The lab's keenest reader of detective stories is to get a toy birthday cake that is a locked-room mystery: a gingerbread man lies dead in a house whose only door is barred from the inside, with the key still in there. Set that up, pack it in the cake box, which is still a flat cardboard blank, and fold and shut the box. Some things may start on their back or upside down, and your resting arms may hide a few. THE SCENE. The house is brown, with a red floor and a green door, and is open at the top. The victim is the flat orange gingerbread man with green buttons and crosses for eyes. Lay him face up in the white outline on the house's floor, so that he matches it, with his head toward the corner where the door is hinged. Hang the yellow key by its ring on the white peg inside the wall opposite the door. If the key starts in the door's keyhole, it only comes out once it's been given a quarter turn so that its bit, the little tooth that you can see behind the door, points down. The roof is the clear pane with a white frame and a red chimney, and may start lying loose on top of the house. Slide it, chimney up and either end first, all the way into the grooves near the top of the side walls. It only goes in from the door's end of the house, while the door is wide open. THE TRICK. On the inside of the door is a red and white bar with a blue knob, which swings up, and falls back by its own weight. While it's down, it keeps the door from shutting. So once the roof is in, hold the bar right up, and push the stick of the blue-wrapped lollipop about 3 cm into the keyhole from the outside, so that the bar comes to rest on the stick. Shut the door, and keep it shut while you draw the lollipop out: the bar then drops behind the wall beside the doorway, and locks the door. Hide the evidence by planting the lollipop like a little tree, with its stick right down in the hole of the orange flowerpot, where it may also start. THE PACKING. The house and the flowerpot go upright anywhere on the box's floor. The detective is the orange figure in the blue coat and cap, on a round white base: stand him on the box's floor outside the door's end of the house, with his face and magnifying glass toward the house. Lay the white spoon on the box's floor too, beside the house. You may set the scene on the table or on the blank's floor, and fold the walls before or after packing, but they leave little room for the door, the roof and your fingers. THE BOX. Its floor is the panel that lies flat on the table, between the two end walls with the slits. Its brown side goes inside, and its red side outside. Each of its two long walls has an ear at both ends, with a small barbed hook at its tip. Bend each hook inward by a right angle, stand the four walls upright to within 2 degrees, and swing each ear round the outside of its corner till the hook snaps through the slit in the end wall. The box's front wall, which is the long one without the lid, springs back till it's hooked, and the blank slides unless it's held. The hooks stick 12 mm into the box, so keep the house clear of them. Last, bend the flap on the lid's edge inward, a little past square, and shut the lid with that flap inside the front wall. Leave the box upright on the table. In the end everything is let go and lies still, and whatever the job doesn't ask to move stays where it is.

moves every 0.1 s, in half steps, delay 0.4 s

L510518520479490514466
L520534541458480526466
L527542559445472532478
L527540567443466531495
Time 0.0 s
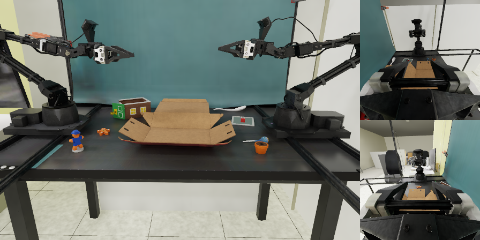C517 R539501485401490506506503600065 L456507485600502494494501400066

L521540568443464529500
L517538567443462529500
L513538566444460525500
L509538565446456526500
L503536564449454522500
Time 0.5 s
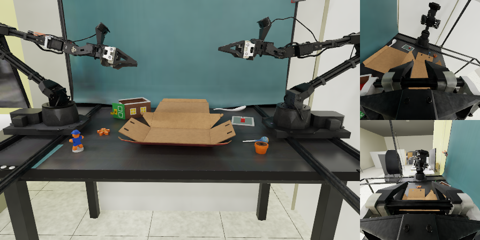C517 R539501485401490506506503600065 L459516493598520504510471405033

L499534565455454521500
L494534568457454520500
L492530568455452519500
L491524565454448513500
L493520564453446509500
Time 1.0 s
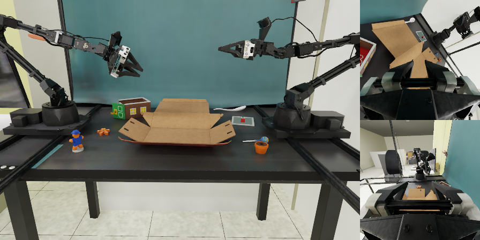C517 R539501485401490506506503600065 L461528506586548517548436440033

L491520564456444507500
L491516565456442505500
L487516563458442504500
L485516562460442504500
L484514560461442502500
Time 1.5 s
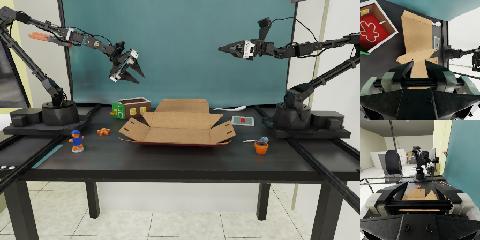C517 R539501485401490506506503600065 L459536519570567525570430490033

L480516559461440502500
L478516559463438503500
L476514558463438501500
L474512556465438501500
L472514556465436501500
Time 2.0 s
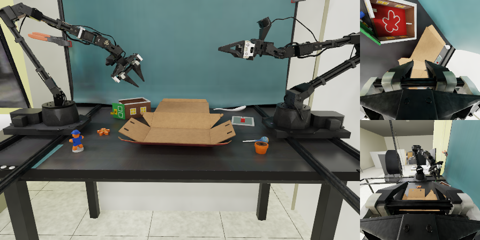C517 R539501485401490506506503600065 L457542529556578528567438541033

L471514553467436501500
L469514551467436501500
L467512550469434502500
L464514548469434504500
L464514546471434502500
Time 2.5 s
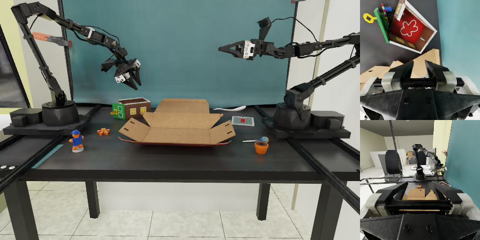C517 R539501485401490506506503600065 L451549541540589524533461586033

L462512545471432502500
L461512543473432503500
L459512543473432505500
L472504529483456503500
L487494516492480500500
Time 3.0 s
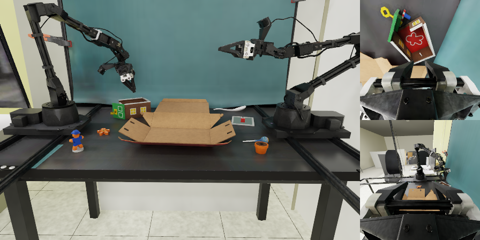C517 R539501485401490506506503600065 L445554549527595518491484598033

L496488509
L498488508
L494490507
L494490507
L497490505
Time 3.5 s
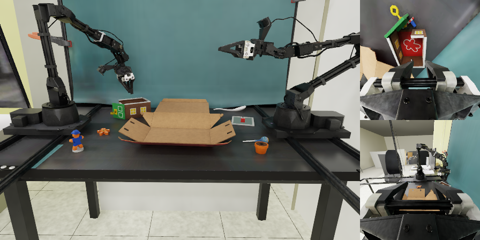C517 R539501485401490506506503600065 L439558556519598510454500589033

L499490504
L500492502
L500494500
hold
hold
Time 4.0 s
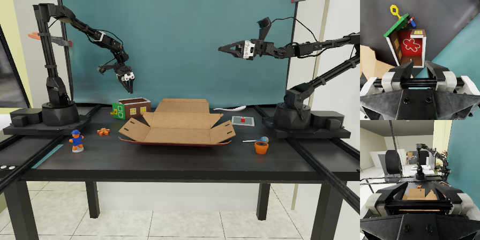C517 R539501485401490506506503600065 L438558556519598510453500588033

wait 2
L499514516498502502500
L498528532497504504500
L499526526
L499514514
L504508503
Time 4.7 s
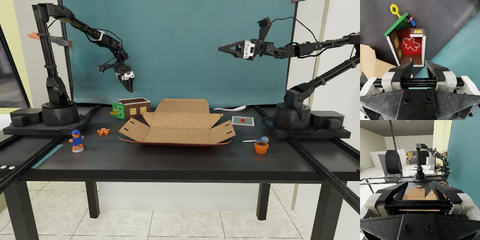C517 R539501485401490506506503600065 L438557556519598510453500588033

L502506500
L502506500
L502506498
L502504498
hold
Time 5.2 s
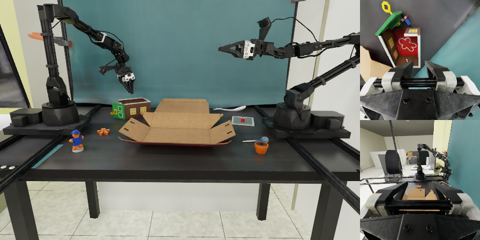C517 R539501485401490506506503600065 L438559560518598509453500588033

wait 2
L506522501
L509538504
L510546502
L505534495
L504530493
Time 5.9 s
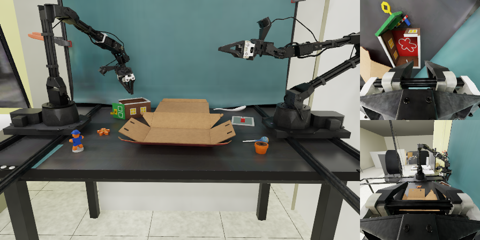C517 R539501485401490506506503600065 L438560561518598509454500589033

L504530491
L504530491
L502526492498502500500
L502524490
L500522490
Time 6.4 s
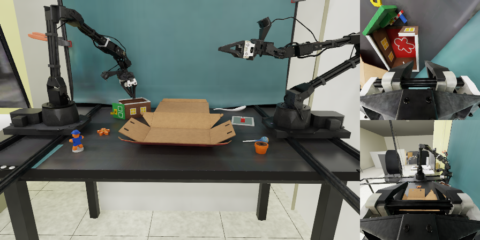C517 R539501485401490506506503600065 L440566563519598510453500588033

L500524490
L500520492
L498516491
L496510489
L496506489
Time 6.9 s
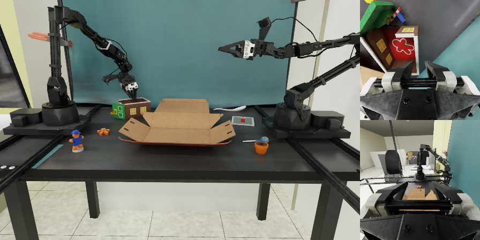C517 R539501485401490506506503600065 L441571563519598510454500589033

L498506487
L498506487
L500504492
L499502494
hold
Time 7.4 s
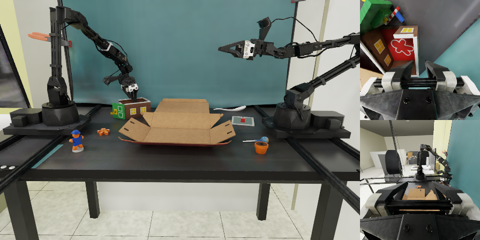C517 R539501485401490506506503600065 L441572563519598510454500589033

hold
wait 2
L498500500500500498467
L500500500500500498467
L500498500502500500481
L500498502502500500494
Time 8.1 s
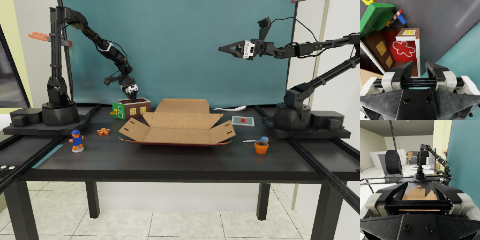C517 R539501485401490506506503600065 L441573562519598509454500589033

L500498502502500500494
L500498502500500500494
L500496502
hold
L499498504
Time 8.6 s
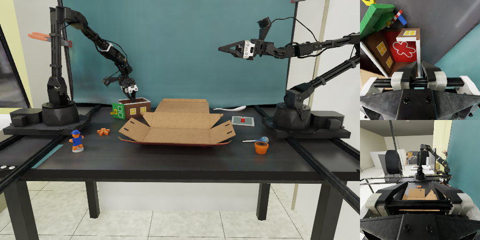C517 R539501485401490506506503600065 L441573562519598509454501589007

hold
L502496502
hold
hold
L504498503
L502498502
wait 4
R487530505481502482471 L502452498502504500494
R473560511460504465471 L503406496500510502494
R469576512448506455481 L508392483501534504494
R473576513444510452500 L514404470501556506494
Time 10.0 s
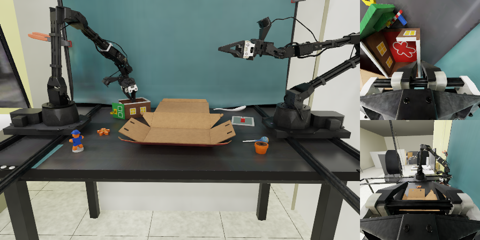C517 R539501485401490506506503600065 L441573562519598509455501589007

R480576516446514452500 L523430449502570509494
R486576518446520452500 L527442436503574507494
R494572517448524455500 L533458427503574507494
R501570516452528454500 L534470423501574506494
R505562515455530458500 L537484420501574506494
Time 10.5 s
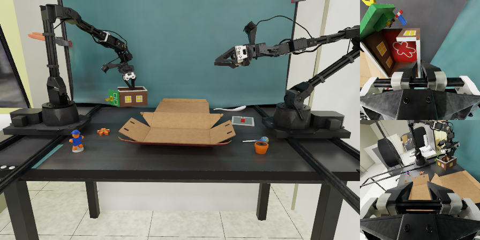C517 R534515487402521508514531594037 L442556559518598506476499597007

R505556513455530460500 L537490420501574506494
R505544507451534468500 L537494418503572505494
R503538505449538471500 L535498419503572505494
R502534498449540471500 L533500417501574506494
R505534497449542471500 L531502417501574506494
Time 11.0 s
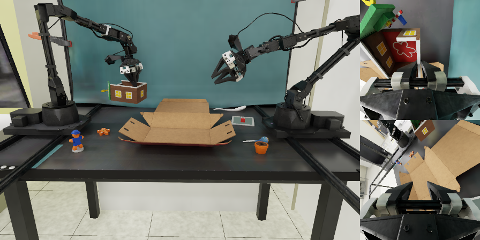C517 R534531489416554509543555572037 L448549544514599499528497596007

R505530495451542472500 L535502417501574506494
R506528491453542472500 L537504420501574506494
R508526489453544472500 L535506419501574506494
R509524487453546470500 L535506419501574506494
R509520486455546468500 L535506419499574506494
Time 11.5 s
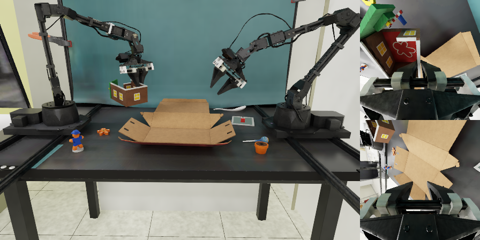C517 R535543489437578504576560525037 L456548524509599494579497562007

R509518484456546467500 L535506419499574506494
R510516480458546467500 L535506419499574506494
R510514480458548465500 L535506419499574506494
R511510478460546463500 L537506420499574506494
R509508477460546463500 L535506419498574508494
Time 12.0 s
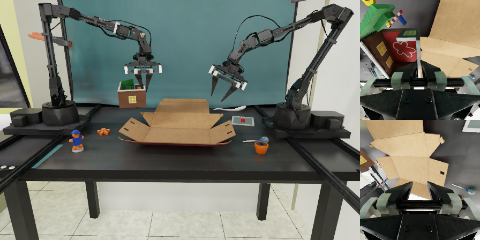C517 R538550486458590491589539476037 L464547506502600491600499509007

R509504475463548462500 L537506420499574506494
R509500473463548460500 L537506420499574506494
R509496473464546458500 L537506418497574505494
R508494473464546456500 L535508419497574505494
R506492483477530473500 L535512417497574505494
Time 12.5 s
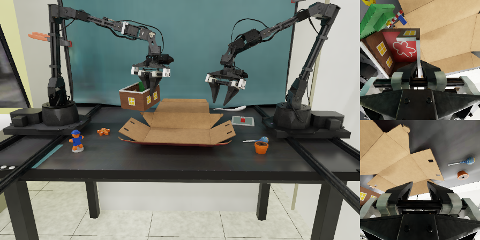C517 R540554481479594474578501438037 L472548488494599491588501453007

R504492493490512488500 L535518419497574505494
R500492498 L534528423496572507494
R500492500 L531538427496572507494
R502492498 L527562436496570507494
R502492500 L526580444495570505494
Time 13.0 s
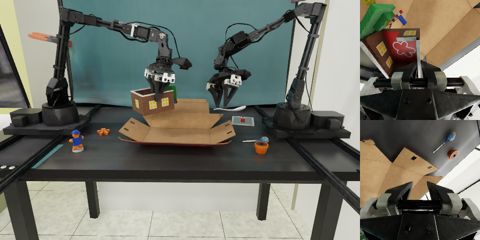C517 R541555476495590458552466422037 L479549470486599494548502412007

R502492500 L517558467497544504494
R500492500 L509528486500518500494
R500494498 L506504499
L505498503
L505498503
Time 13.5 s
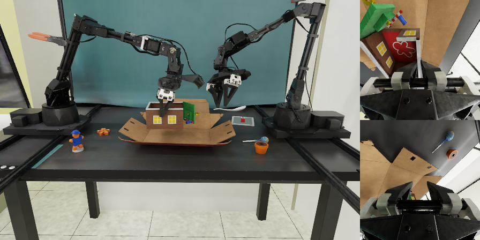C517 R541555475496590457551465421037 L484559457479598500499499400007

L504500501
L504500503
hold
hold
hold
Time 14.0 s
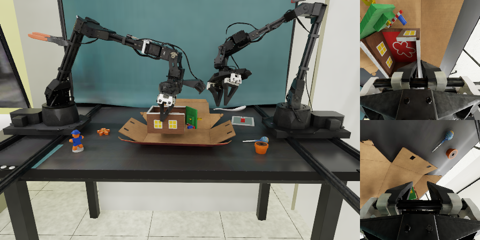C517 R541554475495590457551465421037 L485563454479598501492499400007

hold
L497514504
L493526505
L491524504
L488526508502502502494
L488528508
L486530507
L487524505
L489520506
L488520508
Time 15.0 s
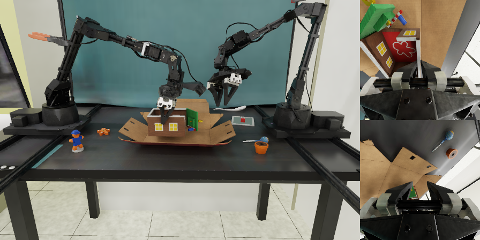C517 R541554475495590457551465421037 L486566454481598501491499400007

L488522508
L488522510
L488522508
L489516506
L491512506
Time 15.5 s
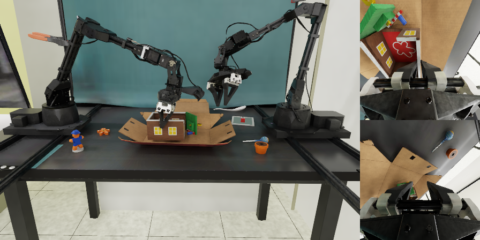C517 R541554475495590457551465421037 L485570455481598501490499400007

L493508505
L493508507
L491506504
L491506504
L495502505
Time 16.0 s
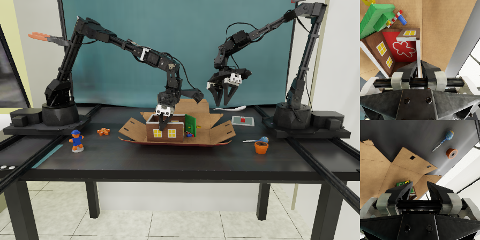C517 R541554475495590457551465421037 L484572455481598501490499400007

L497500504
hold
hold
hold
hold
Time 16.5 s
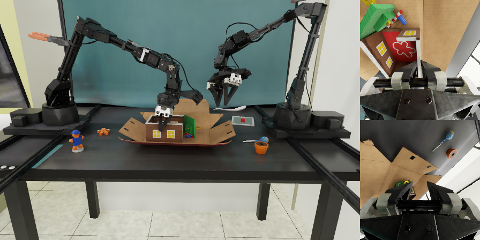C517 R541554475495590457551465421037 L483573456480598502490500400007

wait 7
R484518497513504509500
R468534496525506515500
R460546488534504521500
R460552486539504520500
R460552488537504520500
R463552490533502517500
R473544494526500511500
R476536499517498506500
R479530502512498502500
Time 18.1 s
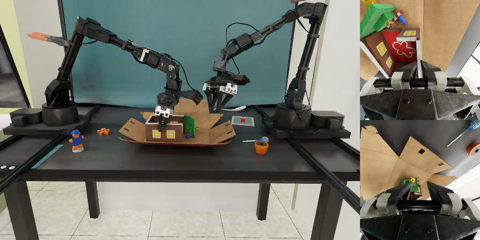C517 R534559475482595474549486414037 L483573456480598502490500400007

R479524502508498502500
R478514500505498503500
R478510498
R480510498504498501500
R480508498
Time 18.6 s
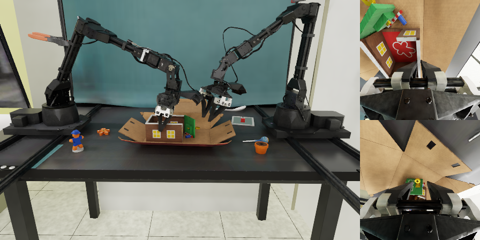C517 R527567474473596492547506412037 L483573456480598502490500400007

R480508498504498503500
R482506498
R488506500
R494502499
R496502497
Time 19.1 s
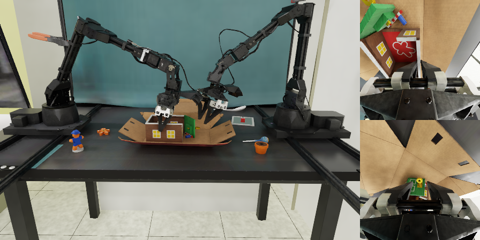C517 R523569474472596494546508412037 L483573456480598502490500400007

R496502497
R496502499
hold
hold
hold
hold
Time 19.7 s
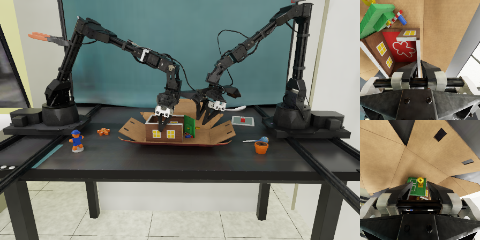C517 R522570474471596495546509412037 L483573456480598502490500400007

R495504495508498502500
R491506492516498503500
R490510488520498504500
R490510488522498504500
R491506494513498505500
R496502499508496502500
R497510505
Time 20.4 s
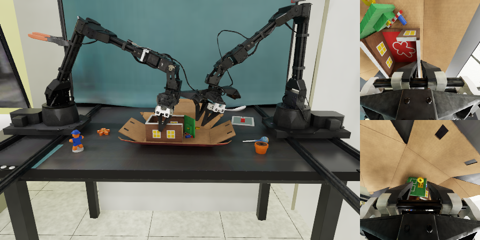C517 R521571473471596500546514413037 L483573456480598502490500400007

R495518505
R493520505
R495514505
R497512505
R495512505
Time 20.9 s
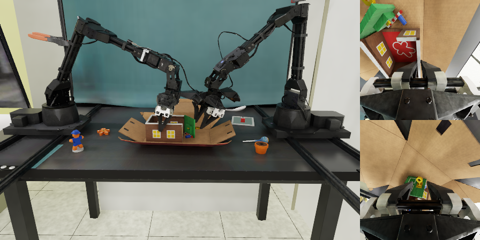C517 R519572472469595507548522415037 L483573456480598502490500400007

R497516505
R494516507
R496512507
R498506508
R500502508
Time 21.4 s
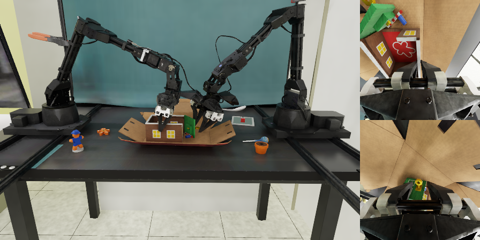C517 R518576471469595507548522415037 L483573456480598502490500400007

R500500508
R500500508
R501500506
hold
hold
hold
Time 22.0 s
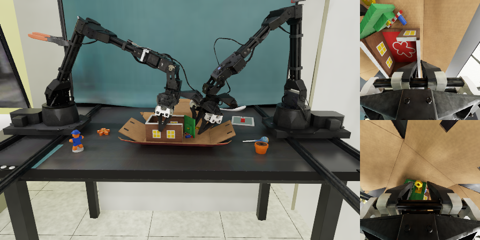C517 R517578472469595507548522415037 L483573456480598502490500400007

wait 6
R500500500500500500464
R500500498500500500464
R500500500500500500477
R500500500500500500483
R500500500500500500483
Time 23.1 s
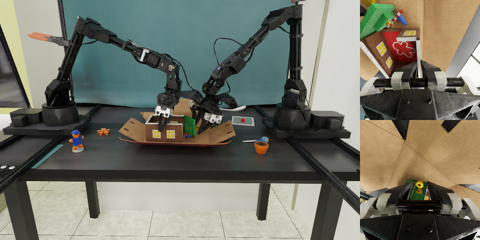C517 R517578472469595507547522415030 L483573456480598502490500400007

R502502500500500500483
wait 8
R505500503491490494490
R507500507484478491490
R506496509476474487490
R504496509475476485490
R501496506475476483490
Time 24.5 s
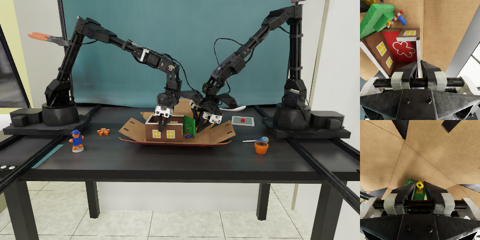C517 R517578472469595506549522415018 L483573456480598502490500400007

R498496508475476483490
R498498508475476483490
R498498508475474481490
R498498508478472479490
R500498510478472477490
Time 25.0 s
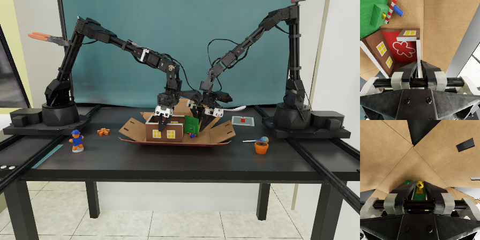C517 R519578475479597488566506425018 L484573456480598502490500401007

R498496510480470478490
R500496510480470478490
R500496512482470476490
R498496512484470476490
R497494514485470474490
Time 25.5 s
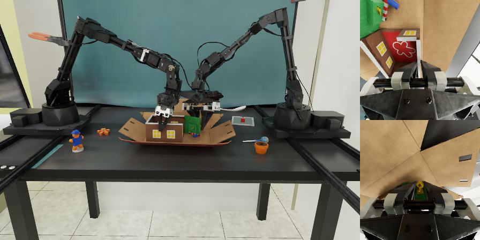C517 R520578477498595469580483442018 L483573456480598502490500401007

R499496514487470475490
R497494514487468475490
R497494514489468473490
R497494516489468471490
R495494515491468472490
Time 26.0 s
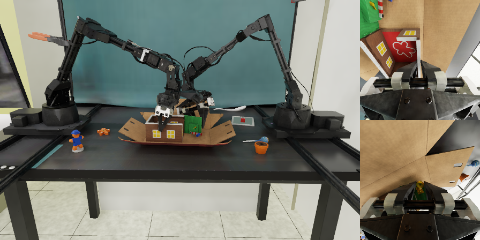C517 R521578479523589460586462465018 L483573456480598502490500401007

R494492509495478483490
R497494504498490491490
R496494501
R496494501
R496494501500498502514
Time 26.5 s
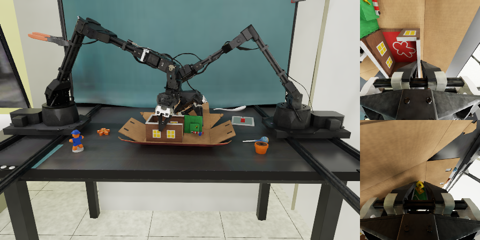C517 R521578483551577461580441490018 L483573456479598502491500400007

R496494499500498502513
R496494499500498502511
R494496499
R494496499
R496498497
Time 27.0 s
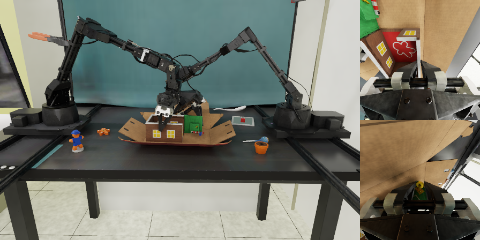C517 R521578483554575462579439493023 L483573456479598502491500400007

R496498497
R496498499505502517500
R496500499509502535500
R498498500511504545500
R498494500510506549500
R500494500512506549500
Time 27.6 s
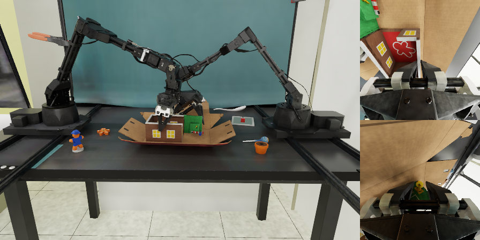C517 R521578483553576462580440493029 L483573456479598502491500400007

R502498500511506547500
R502498500511506547500
R502500500511506547500
R502500500510508549500
R502502500512506549500
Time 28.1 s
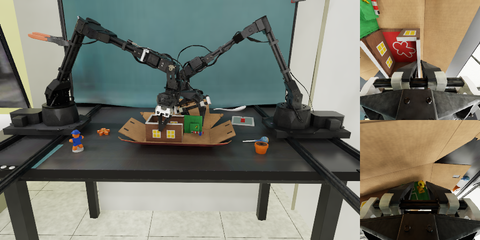C517 R519578484527590467594467487029 L483573456479598502491500400007

R502502500513508547500
R502502498513508547500
R502504498511506547500
R504502501511508547500
R506506501507508528500
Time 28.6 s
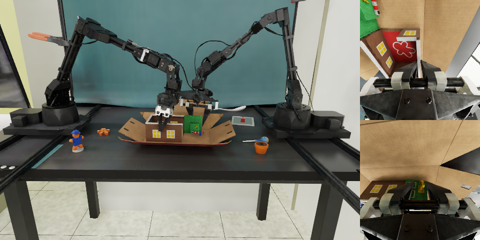C517 R518577484487596476598508482029 L483573456479598502491500400007

R507506504504508511500
R510508500
R510508500
R509508498
R510510500
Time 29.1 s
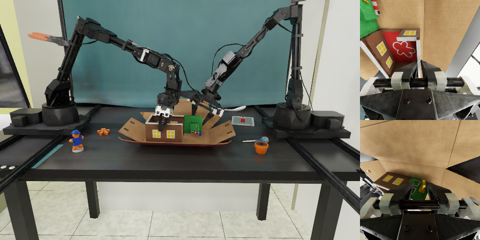C517 R517577484457589484590539480029 L483573456479598502491500400007

R508508500
R504506501
hold
hold
hold
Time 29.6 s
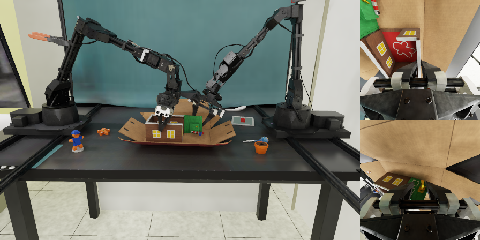C517 R518577484456589484589540479029 L483573456479598502491500400007

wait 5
R504504501500504502491
R508508502500510502491
R505506503500508502474
R504502499500504500478
R502498500500502502490
hold
hold
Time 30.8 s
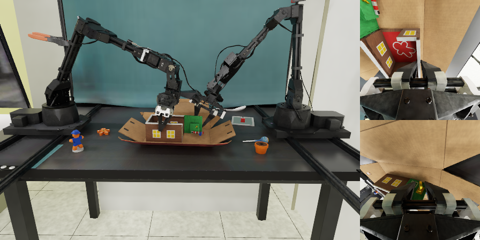C517 R519578484456589486588541477016 L483573456479598502491500400007

hold
hold
hold
hold
hold
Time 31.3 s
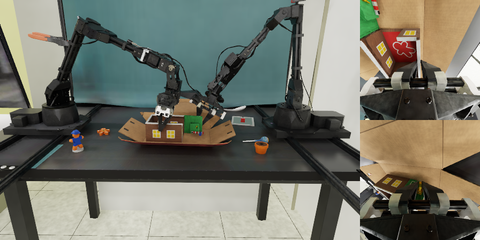C517 R519578484455588486588541475005 L483573456480598502490500400007

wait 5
R497498505500490488496
R494496509502478480496
R493498515504468472496
R491498516506466471496
R490498518508466471496
R490498518509466473496
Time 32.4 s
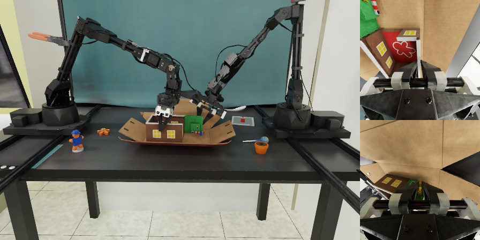C517 R519578484458590485590538479005 L484573456480598502490500401007

R488500518509468473496
R488498518512466472496
R489498516514466472496
R487498516516466473496
R490500510512478482496
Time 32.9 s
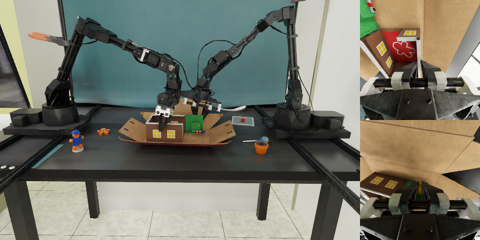C517 R519577487480596481598521502005 L484573456480598502490500401007

R493500507506488491496
R495500505
R495500503
R495500503
R496500501
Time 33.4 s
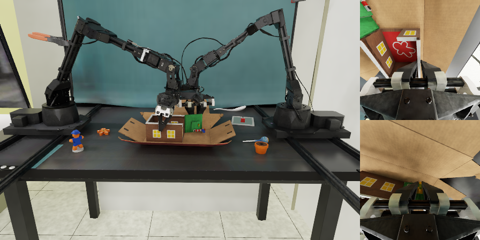C517 R517577490502599488597501525005 L484573456480598502490500400007

R495500503
hold
hold
hold
hold
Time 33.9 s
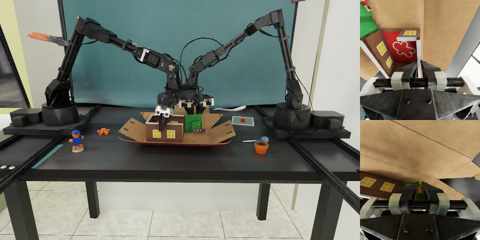C517 R517577490503599488596500527005 L484573456480598502490500400007

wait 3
R497500505
R496500511
R496498511
R494498517
R494498519
R494498519
R494498519
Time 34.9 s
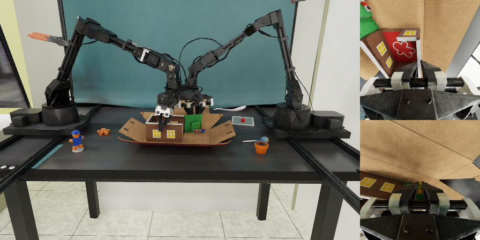C517 R516577491504599489596499528005 L483573456480598502491500400007

R494498519
R494498519
R496498520
R494498519
R494496519
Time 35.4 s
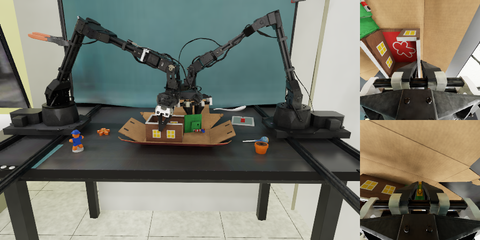C517 R516577493504599489596499528005 L483573456480598502491500400007

R495498513
R494498507
R495498503
R498496502
R496496501
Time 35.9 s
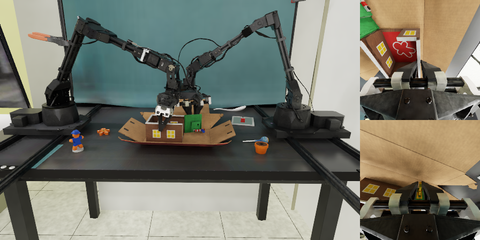C517 R515578497504599489596499528005 L483573456480598502491500400007

R497496504
R496496501
R498496502
R498496502
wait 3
R500468500
R500438500
R498438500
R516436499
R531438500
R531446500
R541470498
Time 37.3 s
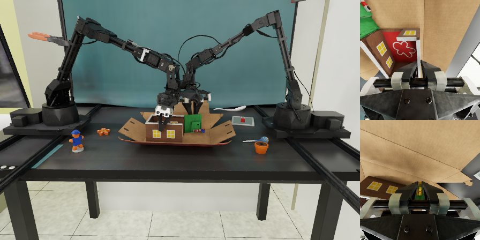C517 R515572497504599488596499528005 L483573456480598502491500400007

R546486497
R546492495
R541496498
R535498497
R529498498
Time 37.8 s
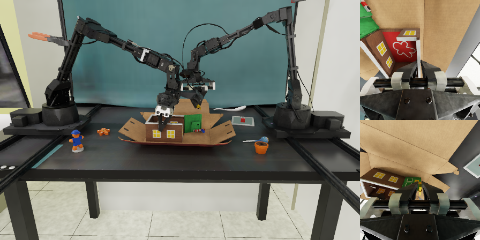C517 R519561497502599488596501528005 L483573456480598502491500400007

R523502499
R516504499 L504498499
R513508498 L511494498
R510506500 L513500497500498500494
R510506500 L517504495
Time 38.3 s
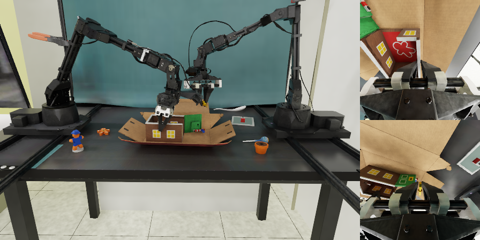C517 R525559496502599488596501527005 L483573456479598502491500400007

R510506500 L513506497
R508506500 L509504498
R504502499 L506502499
L504502499
L507500497
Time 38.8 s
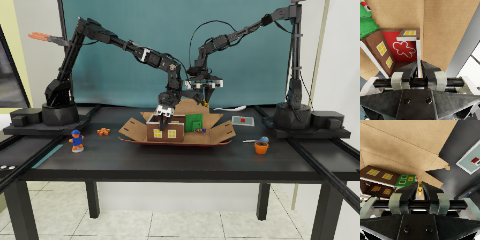C517 R526559496503599488596500527005 L484572456479598502490500400007

L507502497
L504502499
hold
hold
hold
L502500500500498500524
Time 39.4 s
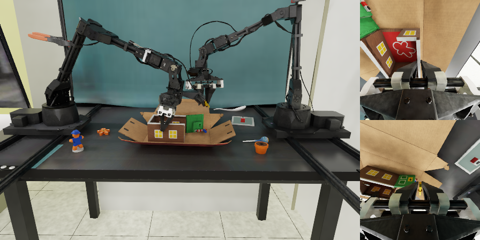C517 R527560496504599489596500527005 L485573456480598502491500400007

L502500500498498500524
L500500502500500500518
hold
hold
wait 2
L502480500
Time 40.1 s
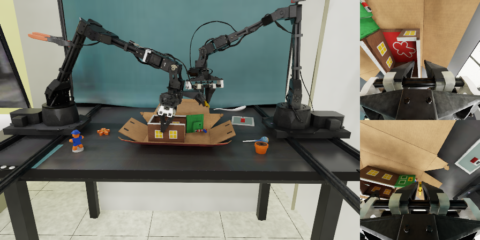C517 R527560496504599489596500527005 L486572455480598501491500400029

L508456500
L515438499
L518430500
L514446501
L510466500
L508480502
L505484503
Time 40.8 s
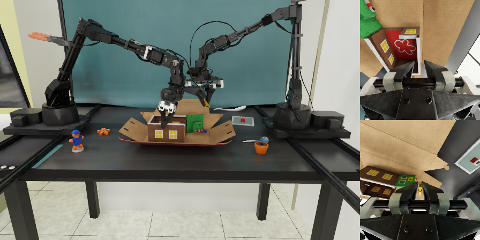C517 R527560496504599489596500527005 L486567455478598502491500400029

L505484503
L505484503
L505486503
L504490501
L502496500
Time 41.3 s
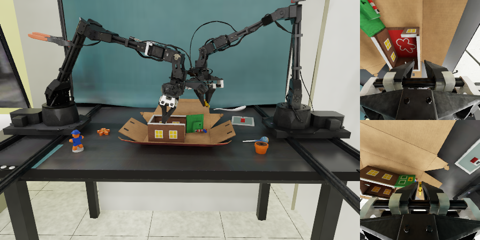C517 R527560496504599489596500527005 L487564455478598502491500400029

hold
hold
hold
R544512497502502492496 L455490519498498487500
R587522491503504486496 L410480541497498475500
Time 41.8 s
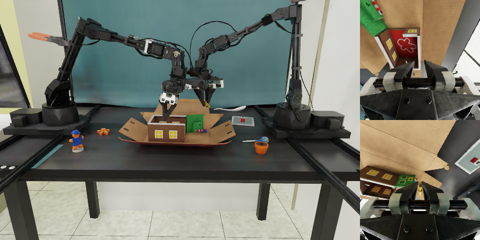C517 R527560496504599489596500527005 L488562455480598502491500400029

R615530489504506482496 L383474554497496467500
R621532488504508480496 L372482560496496469500
R625534489506508479496 L365490560498496469500
R626534491506506479496 L364492558500496469500
R626536491504506478496 L364492558500496469500
R627538489504506478496 L364494558500498471500
R618550491504506478496 L366496558501498474500
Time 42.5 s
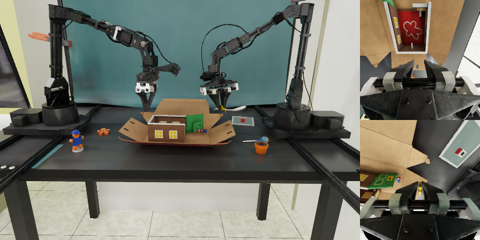C517 R547564494514599490596489524005 L468555464501600499493499400029

R608562491504504480496 L366498558501496474500
R571558494503504486496 L366500558501496474500
R535548497500502492496 L367500561503496474500
R516544499499502494496 L412510539502498488500
R512544500499502494496 L458520518
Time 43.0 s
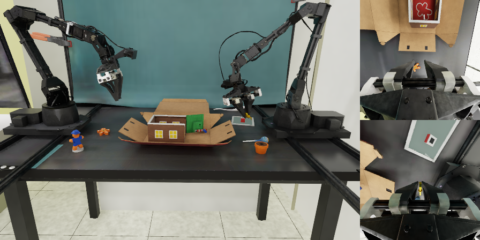C517 R572572491527596493595475520005 L440548477529596497495498400029

R510532500499500494496 L487524502502500511500
R512520500499500494496 L494524499502502511500
R513512498499502494496 L496524499502502511500
R513508498499502494496 L496522497502502511500
R513508498499502494496 L498518498502502511500
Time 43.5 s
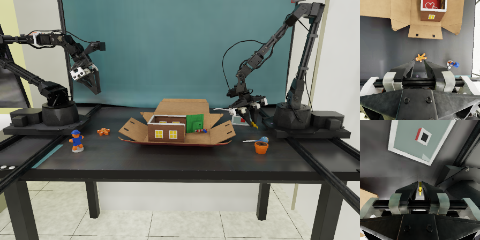C517 R577581491528596494594473519005 L421544486547588498498499400029

R513508498499502494496 L498512498501502506500
R508506500 L500506498
R506504499
hold
hold
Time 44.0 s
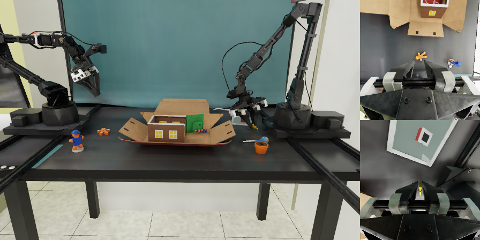C517 R578582491529595494594472519005 L421546486543590499498500400029

hold
hold
R500500502500500500514
R500500500500498500514
R500500500500500500511
hold
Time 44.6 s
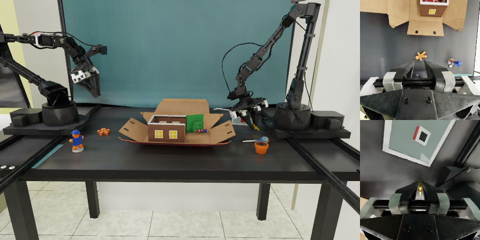C517 R579583491531595494594471518005 L421547486543590499497500400029

hold
hold
hold
R488498498
R478500496
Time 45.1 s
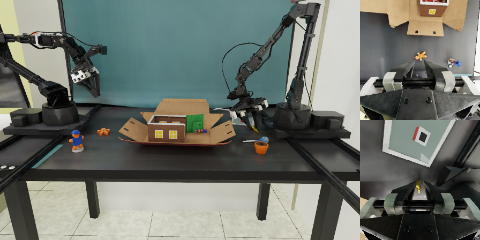C517 R579583491531595494594471518017 L421547486543590499497500400029

R468500496
R460498494
R458496494
R458496494
R470496496
R480496498
R486496499
R488498500
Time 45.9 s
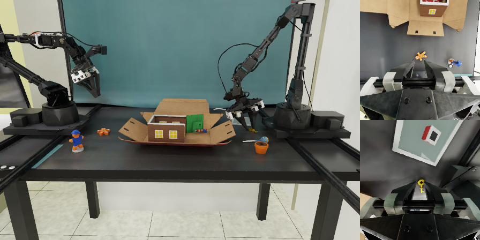C517 R574583490532595494594470518017 L421547486543590499497500400029

R487474502
R492452500
R494436501500498502517
R494432501500500502517
R494454501500500502510
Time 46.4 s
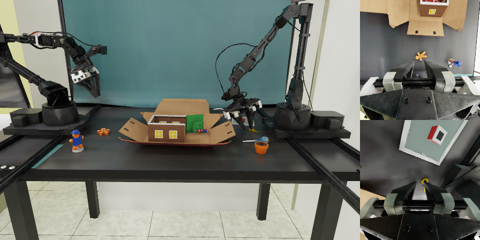C517 R572582489532595494594470518017 L421547486543590499497500400029

R494476501
R496490501
R496494501
R493496503
R493496503
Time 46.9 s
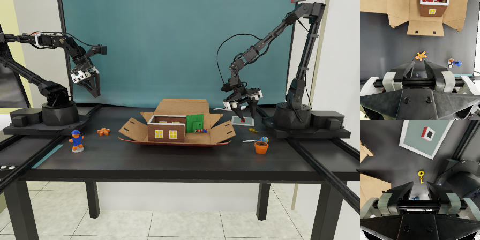C517 R572572489532594493593469518033 L421547486543590499497500400029

R496496501
hold
hold
hold
hold
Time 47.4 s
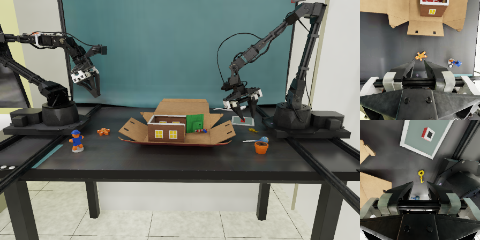C517 R571571489532595493594470518033 L421547486543590499497500400029

R500500502486476499500
R504500503472452498500
R505500505464442499500
R505500505462442498500
R505500505461442502500
R505500505460442504500
R505500505458444506500
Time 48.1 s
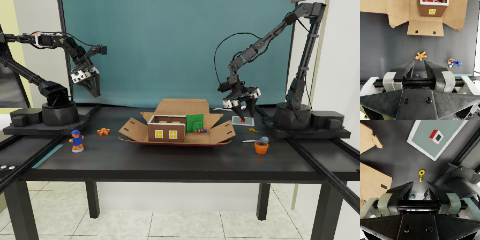C517 R571571489532594490588474540033 L421547486543590499497500400029

R505500503458444508500
R504500503457444512500
R505500503456446514500
R505500503456446516500
R505500503456448518500
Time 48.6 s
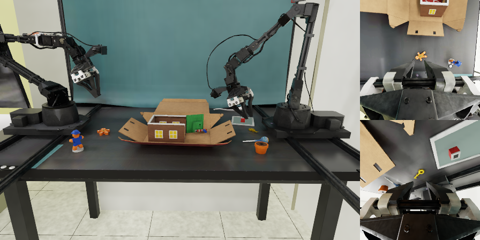C517 R572570491537590478558496582033 L421547486543590499497500400029

R504500503455448521500
R504500501454450525500
R504498501456452528500
R504500501456452528500
R504498501455452530500
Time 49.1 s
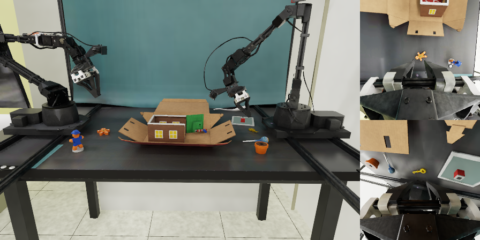C517 R573570492538586465514532594033 L421547486543590499497500400029

R504498501454454534500
R504498501456454536500
R504498501458456538500
R504500499457458540500
R504500499457458542500
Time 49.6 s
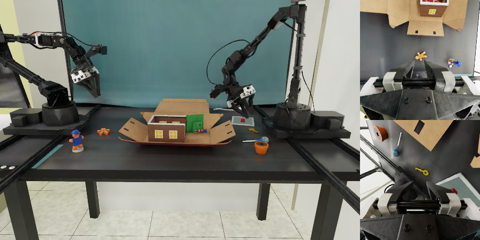C517 R574570493536580452467559574033 L421547486543590499497500400029

R502500500460460545500
R504498499460460545500
R504498499461462549500
R504498499463464550500
R504500501465466552500
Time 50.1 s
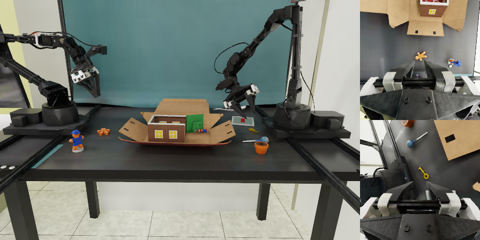C517 R574569494531575441430560538033 L421547486543590499497500400029

R505502497465466554500
R508514491468472549500
R509526484473476543500
R509522484483488525500
R509512484490496508500
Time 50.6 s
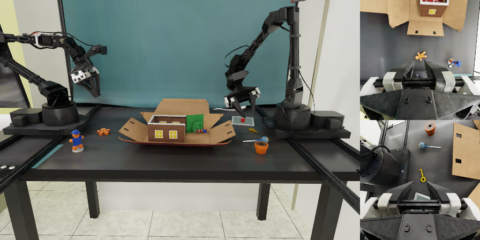C517 R574569495523567430404526494033 L421547486543590499497500400029

R509504487494502499500
R509502486495502497500
R509500486493502496500
R509500486495502497500
R506500491
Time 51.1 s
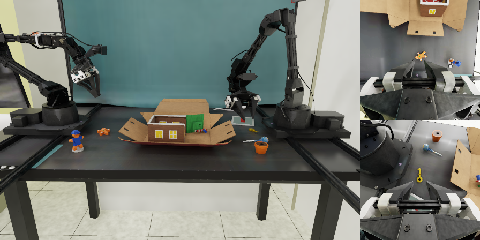C517 R574573495516564425402500478033 L421547486543590499497500400029

R506500493
hold
hold
R502514490
R503524484
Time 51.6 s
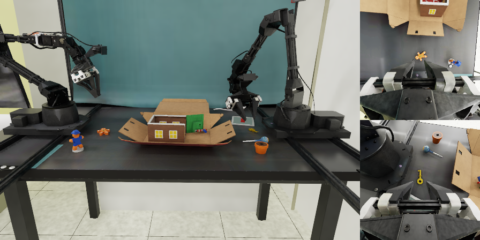C517 R575573494517562424402500479033 L421547486543590499497500400029

R502530482
R501520486
R500518488500500500500
R502516488
R500516488
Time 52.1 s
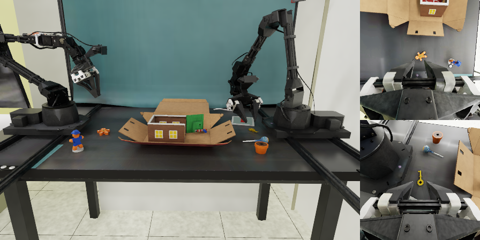C517 R576575492516562423402500480033 L421547486543590499497500400029

R500516490
R500516490
R502516488
R500512490
R499508494
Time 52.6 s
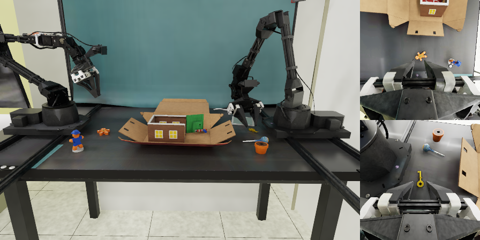C517 R576579490515561422402500481033 L421547486543590499497500400029

R499504496
hold
hold
hold
hold
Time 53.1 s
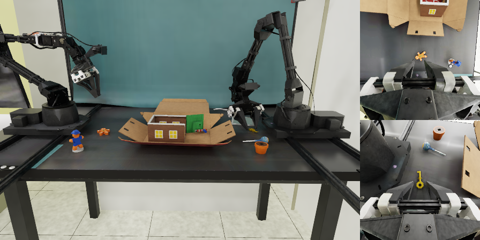C517 R576581488515561423402500481033 L421547486543590499497500400029

hold
R500502500
R500506500
R502508500
R500508500
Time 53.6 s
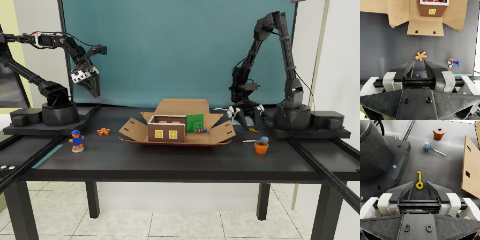C517 R576582488516561423402500480033 L421547486543590499497500400029

R500508500
R500510502
R500508500
R500500500
hold
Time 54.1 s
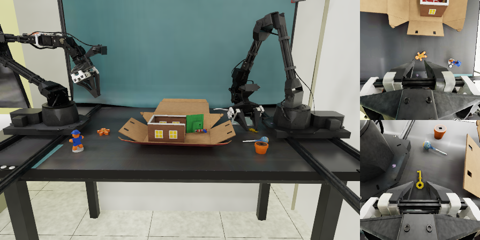C517 R576583488516562423402500480033 L421547486543590499497500400029

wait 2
R498502502500500500467
R500500502500500500467
R498502502500500500479
R498502502500500500483
R498500500500500500483
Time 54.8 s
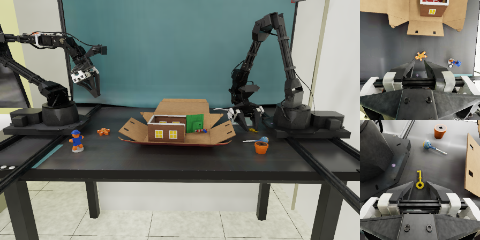C517 R576583488516561423402500480033 L421547486543590499497500400029

R498500502500500500483
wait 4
R498448500504498501490
R498398500505496503490
R480366498522478511490
R465364493538460516490
R424392484549448522490
R394418478551446529490
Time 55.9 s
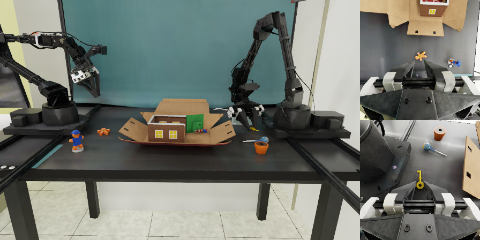C517 R576579487517562423402501479019 L421547486543590499497500400029

R369452473550446535490
R356472475549448539490
R348486473546450544490
R344490472543450548490
R342492472539450549490
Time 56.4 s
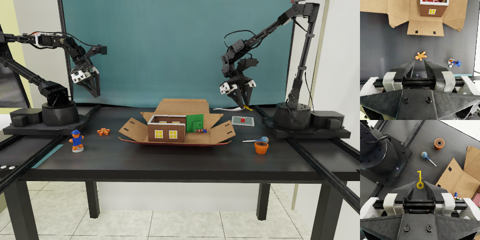C517 R566558484528580447412500453019 L421547486543590499497500400029

R340490472536450552490
R339490469532450555490
R337486469529448559490
R339492467524448562490
R341496468520448563490
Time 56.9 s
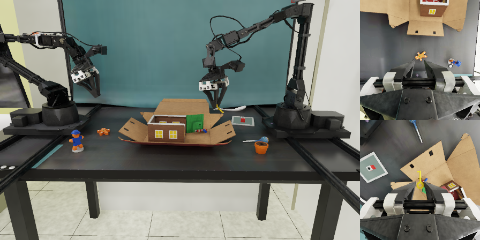C517 R537556478514598487439498421019 L421547486543590499497500400029

R354526474515454558490
R367552481510460551490
R407548493505478534490
R439532498502490519490
R458520504500498510490
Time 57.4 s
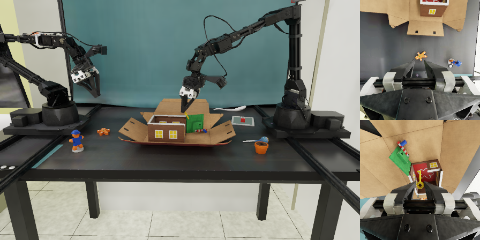C517 R502559470472596505478499402019 L421547486543590499497500400029

R462516507500500508490
R468500506500500508490
R474486507500500508490
R478476508500502508490
R480476508498502508490
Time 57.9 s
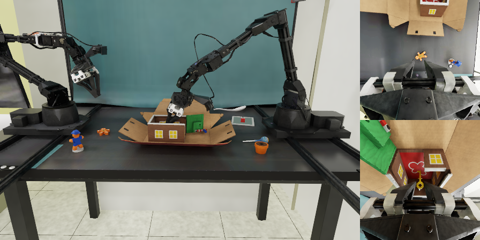C517 R489571467457590503492500400019 L421547486543590499497500400029

R480476506498502510490
R482476509498502508490
R484478507500502508490
R489482506
R494486501
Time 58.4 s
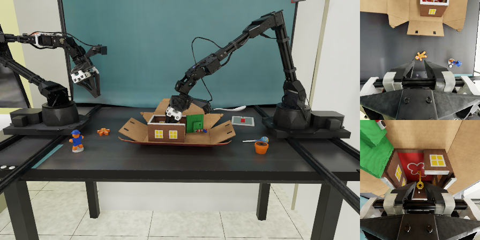C517 R487574467457590503493500400019 L421547486543590499497500400029

R496488499
R498490502
R500494500
hold
hold
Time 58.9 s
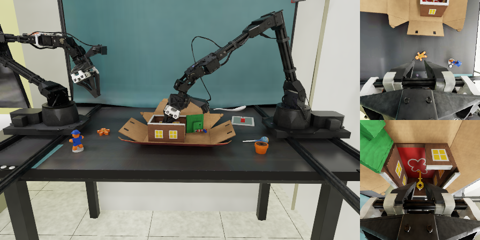C517 R485572468454589504492500400019 L421547486543590499497500400029

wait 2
R496502501
R489502502
R487500503502500498490
R493506503
R498512500
R500516502
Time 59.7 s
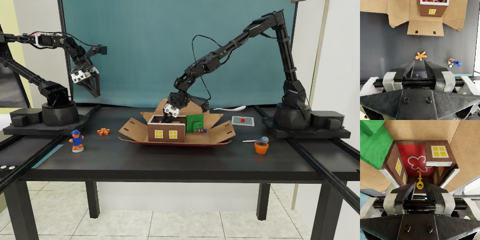C517 R485571468453588504492500400019 L421547486543590499497500400029

R502516500
R502516500
R502516500
R502512500
R502510498
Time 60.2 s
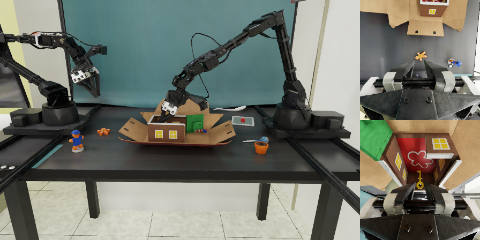C517 R483569468452588504491500400019 L421547486543590499497500400029

R500504498
hold
hold
hold
hold
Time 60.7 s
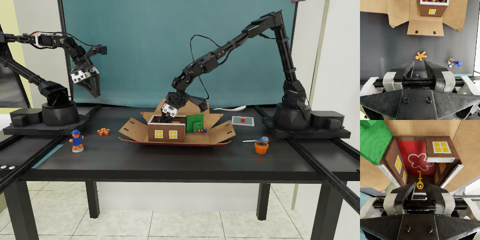C517 R483571468454589505491501400019 L421547486543590499497500400029

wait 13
R500502500
hold
hold
R494502501
R489504502
R484504501
R483502503
R489500504
R489502504
R487502503
R489502504
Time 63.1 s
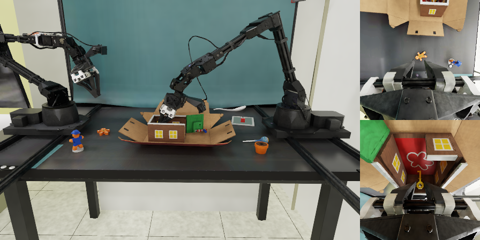C517 R481572468454589505492501400019 L421547486543590499497500400029

R495500505
R499498504
R499498504
R499498504
R499498504
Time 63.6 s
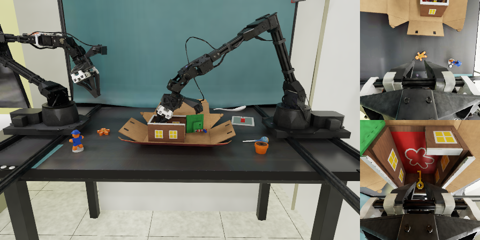C517 R479573468454589505492501400019 L421547486543590499497500400029

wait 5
R502502500500500498515
R500500502500500498515
R500500500500500498512
hold
hold
hold
hold
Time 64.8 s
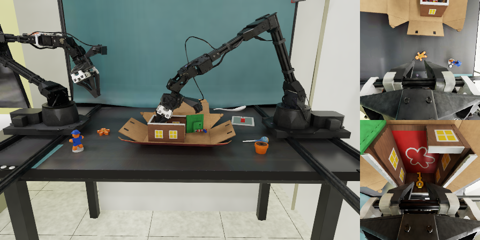C517 R478572468454589505492501400030 L421547486543590499497500400029

R513474498 L500514500514522513506
R525452497 L502528498525544526506
R533428497 L503536496532558533500
R536418493 L505536497532560535500
R532418492 L505534497530562535500
R528418491 L506534499527564536500
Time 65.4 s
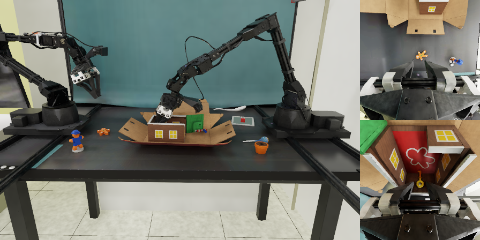C517 R479572469455589505492501400031 L420548486541591499495502400031

R546448505490524498500 L506536499525564536500
R562474519480550498500 L506536499525562536500
R577496532476566495500 L504534499523562537500
R582506537477568493500 L504534499521564539500
R583510543477570493500 L501544504517558536500
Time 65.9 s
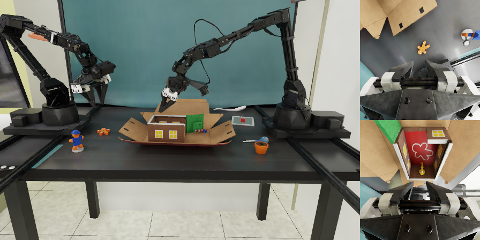C517 R485556470456589506488500401031 L421558485514599510442516420034

R583512545477570493500 L500554510514552531500
R583512545478572496500 L500536508509532518500
R583512543478572496500 L501514504503514507500
R583514541478572496500 L497502504
R583512543478572496500
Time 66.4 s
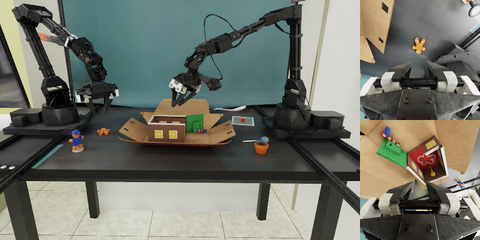C517 R499554476462592510442485420031 L421567485493597524409504458034

R585514542479572494500 L498498502
R583516541479574494500 L497498504
R584518539481574494500 L497498504
R584518538480574496500 L497498504
R586518538482574496507 L498500502
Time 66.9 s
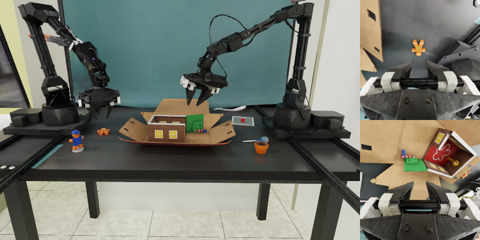C517 R514556485470594513410477462031 L421571486490596528406500467034

R584520539482576496507
R584520538483576494500
R584520538483576494500
R585520536483574494500
R584520538483574494500
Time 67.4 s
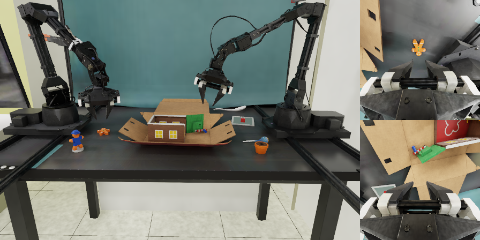C517 R531558495480597514406477527035 L421570486491596528405500468034

R584520538483576494500
R585522536485578495500
R583522533485578495500
R583522533485576495500
R583524533485576493500
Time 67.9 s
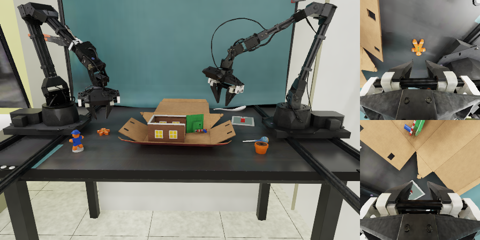C517 R547559504488599512437484576038 L421570486491596528405500468034

R583526531485576493500
R578542526485572493500
R572558525487566493500
R549548512491540494500
R527532499493518494500
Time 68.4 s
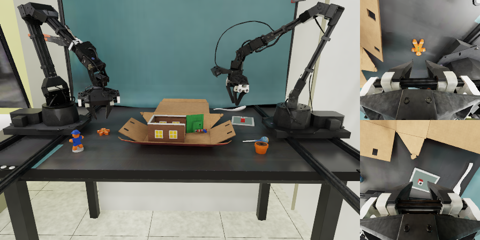C517 R562561513494600508485492599038 L421570486491596528405500468034

R511520488495504495500
R509516487495502497500
R507514487495500497500
R509514487495500495500
R506510491
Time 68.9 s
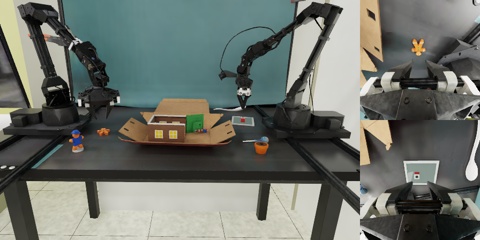C517 R573567519498600504525497597038 L421570486491596528405500468034

R506508493
R501504496
hold
hold
hold
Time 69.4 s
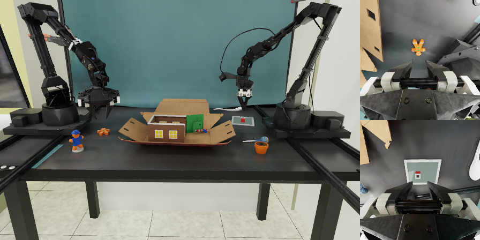C517 R574569518500600502526498597038 L421570486491596528405500468034

hold
L496522507
L496538511
L497546516502500502500
L498530512
L496526511
L498524512
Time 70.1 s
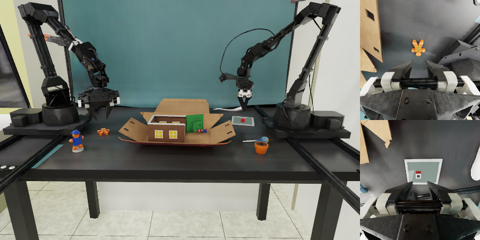C517 R574569518500600501525499597038 L421572486491596527405500468034

L498524512
L498520510
L498518508
L496518509
L496518509
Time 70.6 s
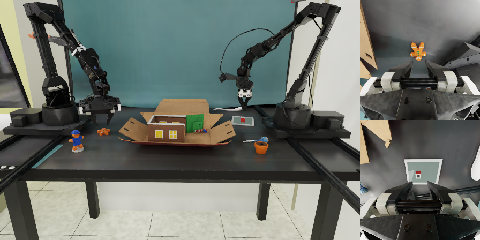C517 R574569518500600501525499597038 L421579488490595528405499469034

L496516509
L498510508
L497506505
L497502504
L499500504
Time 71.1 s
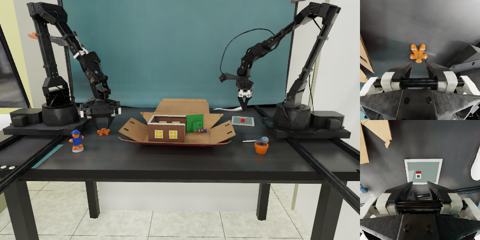C517 R574569518500600501525499597038 L421582489490595528405499469034

L497500504
L497502504
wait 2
L500500502502498500465
L500500502502498500465
L500500500500500500478
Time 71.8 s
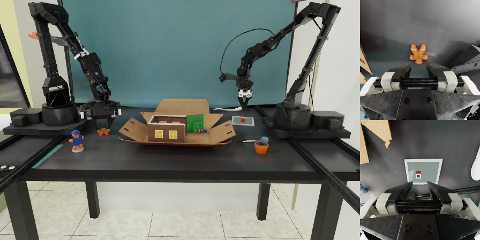C517 R574569518500600501526499597038 L421584490490595528405499469034

L502500500500500500482
L500500500500500500482
L500500500500500500481
hold
hold
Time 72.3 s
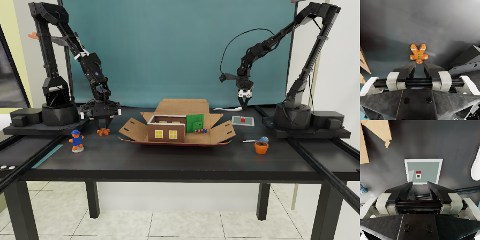C517 R574569518500600501526499597038 L420584490490595529405500467019

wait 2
L506452499500506500490
L511404498498512502490
L533376490494526499490
L550372486492536498490
L584398478493542496490
L608424473493544496490
L629456467493544496490
L638476465495544497490
L640488465496544497490
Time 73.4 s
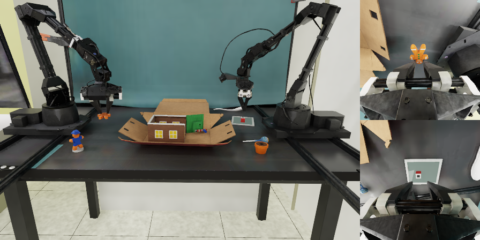C517 R574569518500600501525499597038 L424567489492596528402497483019

L642492464497546495490
L644492464497546495490
L646490464497546493490
L646490466499546494490
L646488466500546492490
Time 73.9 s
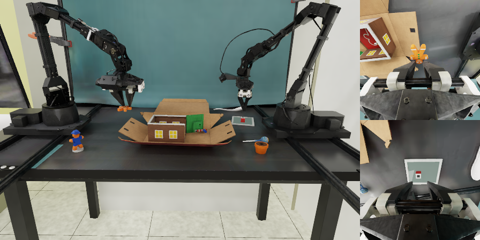C517 R574569518500600501525499597038 L451558483502597526402497522019

L633502468500544492490
L624514470500540492490
L582508480500524492490
L543494488500510492490
L520482494499502494490
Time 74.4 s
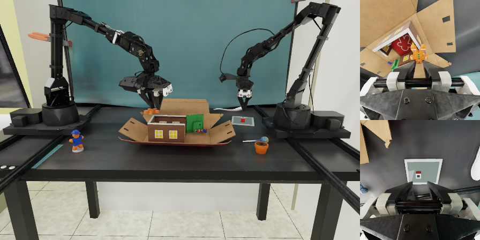C517 R574569518500600501525499597038 L481559476512597523417497555019

L515478495497502493490
L514478493497502493490
L511478494497502493490
L509482496
L507484495
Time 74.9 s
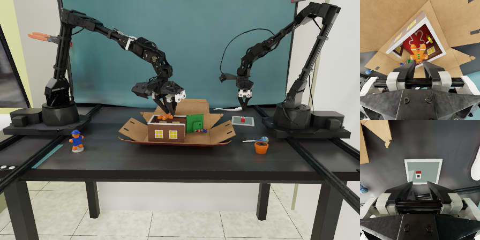C517 R574569518500600501525499597038 L492563473516596522425497566019

L505486497
L502488498
L500494500
hold
hold
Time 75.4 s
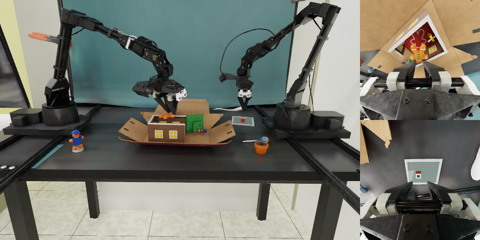C517 R574569518500600501525499597038 L493562473518596521425499566019

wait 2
L498512500
L498522498
L498542502
L493562503
L493570503
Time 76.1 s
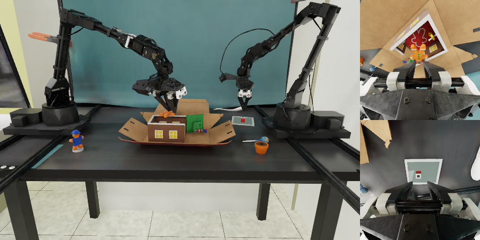C517 R574569518500600501526499597038 L494560472519596521425500567019

L491566504
L491558504
L489544504
L489540502
L489538504
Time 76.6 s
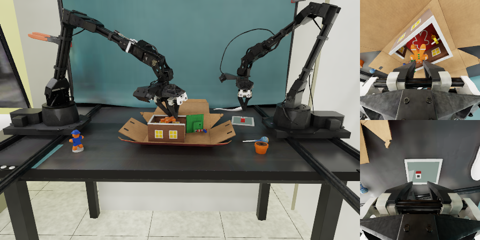C517 R574569518500600501526499597038 L495566472521596520426502567019

L489538502
L489536504
L489538504
L489538504
L489534502
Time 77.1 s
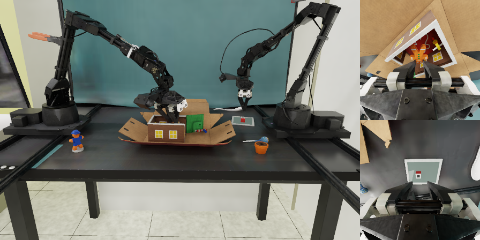C517 R574569518500600501526499597038 L495572472521596520426502567019

L489528504
L487524503
L487522503
L489518502
L489520504
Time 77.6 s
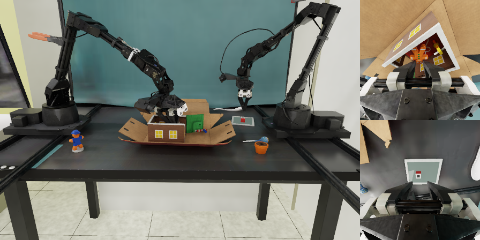C517 R574569518500600501526499597038 L495576472521596520426502567019

L489518504
L491516502
L494510501
hold
hold
hold
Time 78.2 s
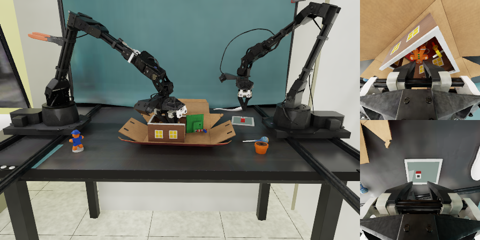C517 R574569518500600501526499597038 L494577472520596521426501567019

L500504500
L500510502502500500490
L500514502
L498516498
L500516498
L500516498
L500510498
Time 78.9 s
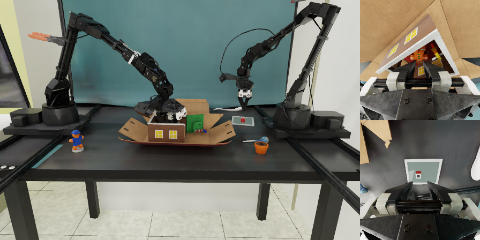C517 R574569518500600501526499597038 L494580473519596522425500567019

L498506500
hold
L500500500
L500500500
L500498500
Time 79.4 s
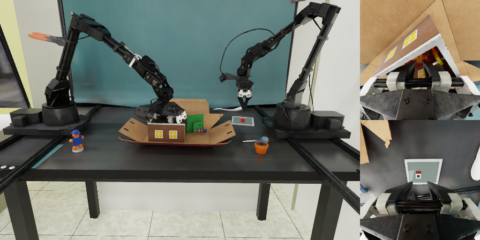C517 R574569518500600501526499597038 L494582473519596522425499566019

L500498500
R499514494 L498500500500500500514
R494528491500498502500 L498498502500500500509
R496526489 L498496502500500500506
R500516492 L498490500
R503528495 L500484500
R503544495 L500480500
R503556495 L502438500
R503560495 L506396499
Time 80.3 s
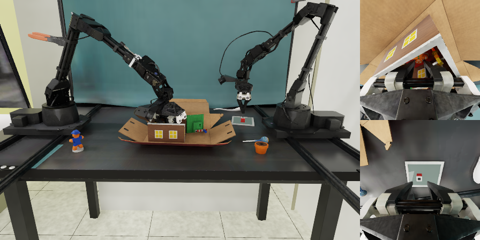C517 R573572517499600502525498597038 L494582473519596522425499566024

R503540495 L511366498
R506522493 L513356497
R505508495 L472400496510520490500
R506506493 L433440497522542484500
R505504495 L408474491528560481500
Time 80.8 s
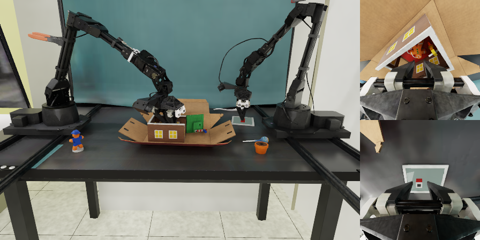C517 R573581517499600502525499597038 L492574474517596523425497566025

R505504495 L401484486528570483500
R503502495 L402492490526572485474
R503502496 L405498495523570488474
L415522495520572492486
L425542495518572493500
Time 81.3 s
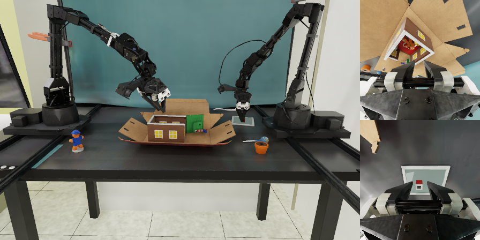C517 R573582517499600502525499597038 L481559474530591529442494581025

L454536495513548497500
L480518496506524499500
L495508497504510501500
hold
hold
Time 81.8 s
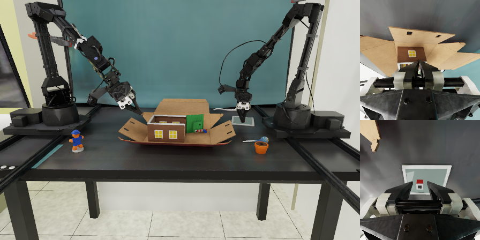C517 R573582517499600501525499597038 L462563473551584521487483598000

hold
hold
R500500500500500500462
R500500500500500500462
R500500500500500500476
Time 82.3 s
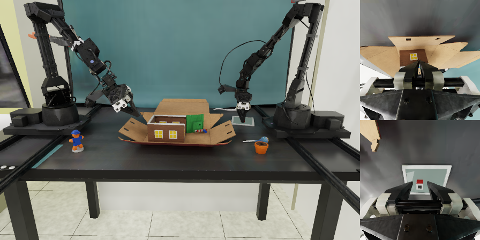C517 R573582517499600501525499597038 L461564473553583519493482598000

R500500500500500500484
R500500500500500500484
R500500500500500500484
hold
hold
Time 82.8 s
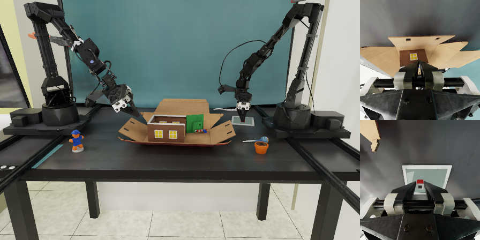C517 R573582517499600501525499597017 L461564473553583519494481598000

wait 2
R498450498500488500490
R497400493502478500490
R481374484504454503490
R464372474504434503490
R446400452504424503490
R430420433504424503490
R419450418502422502490
R412470413502422502490
R410484408502422502490
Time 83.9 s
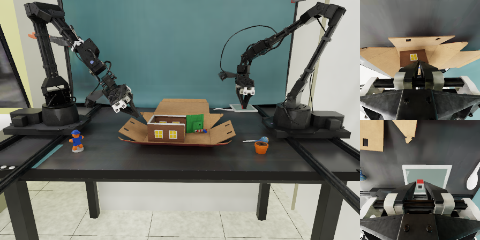C517 R571564512500600500495500600018 L461564473552583519494481598000

R409490406502422502490
R407490406501422504490
R407490406501422504490
R407490404501422504490
R408490402499422504490
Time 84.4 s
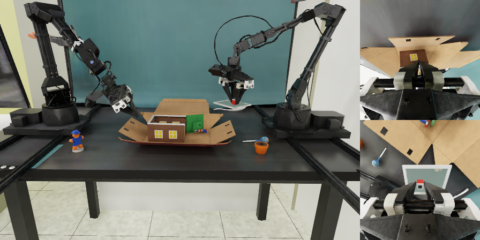C517 R556557493501600501440500580018 L461564473552583519494481598000

R412504409499428504490
R419520416499434504490
R446514446499458504490
R469500473499482504490
R481490492499496504490
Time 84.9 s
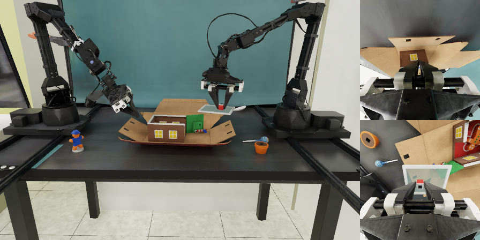C517 R540557475500600501407500537018 L461564473552583519494481598000

R484488497
R486486497499498506490
R488488498
R490488498
R492492498
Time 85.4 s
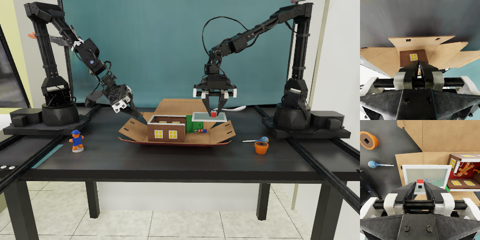C517 R532561465501600501400501510018 L461564473552583519494481598000

R496494497
R498494500
R498496502
hold
hold
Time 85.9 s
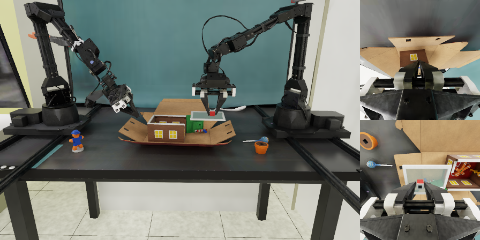C517 R530560464500600501400499509018 L461564473552583519494481598000

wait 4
R497508495 L511512498
R492516490500504498490 L520526500
R491528492 L529534500
R495538495 L532530502
R499532496 L526520503
R498528498 L524516503
R502530498 L522514502
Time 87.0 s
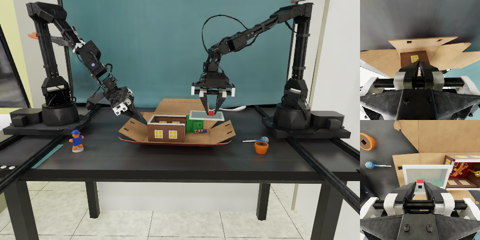C517 R529559464498600500400498509018 L461567472552583519496481598000

R498528500 L522514502
R498524502 L520510504
R500518500 L515506505
R502514498 L516500503
R502512498 L520496504498494498500
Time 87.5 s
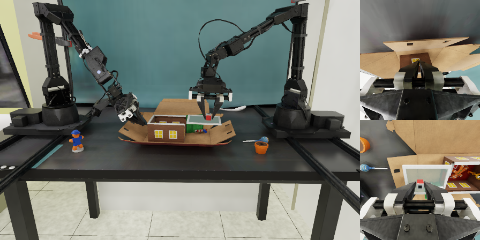C517 R527563464497600500401497510018 L466572472552583519496480598000

R502510500 L520496502
R502510498 L520498504
R502510498 L515496505
R502506500 L509498506
R502504500 L507496504
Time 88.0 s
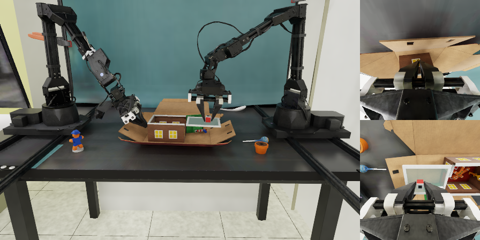C517 R527565463498600500401498510018 L468574472552583519496480598000

L507496506
L507494506
L505496505
L505496503
hold
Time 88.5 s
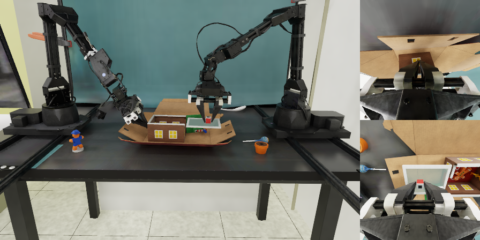C517 R527566464499600501401499510018 L470575471552583519495481598000

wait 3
R496498497
R493494494500498500490
R489496496
R486498497
R486500499
R485500501
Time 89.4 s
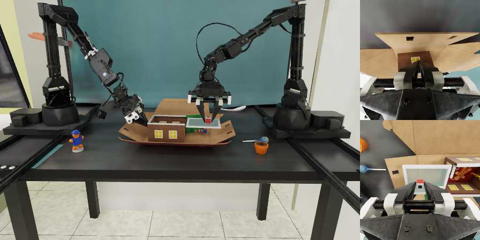C517 R527566463499600501401499510018 L471574472552583520493481598000

R483500503
R485500505
R485502503
R485500505
R484500507
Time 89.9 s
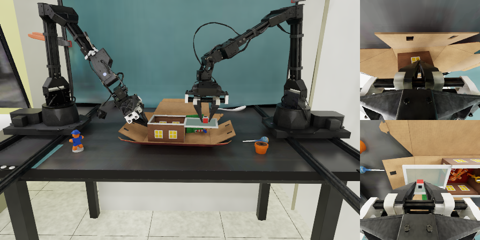C517 R524566463499600501401499510018 L471574472552583520493481598000

R488498508
R493500507
R497500505
R499500506
R499500506
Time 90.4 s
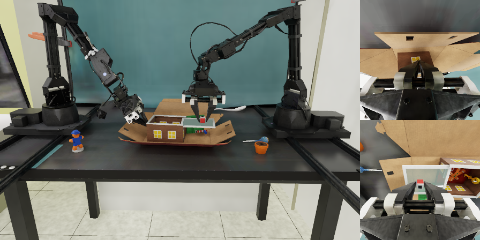C517 R521566462500600501400500509018 L471574472552583520493481598000

R498500508
R499500506
hold
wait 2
R480498498502504500490
R460498496502508500490
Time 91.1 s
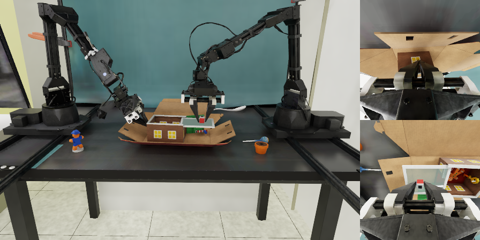C517 R521566463500600501400500509018 L471574472552583520493481598000

R447498497502506500490
R445496499
R445496501
R444496503
R449498502
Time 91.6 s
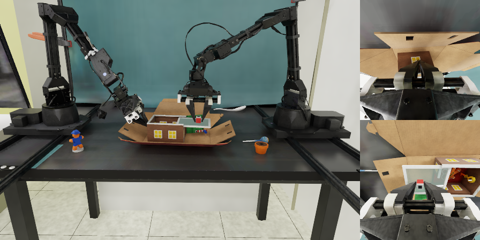C517 R517566463500600501401499512018 L471574472552583520493481598000

R454496503
R463496501
R478496500
R482498500
R482496498
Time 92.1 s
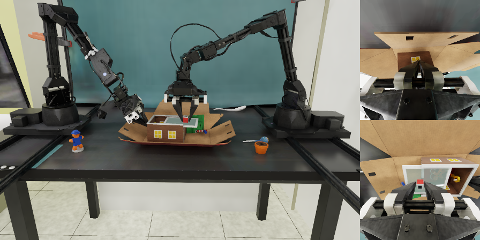C517 R505566464500600502401500513018 L471574472552583520493481598000

R480496498
R482496498
R482496498
R482494498
R486496497
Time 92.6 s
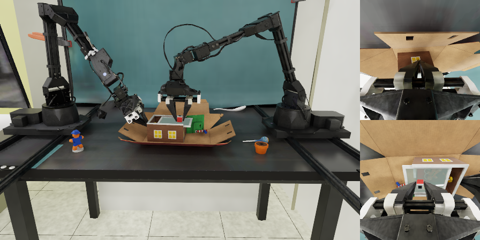C517 R500566465500600502401500513018 L471574472552583520493481598000

R493498496
R496496497
R497494495
R499496496
R499496496
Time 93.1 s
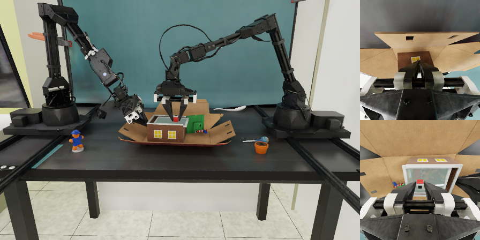C517 R497566465500600502401500513018 L471574472552583520493481598000

R499496496
R498496498
R499498496
R499496496
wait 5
R494498501
R489498502
R487496502
R487502502
R485500503
R487500502
R485500505
R485502505
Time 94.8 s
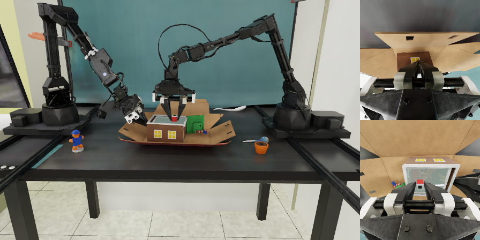C517 R495565465500600502401499512018 L471574472552583520493481598000

R486500507
R500500500
R500500500500500500490
L504498503
L504498503
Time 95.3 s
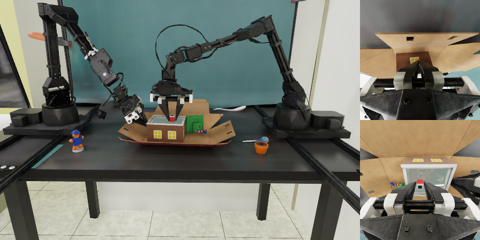C517 R493565465500600502401500512018 L471574472552583520493481598000

L491478496
R500500502 L475458491
L466442487
L457444483
R505502507500498498490 L466468489
R504500511500496500490 L478490496
R505502517500494500490 L488506500
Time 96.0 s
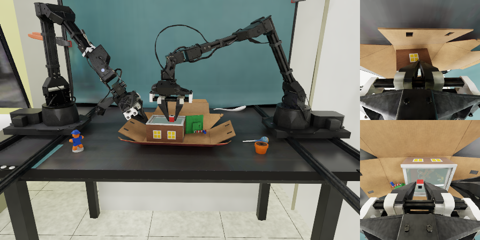C517 R493565465500600502401500512018 L469569471553583520493481598000

R506502522500494498490 L490508500
R506500520 L492508500
R507500518 L492508500
R507500514 L494504499
R508500510 L494504499
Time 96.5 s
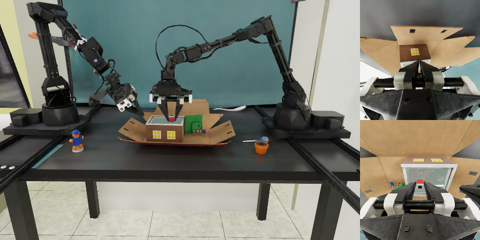C517 R493566465500600502400500509018 L466563470553582519493482598000

R508500510500502498519 L496502499
R508500510500502498519
R506500509500502500516
R504498503
R501498496
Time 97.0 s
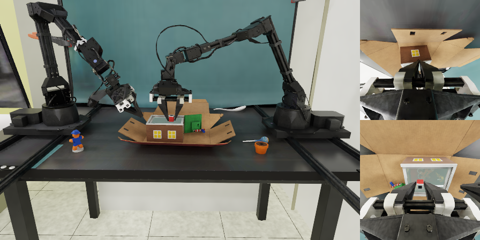C517 R493566466500600502400500507019 L464563470552583520493481598000

R501500496
R501498494
R501482496
R499466496
R499460496
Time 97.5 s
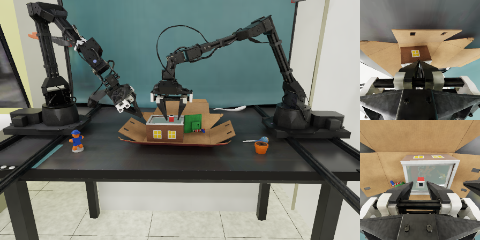C517 R493566468500600502400500508035 L464564470552583519493481598000

R495468497
R493472496
R493472496
R493472496
R493474496
R493474496
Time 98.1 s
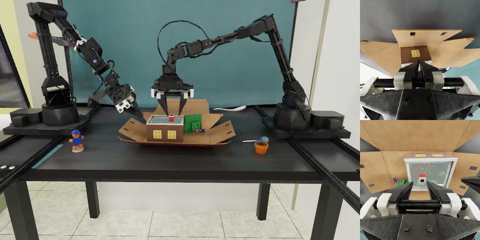C517 R494561468501600502400501508035 L464564470552583520493481598000

R493474496
R493474496
R493480496
R493488496
R493492496
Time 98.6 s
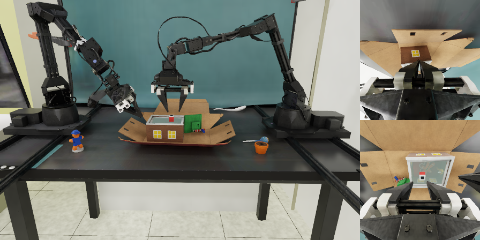C517 R494557468501600502400501508035 L464564470552583520493481598000

R493492496
R493492496
R493492496
R495494497
R495494497
hold
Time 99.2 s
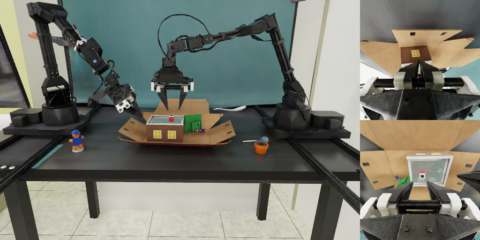C517 R494555468501600502400501508035 L464564470552583520493481598000

hold
hold
R502504500
hold
hold
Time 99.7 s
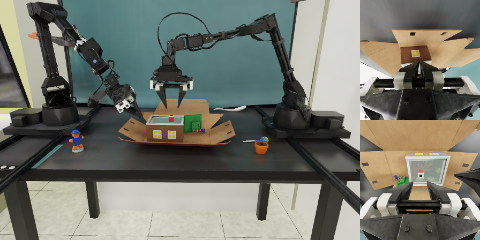C517 R493554468500600502400500508035 L464564470552583520493481598000

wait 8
R545506481500500500525
R589512463500500500525
R619508445500498502515
R628508440
R632514445
R629516449
R629518449498500500500
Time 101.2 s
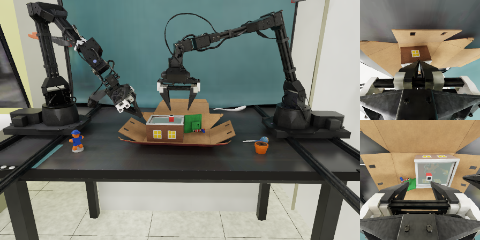C517 R502556464500600502400500508058 L464564470552583520493481598000

R631520449
R631522447
R631522449
R633524449501498496500
R631524449
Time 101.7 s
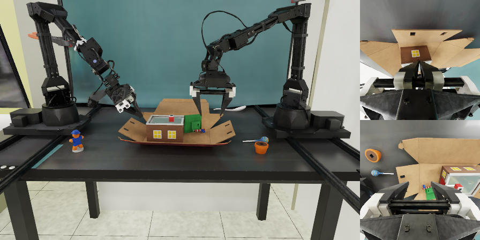C517 R530557452498600501400498507059 L464564470552583520493481598000

R619544455
R608564461
R566552479
R532532494
R509516506
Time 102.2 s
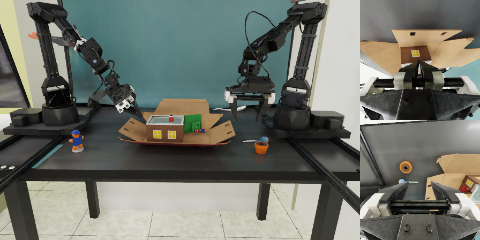C517 R558560440498600500400498507059 L464564470552583520493481598000

R505514507
R505512507
R505512507
R503510507
R503508505
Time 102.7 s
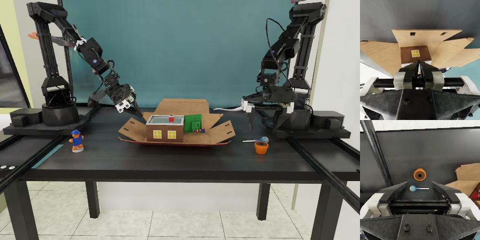C517 R568565435498600499400498506059 L464564470552583520493481598000

R502506502
R500504502
hold
hold
hold
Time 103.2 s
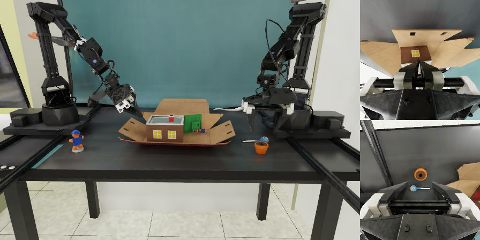C517 R569567436499600500400499506059 L464564470552583520493481598000

R498522500
R500540502
R498546502
R498528500
R498524502
R500522502
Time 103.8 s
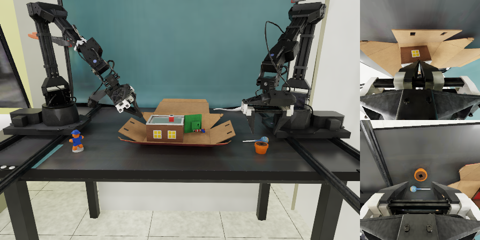C517 R569569436499600501400499506059 L464564470552583520493481598000

R498524502
R498520502
R498518500
R500518502
R498518502
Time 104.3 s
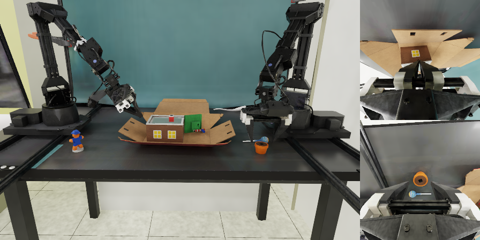C517 R569576436499600501400499506059 L464564470552583520493481598000

R498514502
R500508502
hold
hold
hold
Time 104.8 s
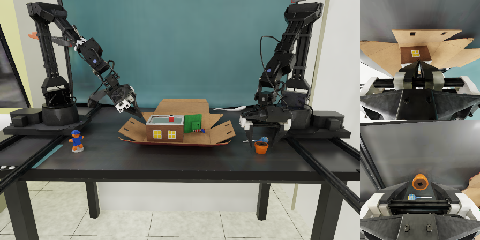C517 R569580436499600501400499507059 L464564470552583520493481598000

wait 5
R500500500500500498460
R500500500500498498460
R498500500500498500460
R500500498500500500460
R500500500500500500460
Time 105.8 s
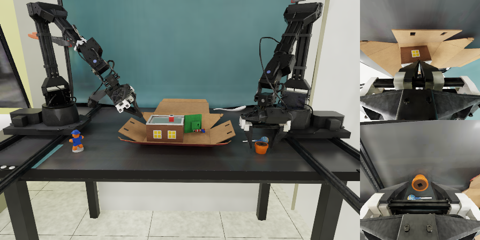C517 R569581436499600501400499507054 L464564470552583520493481598000

R500500500500500500460
hold
hold
hold
hold
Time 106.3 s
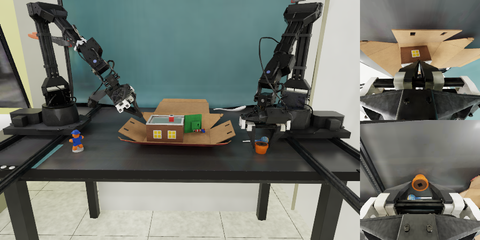C517 R569581437500600501400500506042 L464564470552583520493481598000

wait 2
R496454499
R493410503
R457394512
R426404524497502504490
R395440536497506504490
R383464544497506504490
R375484544
R374492546
R375498544498504502490
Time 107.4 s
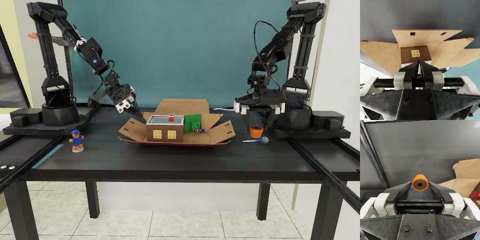C517 R562566440501600502400501506042 L464564470552583520493481598000

R373498544
R392528539
R410556531499502504490
R444542515
R471514504
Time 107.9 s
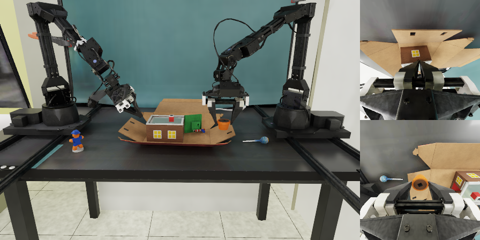C517 R536564450501600501400501509042 L464564470552583520493481598000

R484494497
R489488496
R489488496
R491490496
R493490496
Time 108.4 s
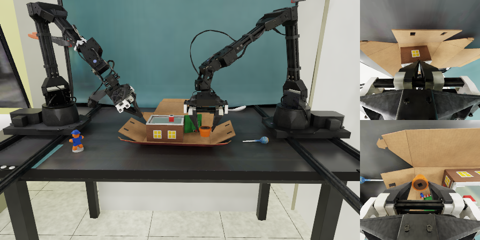C517 R523573456501600501401501511042 L464564470552583520493481598000

R496492499
R496494497
R496494497
R500494498
R498494500
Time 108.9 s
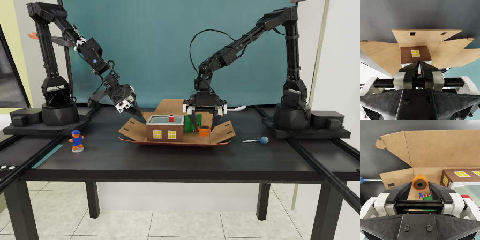C517 R522572455500600500401500510042 L464564470552583520493481598000

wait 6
R500514500
R502528500
R504534501
R507534504
R513536505503500495490
R515536505504500493490
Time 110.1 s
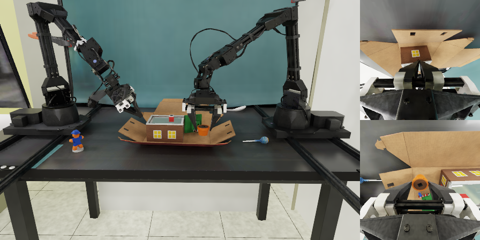C517 R522572455499600500401499510042 L464564470552583520493481598000

R515536505504500493490
R516538503504502493490
R514536503503502495490
R514536503503500495490
R516530503503500495490
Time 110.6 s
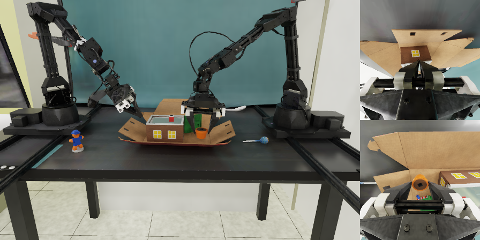C517 R520574455497600500401497510042 L464564470552583520493481598000

R516522501503500495490
R516520503503500495490
R516520501501500494490
R516520503501500494490
R516520503501500494490
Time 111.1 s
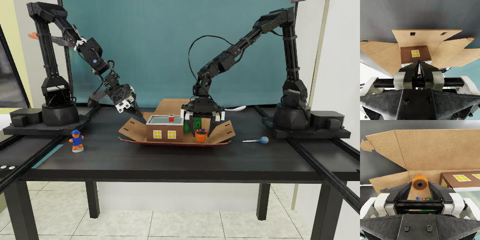C517 R520578455497600501401497510042 L464564470552583520493481598000

R512514502
R506508501
R504504499
hold
hold
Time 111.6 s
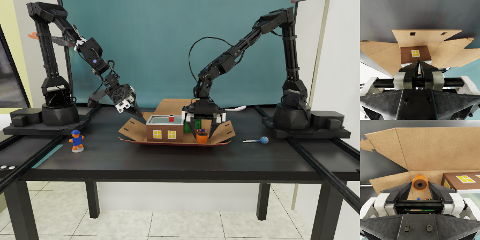C517 R521579455498600501401498510042 L464564470552583520493481598000

hold
hold
R500502500500500498515
R498500498500500500515
R500500498500500500513
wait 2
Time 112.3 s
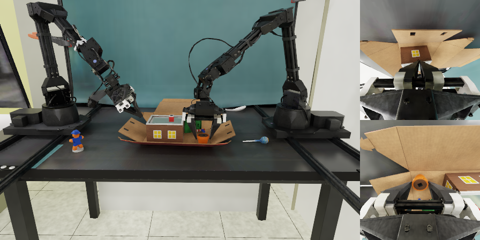C517 R522580456499600502401499510042 L464564470552583520493481598000

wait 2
R498470502
R500440500
R494412499
R490400498
R517428495499524506500
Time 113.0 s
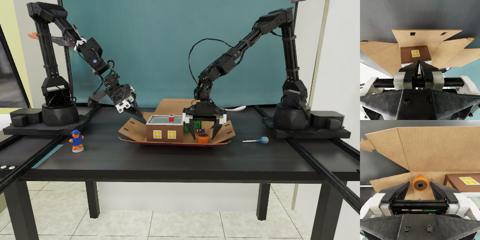C517 R522580455500600502400500510055 L464564470552583520493481598000

R548458495498550508500
R571480494498562508500
R580490496499562506500
R580492496499562506500
R580496498499564506500
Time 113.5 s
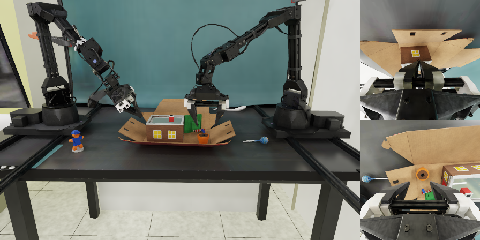C517 R525567456501600502402500520055 L464564470552583520493481598000

R582496496499564506500
R582498498497564505500
R582498498497562505485
R582500498497562505485
R582500496497562504490
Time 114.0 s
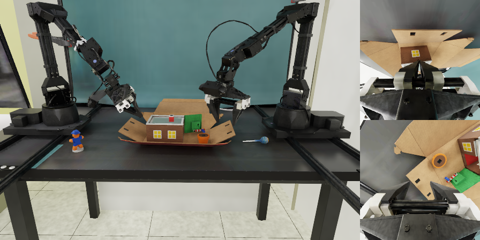C517 R543565455498600502426497567055 L464564470552583520493481598000

R582502498497564504500
R582504500495564503500
R584506501495562503500
R578524499495556503500
R571542500498550502500
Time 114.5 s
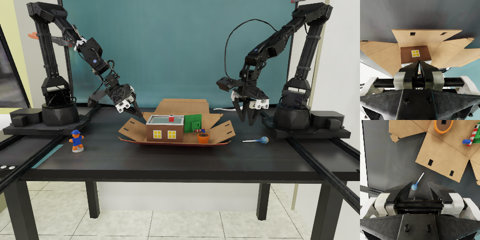C517 R561565454495600501471497596041 L464564470552583520493481598000

R543534501500528500500
R518518504502510500500
R503508505
R501506504
R499506504
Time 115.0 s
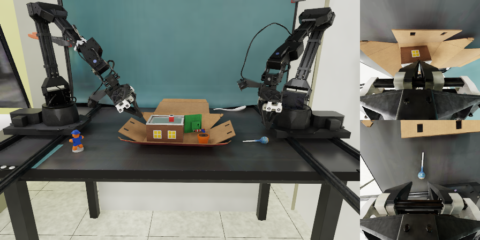C517 R577567453493600500515501599041 L464564470552583520493481598000

R499506504
R500504502
hold
hold
hold
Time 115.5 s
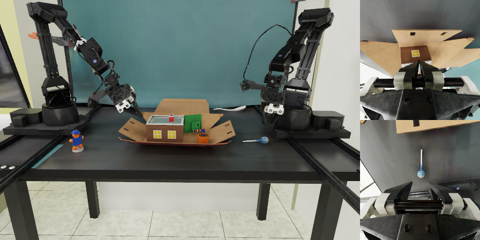C517 R579569453493600500520501598041 L464564470552583520493481598000

hold
R498522502
R498540502
R496546501
R496530501
R496524501500504500500
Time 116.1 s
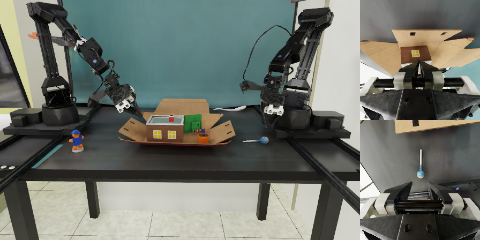C517 R579570453493600501520500598041 L464564470552583520493481598000

R497524504
R498524502
R497520504
R495518503
R497518504
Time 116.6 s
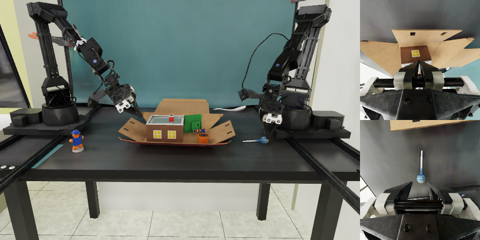C517 R578577453493600501519500598041 L464564470552583520493481598000

R498516502
R499514504
R499510504
R499504504
R499502504
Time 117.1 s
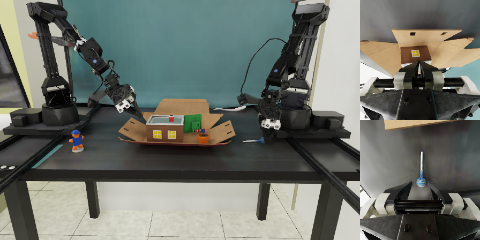C517 R578582453493600501520500598041 L464564470552583520493481598000

hold
hold
hold
hold
hold
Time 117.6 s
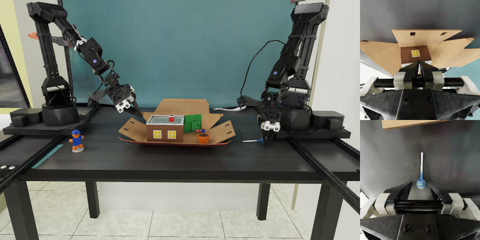C517 R577583453493600501520500598041 L464564470552583520493481598000

R500500500498502500460
R500498500498502500460
R500498500500500500473
R500498500500500500477
R500498498500498502477
R500500500500498500477
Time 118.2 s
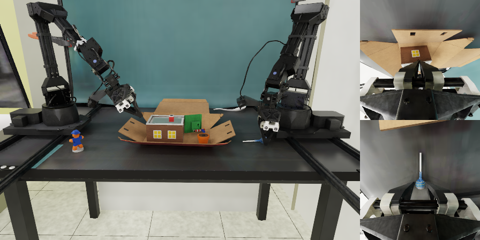C517 R577583454494600501521500598027 L464564470552583520493481598000

hold
hold
hold
hold
R497482514500484500490 L505484503492476498500
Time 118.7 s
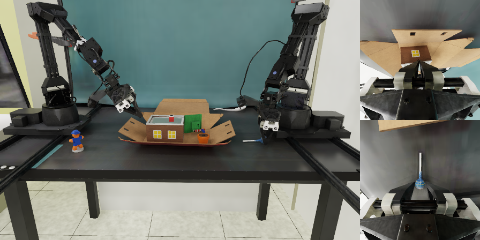C517 R577583454494600501521500598024 L464564470552583520493481598000

R492464531500466500490 L510464502485452495500
R488470551502452500490 L516450503481438492500
R486486560502444502490 L516446501481434492500
R486496567502438500490 L526456503479432494500
R488500569500438500490 L536462505479432494500
R486500569500438500490 L545472507479432494500
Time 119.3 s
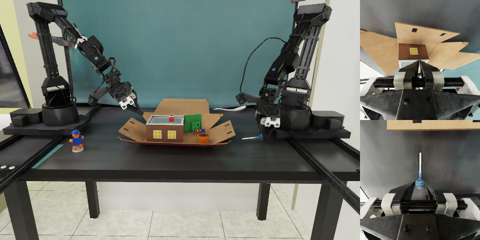C517 R577580457493600500505500600024 L465560471549584524476487596000

R488502569500440498490 L550480516478430496500
R490504567500438498490 L553486519476430495524
R489502565500438498490 L555490519477430493524
R487502565500440498490 L558492518479430494518
R481498565500438500490 L560494516478430496500
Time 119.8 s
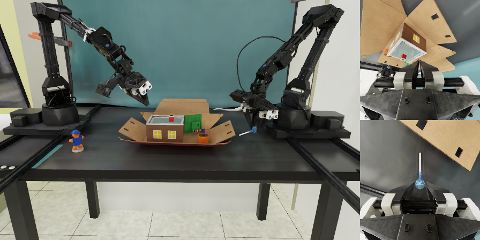C517 R573579471493600497453499588024 L471552472538586534431502573000

R479498565500438500490 L560494516476430495500
R478498567500438500490 L560492518476430495500
R483508543500462500490 L562492519478430496500
R488516520500488502490 L562492517478430498500
R491520504 L543490511484454497500
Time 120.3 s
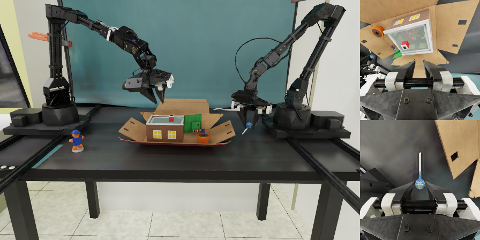C517 R571580485497600495414500551024 L483552475521591535405512527023

R494522501 L521488508491478496500
R500516500 L510488500496494497500
R502508498 L507488497
R505504497 L507486497
R507504497 L506488499
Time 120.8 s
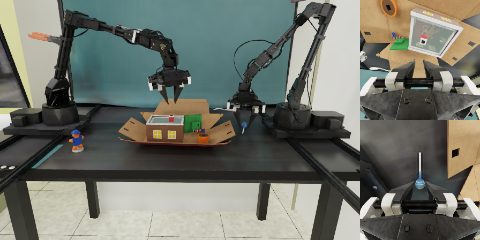C517 R569582492497600495405499531024 L493553479506595530402512482023

R507504497498502498515 L504488499
R507504497498502498515 L502490500
R504502499498502498513 L502492500
L502492498
L502494502
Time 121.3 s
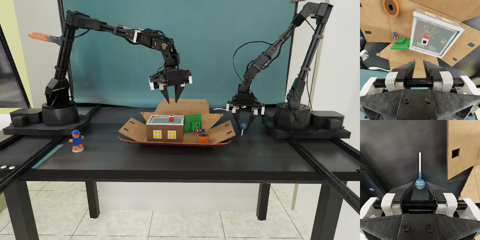C517 R568583492496600495405498531025 L494552478506596529403512480023

L500494500
L500496502
R500500500487500503500
R500500500476500509500
R500498500467506512500
R498498498465508511500
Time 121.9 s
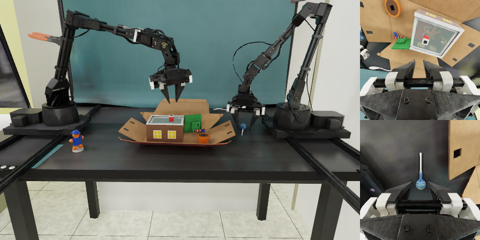C517 R569584492497600494405499532038 L494552478507596529403513480023

R499500496463506511500
R496498497463506513500
R492496498463506513500
R492496500463506513500
R491496502476504509500
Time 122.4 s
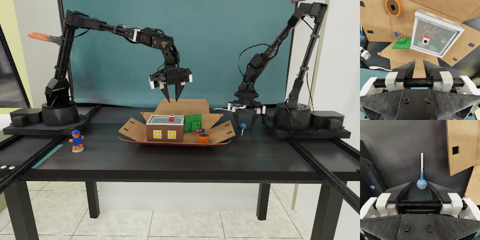C517 R569584492492597477405499531038 L494551478507596528403513480023

R491496502489502504500
R491496502
R494498501
R493498505
R493498503
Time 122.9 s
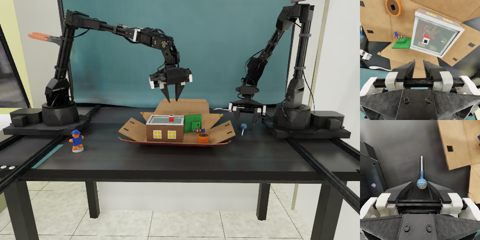C517 R570584491483587453406500535038 L494551478507596528403513480023

R493498503
R496498501
hold
hold
hold
hold
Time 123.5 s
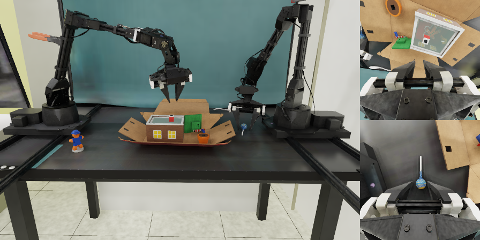C517 R569584491483586452406500534038 L494551478507596528403513480023

R500500502500500500462
R500500500500500500462
R500500500500500500475
R500500498500500500477
R500500500500500500477
R500500498500500500477
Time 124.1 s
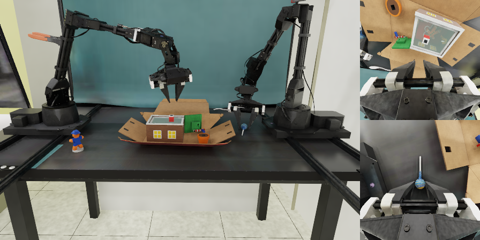C517 R569584491483586452406500534025 L494551478507596528403513480023

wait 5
R500454502
R498410502
R484384507495496503490
R471380511493492505490
R436410522491490504490 L549502500
R406438532491490504490 L600500498
R387468536491490502490 L629518498
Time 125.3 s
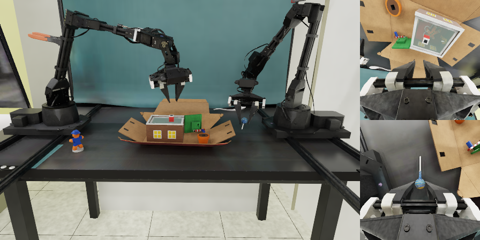C517 R568577491482586452406500535024 L494551478507596528403513480023

R378484538491492502490 L634528505
R376496540493492503490 L607566505
R374502540493490503490 L578600506
R378520538493490503490 L542580504
R384536538494488501490 L519540506
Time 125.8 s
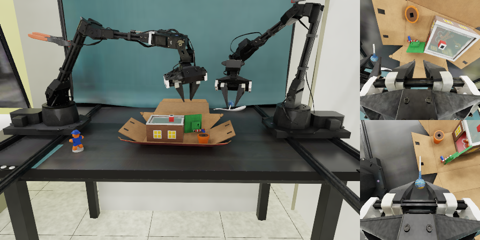C517 R552559497484582446404500529024 L511551477509596528403514481023

R426526524496492501490 L507508506
R463508511 L503504505
R487496505 L500508508
R491492504 L501506506
R493494503 L501504506
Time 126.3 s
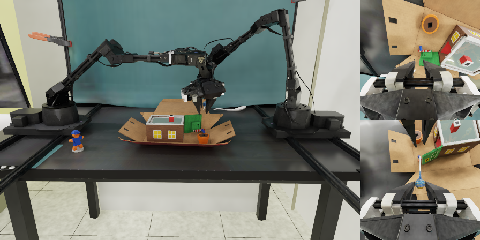C517 R527563504488579440402501521024 L524563476507596529403514480023

R495496503 L501504504
R498496502
hold
hold
hold
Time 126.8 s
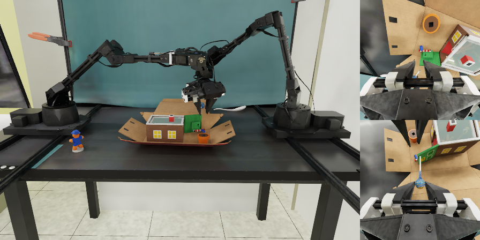C517 R524564505489579440402501520024 L524563477507596529403513480023

L500526500
L500550500
L498562502
L497562504500500500500
L497550504
L497532504
L495528503
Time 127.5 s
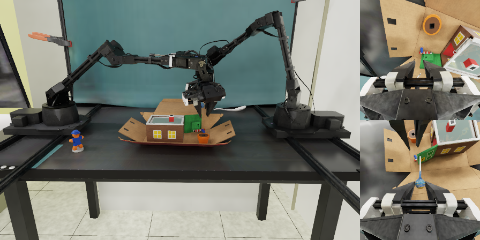C517 R524564505488579440402501520024 L525566477508596528403514481023

L495526503
L496528501
L497524505
L497522505
L497520504
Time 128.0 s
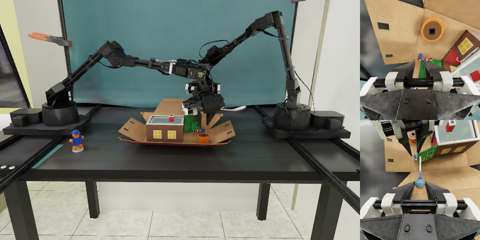C517 R524564505488579439402501520024 L525576477509596528403514481023

L495524505
L495516503
L495512503
L495508505
L496504501
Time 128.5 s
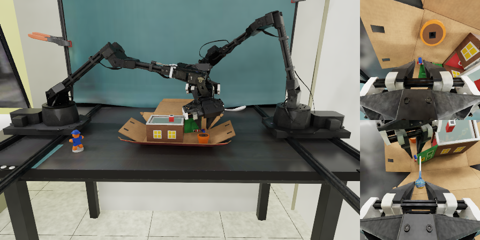C517 R524564505488579440402501520024 L525580477509596528403514481023

L495502503
L497504504
L497502504
hold
hold
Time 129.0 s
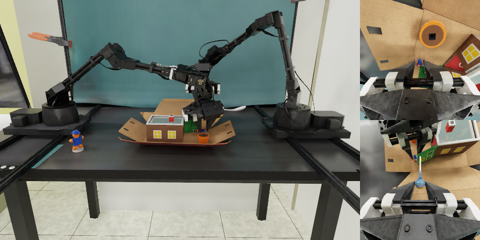C517 R524564505488579440402501520024 L525582477508596528403514481023

hold
L500498500500500500482
L500498500500500500482
L502498500500500500491
hold
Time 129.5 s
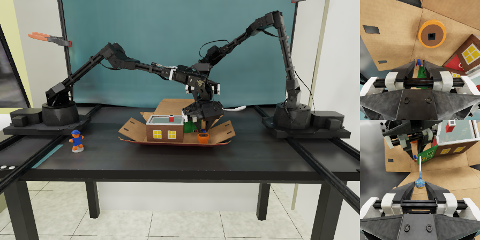C517 R524564505488579440402501520024 L524582478508596528403514481023

hold
hold
L501490496498508498490
L500484492498514498490
L496476489500518500490
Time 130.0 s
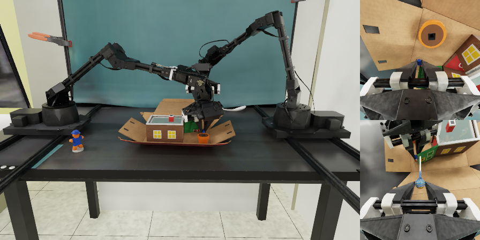C517 R524564505488579440402501520024 L524582478508596528403514480010

L495472485500520500490
L493464482500522498490
L492464480500522498490
L489466482499522496490
L488468479500524498490
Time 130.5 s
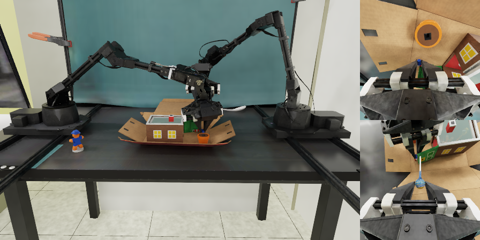C517 R524564505488579440402501520024 L524582477509596527402513487010

L486468479498524498490
L484472478500524498491
L481474482499524496491
L479476482498524498491
L479478482498524498491
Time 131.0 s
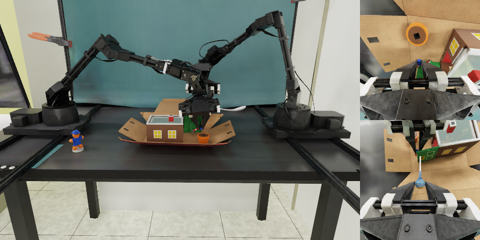C517 R524564505488579440402501520024 L522578475512596526401513500010

L477482485500524498491
R496516491 L476486487498524498491
R493532482 L474488487500524498491
R495530483 L484490489500516498491
R499538475 L490492490500510498491
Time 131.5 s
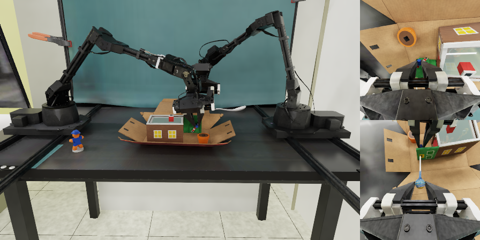C517 R524564505488579440402501520024 L517575473517596523402513518010

R501538476497500495490 L496492491
R501540476 L495494493
R506530481 L497494493
R508528483 L497494493
R507528485 L499494494
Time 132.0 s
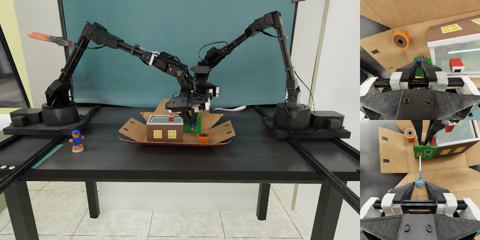C517 R522567504486579441402498521024 L514574472520596521405514528010

R506528483 L499494494
R504530482 L501494494
R506528483 L501494496
R508528481
R507522485
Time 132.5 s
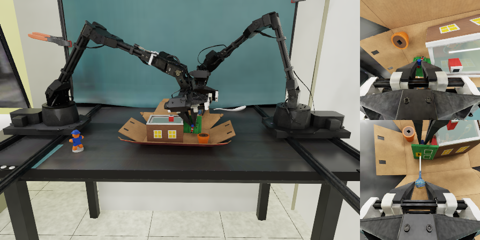C517 R521570502486580441402499521024 L514574472520596521405514529010

R508518489
R510516492497500495490
R510514492
R510514492
R507510493
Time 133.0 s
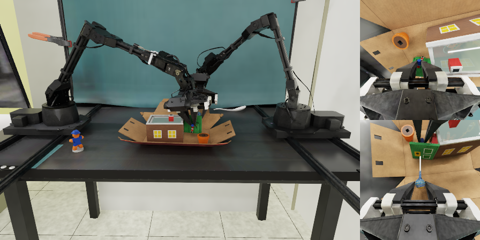C517 R521573500486579441402499521024 L513573471521596521406514530010

R503506495
R503504496
hold
hold
hold
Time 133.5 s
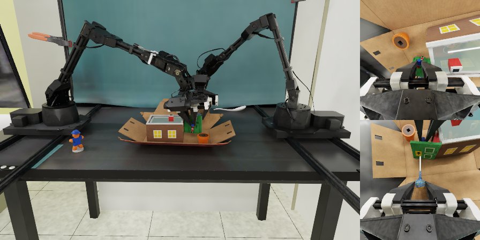C517 R521575499487579440402500521024 L514573471521596521406514530010

R505502497498506500490
R508502491496508499490
R506500493498508500490
R505498495498508500490
R505496495498510502490
R503492496500508502490
R500490502501506504490
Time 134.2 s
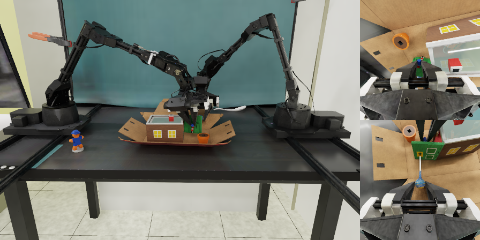C517 R523576497487578439403502523024 L514573471521596521406514530010

R497488504
R497488505
R496490507
R496490507
R497490505
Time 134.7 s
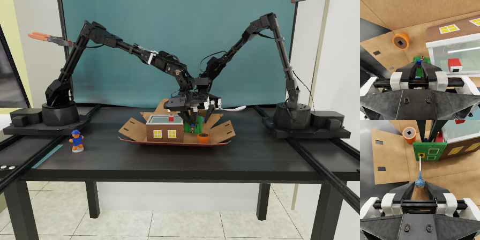C517 R524577495485577438404504527024 L513573471521596521406514530010

R497494505
R499498504
hold
hold
hold
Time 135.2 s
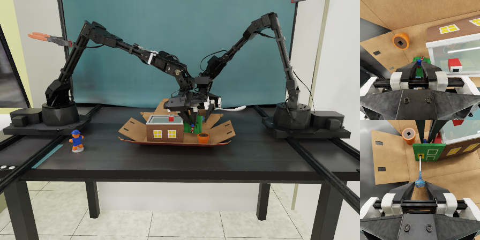C517 R524576496484577438404502528024 L513573471521596521406514530010

hold
R500498500504500499490
R500498498507500497490
R499498496507500497490
R500502490
R501504486
R501504486
R501504486
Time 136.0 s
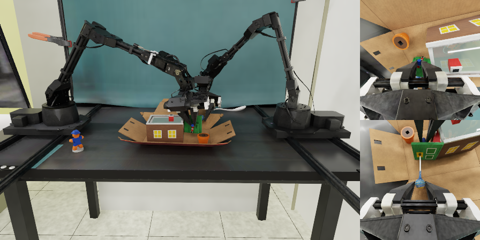C517 R523576497483578440404501529024 L513573471521596521406514530009

R500504488
R499504485
R499504485
R499502485
R499504485
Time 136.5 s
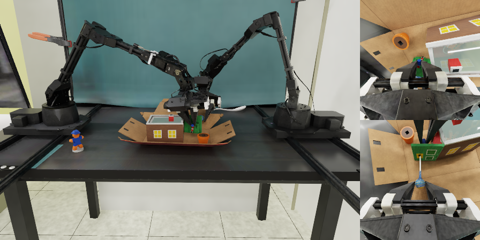C517 R523576496483579441404501529024 L513573471521596521406514530009

R499504485
R501504486
R498502479
R497504475
R497504477
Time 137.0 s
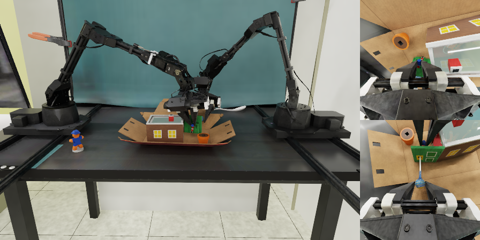C517 R523576494483579441404501529024 L513573471521596521406514530009

R495504474 L501500506
R495506473 L502500509
R500500500500500500490 L502500509
R500500500 L502500511
R501498504 L501500504
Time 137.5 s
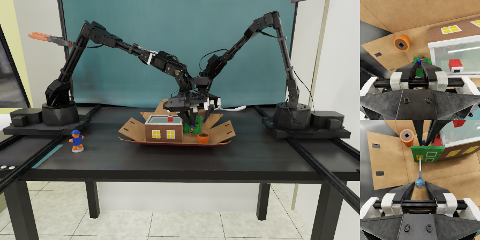C517 R522576493483580442404501529024 L513573469521596520406514531010

hold
L500500492
L499500494
R498500508502502500490 L499500494
R502504513 L499500494
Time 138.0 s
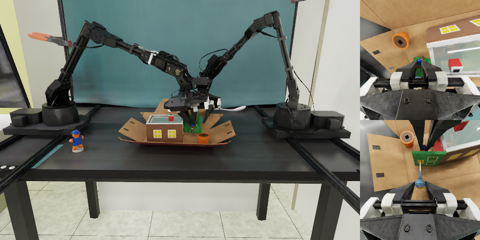C517 R522576492483579442404501529024 L514573471521595521406514530010

R499502514 L499500494
R501504506
R499502504 L501500496
L496500497
L496500497
L494498499
L492498500
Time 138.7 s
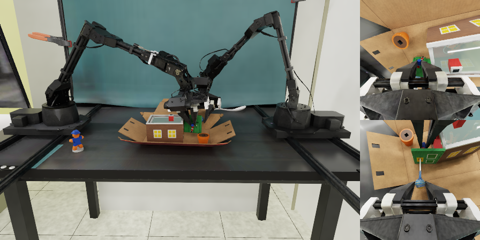C517 R523576493483580442405501530024 L514573471521595521406514530010

L492498498
L494498501
L494498499
L496500499
L496498499
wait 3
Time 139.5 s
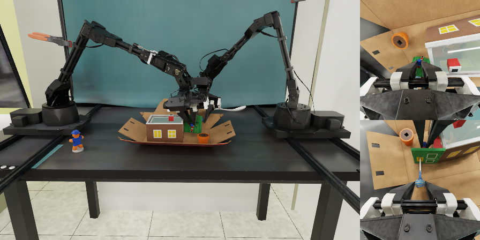C517 R523576493483580442405501530024 L513573472521596521406514530010

hold
R497500493
R497502487
R495500485
R496500481498500500490
R497502477
R497502475 L501498504
R495502473 L501498504
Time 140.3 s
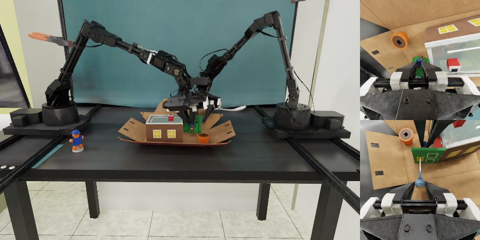C517 R522576494482580443405501530024 L513573471521596521406514530010

R498502471 L501500506
R499502473 L501500506
R500500478 L501498506
R502500482 L503498505
R501498484 L503500507
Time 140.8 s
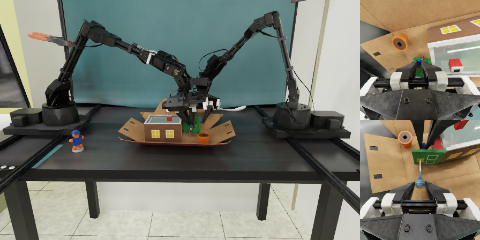C517 R521577491482580443405500530024 L512573470521596521406514531010

R503498486 L503498507
R501498484 L503500507
R503500486 L503498507
R502500488 L501498504
R502498492
hold
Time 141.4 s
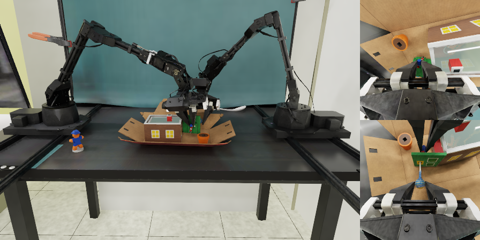C517 R521577490482580442405500531024 L512573470521596521406514531010

hold
hold
hold
hold
R498500498500500502490 L503504496
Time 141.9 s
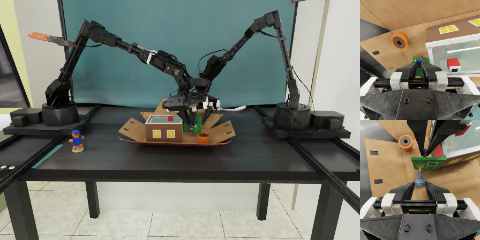C517 R521577488483580442405501530024 L512573471521596521406514530010

R495500493 L507506495
R495500495 L507508495
R497504493 L505510495
R499504496 L503510496500500502514
R499504496 L503512496500500502511
R499506494 L503512496500500502508
R498504498 L496518497
L495520497
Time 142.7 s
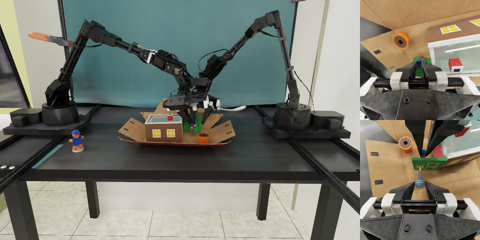C517 R520576488482579442405501531024 L513572471521595521406515530010

L495516497
L497472495
L499430494
L499398496
L503376496
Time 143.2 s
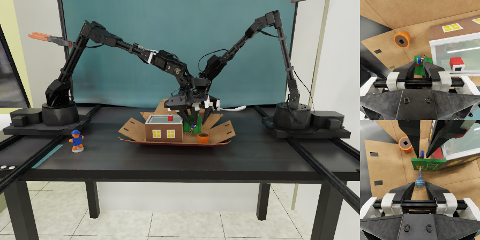C517 R520576487482580442405500530024 L514573471522595521406515530019

L492406470490518500480
L481438443481534504480
R502500492500516502490 L464470427476542507492
R503500484500530502490 L451484421474544509500
R506496479498538500490 L427508436480532506500
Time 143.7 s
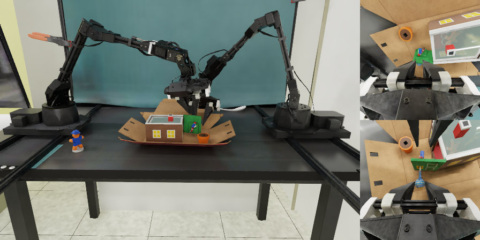C517 R520577487482579442405501530024 L513560471519596520406512531014

R507492477498540498490 L411526453487518503500
R505492476497542493490 L434520474494508501500
R505494476494540491490 L464506485
R503494476491540492490 L486496491
R502494478491540492490 L491496494
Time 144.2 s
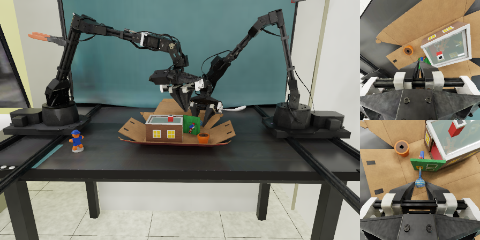C517 R521578484473579445411501545024 L504557459517599502416514552000

R500494478491540492490 L491496492
R499494477489538492490 L491494492
R497494477489538492490 L493496493
R495494476489538494490 L495500495
R494494478489538494490
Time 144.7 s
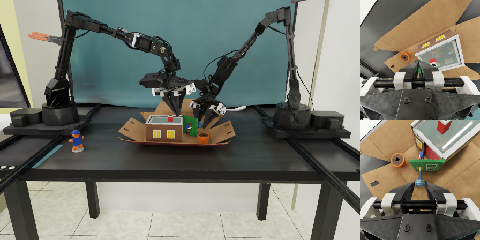C517 R521578480464578450427509568024 L499559458517599500417514554000

R494494478487538495490
R492494478489538496490
R492494478489540496490
R490494480486540497490
R489494482486538497490
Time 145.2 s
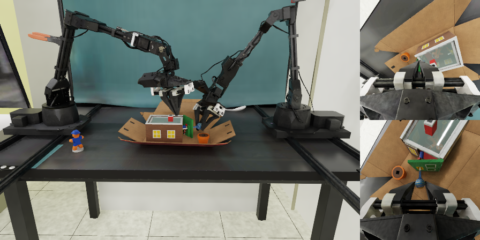C517 R520578475455577455451520585024 L498558457517599499417515554000

R489496482486538497490
R487494483486538499490
R485494485485538501490
R487496483485538501490
R492496490490526500490
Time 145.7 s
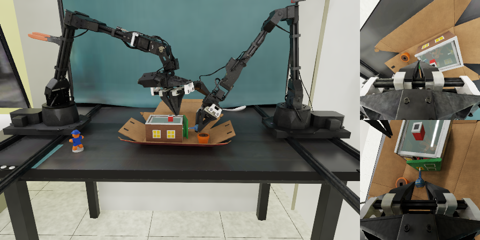C517 R517577470445575462479531593024 L498558457517599499417515554000

R499498494496512499490
hold
R502498502
hold
R504498501
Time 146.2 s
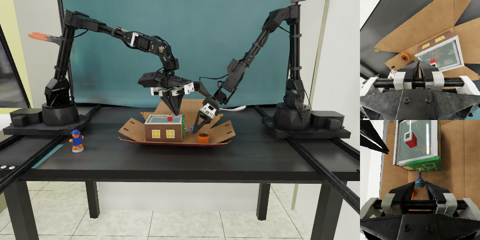C517 R513577466436572471505541591024 L498558457517599499417515554000

R504498501
hold
R500496500
R500496500
hold
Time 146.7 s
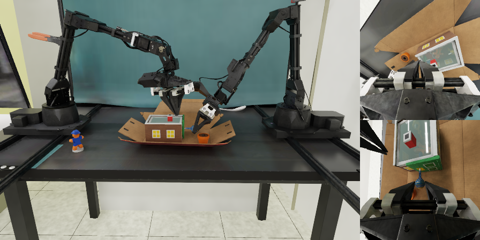C517 R514577467436572472506541591024 L498558457517599499417515554000

hold
hold
hold
hold
hold
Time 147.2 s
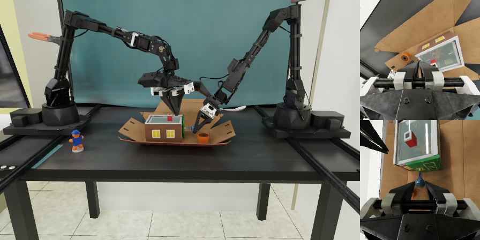C517 R514577467436572472506541591024 L498558457517599499417515554000

hold
R500502500 L514504509
R500504498 L531508520
L543510531
L549516541
L547522540
L546524536500496498500
L530536522
R500506500 L518550514
R500506500 L507542507
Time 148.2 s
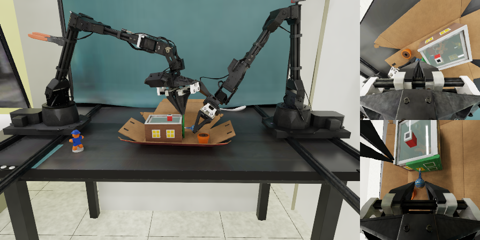C517 R514577467436571472505541591024 L504559461517598499418515555000

L496534507
L494522507
L494520507
L496516507
L497512505
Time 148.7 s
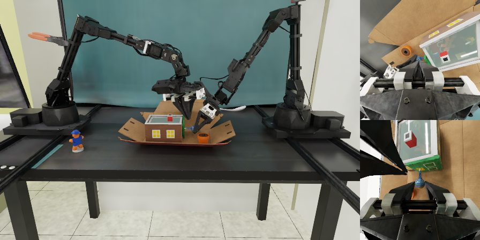C517 R514577467436572472506541591024 L509565464519598499418517554000

R512500500 L497510505
R525498499 L499508506
R535498497 L501508506
R535496499 L501508506
R531496498 L501508506
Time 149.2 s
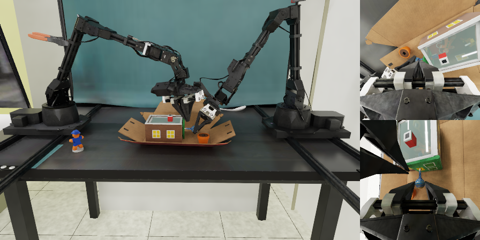C517 R514577467436572472506541591024 L508567464519598499418516554000

R521498498 L499506506
R519498498 L499504504
R519498498
R523498497
R523496497
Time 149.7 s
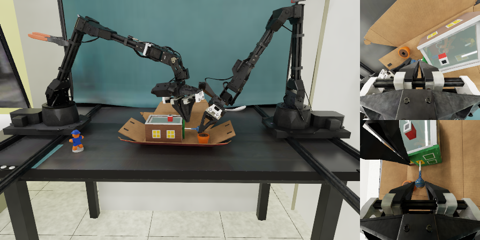C517 R519577466436572472506541591024 L508567464518598499417516554000

R521498496
R513498498
R509500498
R507498497
R507498497
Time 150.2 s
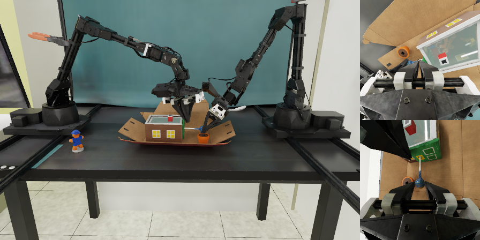C517 R522577466436572472506541591024 L508568465518598499417516554000

R507498497
R506500499
hold
hold
hold
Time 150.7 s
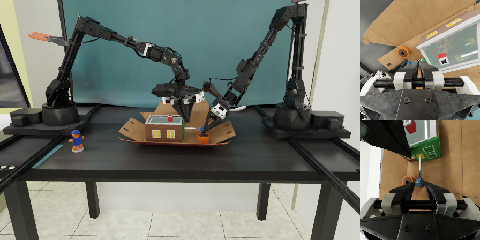C517 R523577466436572472506541591024 L508568465518598499417516554000

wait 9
R508496500 L496458499
R516492499 L494414499
R511476496504482501490 L461394500
R505460495507464504490 L431384500
R496462497513444505490 L405424505517522489500
R490468500519430508490 L396460508535542487500
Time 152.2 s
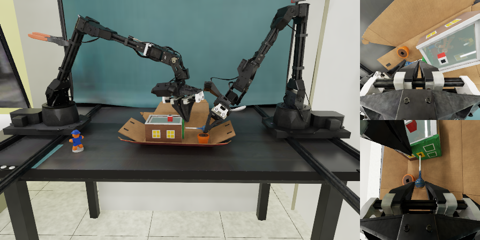C517 R524577466436572472506541591024 L507566465516599500417514554000

R490478500521426506490 L397484506544558484500
R488482500520426504490 L403490507544564484500
R490486500520430502490 L408496512541568488500
R490486500522430500490 L409502514539568490500
R488486500525432499490 L418520512534572493500
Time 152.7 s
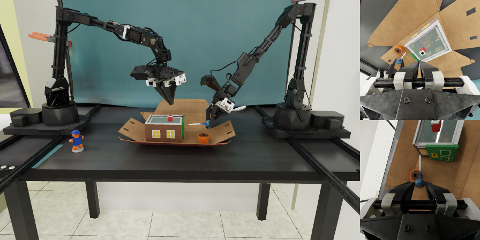C517 R527571463447573456472534590024 L491551467521597509426510566000

R488486500527432497490 L427536510532572494500
R488484498529432498490 L447562510529574498500
R487484493531434498490 L464574505527576499500
R487484495535434501490 L479598502520560502500
R485484495536436501490 L487614502514546503500
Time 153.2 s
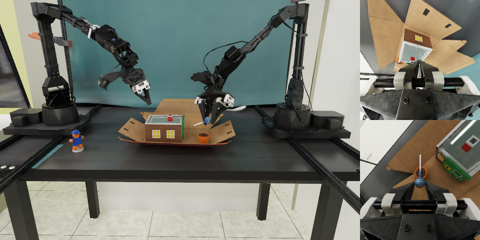C517 R527568462471580447431521569024 L473551469537591521463493593000

R484484497538438504490 L492594500507526504500
R484484497540440506490 L493564503505512505500
R482482496543440509490 L503534507503504505500
R481480494545442509490 L509520508
R481480492546442513490 L514512509
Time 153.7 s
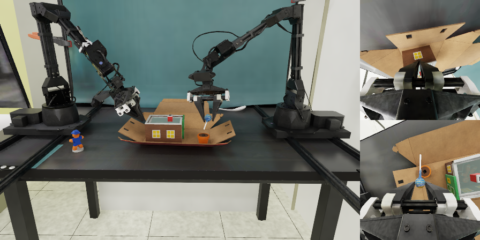C517 R527565461500593463404510525024 L466569469549586515511477597000

R479482494547444518490 L520506504
R479480492549446522490 L520506504
R477474493548448526490 L520506504
R477472491547450530490 L519506506
R481474492547450532490 L522506504
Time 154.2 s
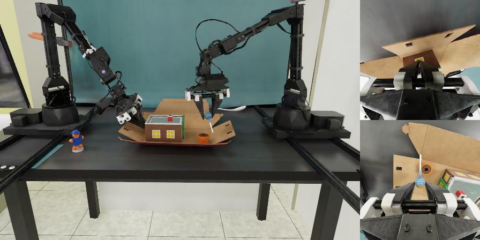C517 R526562461505600497402504482024 L467574469548587514515476596000

R485476493546452536490 L516504503
R486474491543452539490 L509504504
R486476491542452543490 L505504505
R484476491540452545490 L505502505
R482486486536454544490 L491490504
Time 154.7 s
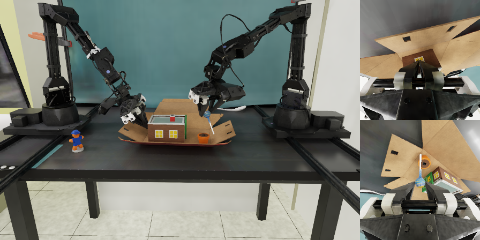C517 R523559459481593531416501445024 L471575469548587514515476596000

R483496484532458541490 L478474506
R488500489521472527490 L469462504
R491500492512484513490 L461460502
R495502497505494503490 L469476500
R496504501 L480492500
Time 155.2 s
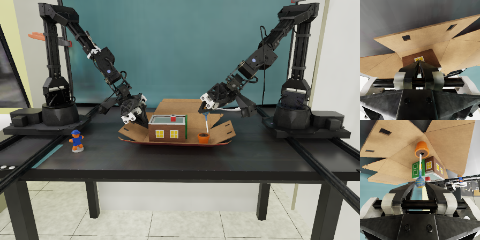C517 R521555457443569543439499421024 L471574469548587514515476596000

R498506500 L488504500
R498506500 L490506500
R498504500 L492504498
L492506500
L494504499
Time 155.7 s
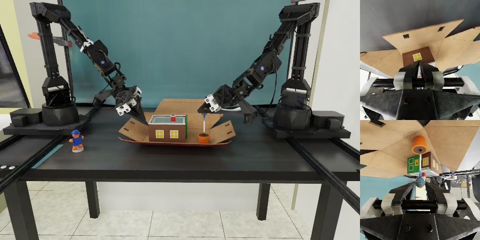C517 R520555456433561542447500415024 L467567470548586515514476596000

L496502497
hold
hold
hold
hold
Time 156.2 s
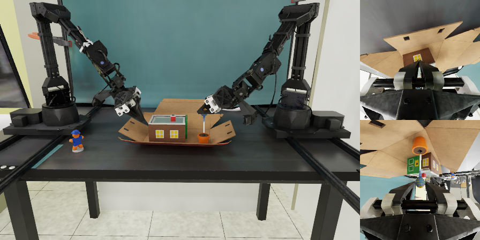C517 R520555456433561542447501415024 L466568470547587515515476596000

R500500502
R499502504
R500504502
R499506504
R501508504
R503510505
R501510504
R503510505
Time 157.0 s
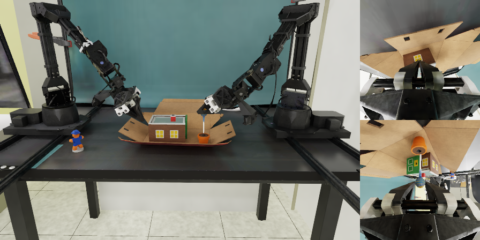C517 R519555456433561542447500415024 L465568470547587515515476596000

R503510505
R503510507
R501510504
R501510504
R503512505
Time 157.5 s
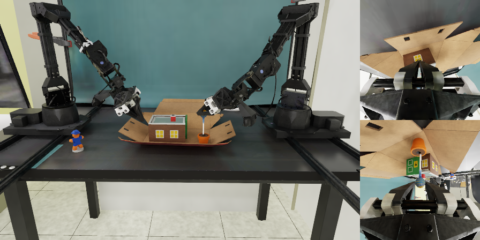C517 R519557456432561542447500415024 L465568470547587515515476596000

R503516507
R503516505
R500500500500500500490
R500500500
R502500502
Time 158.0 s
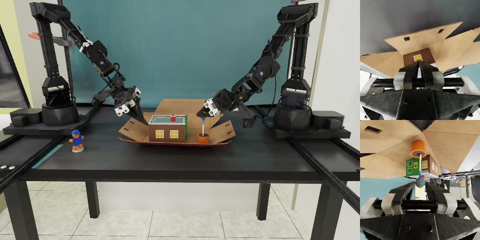C517 R519558456432560542447499415024 L465568470547587515515476596000

hold
R502496502
R502488502
R503488505
R503488505
R503490507
R505494507
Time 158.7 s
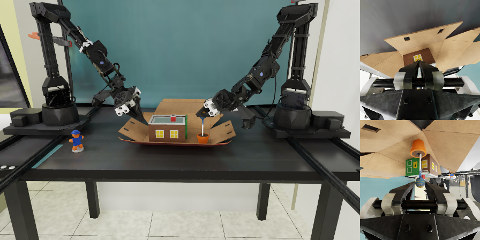C517 R519558456432560542448500415024 L465568470547587515515476596000

R504496509
R501494506
R501494506
R501494506
R501494506
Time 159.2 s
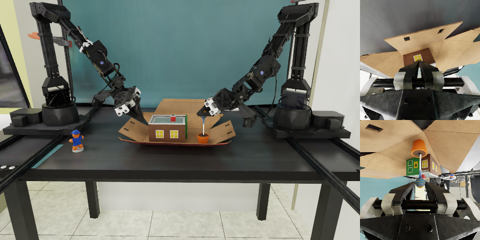C517 R519557456432560541448500415024 L465568470547587515515476596000

R501496504
R501498504
R501498504
hold
hold
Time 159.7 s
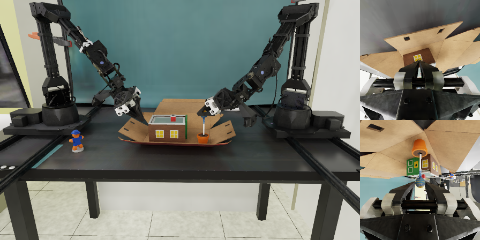C517 R519557456432560541448499415024 L465568470547587515515476596000

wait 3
R502504502
R502504502
hold
R502502500
R502504502
R500506502
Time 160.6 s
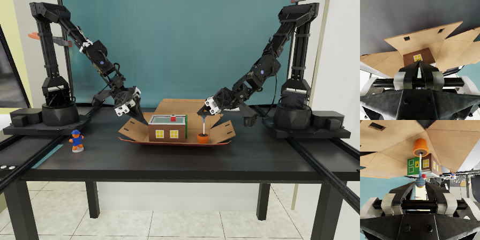C517 R520557457432560541448499415024 L466568470547587515515476596000

R500506500
R500506500
R500510500
R500510498
R500512500
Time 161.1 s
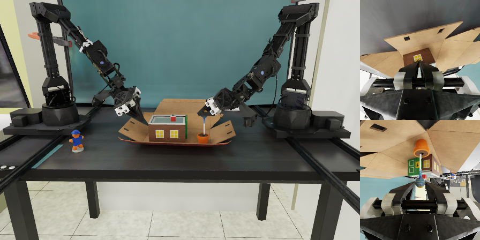C517 R520557458432560541448499415024 L466568470547587515515476596000

R502512500
R502512500
R500516500
R500520498
R502524500
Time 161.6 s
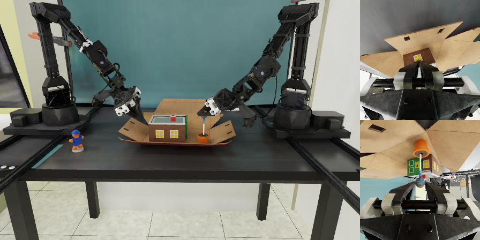C517 R520558458431560541448499415024 L466568470547587515515476596000

R502524500
R500522498
R500522500
R502522498
R502522498
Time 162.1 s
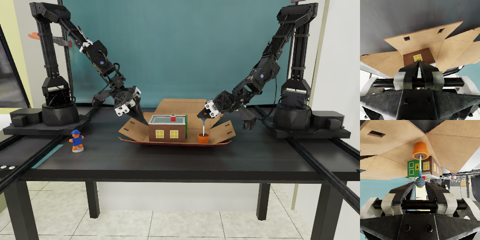C517 R520560458431560541448498415024 L466568470547587515515476596000

R502522498
R502524498
R504522501
R500514498
R502512500
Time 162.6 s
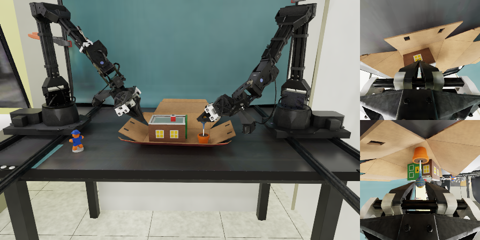C517 R520563458431560541448498415024 L466568470547587515515476596000

R502510500
R502512498
R502510498
R500500500500500500490
hold
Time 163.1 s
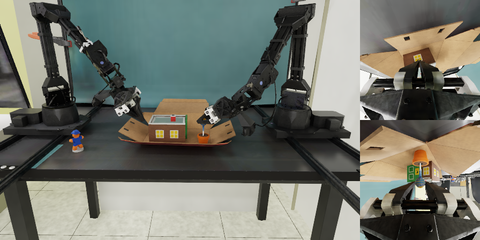C517 R519564458431560541448498415024 L466568470547587515515476596000

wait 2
R500500498500500500519 L481498492485480495540
R500500498500500500519 L462494486471458492540
R510470492500500500516 L449490481461446492532
R521442486 L445490481459444492512
R519414486 L442492482458442494500
R511404484 L443492480458444494500
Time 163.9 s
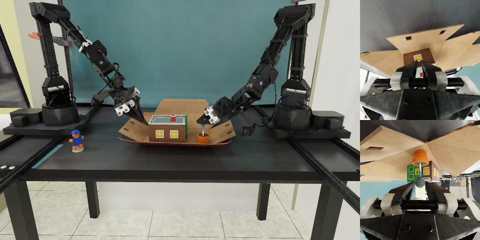C517 R519565458431559541448498415025 L465567470548587514511478597009

R515438526488524500500 L442492482458444498500
R525474566478548498500 L442494482460444498500
R532498594475564495500 L442494482459442500500
R534506605473568494500 L443494480459442502500
R538508604472570496500 L443494480458442504500
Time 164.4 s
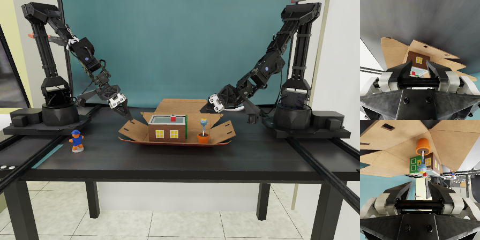C517 R523553458433561543446500416041 L454564464549587506464514592040

R539510602472570498500 L442496482458442504500
R540512604474568499500 L442496482458440506500
R542514606473568501500 L442496482458442508500
R542514604473568503500 L445494481460442508500
R540514602473570505500 L445496481459442510500
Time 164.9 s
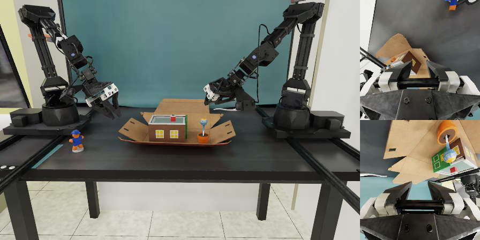C517 R531553478459572556414490450041 L442561460548588499429540557040

R540516602472570507500 L445496481461442512500
R539514602474570509500 L445496481461442512500
R534512603473570513485 L444496483462442515500
R530510602474568515485 L444496483462442517500
R528508604476568518490 L442498482463442519500
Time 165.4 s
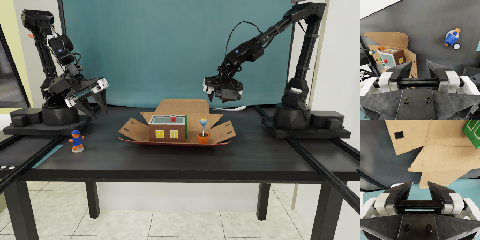C517 R541557501489583554401485502041 L431559455546588491412547504040

R528510604478568518500 L444498483465440520500
R526512603478568518500 L445498481467442520500
R526512603480568520500 L445498479467442520500
R526512603481566523500 L452512476471448521500
R527512608483568523500 L461526472474454519500
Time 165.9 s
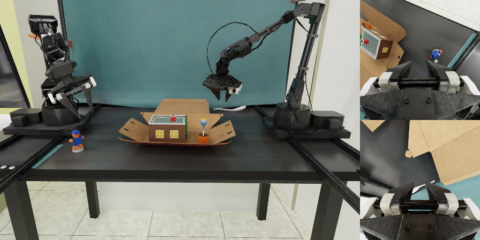C517 R551560523507592538418483555027 L419556450542589483418529451040

R525510609487568526500 L477526483485472511500
R525512609487568526500 L489518494497490505500
R522530602489562524500 L498512502
R521544598491558523500 L501512504
R508532563497536516500 L501510504
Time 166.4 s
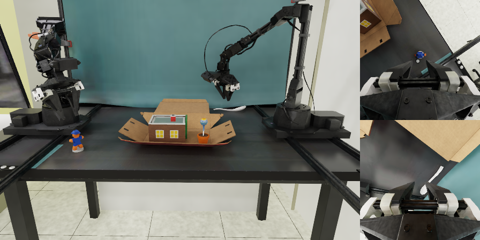C517 R558563543509597521454485588027 L410556445536590476442502418040

R497512534500516510500 L501510504
R487498514503504507500 L499506504
R486494509 L502504502
R486492509
R486492509
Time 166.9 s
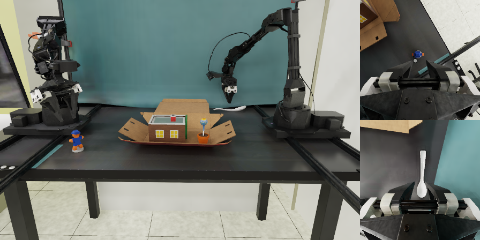C517 R566571563502600509499491600027 L408558444535590476445499416040

R491494506
R493496503
R496498501
hold
hold
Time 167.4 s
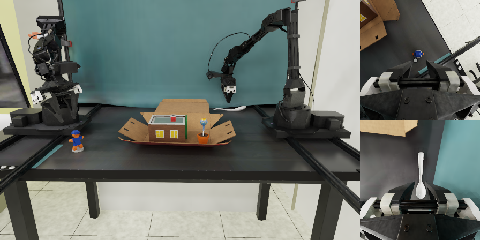C517 R564571564500599510500490599027 L408558444535591477445500416040

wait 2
R500520502500500498500 L509520496
R499538504 L514536493
R499546504499500494500 L518542491502502502500
R502534498 L511528494
R502528498 L509524496
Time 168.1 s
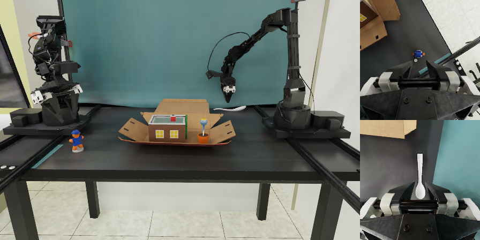C517 R564571564500599511500489599027 L408559444535591477446499416040

R502524500 L507522495
R502526498 L509524498
R504524499501500496500 L509518498
R505522497 L507516497
R507522497 L507516497
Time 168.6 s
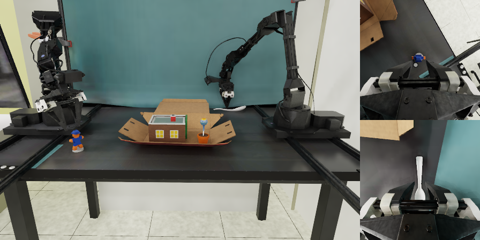C517 R563578565502599511500489599027 L411565442534591477445500417040

R509524498 L506516499500500502500
R510522500 L505514497
R515516499 L502508500
R516510501 L500504500
R518510502
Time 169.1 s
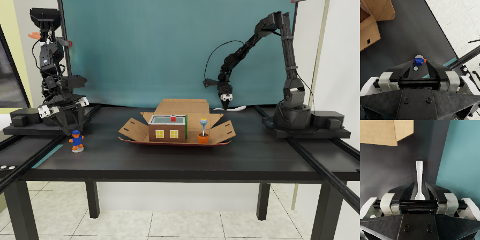C517 R562581565502599512500488599027 L413569441534591477444500417040

R518510500
R516508501
R516510499
R518510500
R516510499
R518508502
R518510502499500496480 L498500500500500500460
R518510502499500496480 L498500500500500500460
R518508500499500496489 L500500500500500500472
R516508501 L500500500500500500481
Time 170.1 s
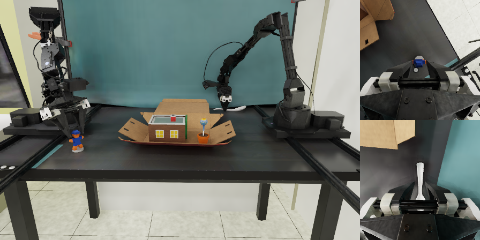C517 R561582565502599512500488599027 L414571441533591477444500417040

R516508501 L498500500500500500481
R516508501 L500500500500500500481
R516508501
R518508500
R516508501
R516508501
R516508499
R516508501
R516508501
R516506501
R516508501
R516508501
R516508501
R517488495 L504450501500496500490
R517468489 L510400502500494500490
R515450487 L529364500498486500490
R511436488 L544356503496480499490
R503424484 L569368510496476499490
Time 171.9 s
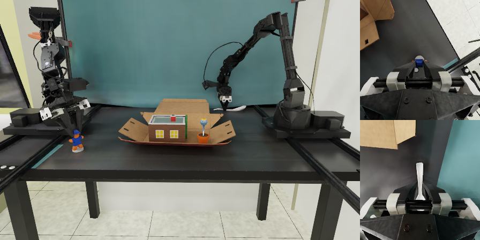C517 R561583565503599512500488599011 L414570442533592478444500417019

R500412482 L587378516496476499490
R488408479 L609408524496476497490
R480408476500500502490 L627436528496476497490
R464424466498502502490 L638464532496476499490
R450440457498504502490 L644478533496476499490
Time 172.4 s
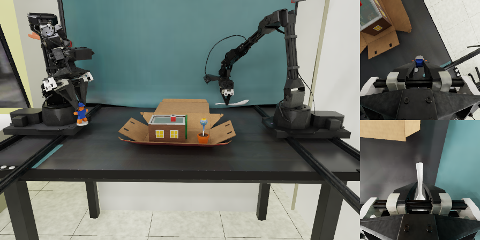C517 R563574563505599511501489599011 L420548444535592482451501413019

R437460448496504501490 L646484534495476497490
R429472447495504503490 L647484532495478495490
R431480449495506503490 L649482532495480495490
R429486449494506501490 L648482534497480495490
R429492449492506500490 L650482535495480493490
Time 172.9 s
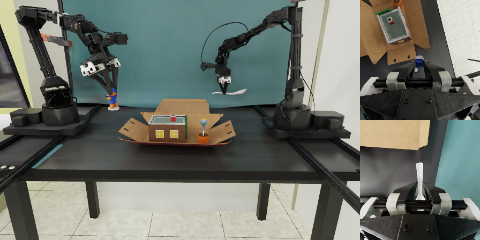C517 R556558555505600508503492600011 L448537452537592490469502405019

R429494447492506500490 L650480535495480493490
R429494447494506501490 L649482539497480493490
R429492449494506501490 L647482538497480493490
R454494466 L643498537497480493490
R480496486 L639514538496480491490
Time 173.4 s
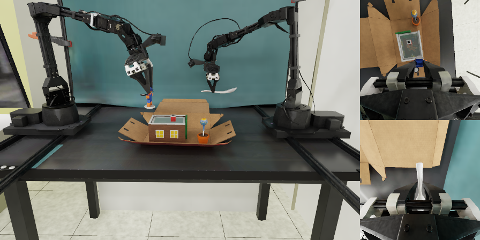C517 R540554544504600504508496600011 L478538460537593495484501401019

R498498500 L618548532496482491490
R501498504 L600570529496480491490
R501498504 L578588520496482491490
R504500503 L564596515498484491490
R504500503 L534572511499490496490
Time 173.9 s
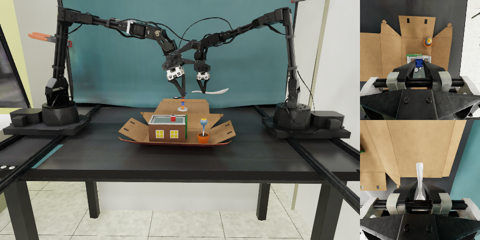C517 R529553536503600500510499599011 L507545468537593500498500400019

R504500503 L515536505
L514482503500498492490
L512474502500498492490
L512472502499498494490
L510472500497498493490
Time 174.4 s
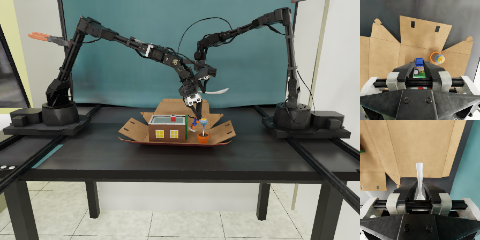C517 R529553536503600500511499599011 L520566472538593503509499400020

L508474500497500493490
L510474502499500494490
L508476502
L506480501
L506484501
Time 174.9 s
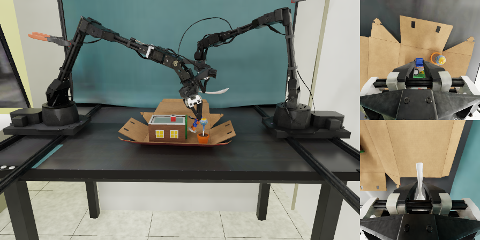C517 R529553536503600500511499599011 L520567472538592503510500400019

L504492501
hold
hold
hold
hold
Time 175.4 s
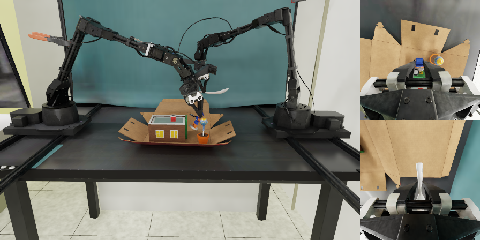C517 R529553536503600500511499599011 L521564472540591503510499400019

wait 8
L506506501500498490490
L512512502502498480490
L511518504504496472490
L512518502506498473490
L510522500506500473490
L509520496506500473490
L502526492506502483490
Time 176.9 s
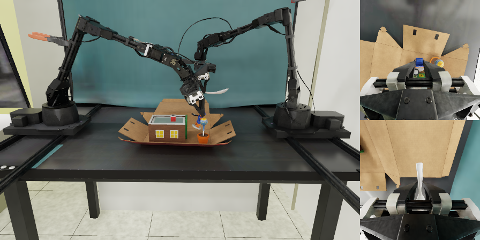C517 R529553536503600500511499599011 L524563473548588504512498401019

L496528491506504493490
L492532490504506501490
L489538492
L487540491501504506490
L487538495501502506490
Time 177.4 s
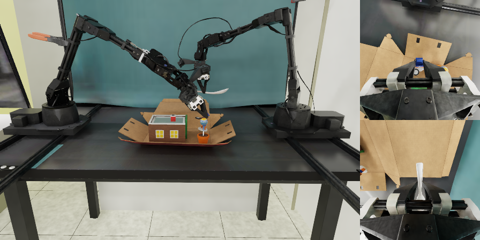C517 R529553536503600500511499599011 L527565475564577509516498401019

L487536493501502506490
L483536494500500508490
L479536494502500509490
L475536493500500508490
L475534493501502506490
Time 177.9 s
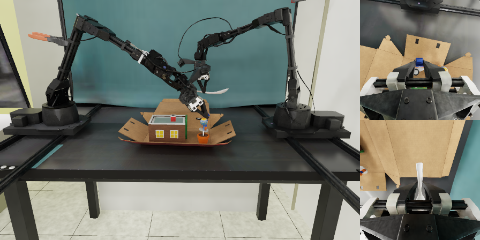C517 R529553536503600500511499599011 L528566474566575508514498401019

L474528489501502506490
L476522489
L482516488
L486512491
L489510492
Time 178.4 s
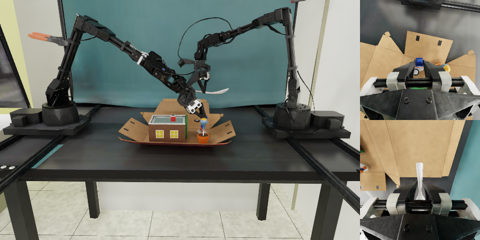C517 R529553536503600500511499599011 L526568475565576509515499401019

L489512492
L489512492
L489512494
L491512494
L495506493
L496504497
hold
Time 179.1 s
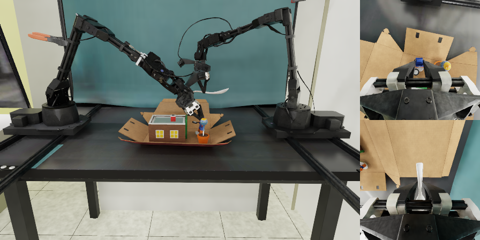C517 R529553536503600500511499599011 L524570474564576509514499401019

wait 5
L500502502500500500514
L500502500500500500510
L500502502500500500508
hold
hold
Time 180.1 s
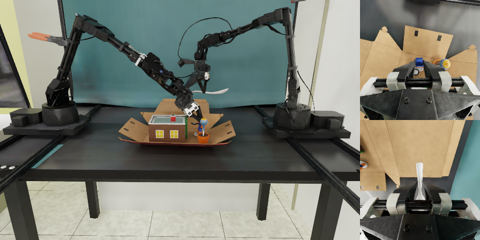C517 R529553536503600500511499599011 L523571473564577508514499401019

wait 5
L488480500
L472460496
L472436496
L479426492
L486424491
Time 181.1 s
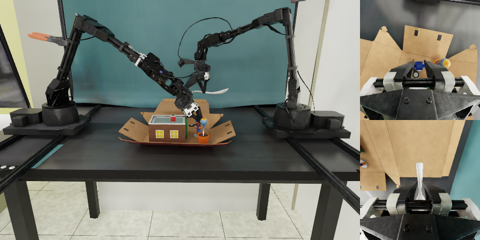C517 R529553536503600500511499599011 L523571473564577508514499401028

L489426496
L460430498513520507500
L431432500528540512500
L402454502533552517500
L387474502535556519500
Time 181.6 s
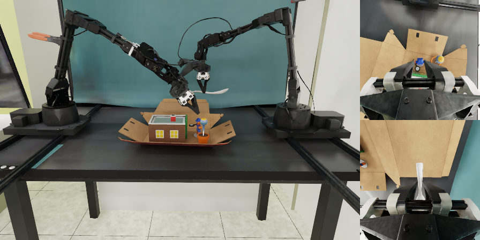C517 R529553536503600500511499599011 L518559473563577509514500401028

R473508464496500501490 L381494502532556521500
R445518428489502504490 L379500502532558521500
R425528397485502503490 L377504502531560520500
R415534387485500503490 L377508504530560522500
R414534391485502503490 L379510504528558522517
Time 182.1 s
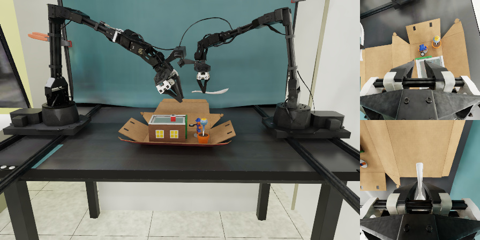C517 R529553536503600500512500599011 L501548475558581507479523405028

R415532395485502503490 L379510502526560522517
R415532395483504503490 L381518502525562519511
R416534393484504501490 L381528504523562519500
R428552402486504499490 L391554502522562521500
R439570410488502500490 L404576501522564521500
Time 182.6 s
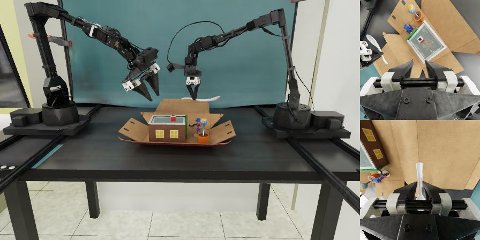C517 R517558517501600491514508599011 L478547476550587504439538430034

R462552445492502500490 L424602501520564520500
R479526475 L439614498518566520500
R489508494 L464584499509540514500
R490504500 L479550502504512511500
R492502500 L489524504498498508500
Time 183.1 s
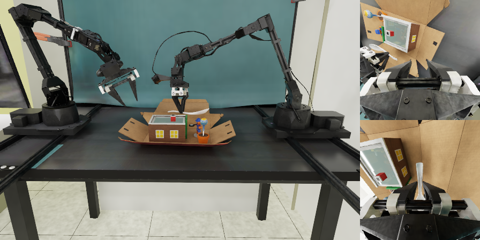C517 R501568495501598480517519597011 L453555478540592500409539484045

R494502501 L491518502500498508500
L489518504500498508500
L489518504500498508500
L493514503
L496508501
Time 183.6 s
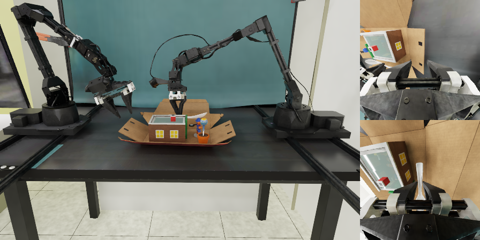C517 R499570492501598479517521596011 L448565477536593497407536509045

L496504501
hold
hold
hold
hold
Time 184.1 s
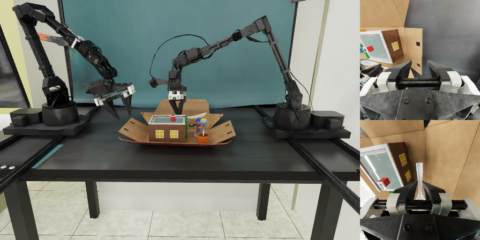C517 R499570492500598479518521596011 L447567478533594497406533508045

R500516498502500498490
R501532496
R501530494
R502530490
R509532487499498496490
R511532488499498494490
R510528490499498494490
R508522489
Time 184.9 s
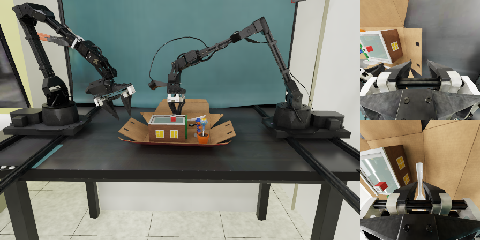C517 R498573493499598480519520596011 L447567478532595497406532508045

R508520489
R508520491
R510524492
R512520492
R510514492
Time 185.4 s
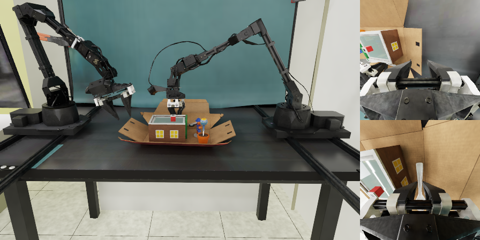C517 R498578492501598480519520596011 L447567478532595497406532508045

R510508492
R510508492
R510508492
R510506492
R509506494
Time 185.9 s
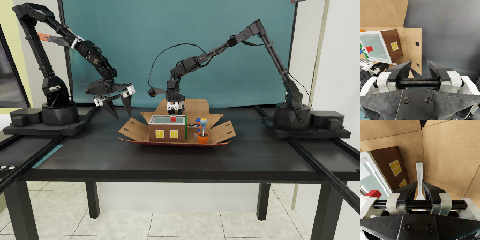C517 R498580492501598480519520596011 L447567478532595497406532508045

R505504495
hold
hold
R500500500500500500514
R500500500500500500509
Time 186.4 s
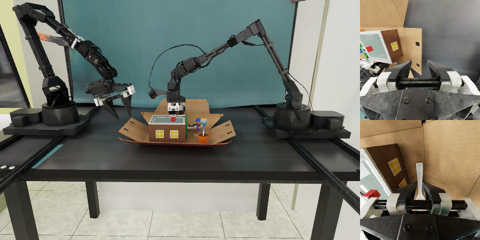C517 R499581491502598480519520596011 L447567478532595497406532508045

R500500500500500500507
hold
hold
hold
R499468506
R500434512
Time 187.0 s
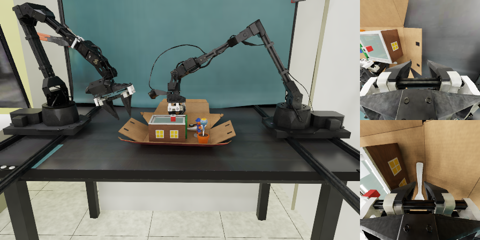C517 R499582491502598480519520596019 L447567478532595497406532508045

R495402513
R487382516503502507500
R487378516503502507500
R487380514503502507500
R521412498509480514500
R553446482516458520500
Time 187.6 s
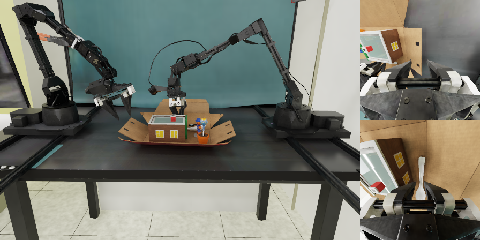C517 R500574491506598479518520596019 L447567478532595497406532508045

R575468470522442523500
R583482456522436521500
R582488457522436521500
R581490461520438520500
R581492465521438518500
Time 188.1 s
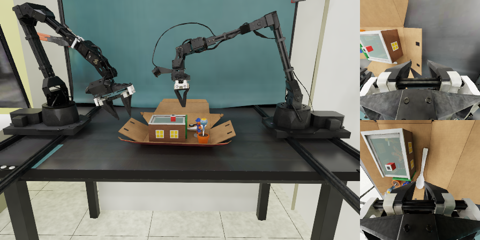C517 R506559490502599485501515599019 L447567478532595497406532508045

R581494465521436518500
R579496465519436516527
R577498463519436516527
R577502465517436516517
R575508462518436514500
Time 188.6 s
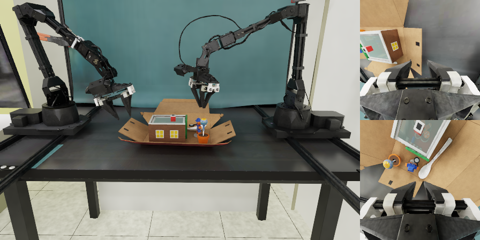C517 R524557481491600499452497588019 L447567478532595497406532508045

R570522467518436514500
R568532467518434514500
R557552473518436514500
R547568479518436512500
R525550489511458508500
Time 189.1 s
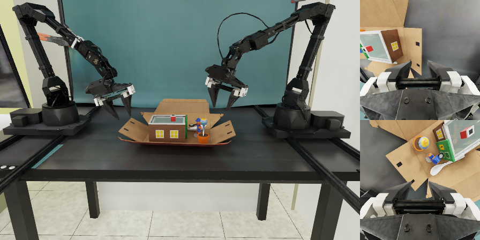C517 R541557473478597504417479552046 L447567478532595497406532508045

R511526496504482503500
R504510501
R502506502
R502506502
R502506502
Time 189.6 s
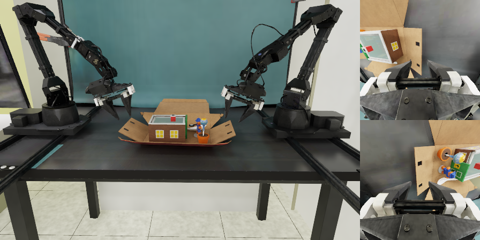C517 R550566468467594502406467510046 L447567478532595497406532508045

R502506502
R502506502
R502504502
R500502500
hold
hold
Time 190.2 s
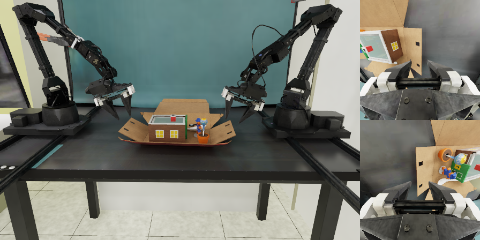C517 R551567468467594502406467508046 L447567478532595497406532508045

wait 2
R494512501 L504514499
R492522500 L508526500
R491528502 L511528498
R495520503 L506520501
R495516503 L504518501
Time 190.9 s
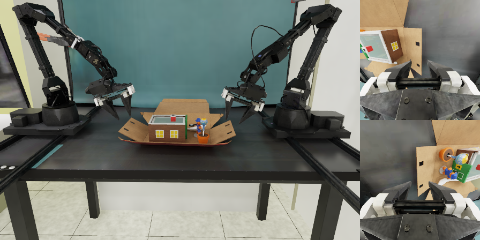C517 R551567468467594503406467509046 L447567478532595497406532508045

R496514501 L504516503
R496516501 L504518503
R495516503 L505518503
R497518504 L505518503
R497516504 L504518503
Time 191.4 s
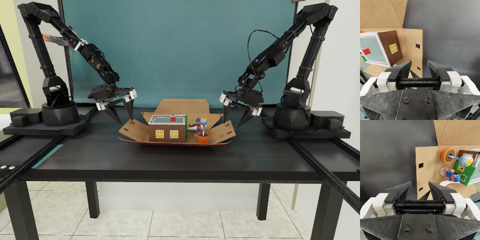C517 R549572468467594503406467509046 L449572477532595497406533509045

R498510502 L501512504
R500504500 L499506504
L499502504
L497502504
L499500504
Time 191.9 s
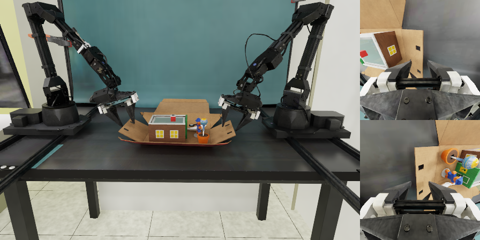C517 R548575468467594503406467509046 L450575477532595497406533509045

L497502504
L497502504
hold
R500500502500502500480 L502500502500498500480
R496498501500500500480 L505500503498498498480
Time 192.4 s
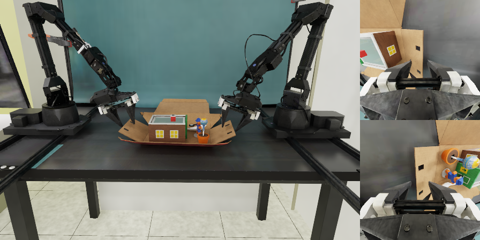C517 R548575468467594503406467509046 L450575477532595497406532509045

R494498501500500500488 L508500502498500498488
R494498501 L508500502
R482480500499500494500 L516484499501500506500
R467462501499500485500 L527466499501500515500
R456452503498502481500 L542454496502500519500
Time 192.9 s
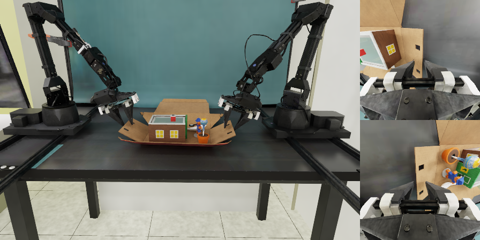C517 R548575469467595503406467509028 L450575478533594497406533508027

R450450504498502481500 L548452495502500519500
R438452502497502485500 L558452494501500516500
R433454501497502485500 L565454493499502516500
R447466501497502493500 L552466494498500508500
R448472504497500495500 L550474496499500506500
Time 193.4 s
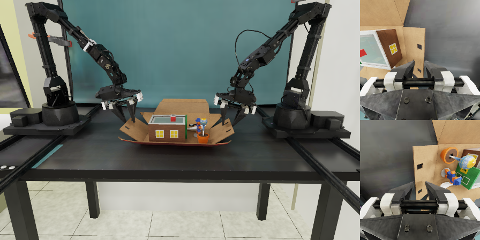C517 R546572469477597503403477509027 L452573478524597498403524508026

R446474503497500495500 L548478495500502508500
R448478504497500493500 L550476494500502508500
R459480502 L535480497
R465484503498500498500 L533484497500500502500
R467484501498500498500 L533484497498500502500
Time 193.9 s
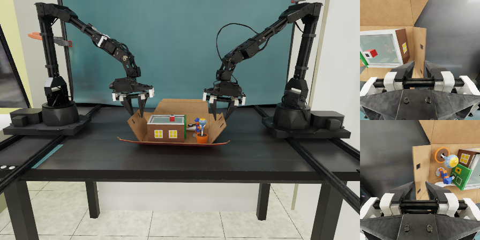C517 R538567470492600502401492510028 L461567477509600500401509508027

R465484503498500498500 L535486497498500502500
R467486501498500500500 L531486496500502502500
R467486503498500500500 L531486496
R469486502498498498500 L531484496500502502500
R471484502 L531484496
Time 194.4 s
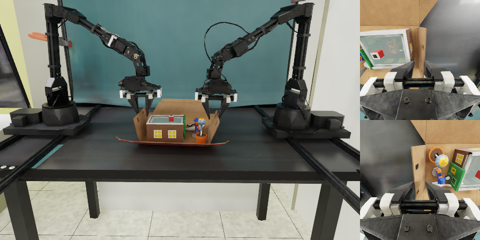C517 R533565470498600501401498510028 L465566477502600500400502507027

R477484501 L525486497
R482484500 L523486499499502494500
R484486499 L521486498497502493500
R484486501497500505500 L521484498497502493500
R485488501 L519486498497502493500
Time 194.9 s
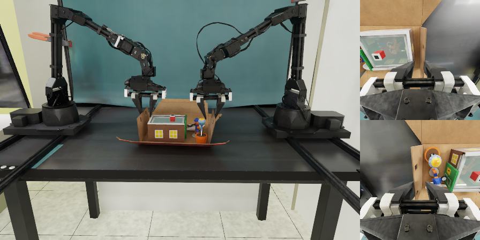C517 R530565471503600501401503510028 L468566477496600501400496507027

R492490500 L516486499499502494500
R494492499 L515486499499502494500
R496494497 L511488498
R498496500 L509490498
R498496500 L502494498
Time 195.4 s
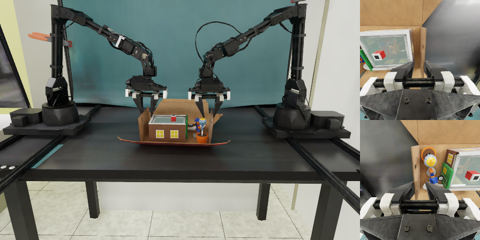C517 R528564471502600500401502510028 L469565477497600500400497507027

R498496500 L502494498
L502494498
R498496500 L502494498
L502496498
hold
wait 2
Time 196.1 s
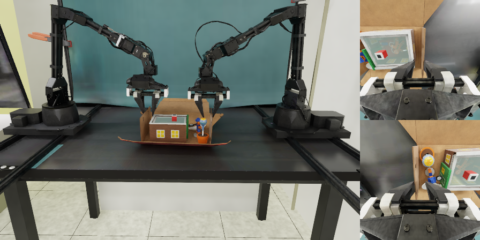C517 R527564471502600500401502510028 L470565476498600500400498508027

hold
L496502499
hold
hold
hold
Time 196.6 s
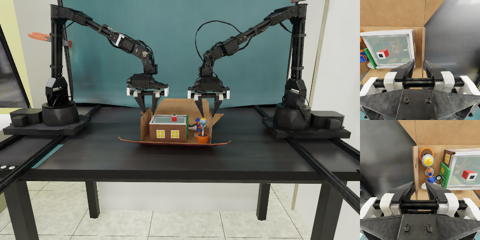C517 R527564471502600500400502510028 L471564476499600500400499508027

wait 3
R509502498 L487500503
R519500498502500502500 L476500505500502498500
R519468498 L479468504
R521438498 L483440505
R540452537503498505517 L472454545499506494517
R552478574507494516517 L464480587499510484517
R567502603512494523511 L455504619503508476511
R573514611514494521500 L449516628505504476500
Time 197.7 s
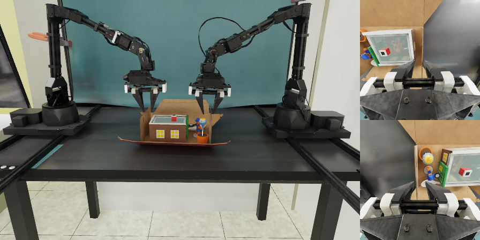C517 R528559471498600500400498510027 L469559477502600500400502509027

R576524607516490520500 L449524620509506475500
R576532607519490518500 L447534618511506478500
R568568589520490514500 L455566599515506478500
R557598569522490513500 L459596581518504479500
R538582534513494505500 L471580541512502490500
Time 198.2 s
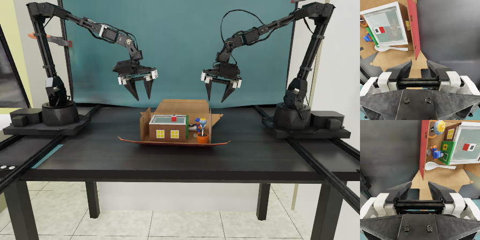C517 R538552489480598506402480503043 L463553496520598501404520518043

R525552509 L481552514
R517532497497498493500 L485532501498500508500
R516528493496500491500 L484528499496500507500
R517526495496502489500 L484526499496498507500
R516526493496502489500 L484526501496498509500
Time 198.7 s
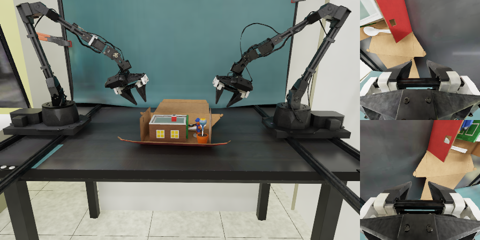C517 R546561505464592519407465492043 L458561514539592512410535526043

R514522493498500491500 L490520500498498508500
R507512495 L492514498
R505506497 L496506499
R500504498
R498502498
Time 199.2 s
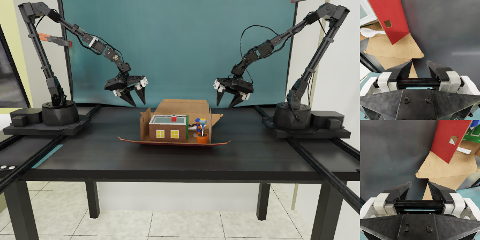C517 R548563505466592518406467492043 L457564514537592511410534526043

hold
hold
hold
hold
R496512501 L506512501498500500500
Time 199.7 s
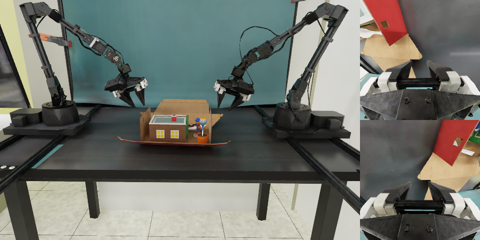C517 R549565505468593518405469492043 L456565514535593511409532525043

R491522504498500502500 L510520502
R491526504 L510524502
R495516505 L508516502
R497514505 L506514501498502498500
R496514507 L506514501
R496516507 L504516503
R496514509498500500500 L505516503
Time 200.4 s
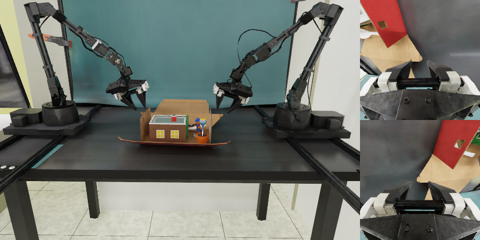C517 R547568505467593517406468492043 L457569515535593510408532525043

R498516508 L505516505
R496512507 L504514503498500502500
R497506505 L501506504
R499502504 L501500504
R501498506 L503496505
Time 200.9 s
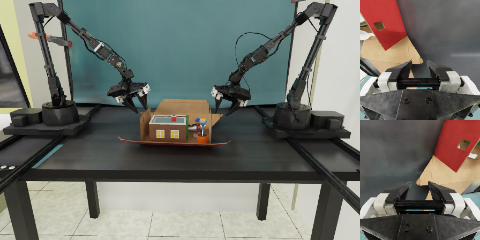C517 R546572505467593516405468492043 L459572514536593509409533526043

R501498506 L503498505
R501498504 L505496505
R499498504 L505496505
R501498504 L505496505
L504496503
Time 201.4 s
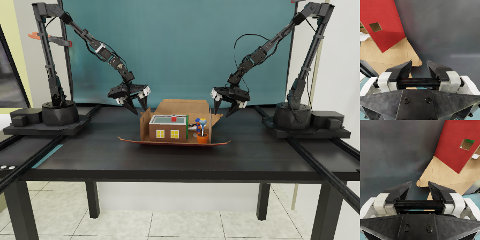C517 R546573506468593515405468492043 L458574514535593508409532525043

hold
hold
hold
R498500500500500500460 L502498500500502498460
R498500500500500500460 L500500500500500498460
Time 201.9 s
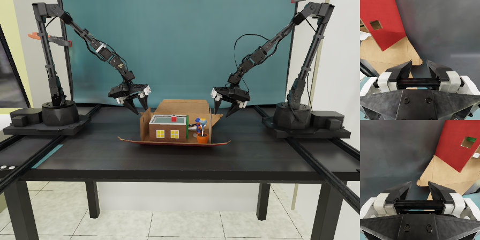C517 R546573506468593516405469493043 L459573515535593509409532525043

R498498500500500502470 L500500500500500500470
R498498500500500502489 L498502500500500500490
hold
hold
hold
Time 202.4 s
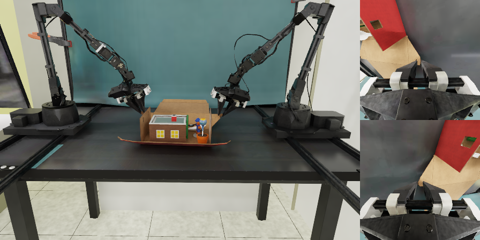C517 R546573506468593515405468493007 L459573515536593509409533526007

hold
hold
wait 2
R498500500499506485499 L500500498501492516498
R498502502498516469499 L500498498504484531498
R496500501496520458499 L502498498506480542498
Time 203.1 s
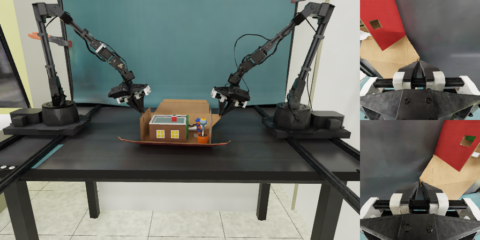C517 R546573506467593515406468493003 L459573515536593509409533526003

R496502499497520454499 L504498501505480544498
R498502500497520454499 L504498503505480544498
R498502500497520454499 L504498503505480544498
R496500497497520454499 L504496501507480544498
R498500498495522454499 L504496501507480544498
R500500498496514469499 L504494501504488529498
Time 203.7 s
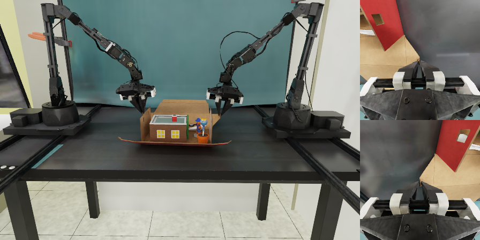C517 R545573507491598516401490506002 L459573515512598513401510514002

R498498498499506484499 L502494500503496515498
R503500496499502494499 L502494500
L502494500
L500496500
R501498496 L500496500
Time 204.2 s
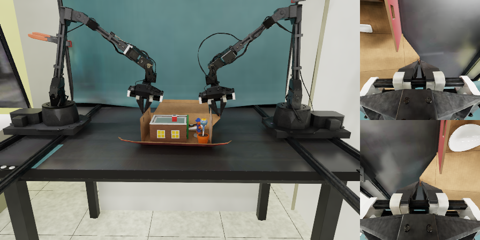C517 R545573507520597513403518519002 L460574515482597516402482500003

L500496500
L500496502
hold
hold
hold
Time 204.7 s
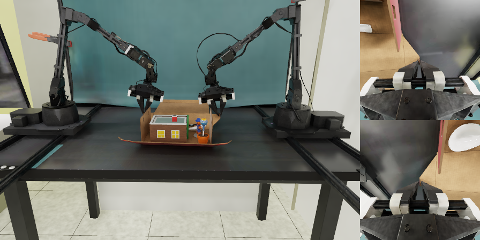C517 R545573507522597512404519520002 L460573515481597516402481500003

R498500500500498500535
R500502500500498498535
R500500502500500500526
R497500504502500502507
R497498504
hold
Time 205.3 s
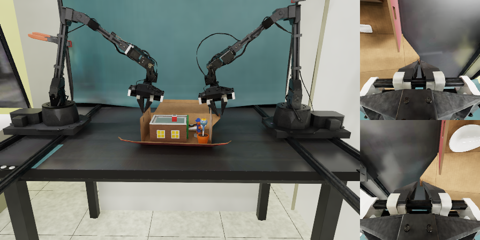C517 R545573506522597512404520519010 L460573515481597516402480500002

hold
R494470499 L500500498500500500534
R485440493 L500500498500500500534
R486448499492526500500 L507472493498500500525
R491470502482548500500 L515442489498498498507
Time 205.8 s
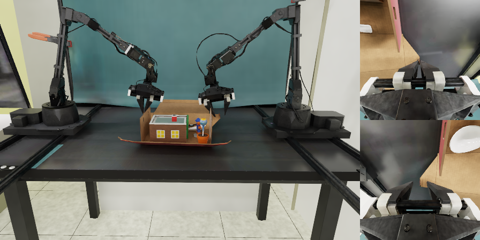C517 R545573506523597513404520519036 L460573515480597516402480500002

R497490514477566501500 L513448495492474498505
R498500518475572501500 L513468498484452497505
R499502514476572499500 L507488507478434500500
R497500514474570499500 L505498517475426501500
R497500514474570499500 L505500515475426503500
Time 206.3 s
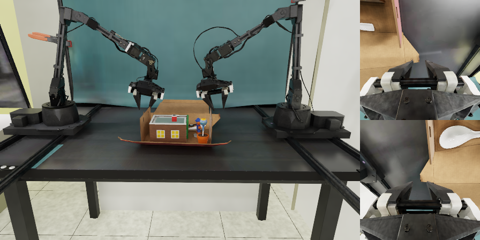C517 R543566505524597506407521529036 L460570515479596516402479500035

R495498513473570501500 L508498512475428501500
R495500513473570501500 L508500510475428503500
R493500513473570501500 L508500512474428505500
R493502513474570499500 L508500512474428505500
R496504511472570498500 L510498512473428505500
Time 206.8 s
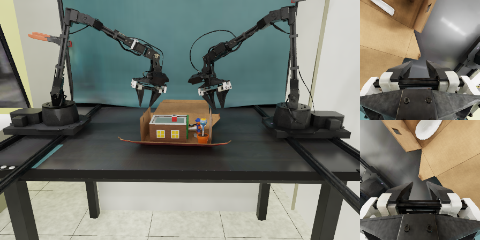C517 R543566509518595474437532571036 L462566516477597490413475458039

R498508510469570500500 L512498513473428505500
R499510506469570500500 L512502511471430504500
R500516502467570500500 L512504511471430504500
R498516500469568500500 L509506506468430506500
R502512498478546500500 L505512503468430508500
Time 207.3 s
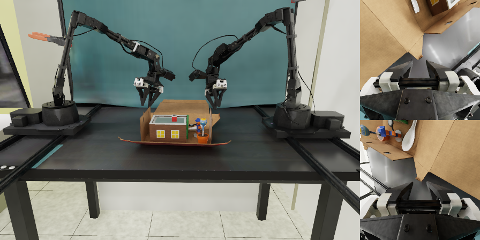C517 R541566512498588452480547586036 L463566519486592463446461425039

R503508496488522500500 L504514501466430507500
R502504492494506499500 L504510499477454503500
R502504492 L500504498487476502500
R504504493 L501502494494492501500
R503504495 L501500494496496501500
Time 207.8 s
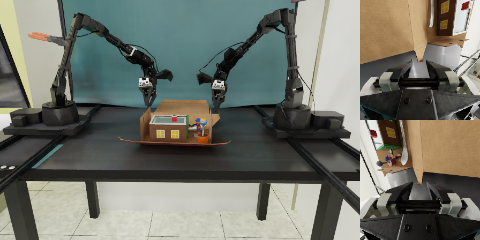C517 R541568514475578443516561577036 L465567521504582443486444418039

R503504495 L501500494
R501502496 L501500494
hold
hold
hold
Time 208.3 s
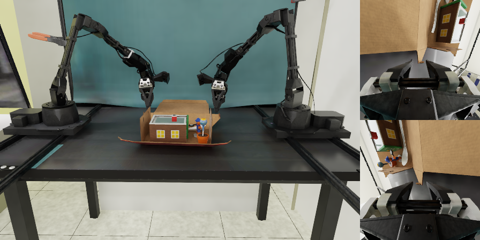C517 R541568514474577442518563576036 L465569522514577438502437422039

hold
hold
hold
R496512491 L504512491500500498500
R493522482502500502500 L504522480
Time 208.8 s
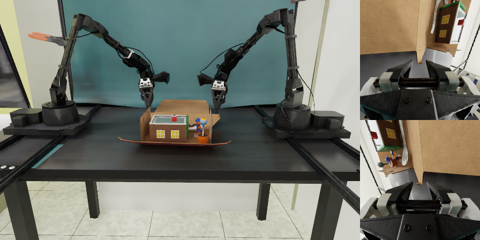C517 R541568513474577442519563575036 L465568521515576437503436423039

R490524480 L507526477
R493516484 L506518481503502496500
R493514486 L506514483
R494514489 L505514485
R494516489 L503514484
R496514489502498502500 L503514484
R496514489 L503514486
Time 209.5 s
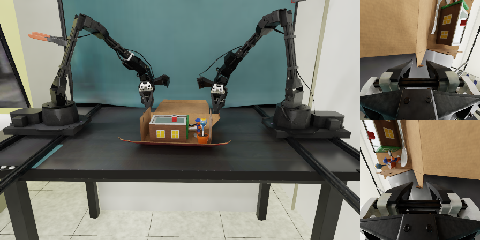C517 R540572511473577442519563575036 L465572518516576437504436423039

R494512489 L505514485501504496500
R496512489 L502510488
R498506491 L504506493
R501504494 L503504496
L501502496
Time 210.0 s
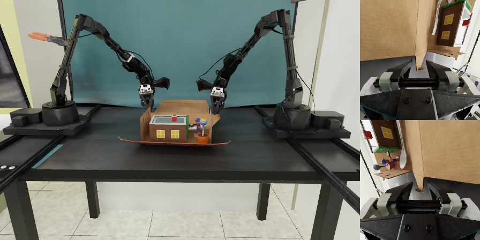C517 R539575508472577443519563575036 L466575515516577438503437423039

L501502496
L501502496
hold
hold
hold
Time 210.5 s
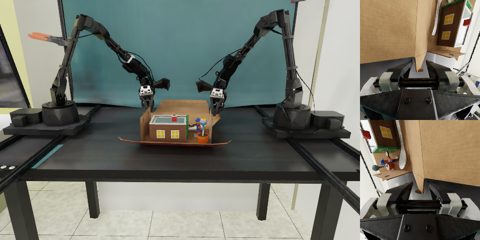C517 R539576507472577443519563575036 L466576515517576438502437423039

hold
hold
R500500502502498500464 L500500502500500500460
R500502502502498500464 L500502502500500500460
R501502504500500500477 L499502504500500500474
R499502506500500500493 L499504504502500500491
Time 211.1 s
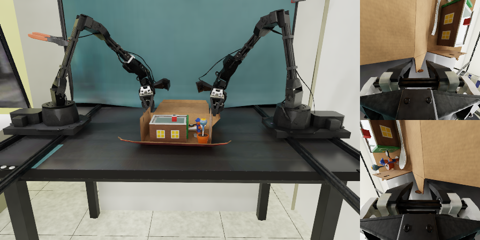C517 R539576507473577443518563576036 L467576514517577438501437423039

R499502504500500500493 L499502504500500500491
R499504506500500500493 L501500506502500500491
R499502506 L499502504
R499502506 L501502506
R498492500516500499493 L500492500515498499491
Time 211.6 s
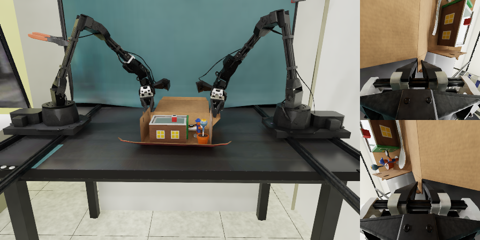C517 R539576507473577442517563576008 L466576514516576438501437423010

R497482493531502498493 L500484492529498498491
R497474485541502498493 L499474485540500494491
R495472483543500499493 L498474481542500494491
R496474479541500498493 L497474477542500494491
R497474475541500500493 L497474475542500494491
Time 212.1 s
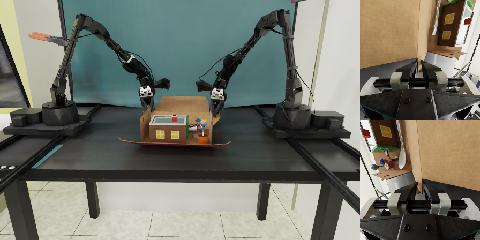C517 R539575507473579445518560578008 L466576514517579440501439420010

R496476471543498501494 L498476471542500494491
R496480471543498501494 L498480469542502494492
R496484469543496499495 L496484469542502494492
R495486466541496498495 L495486466542502494492
R495490466539494500495 L495490466540504494493
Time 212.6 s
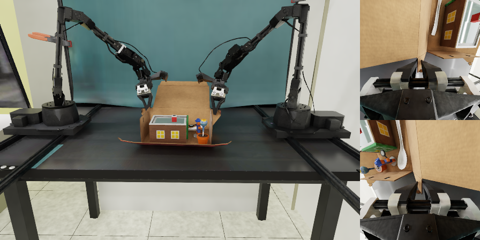C517 R538570502475593472520533592007 L466571510520592467501466406009

R496494471535494499496 L496494469536506495493
R497498475529496500496 L495500476529504498494
R498500481523496499497 L496502481523504499494
R497504485518496500497 L497504483517504497495
R497504487515496499498 L497502485515504499495
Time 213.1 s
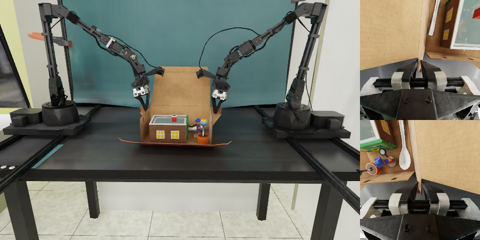C517 R538567496476597501521504598005 L466567503524597496501495400006

R497504485515498499498 L497504485515502499496
R499504485515498499498 L497506485515502499496
R498504489511498498498 L498504487510502500496
R499504496506498499499 L495504495506502501496
R498504498 L497506495
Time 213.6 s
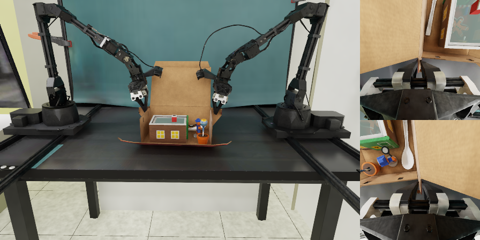C517 R537566491477596514519490598003 L465566499526596509500510400005

R498506498 L496506497
R498506498 L497504495
R496504499 L497504495
R498504500 L496506497
R498504498 L499504496
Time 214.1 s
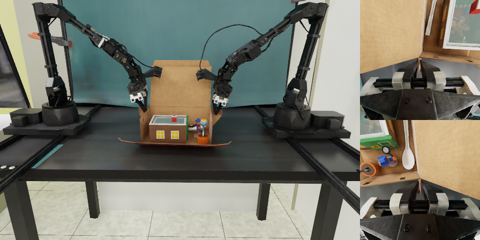C517 R537566490477595519520485597003 L465566497527595514501514401004

R498504498 L497504495
R498504498 L496504497
R498504498500498498522 L496504497500502500520
R498504498500498498522 L496504497500502500520
R498502500500500500516 L498504498500500500515
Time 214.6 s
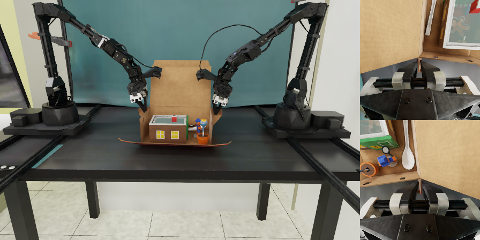C517 R537566490477595519520485597003 L465566497527595514500515401004

R498498502 L504498501
R496498501
L504498501
L504498501
R505474497 L493466496
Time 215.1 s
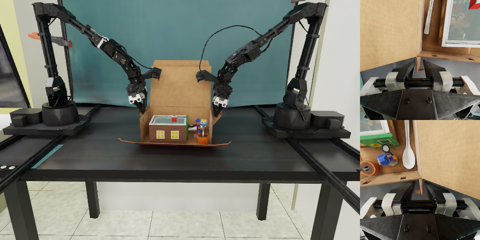C517 R537567490478596520518484597023 L464567497526595514498515401022

R512450492 L485432493
R514440501505496507500 L485432515507508485500
R510442512507492514500 L492450537512516472500
R505464513508492512500 L494476538511514478500
R511482518508492512500 L492488541510510480500
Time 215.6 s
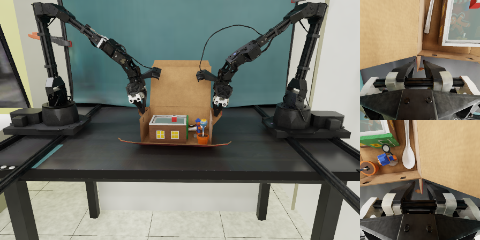C517 R538566490478596520519484597023 L463565497525596515500515401022

R511494525510490512500 L494492542510510480500
R511494529510490512500 L494492542510510480500
R509496526508494510500 L495494536508508483500
R510496522508494510500 L496496522504506491500
R508498520508494510500 L496498511
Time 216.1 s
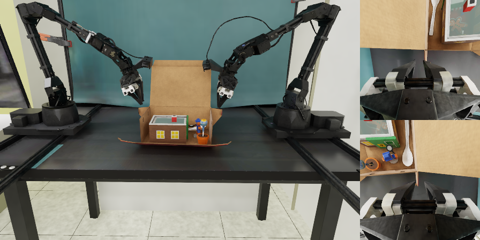C517 R540557491470593523515481597023 L461557502541590518493522403022

R506498520506494509500 L497500505
R506498520507494507500 L497500504
R507498518507494507500 L497502504
R507498518507494507500 L499500504
R505500513503496505500 L499500504
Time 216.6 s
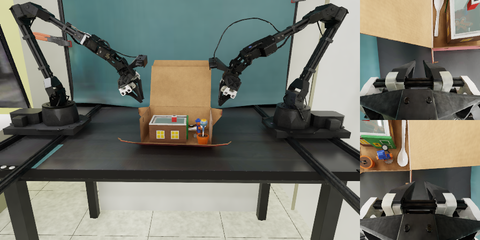C517 R542557496461588526511476596023 L461556507549585519490527404022

R504500509
hold
hold
hold
R500516500500502500477 L500514498500500500477
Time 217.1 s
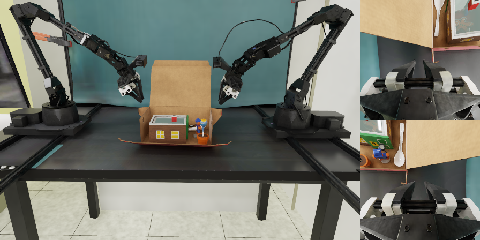C517 R542556499455585528508473596023 L461556507550585519490527404022

R500532498500500500477 L501528494500500500477
R499542496500500498488 L501542494500500500488
R499546494 L500548490
R498532481 L501532476
R496516469 L499518463
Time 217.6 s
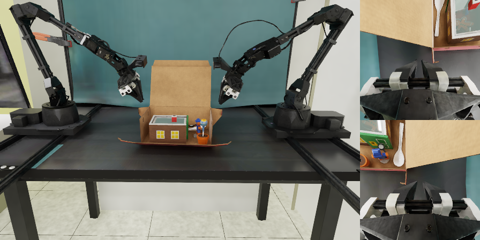C517 R543557499455585528509473596006 L461557507550585519491527404006

R498508461 L497508456
R502506460 L490508457
R500504459 L492506458
R498502461 L494502458
R491504462 L501502457
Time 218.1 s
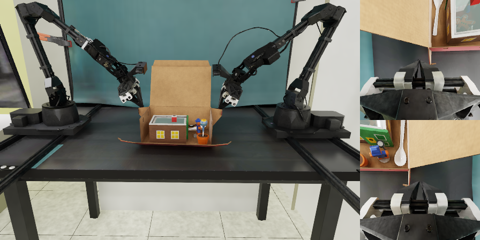C517 R542563496455585528510473596000 L461563504551584519492527404000

R483500462 L505502456
R472498466 L516502460
R468496469 L524500464
R474496478 L522498474
R473494484 L521498478
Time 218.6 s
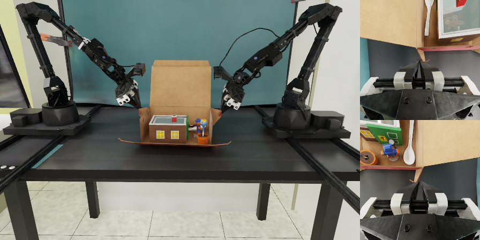C517 R543564489456585529509473596000 L460564497550584519492526404000

R474494487 L522496482
R474494489 L524496482
R474494489 L522498484
R475494491 L522496484
R477494493 L523494488
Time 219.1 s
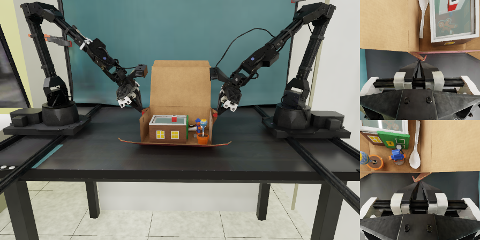C517 R538565484457586529509472596000 L463564491549585519491527404000

R478494496 L521494488
R476492495 L521496488
R480490496 L518496489
R484490497 L517492489
R484490497 L514492491
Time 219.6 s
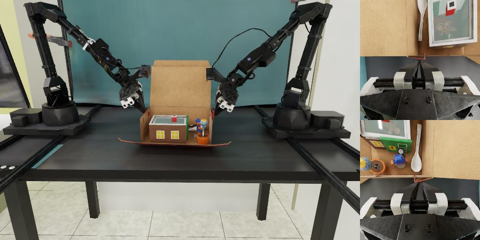C517 R535565483457586529508472596000 L465565490549585519491527404000

R484490497 L514492491
R484488497 L515492489
R484488497 L514492491
R486490497 L510492490
R486490497 L508494491
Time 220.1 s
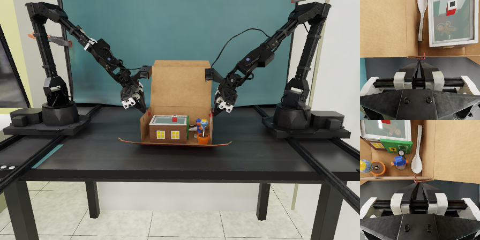C517 R535565483458586529508472596000 L466565490548586520491527404000

R486490497 L508494491
R486490497 L508494491
R488490498 L510492490
R484490499 L514492491
R480490498 L516494491
R484492499 L514494491
R486492499 L512494492
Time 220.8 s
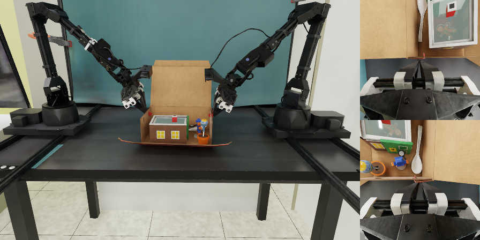C517 R534565483458586529508472596000 L467565490548585519491527404000

R488492500 L510494492
R488492500 L510494492
R488492500 L510494492
R488492500 L510494492
R488492500 L510494492
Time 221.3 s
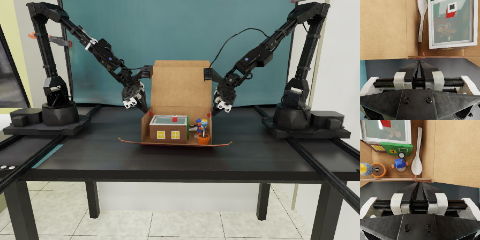C517 R533565483457586529508472596000 L467565490548585520491527404000

R488492500 L510494492
R488492500 L510494492
R488492500 L510494492
R517466497 L481468494
R548442493 L451442498
R547456469482520509540 L448456475483480494540
R534490444465540511540 L457492452466456495540
R523516429455552509535 L466516434455446499534
R519520428455554509515 L469520430455446499514
R515518427456556507500 L470520435455442501500
R511516427456556505500 L473520433454442503500
R507516424456556503500 L472522435456442505500
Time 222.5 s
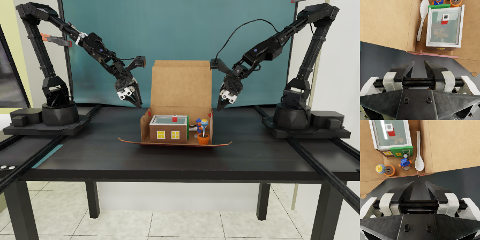C517 R538558477455586524526487596034 L462557484550585515507513401034

R507514424456556503500 L473522433458444506500
R507514424457558501500 L477520432460442508500
R507512424457558501500 L479516432460442508500
R509514424458558498500 L477518430459442510500
R509514424458558496500 L479516431461440512500
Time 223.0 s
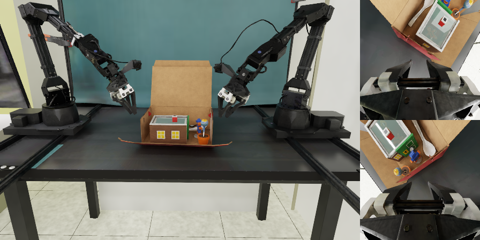C517 R540561461458590513566521572043 L457560469546589504551477417042

R507514424460558494500 L477516430462440515500
R509514424461558492500 L477516432464440515500
R509514424461560490500 L477516432466440518500
R509512424464560489500 L477518432465440520500
R508508451477536491500 L482514458479462514500
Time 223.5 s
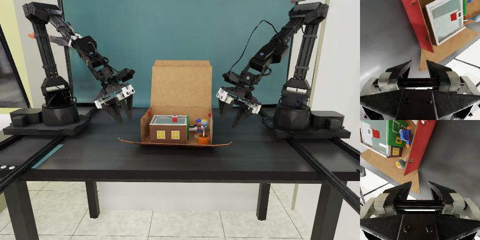C517 R541563447460592503588537528043 L454563455541591495581461456042

R507504477491514496500 L489508482493484507500
R505504495 L494506499
R504502501 L496504501
R504502501 L493506503
R504502501 L495504503
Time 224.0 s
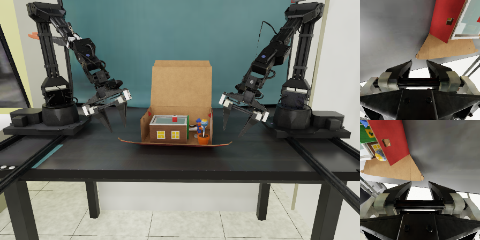C517 R542565431465593493592533477043 L450565440535593486594466506042

R504502501 L495504503
hold
L498502502
L499502504
hold
hold
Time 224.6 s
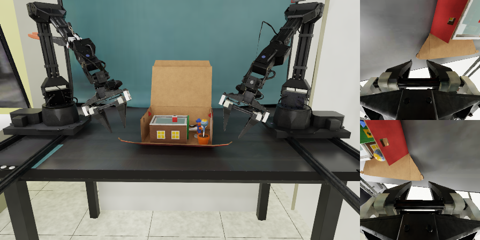C517 R542566431465593493591532475043 L450566439534593487594467507042

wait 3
R494512499 L504512501498500502500
R491522496496500499500 L507522497
R488526498 L510526502
R491518502 L505518505
R491516504 L505514505498500502500
R493518507500502500500 L505516505
R491520506 L505518505
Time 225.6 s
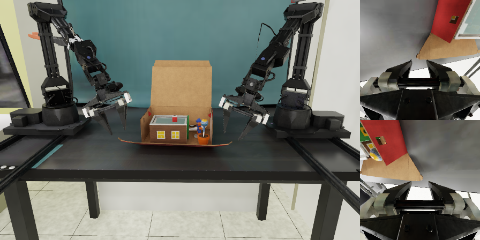C517 R542568430466594492592532475043 L450568439533593486594467507042

R491518504498502500500 L505518507498498502500
R492520509 L505518505
R494516509 L503514505
R498512508 L501510506
R500508510 L499504506
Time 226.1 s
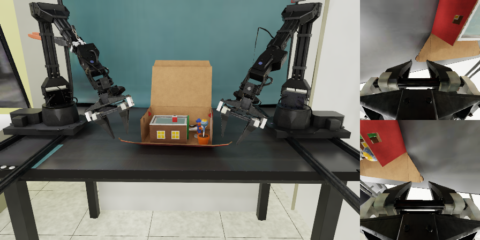C517 R540571429465593491591532475043 L452571438533593484594468507042

R500506510 L498502508
R500506510 L500502508
R500506508 L498502508
R500504508 L501500504
R501504504
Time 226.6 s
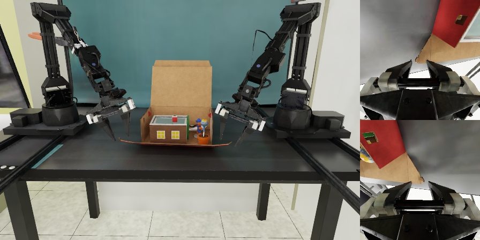C517 R539572428465593490591531474043 L452573438533593484594468508042

R501504504
hold
hold
hold
hold
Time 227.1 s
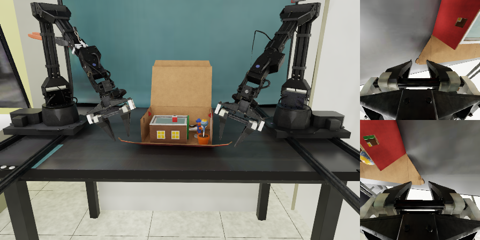C517 R539573429465593490591531474043 L452573439533593484594468508042

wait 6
R500500500498500502460 L500500500498500500460
R500500500498500500460 L500500500498500500460
R500498500500500500470 L500500500500500500470
R500498500500500500489 L500500500500500500490
hold
R498496498
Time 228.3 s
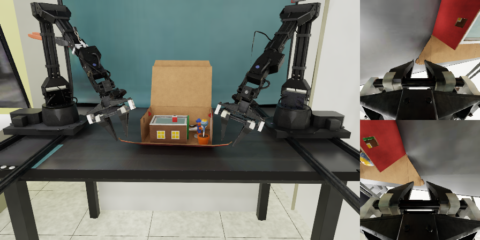C517 R539573430466593490591531474021 L452573439533593484594468508020

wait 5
R496498497497492487499 L500500500501508515498
R496498501496486471499 L502500500502516529498
R496500501496484460499 L505500497502518541498
R496502499495484456499 L502502498503520546498
R496504499495484454499 L505500497503518546498
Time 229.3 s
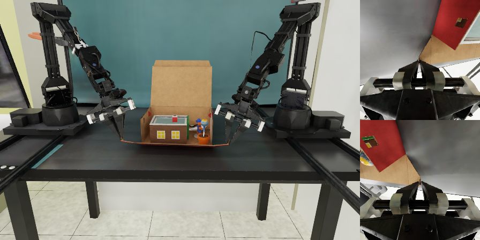C517 R539573430467594490592530476002 L452573439532593483595469507003

R498504500493484454499 L505500497503520544498
R496502499493484456499 L505500497503520544498
R496502499495484456499 L505498497503520544498
R500502500496490469499 L504498499502512529498
R500502500497496485499 L502498498501506515498
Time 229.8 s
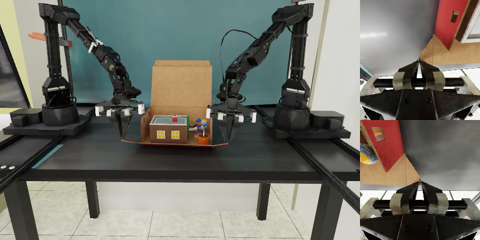C517 R538573430496599485600503491002 L453573439501599484600497491002

R500500500
hold
L503498496
hold
hold
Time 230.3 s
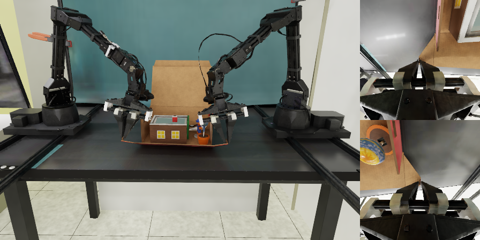C517 R538573430519597483598481501002 L453573439478597487596519481002

hold
R500502500500502498535
R500500500500502498535
R500500498500500500526
R498498498500500502507
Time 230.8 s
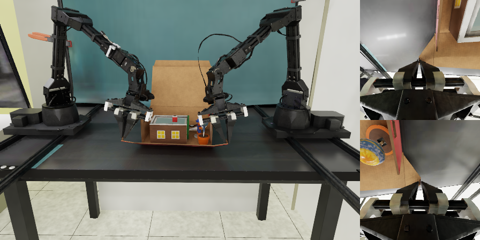C517 R538573430520596483598480501002 L453573439478597487596520480002

R498500498
hold
hold
R495470503 L500500498498500500534
R490440510 L498502500500500500534
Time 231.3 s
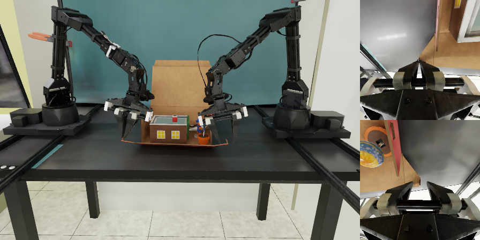C517 R538573430521596482598479500035 L453573439477597487596520480002

R487446503508474502505 L505472505500500500525
R486466497513450505505 L513442509500500500507
R492486490520434504500 L513448505507524497505
R499498484522428502500 L510468500515548495505
R497500485522428500500 L504488493522564494500
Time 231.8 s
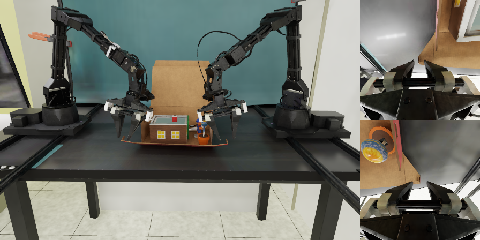C517 R537569431521596483598479501036 L454573439478597487596520481031

R493500484522428500500 L495498483523572497500
R495500487525428499500 L497500485525572497500
R495498487527428497500 L500500488525572497500
R493496484527430497500 L502500488527570499500
R493498484527430497500 L502500488527570499500
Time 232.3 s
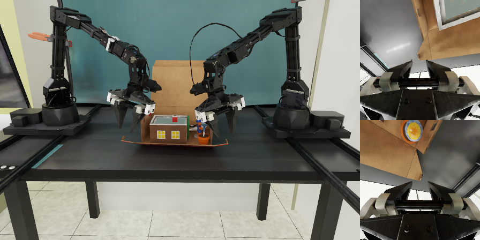C517 R536566429522597504589478540040 L456566439478598498590519461039

R491500486527432495500 L502500488529570500500
R493500486529432496500 L504498489529570500500
R492502488531432496500 L505500487531568500500
R492504488533432497500 L504500489531568498500
R492506490535434497500 L506504489531568498500
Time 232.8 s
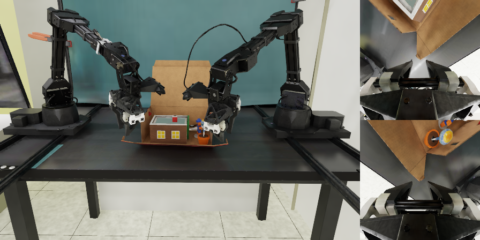C517 R535566427515593533557465575040 L456566436486596525558529424039

R491508492536434495500 L506506491533568499500
R495504497525458497500 L505510495535566499500
R498500502512480500500 L500512498537566499500
R499498504504494501500 L500508502527544499500
R497498505 L499504504515522499500
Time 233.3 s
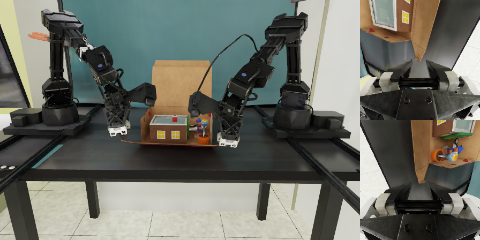C517 R534568424494581558508443582040 L457566433508587549510548413039

R499498506 L503502507506506499500
R499498506 L502502509
R501498506 L501500506
L501498506
L501500506
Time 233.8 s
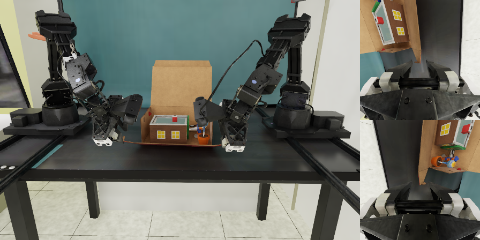C517 R533569423486578561497438578040 L457568431526578557482562424039

L499500506
hold
hold
hold
hold
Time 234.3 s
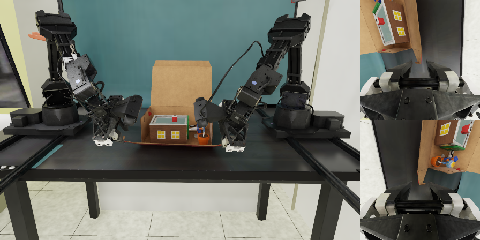C517 R533569424486577562496437577040 L457568432527577558482563425039

R498510512500500500500 L504512511
R498520520502498498500 L507522518
R495524524 L510528520
R496516518 L509518516
R497514514500498498500 L507518514500500498500
R498514512 L505516513
R499516514501500496500 L504518511
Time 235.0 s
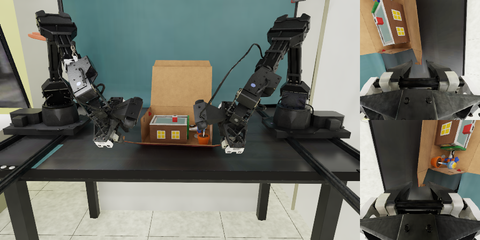C517 R533571426486577563495436577040 L457570433527577558481564425039

R499514514 L506516511
R499516514 L505518513
R500518512502498498500 L506516511
R500516512 L504514511502498498500
R502514509 L503510507
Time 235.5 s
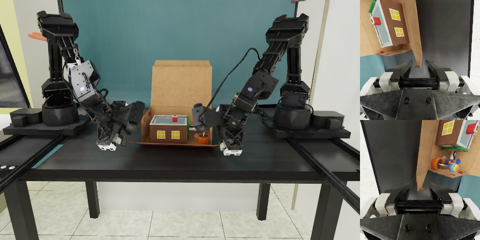C517 R533574429486577563494436577040 L458574436528576558481564426039

R501508506 L503506505
R502506502 L502504502
R502506502
R502506502
R502506502 L502504502
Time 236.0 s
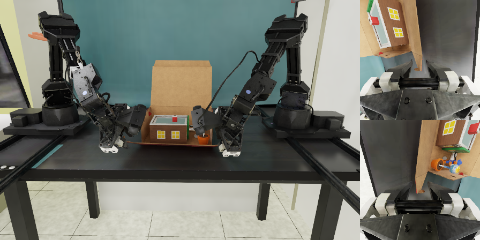C517 R532575431486577563493436577040 L459576437528576559481565426039

R500506502
R502506500
R502504502
hold
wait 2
R500502500500500498460 L498500498500500502460
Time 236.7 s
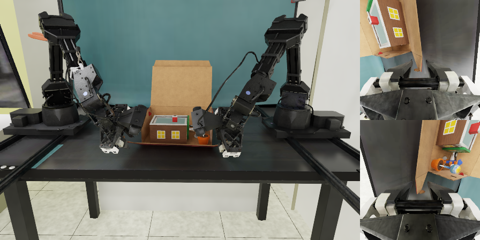C517 R532576431486576563492436576040 L459576438528576559482565426039

R500504498500500498460 L498502498500500502460
R499502496500500500474 L499502496500500500474
R499500494498500500493 L499502494500500500492
R499502494498500500493 L499504496498500502492
R499502494498500500493 L499504494498500502492
R499502494 L499504494
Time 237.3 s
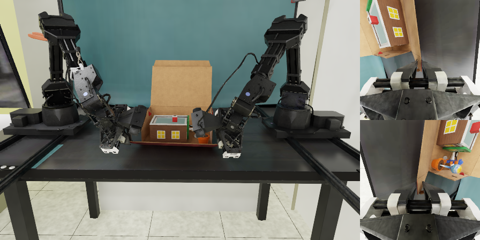C517 R533577431486576563492435576009 L459576438528575560482565426009

R500502492 L499504494
R500492500483500503493 L500494500484500501492
R501482506468500506493 L501484506469500502492
R500474512458502508493 L502476513456500503492
R501472516456500507493 L501476516454500503492
R500472520456500507493 L502476521454500503492
R501474523456502507494 L501478523456500503493
R501476525456502507494 L501482525456500503493
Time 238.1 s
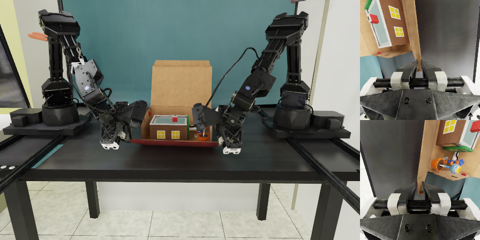C517 R533575432485582556494443582008 L459575439528581552482558420008

R503480525458502508495 L503484525454500503494
R502484529458502508495 L501488525454500503494
R501486527455502509496 L501492527454500503495
R501490527458504508497 L504494521457498501496
R501494523462504507498 L502500519461498502496
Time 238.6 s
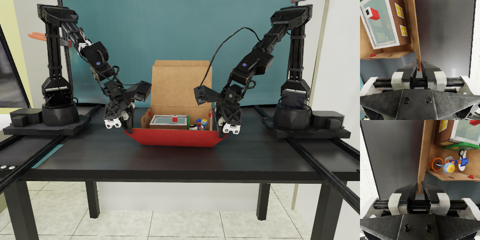C517 R533570437481593531497468595006 L460570444526593527481533407006

R501496515468502506498 L502502511469498502497
R500498510477502503499 L501502506475498501497
R498498510481502502499 L501504506482498500497
R500498512485502503499 L501502506484500501498
R500498512485502505499 L500506508484500501498
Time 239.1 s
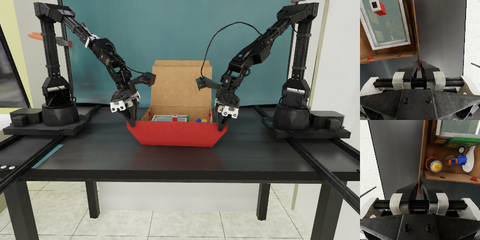C517 R534567445477597501500499600002 L461567452524597496481501402003

R499498514485502503499 L502504511484500501498
R498498510489500502499 L501504506487500502498
R497498505493502503499 L499504504494498501497
L500504502
R496500499 L500504500
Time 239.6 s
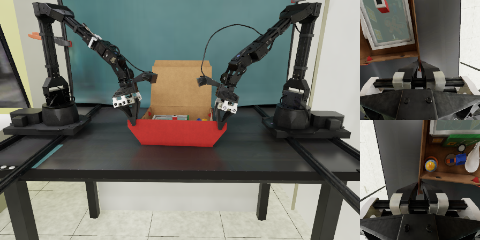C517 R534567447475596489501512599002 L461567454523596484481488403003

R496500499 L498506502
L500504502
R496498501 L498506502
L500504500
L500506500
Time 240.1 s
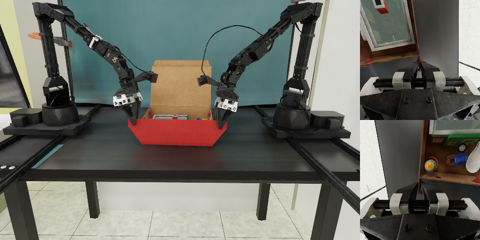C517 R534567448474596486500514599003 L461566455524595481480485403003

L500504500
hold
L500506502
L500504500
L500504500498498502521
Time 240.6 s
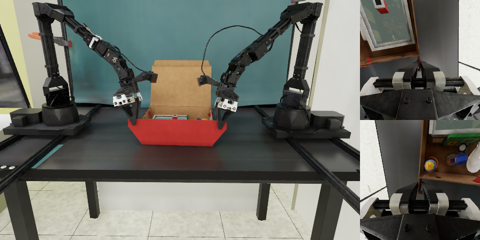C517 R534567448474596485501515599003 L461566455524595481480485403003

L500504500498498502521
L500504498498498502516
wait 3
L504498499
L497474505
L490448508
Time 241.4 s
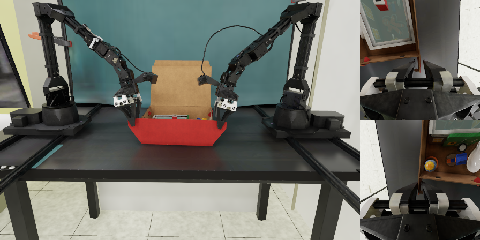C517 R534567448474595485501516599003 L461567455523595480482484403023

L487438502504498491500
L491440492508492481500
L493460476511492476500
L488480469513496476500
L491488474512498480500
L495492483507500485500
L497492487507500487500
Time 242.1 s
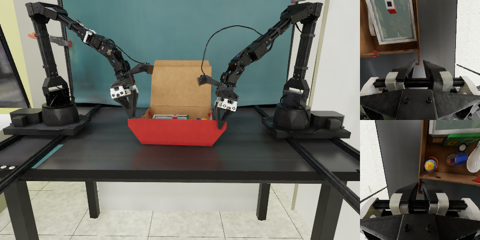C517 R534567448474595485501516599003 L459560457527595483486486402023

L497494487507498487500
L493492482509498486500
L491494482509498486500
L495492485507500487500
L496494491506502491500
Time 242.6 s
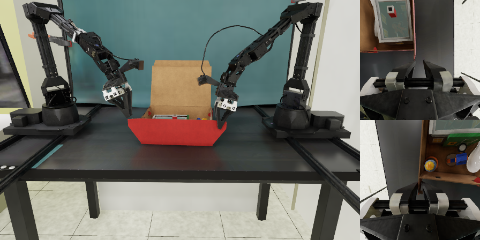C517 R534567448474595485501516599003 L457557452540591491491494401023

L499496496503502495500
L498496498
hold
L498496498
L499498496
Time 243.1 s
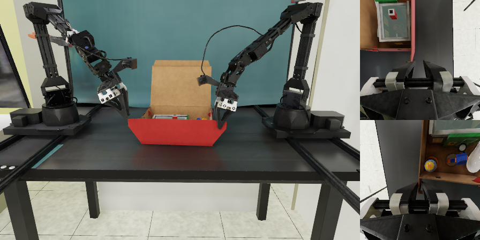C517 R534567448474595485501516599003 L456557449546589496493499400023

hold
hold
hold
hold
L500514500500500500476
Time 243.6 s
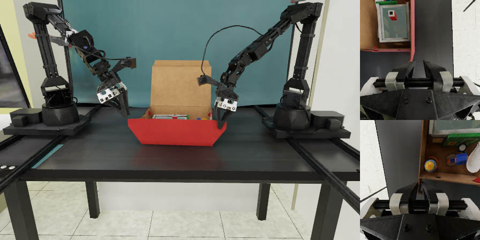C517 R534567448474595485501515599003 L456556449547588496492499400023

L498530498500502500476
L498544498502502502488
L496546497
L500534512
L503518527
L504510542
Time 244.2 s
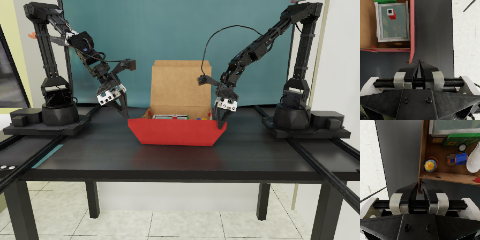C517 R534567448474595485501515599003 L456558449548588496493499400000

L504504550
L509502547
L514500544
L520502541
L525502538
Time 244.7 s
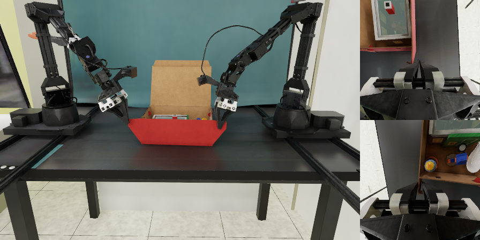C517 R534567448474595485501515599003 L456564451547588496490500400000

L521502527
L523500519
L525500515
L530498512
L528498512
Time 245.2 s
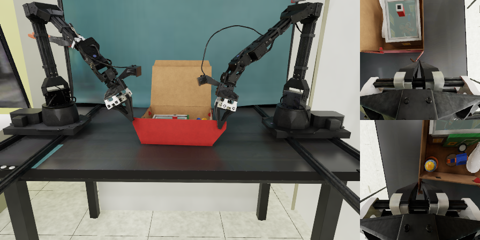C517 R534567449474595485501515599003 L458564459547588496490500400000

L523498509
L524496505
L524496505
L526494503
L524496503
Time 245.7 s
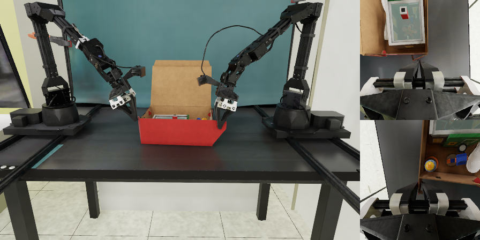C517 R534567449474595485501515599003 L461564462546589496491500400000

L520496504
L520494504
L518494504
L518494504
L518492504
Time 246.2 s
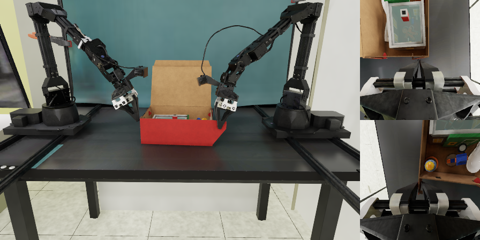C517 R534567449474595485501515599003 L463565462546589496491501400000

L518494504
L518494504
L517492506
L515492505
L516492503
L520492504
L524492505
L526494503
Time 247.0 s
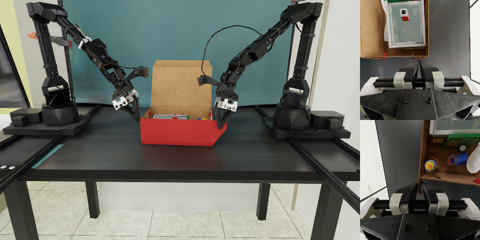C517 R534567448474595485501515599003 L463565462545589496491500400000

L524494503
L524492503
R495500503 L522492504
R495500503 L522488504
R495500503 L520490504
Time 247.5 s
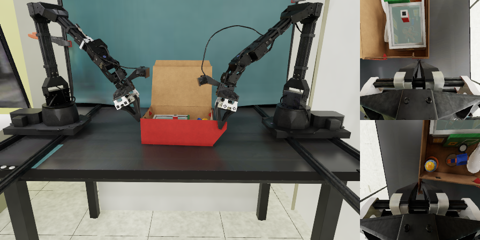C517 R534567448474596485501515599003 L465565462545589496491500400000

R495500503 L520490504
R495500503 L520490504
R495500503 L520490504
R495500503 L520490504
R495500505 L519490506
R495500505 L520490504
R495500503500500500522 L511490506
R495500503500500500522 L507490506
R503476507500500500516 L497490505
R512456511 L489490504
R513458507 L487496503
R513460497507500507500 L491500502
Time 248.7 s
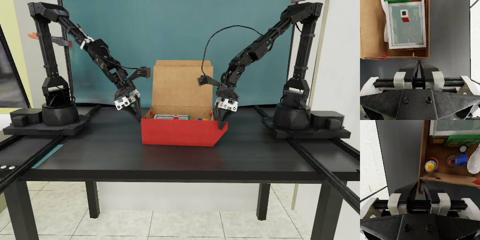C517 R534567448474595485502516599014 L465565462545589496491501400000

R513464486512502513500 L494500501
R512472482510500510500 L494500501
R513484476512500513500 L494502501
R511492478513502515500 L494502501
R511494474515500515500
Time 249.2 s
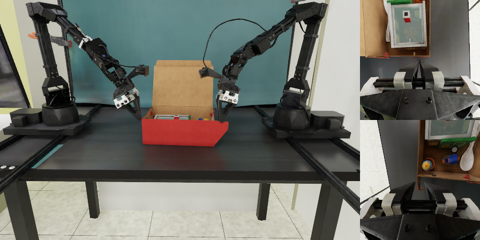C517 R535560450472595487505515599023 L465564462547588496491500400000

R513502484513496509500
R512504490511498506500
R512504492511500508500
R513504488513500509500
R515506485514500509500
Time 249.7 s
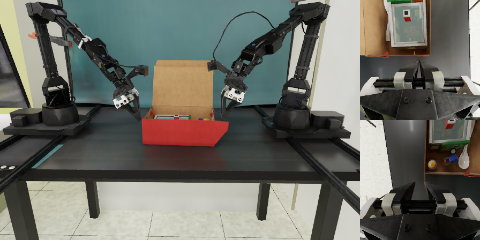C517 R536556444461592495508509599023 L464564463547588496492500400000

R514506491513500507500
R511508496511498504500
R510510502508498500500
R509512504507498497500
R511514504507496497500
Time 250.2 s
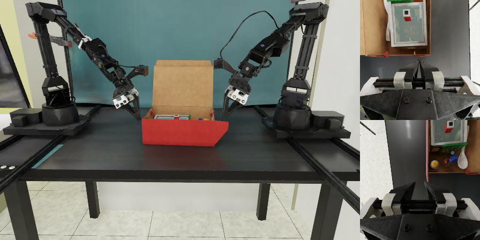C517 R537555441454589501511504599023 L464564463547588496492500400000

R509512504505498497500
R511512504505498497500
R508508502
R505506503
R504504503
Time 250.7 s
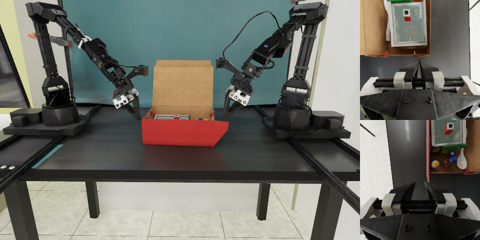C517 R537555441453588503511503599023 L464564463547588496492500400000

hold
hold
hold
hold
R502514498500500500477
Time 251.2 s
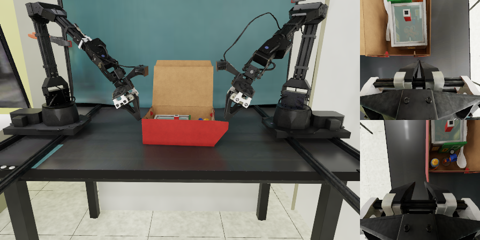C517 R538556441454589504510501600023 L464564463547588496492500400000

R503528495500500500477
R507542495500500500488
R507544495
R506528511
R503512527
R502502539
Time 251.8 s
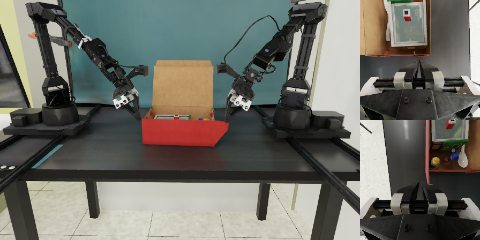C517 R538560441454589504510500599000 L464564463547588496492500400000

R501496545
R497496544
R493496544
R485496544
R479498543
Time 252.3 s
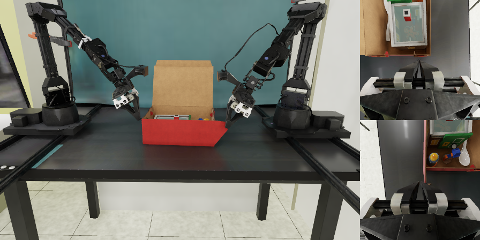C517 R540565445454589504509500600000 L464564463547588496492500400000

R474498536
R472498527
R474500519
R478494510
R477492503
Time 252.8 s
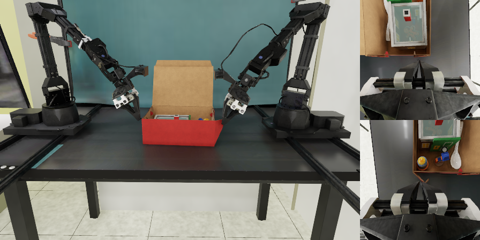C517 R538564453454589504508500600000 L464564463547588496492500400000

R475492503
R475492503
R473492501
R473490501
R471490500
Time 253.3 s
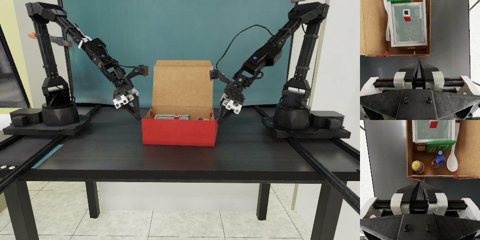C517 R535565456455589504509500600000 L464564463547588496492500400000

R475488501
R482490500
R482488500
R483488503
R484488501
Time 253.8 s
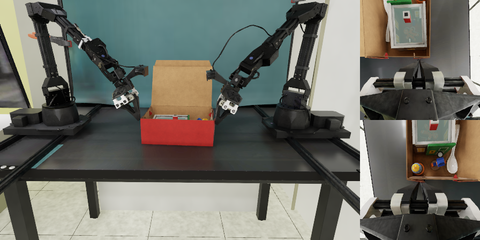C517 R533566456455589504509499600000 L464564463547588496492500400000

R482488500
R484490499
R490492500
R498496502
R498496500
R498496500
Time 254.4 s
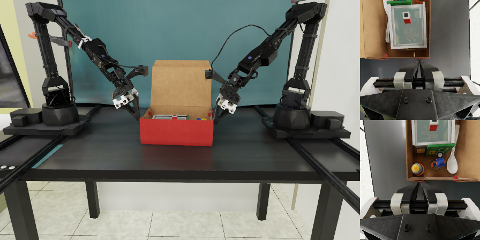C517 R532565456455589504509500600000 L464564463547588496492500400000

hold
R529472496 L471474502
R558446494 L442448506
R553410499504502499500 L456436544493492513500
R538396506507504493500 L485444585488484528500
R518380514509508494500 L513444617475476532500
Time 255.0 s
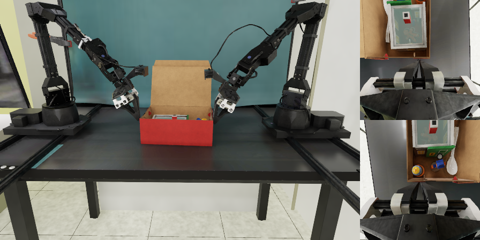C517 R531564457454589504510501600000 L464564463547588496492500400000

R510374512507508493500 L524438621464474525500
R508372512506506493500 L526436613454482507540
R508374512504504493500 L526436611450488494540
R504378529503504495500 L530436612450490474530
R499384545503504495500 L535434611451490457510
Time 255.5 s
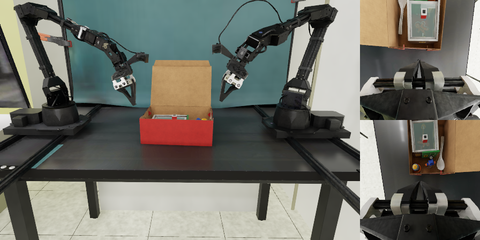C517 R536541458454588509514497599000 L459552477535593492498492400000

R492414578503502495540 L535436607463490441500
R487442604503502495540 L535436601475490432500
R486474622503500496531 L524458562485492454500
R483492625500498498511 L511482527488492479500
R481504625500496500500 L504496499491498494500
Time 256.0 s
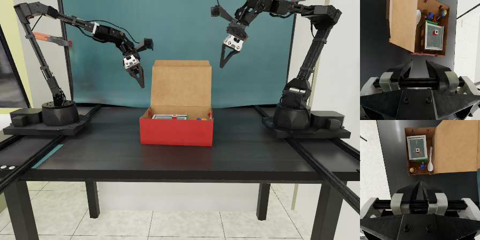C517 R535514465456589513515493599005 L464538503548581466498462407038

R477506624500496500500 L501500494494500499500
R475508623500494500500 L501502496
R473510621500492502500 L501502496
R483510574498494502500 L501504496
R490510529
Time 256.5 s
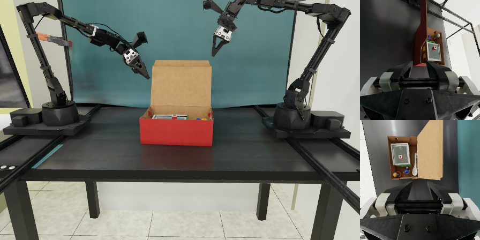C517 R531507493456588515513490599039 L467532514568564464493457410038

R493508493
R493510486
R495508487
R495508487
R496508489
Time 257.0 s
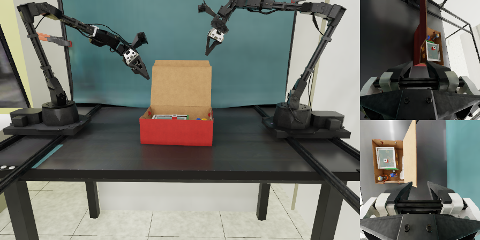C517 R528507513454587516511488599039 L467532513568563463492456411038

R498506491
R499504494
hold
hold
hold
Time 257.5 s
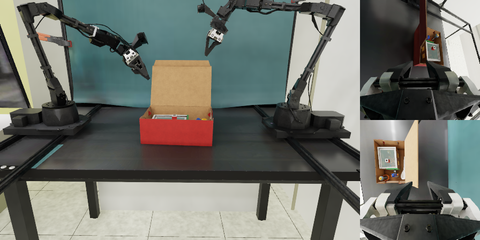C517 R527508512454588514510489599039 L467532513568563463492456411038

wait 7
R493506494504502499500 L504500493504502499500
R484510489508504500500 L508502483511502498500
R486508489506502499500 L506502483509502498500
R493504494 L503498484506504499500
R493516505 L513508486
R488524508 L522514484
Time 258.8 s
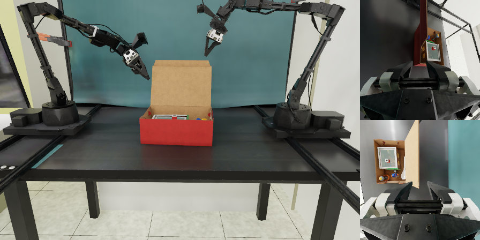C517 R527508511454588514510489599039 L467532513568563463492456411038

R486528509 L524518480
R490518508 L517514485
R493518507 L515512487
R494516507 L513510488
R494516507 L513514484
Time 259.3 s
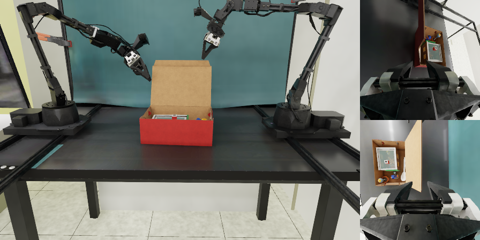C517 R524511509455588517510486599039 L469534512568565465492460409038

R494516507 L513512486
R493516507 L513512486
R493516507 L513512486
R495512505 L511508488
R499506506 L506504491
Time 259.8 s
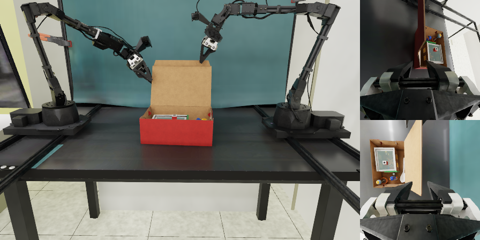C517 R522515510455588517510486599039 L473537510568565465492460409038

R501502504 L504500493
L504502491
R502502502 L504502491
R501500504 L502502492
R501500504
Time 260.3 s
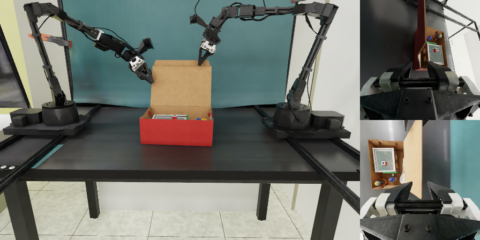C517 R521517511455588517510487599039 L474538509568565465492460409038

hold
hold
hold
hold
hold
hold
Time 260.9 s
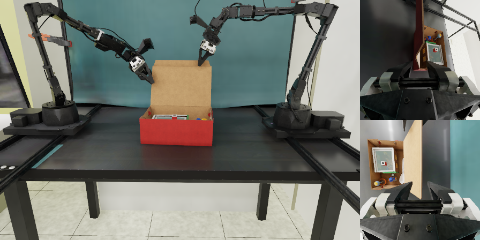C517 R521518511455588517510486599039 L475539508568565465491460409038

R500498500500498502461 L500500500500500500461
R500496502500500502461 L500500498500500500461
R500498500500500500474 L502498500500500500474
R498498498502498500493 L500500500498500500494
hold
R500496498
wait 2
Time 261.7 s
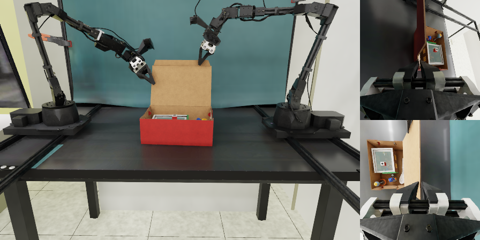C517 R521518511455588517511487599002 L475539508568565465491460409003

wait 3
R500498498516498499499
R499496496531498498499
R499496496542498496499
R497498493546498497499
R499498496547498497499
R499498496548498495499
R499500494548500495499
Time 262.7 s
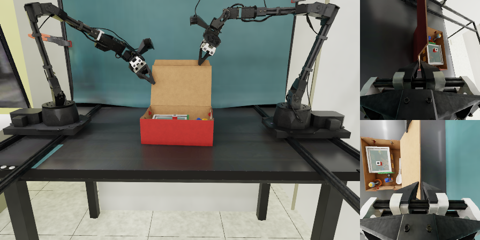C517 R521518511455586524510479597002 L475538508568564464491459409003

R499498496548500495499
R498502500550500494499
R498504500551500492499
R498504500551500492499
R498504500550500494499
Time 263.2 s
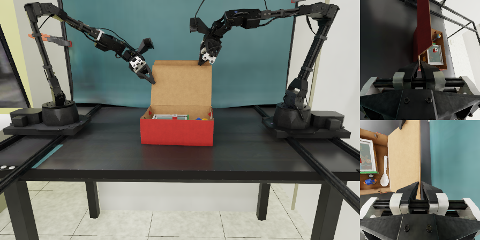C517 R521517509457573554509445583002 L475538507568564464490459409003

R498506502550500494499
R498506502553500492499
R498506502553502492499
R498506500552502494499
R500506502550502494499
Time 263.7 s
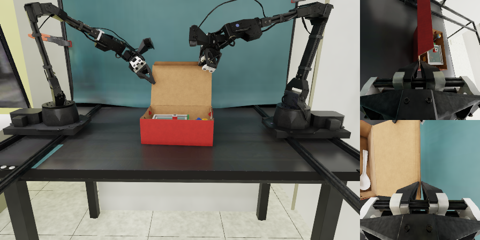C517 R521518509459551575507419559002 L475538507568564464490459409003

R500506502550502494499
R500506502550502494499
R500506500552502494499
R500504500535502497499
R500504500519500498499
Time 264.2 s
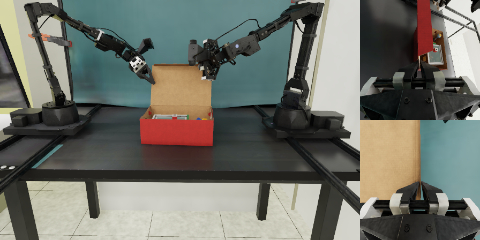C517 R520519509461523589504404527002 L475538508568564464491459409003

R500502502508500500499
hold
hold
hold
R500502500504502501529
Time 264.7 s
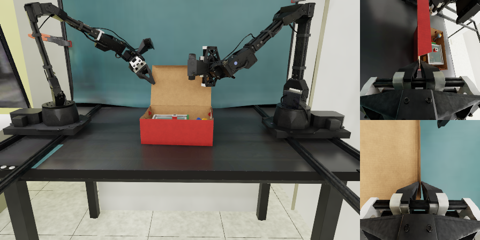C517 R520519509461503592501400504002 L475538508568564464491460409003

R500502500502502500529
R502500500500500500521
hold
hold
hold
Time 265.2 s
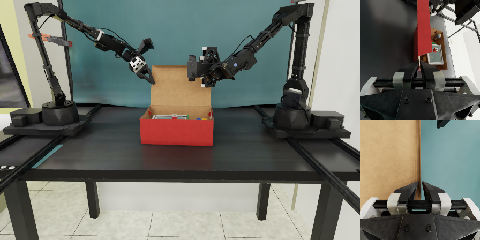C517 R520520509461501592501400501009 L475539508568564464491459409003

hold
R532500472
R564500444
R597498444
R616496460
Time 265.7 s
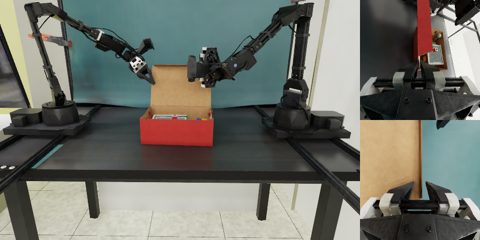C517 R520520509461500592501400501029 L475539508568564464491459409003

R626498481
R629500487
R584500490 L499496485519500498498
R538500495 L498490471538500495498
R510502502 L496490460552500494498
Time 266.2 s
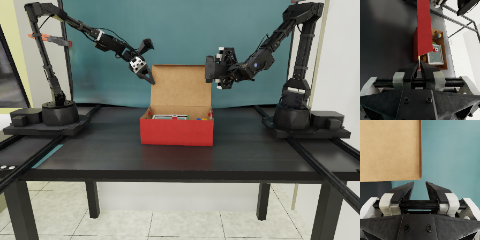C517 R537520500461501592501400501029 L475539508568564464491459409003

L497490456556500495498
L497494456556502495498
L498498459558504495498
R481508482480504498471 L497506463554504497498
R481508484478504498471 L501502474544506495498
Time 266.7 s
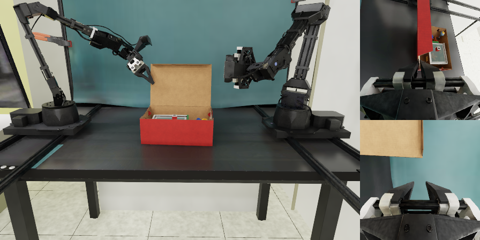C517 R551519499461501592501400502029 L474537503569569479492479403003

R463506470464504499483 L500504478542508496498
R472504476473502501500 L501504484534506495498
R461506470461504500500 L500508480540508496498
R472504478471502500500 L502508482533506497498
R461504470461504500500 L503508476544508497498
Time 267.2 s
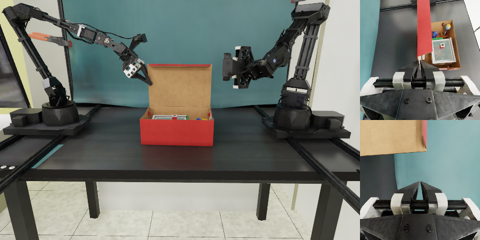C517 R549521497463510592500401511000 L473537495571570503494511401003

R453508460451506500500 L502514470552508496498
R441508451439508500500 L501518464560508496498
R439510451437508499500 L501522464564508497498
R437508448434506501500 L501526464564508497498
R437506448434506503500 L500530467562506496498
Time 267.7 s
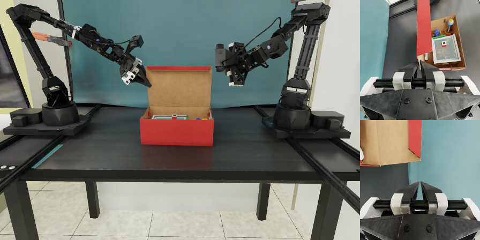C517 R543523492465534588500407536000 L473538490573566519495533406003

R437506448434508503500 L500532471560504496498
R437504446434506503500 L499536475560504496498
R435504446434506503500 L499538475558502495498
R433502446434506505500 L500540480558502494498
R433500446434506503500 L500540482557502493498
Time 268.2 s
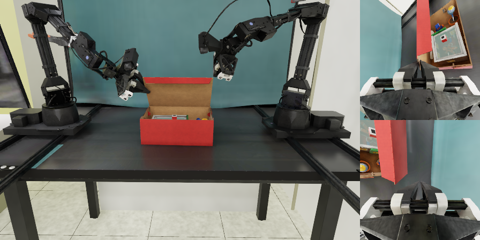C517 R532526482472570565503433574000 L472543482575551542495568427003

R432498445434508505500 L500528490538502495498
R433496446434508505500 L501512496517500497498
R450518453456504507500 L502504500
R467538461478500508500
R479554463491498506500
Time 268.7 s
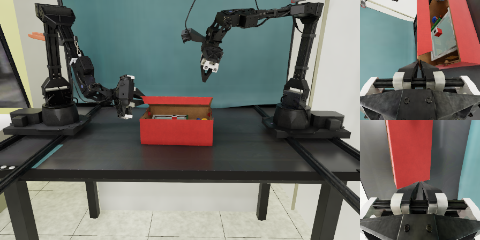C517 R521530471477593527508474596000 L472551477577528558496592461003

R490568461495496503500
R491542472497496504500
R493514482497496504500
R493496493
R493494494
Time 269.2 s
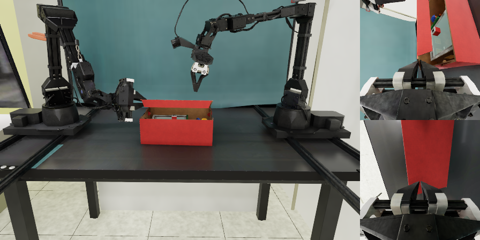C517 R514539463476597506512497599000 L472551477577525559497594465003

R493494494
R493494493
R495492497
R495494495
R496496497
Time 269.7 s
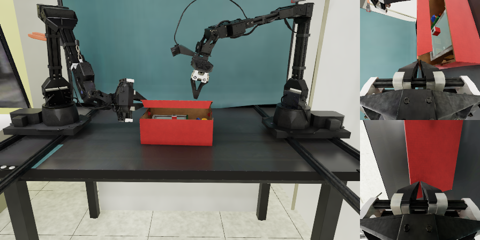C517 R513543461476597505511497599000 L472552477577524559497594466003

R498496498
R498496500
R498496500
hold
hold
R498496500
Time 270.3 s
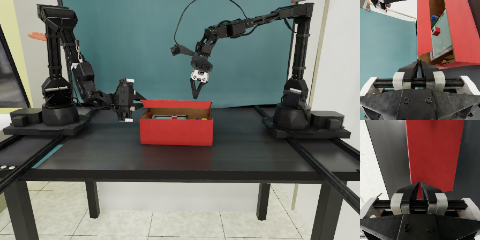C517 R513543460476597504511498599000 L472552477577524559497594466003

R498494500
R498496500
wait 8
L500502502500500500520
L502502502500500500520
L500498500500500500515
L500496498
L501496496
L499496496
hold
L478488479
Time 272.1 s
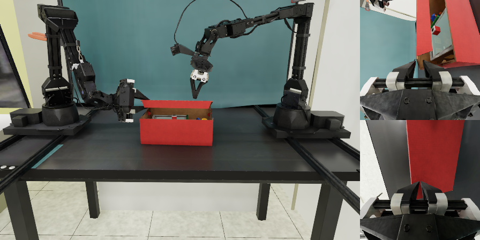C517 R513543460475597504511498599000 L472552477576525560497594466021

L455482462
L460484465
R500512490500500502500 L456476465
R500522480497500504500 L449466469
R503522484 L460474476
R507534487 L465462472
R506542491 L469452480
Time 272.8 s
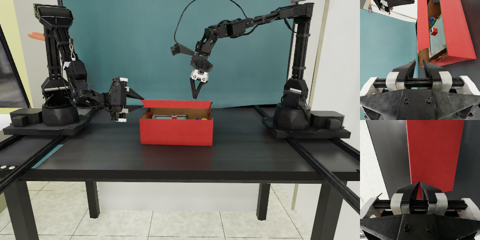C517 R513543460475597504511499599000 L466550472577524559497594466021

R507540493 L475456481
R507550493501500494500 L487476485
R507558493501500494500 L496490491
R510564492502500492500 L500496492
R511562494502500492500 L501496494
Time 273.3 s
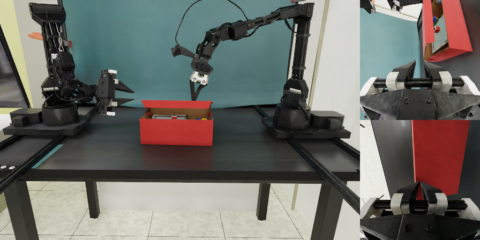C517 R512544457471596502511501599000 L459543468576524560496594467021

R511556498502500492500 L501496494
R511552498502500492500 L501498494
R512548500504500493500 L499498494
R514546503504500493500
R514546503504500493500
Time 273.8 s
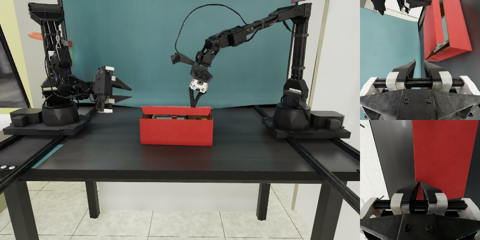C517 R511551455470595502511501599000 L457540467576525560496594466021

R514546503502500492500
R513546505502500492500
R513540507502502492500
R511532504502502492500
R513530505502502490500
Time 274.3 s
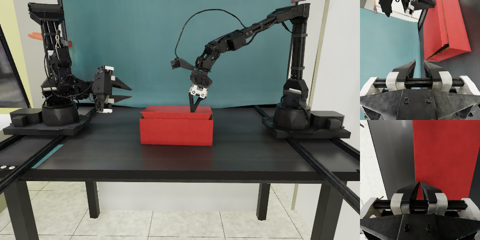C517 R511555455470595502510501599000 L457540466577525559496594466021

R513528505504500493500
R511526506504500493500
R513526505502500492500
R513524507502502492500
R509516504
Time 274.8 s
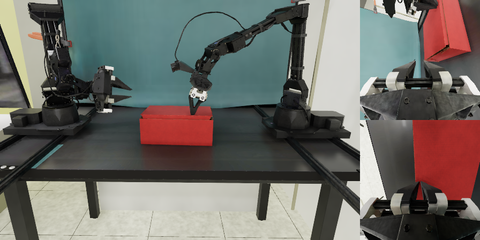C517 R511557455470595502510502599000 L457540466577525559496594466021

R508512502
R505512503
R522472500
R539430500
R562428494500500500540
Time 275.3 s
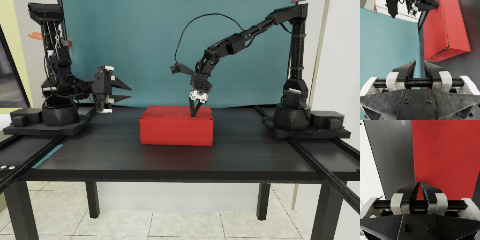C517 R511558455472596502510501599000 L457540466577525559496594466021

R571440490499498504540
R576462487499498504531
R557474491499498504511
R548480493
R544482495
R542484494
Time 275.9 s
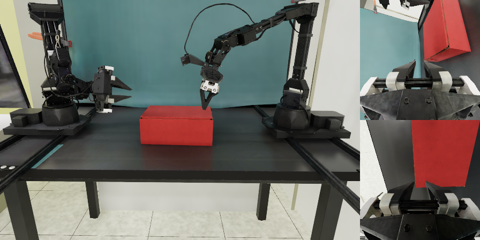C517 R523550454475597503511500599034 L457540466577525559496594466021

R536488495
R527490495
R521490496
R519490498
R517492497
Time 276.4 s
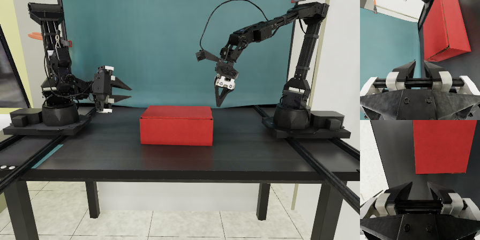C517 R533547453474597503511500599039 L457540466577525559496594466021

R517494497
R515492497
R513494498
R506496499
hold
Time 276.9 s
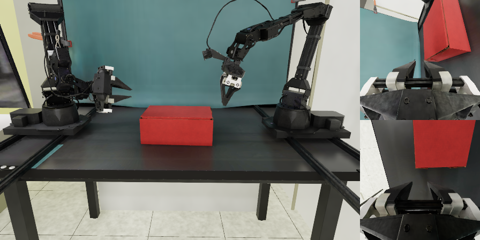C517 R538546453474597503511500599039 L457540466577525559496594466021

hold
hold
hold
hold
hold
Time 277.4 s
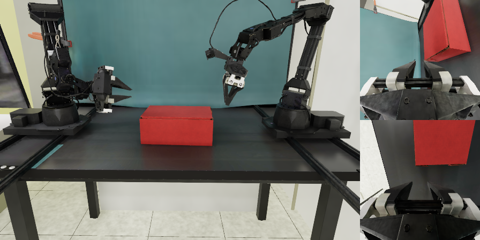C517 R540546453474597503511500599039 L457540466577525559496594466021

hold
hold
hold
hold
hold
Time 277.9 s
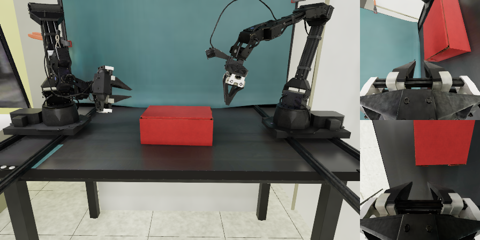C517 R540546452474596503511500599039 L457540466577525559496594466021

hold
hold
hold
hold
hold
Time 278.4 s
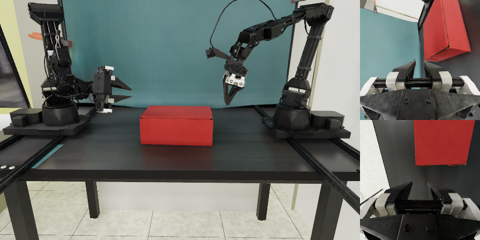C517 R540545452473596503511500599039 L457540466577525559496594466021

done
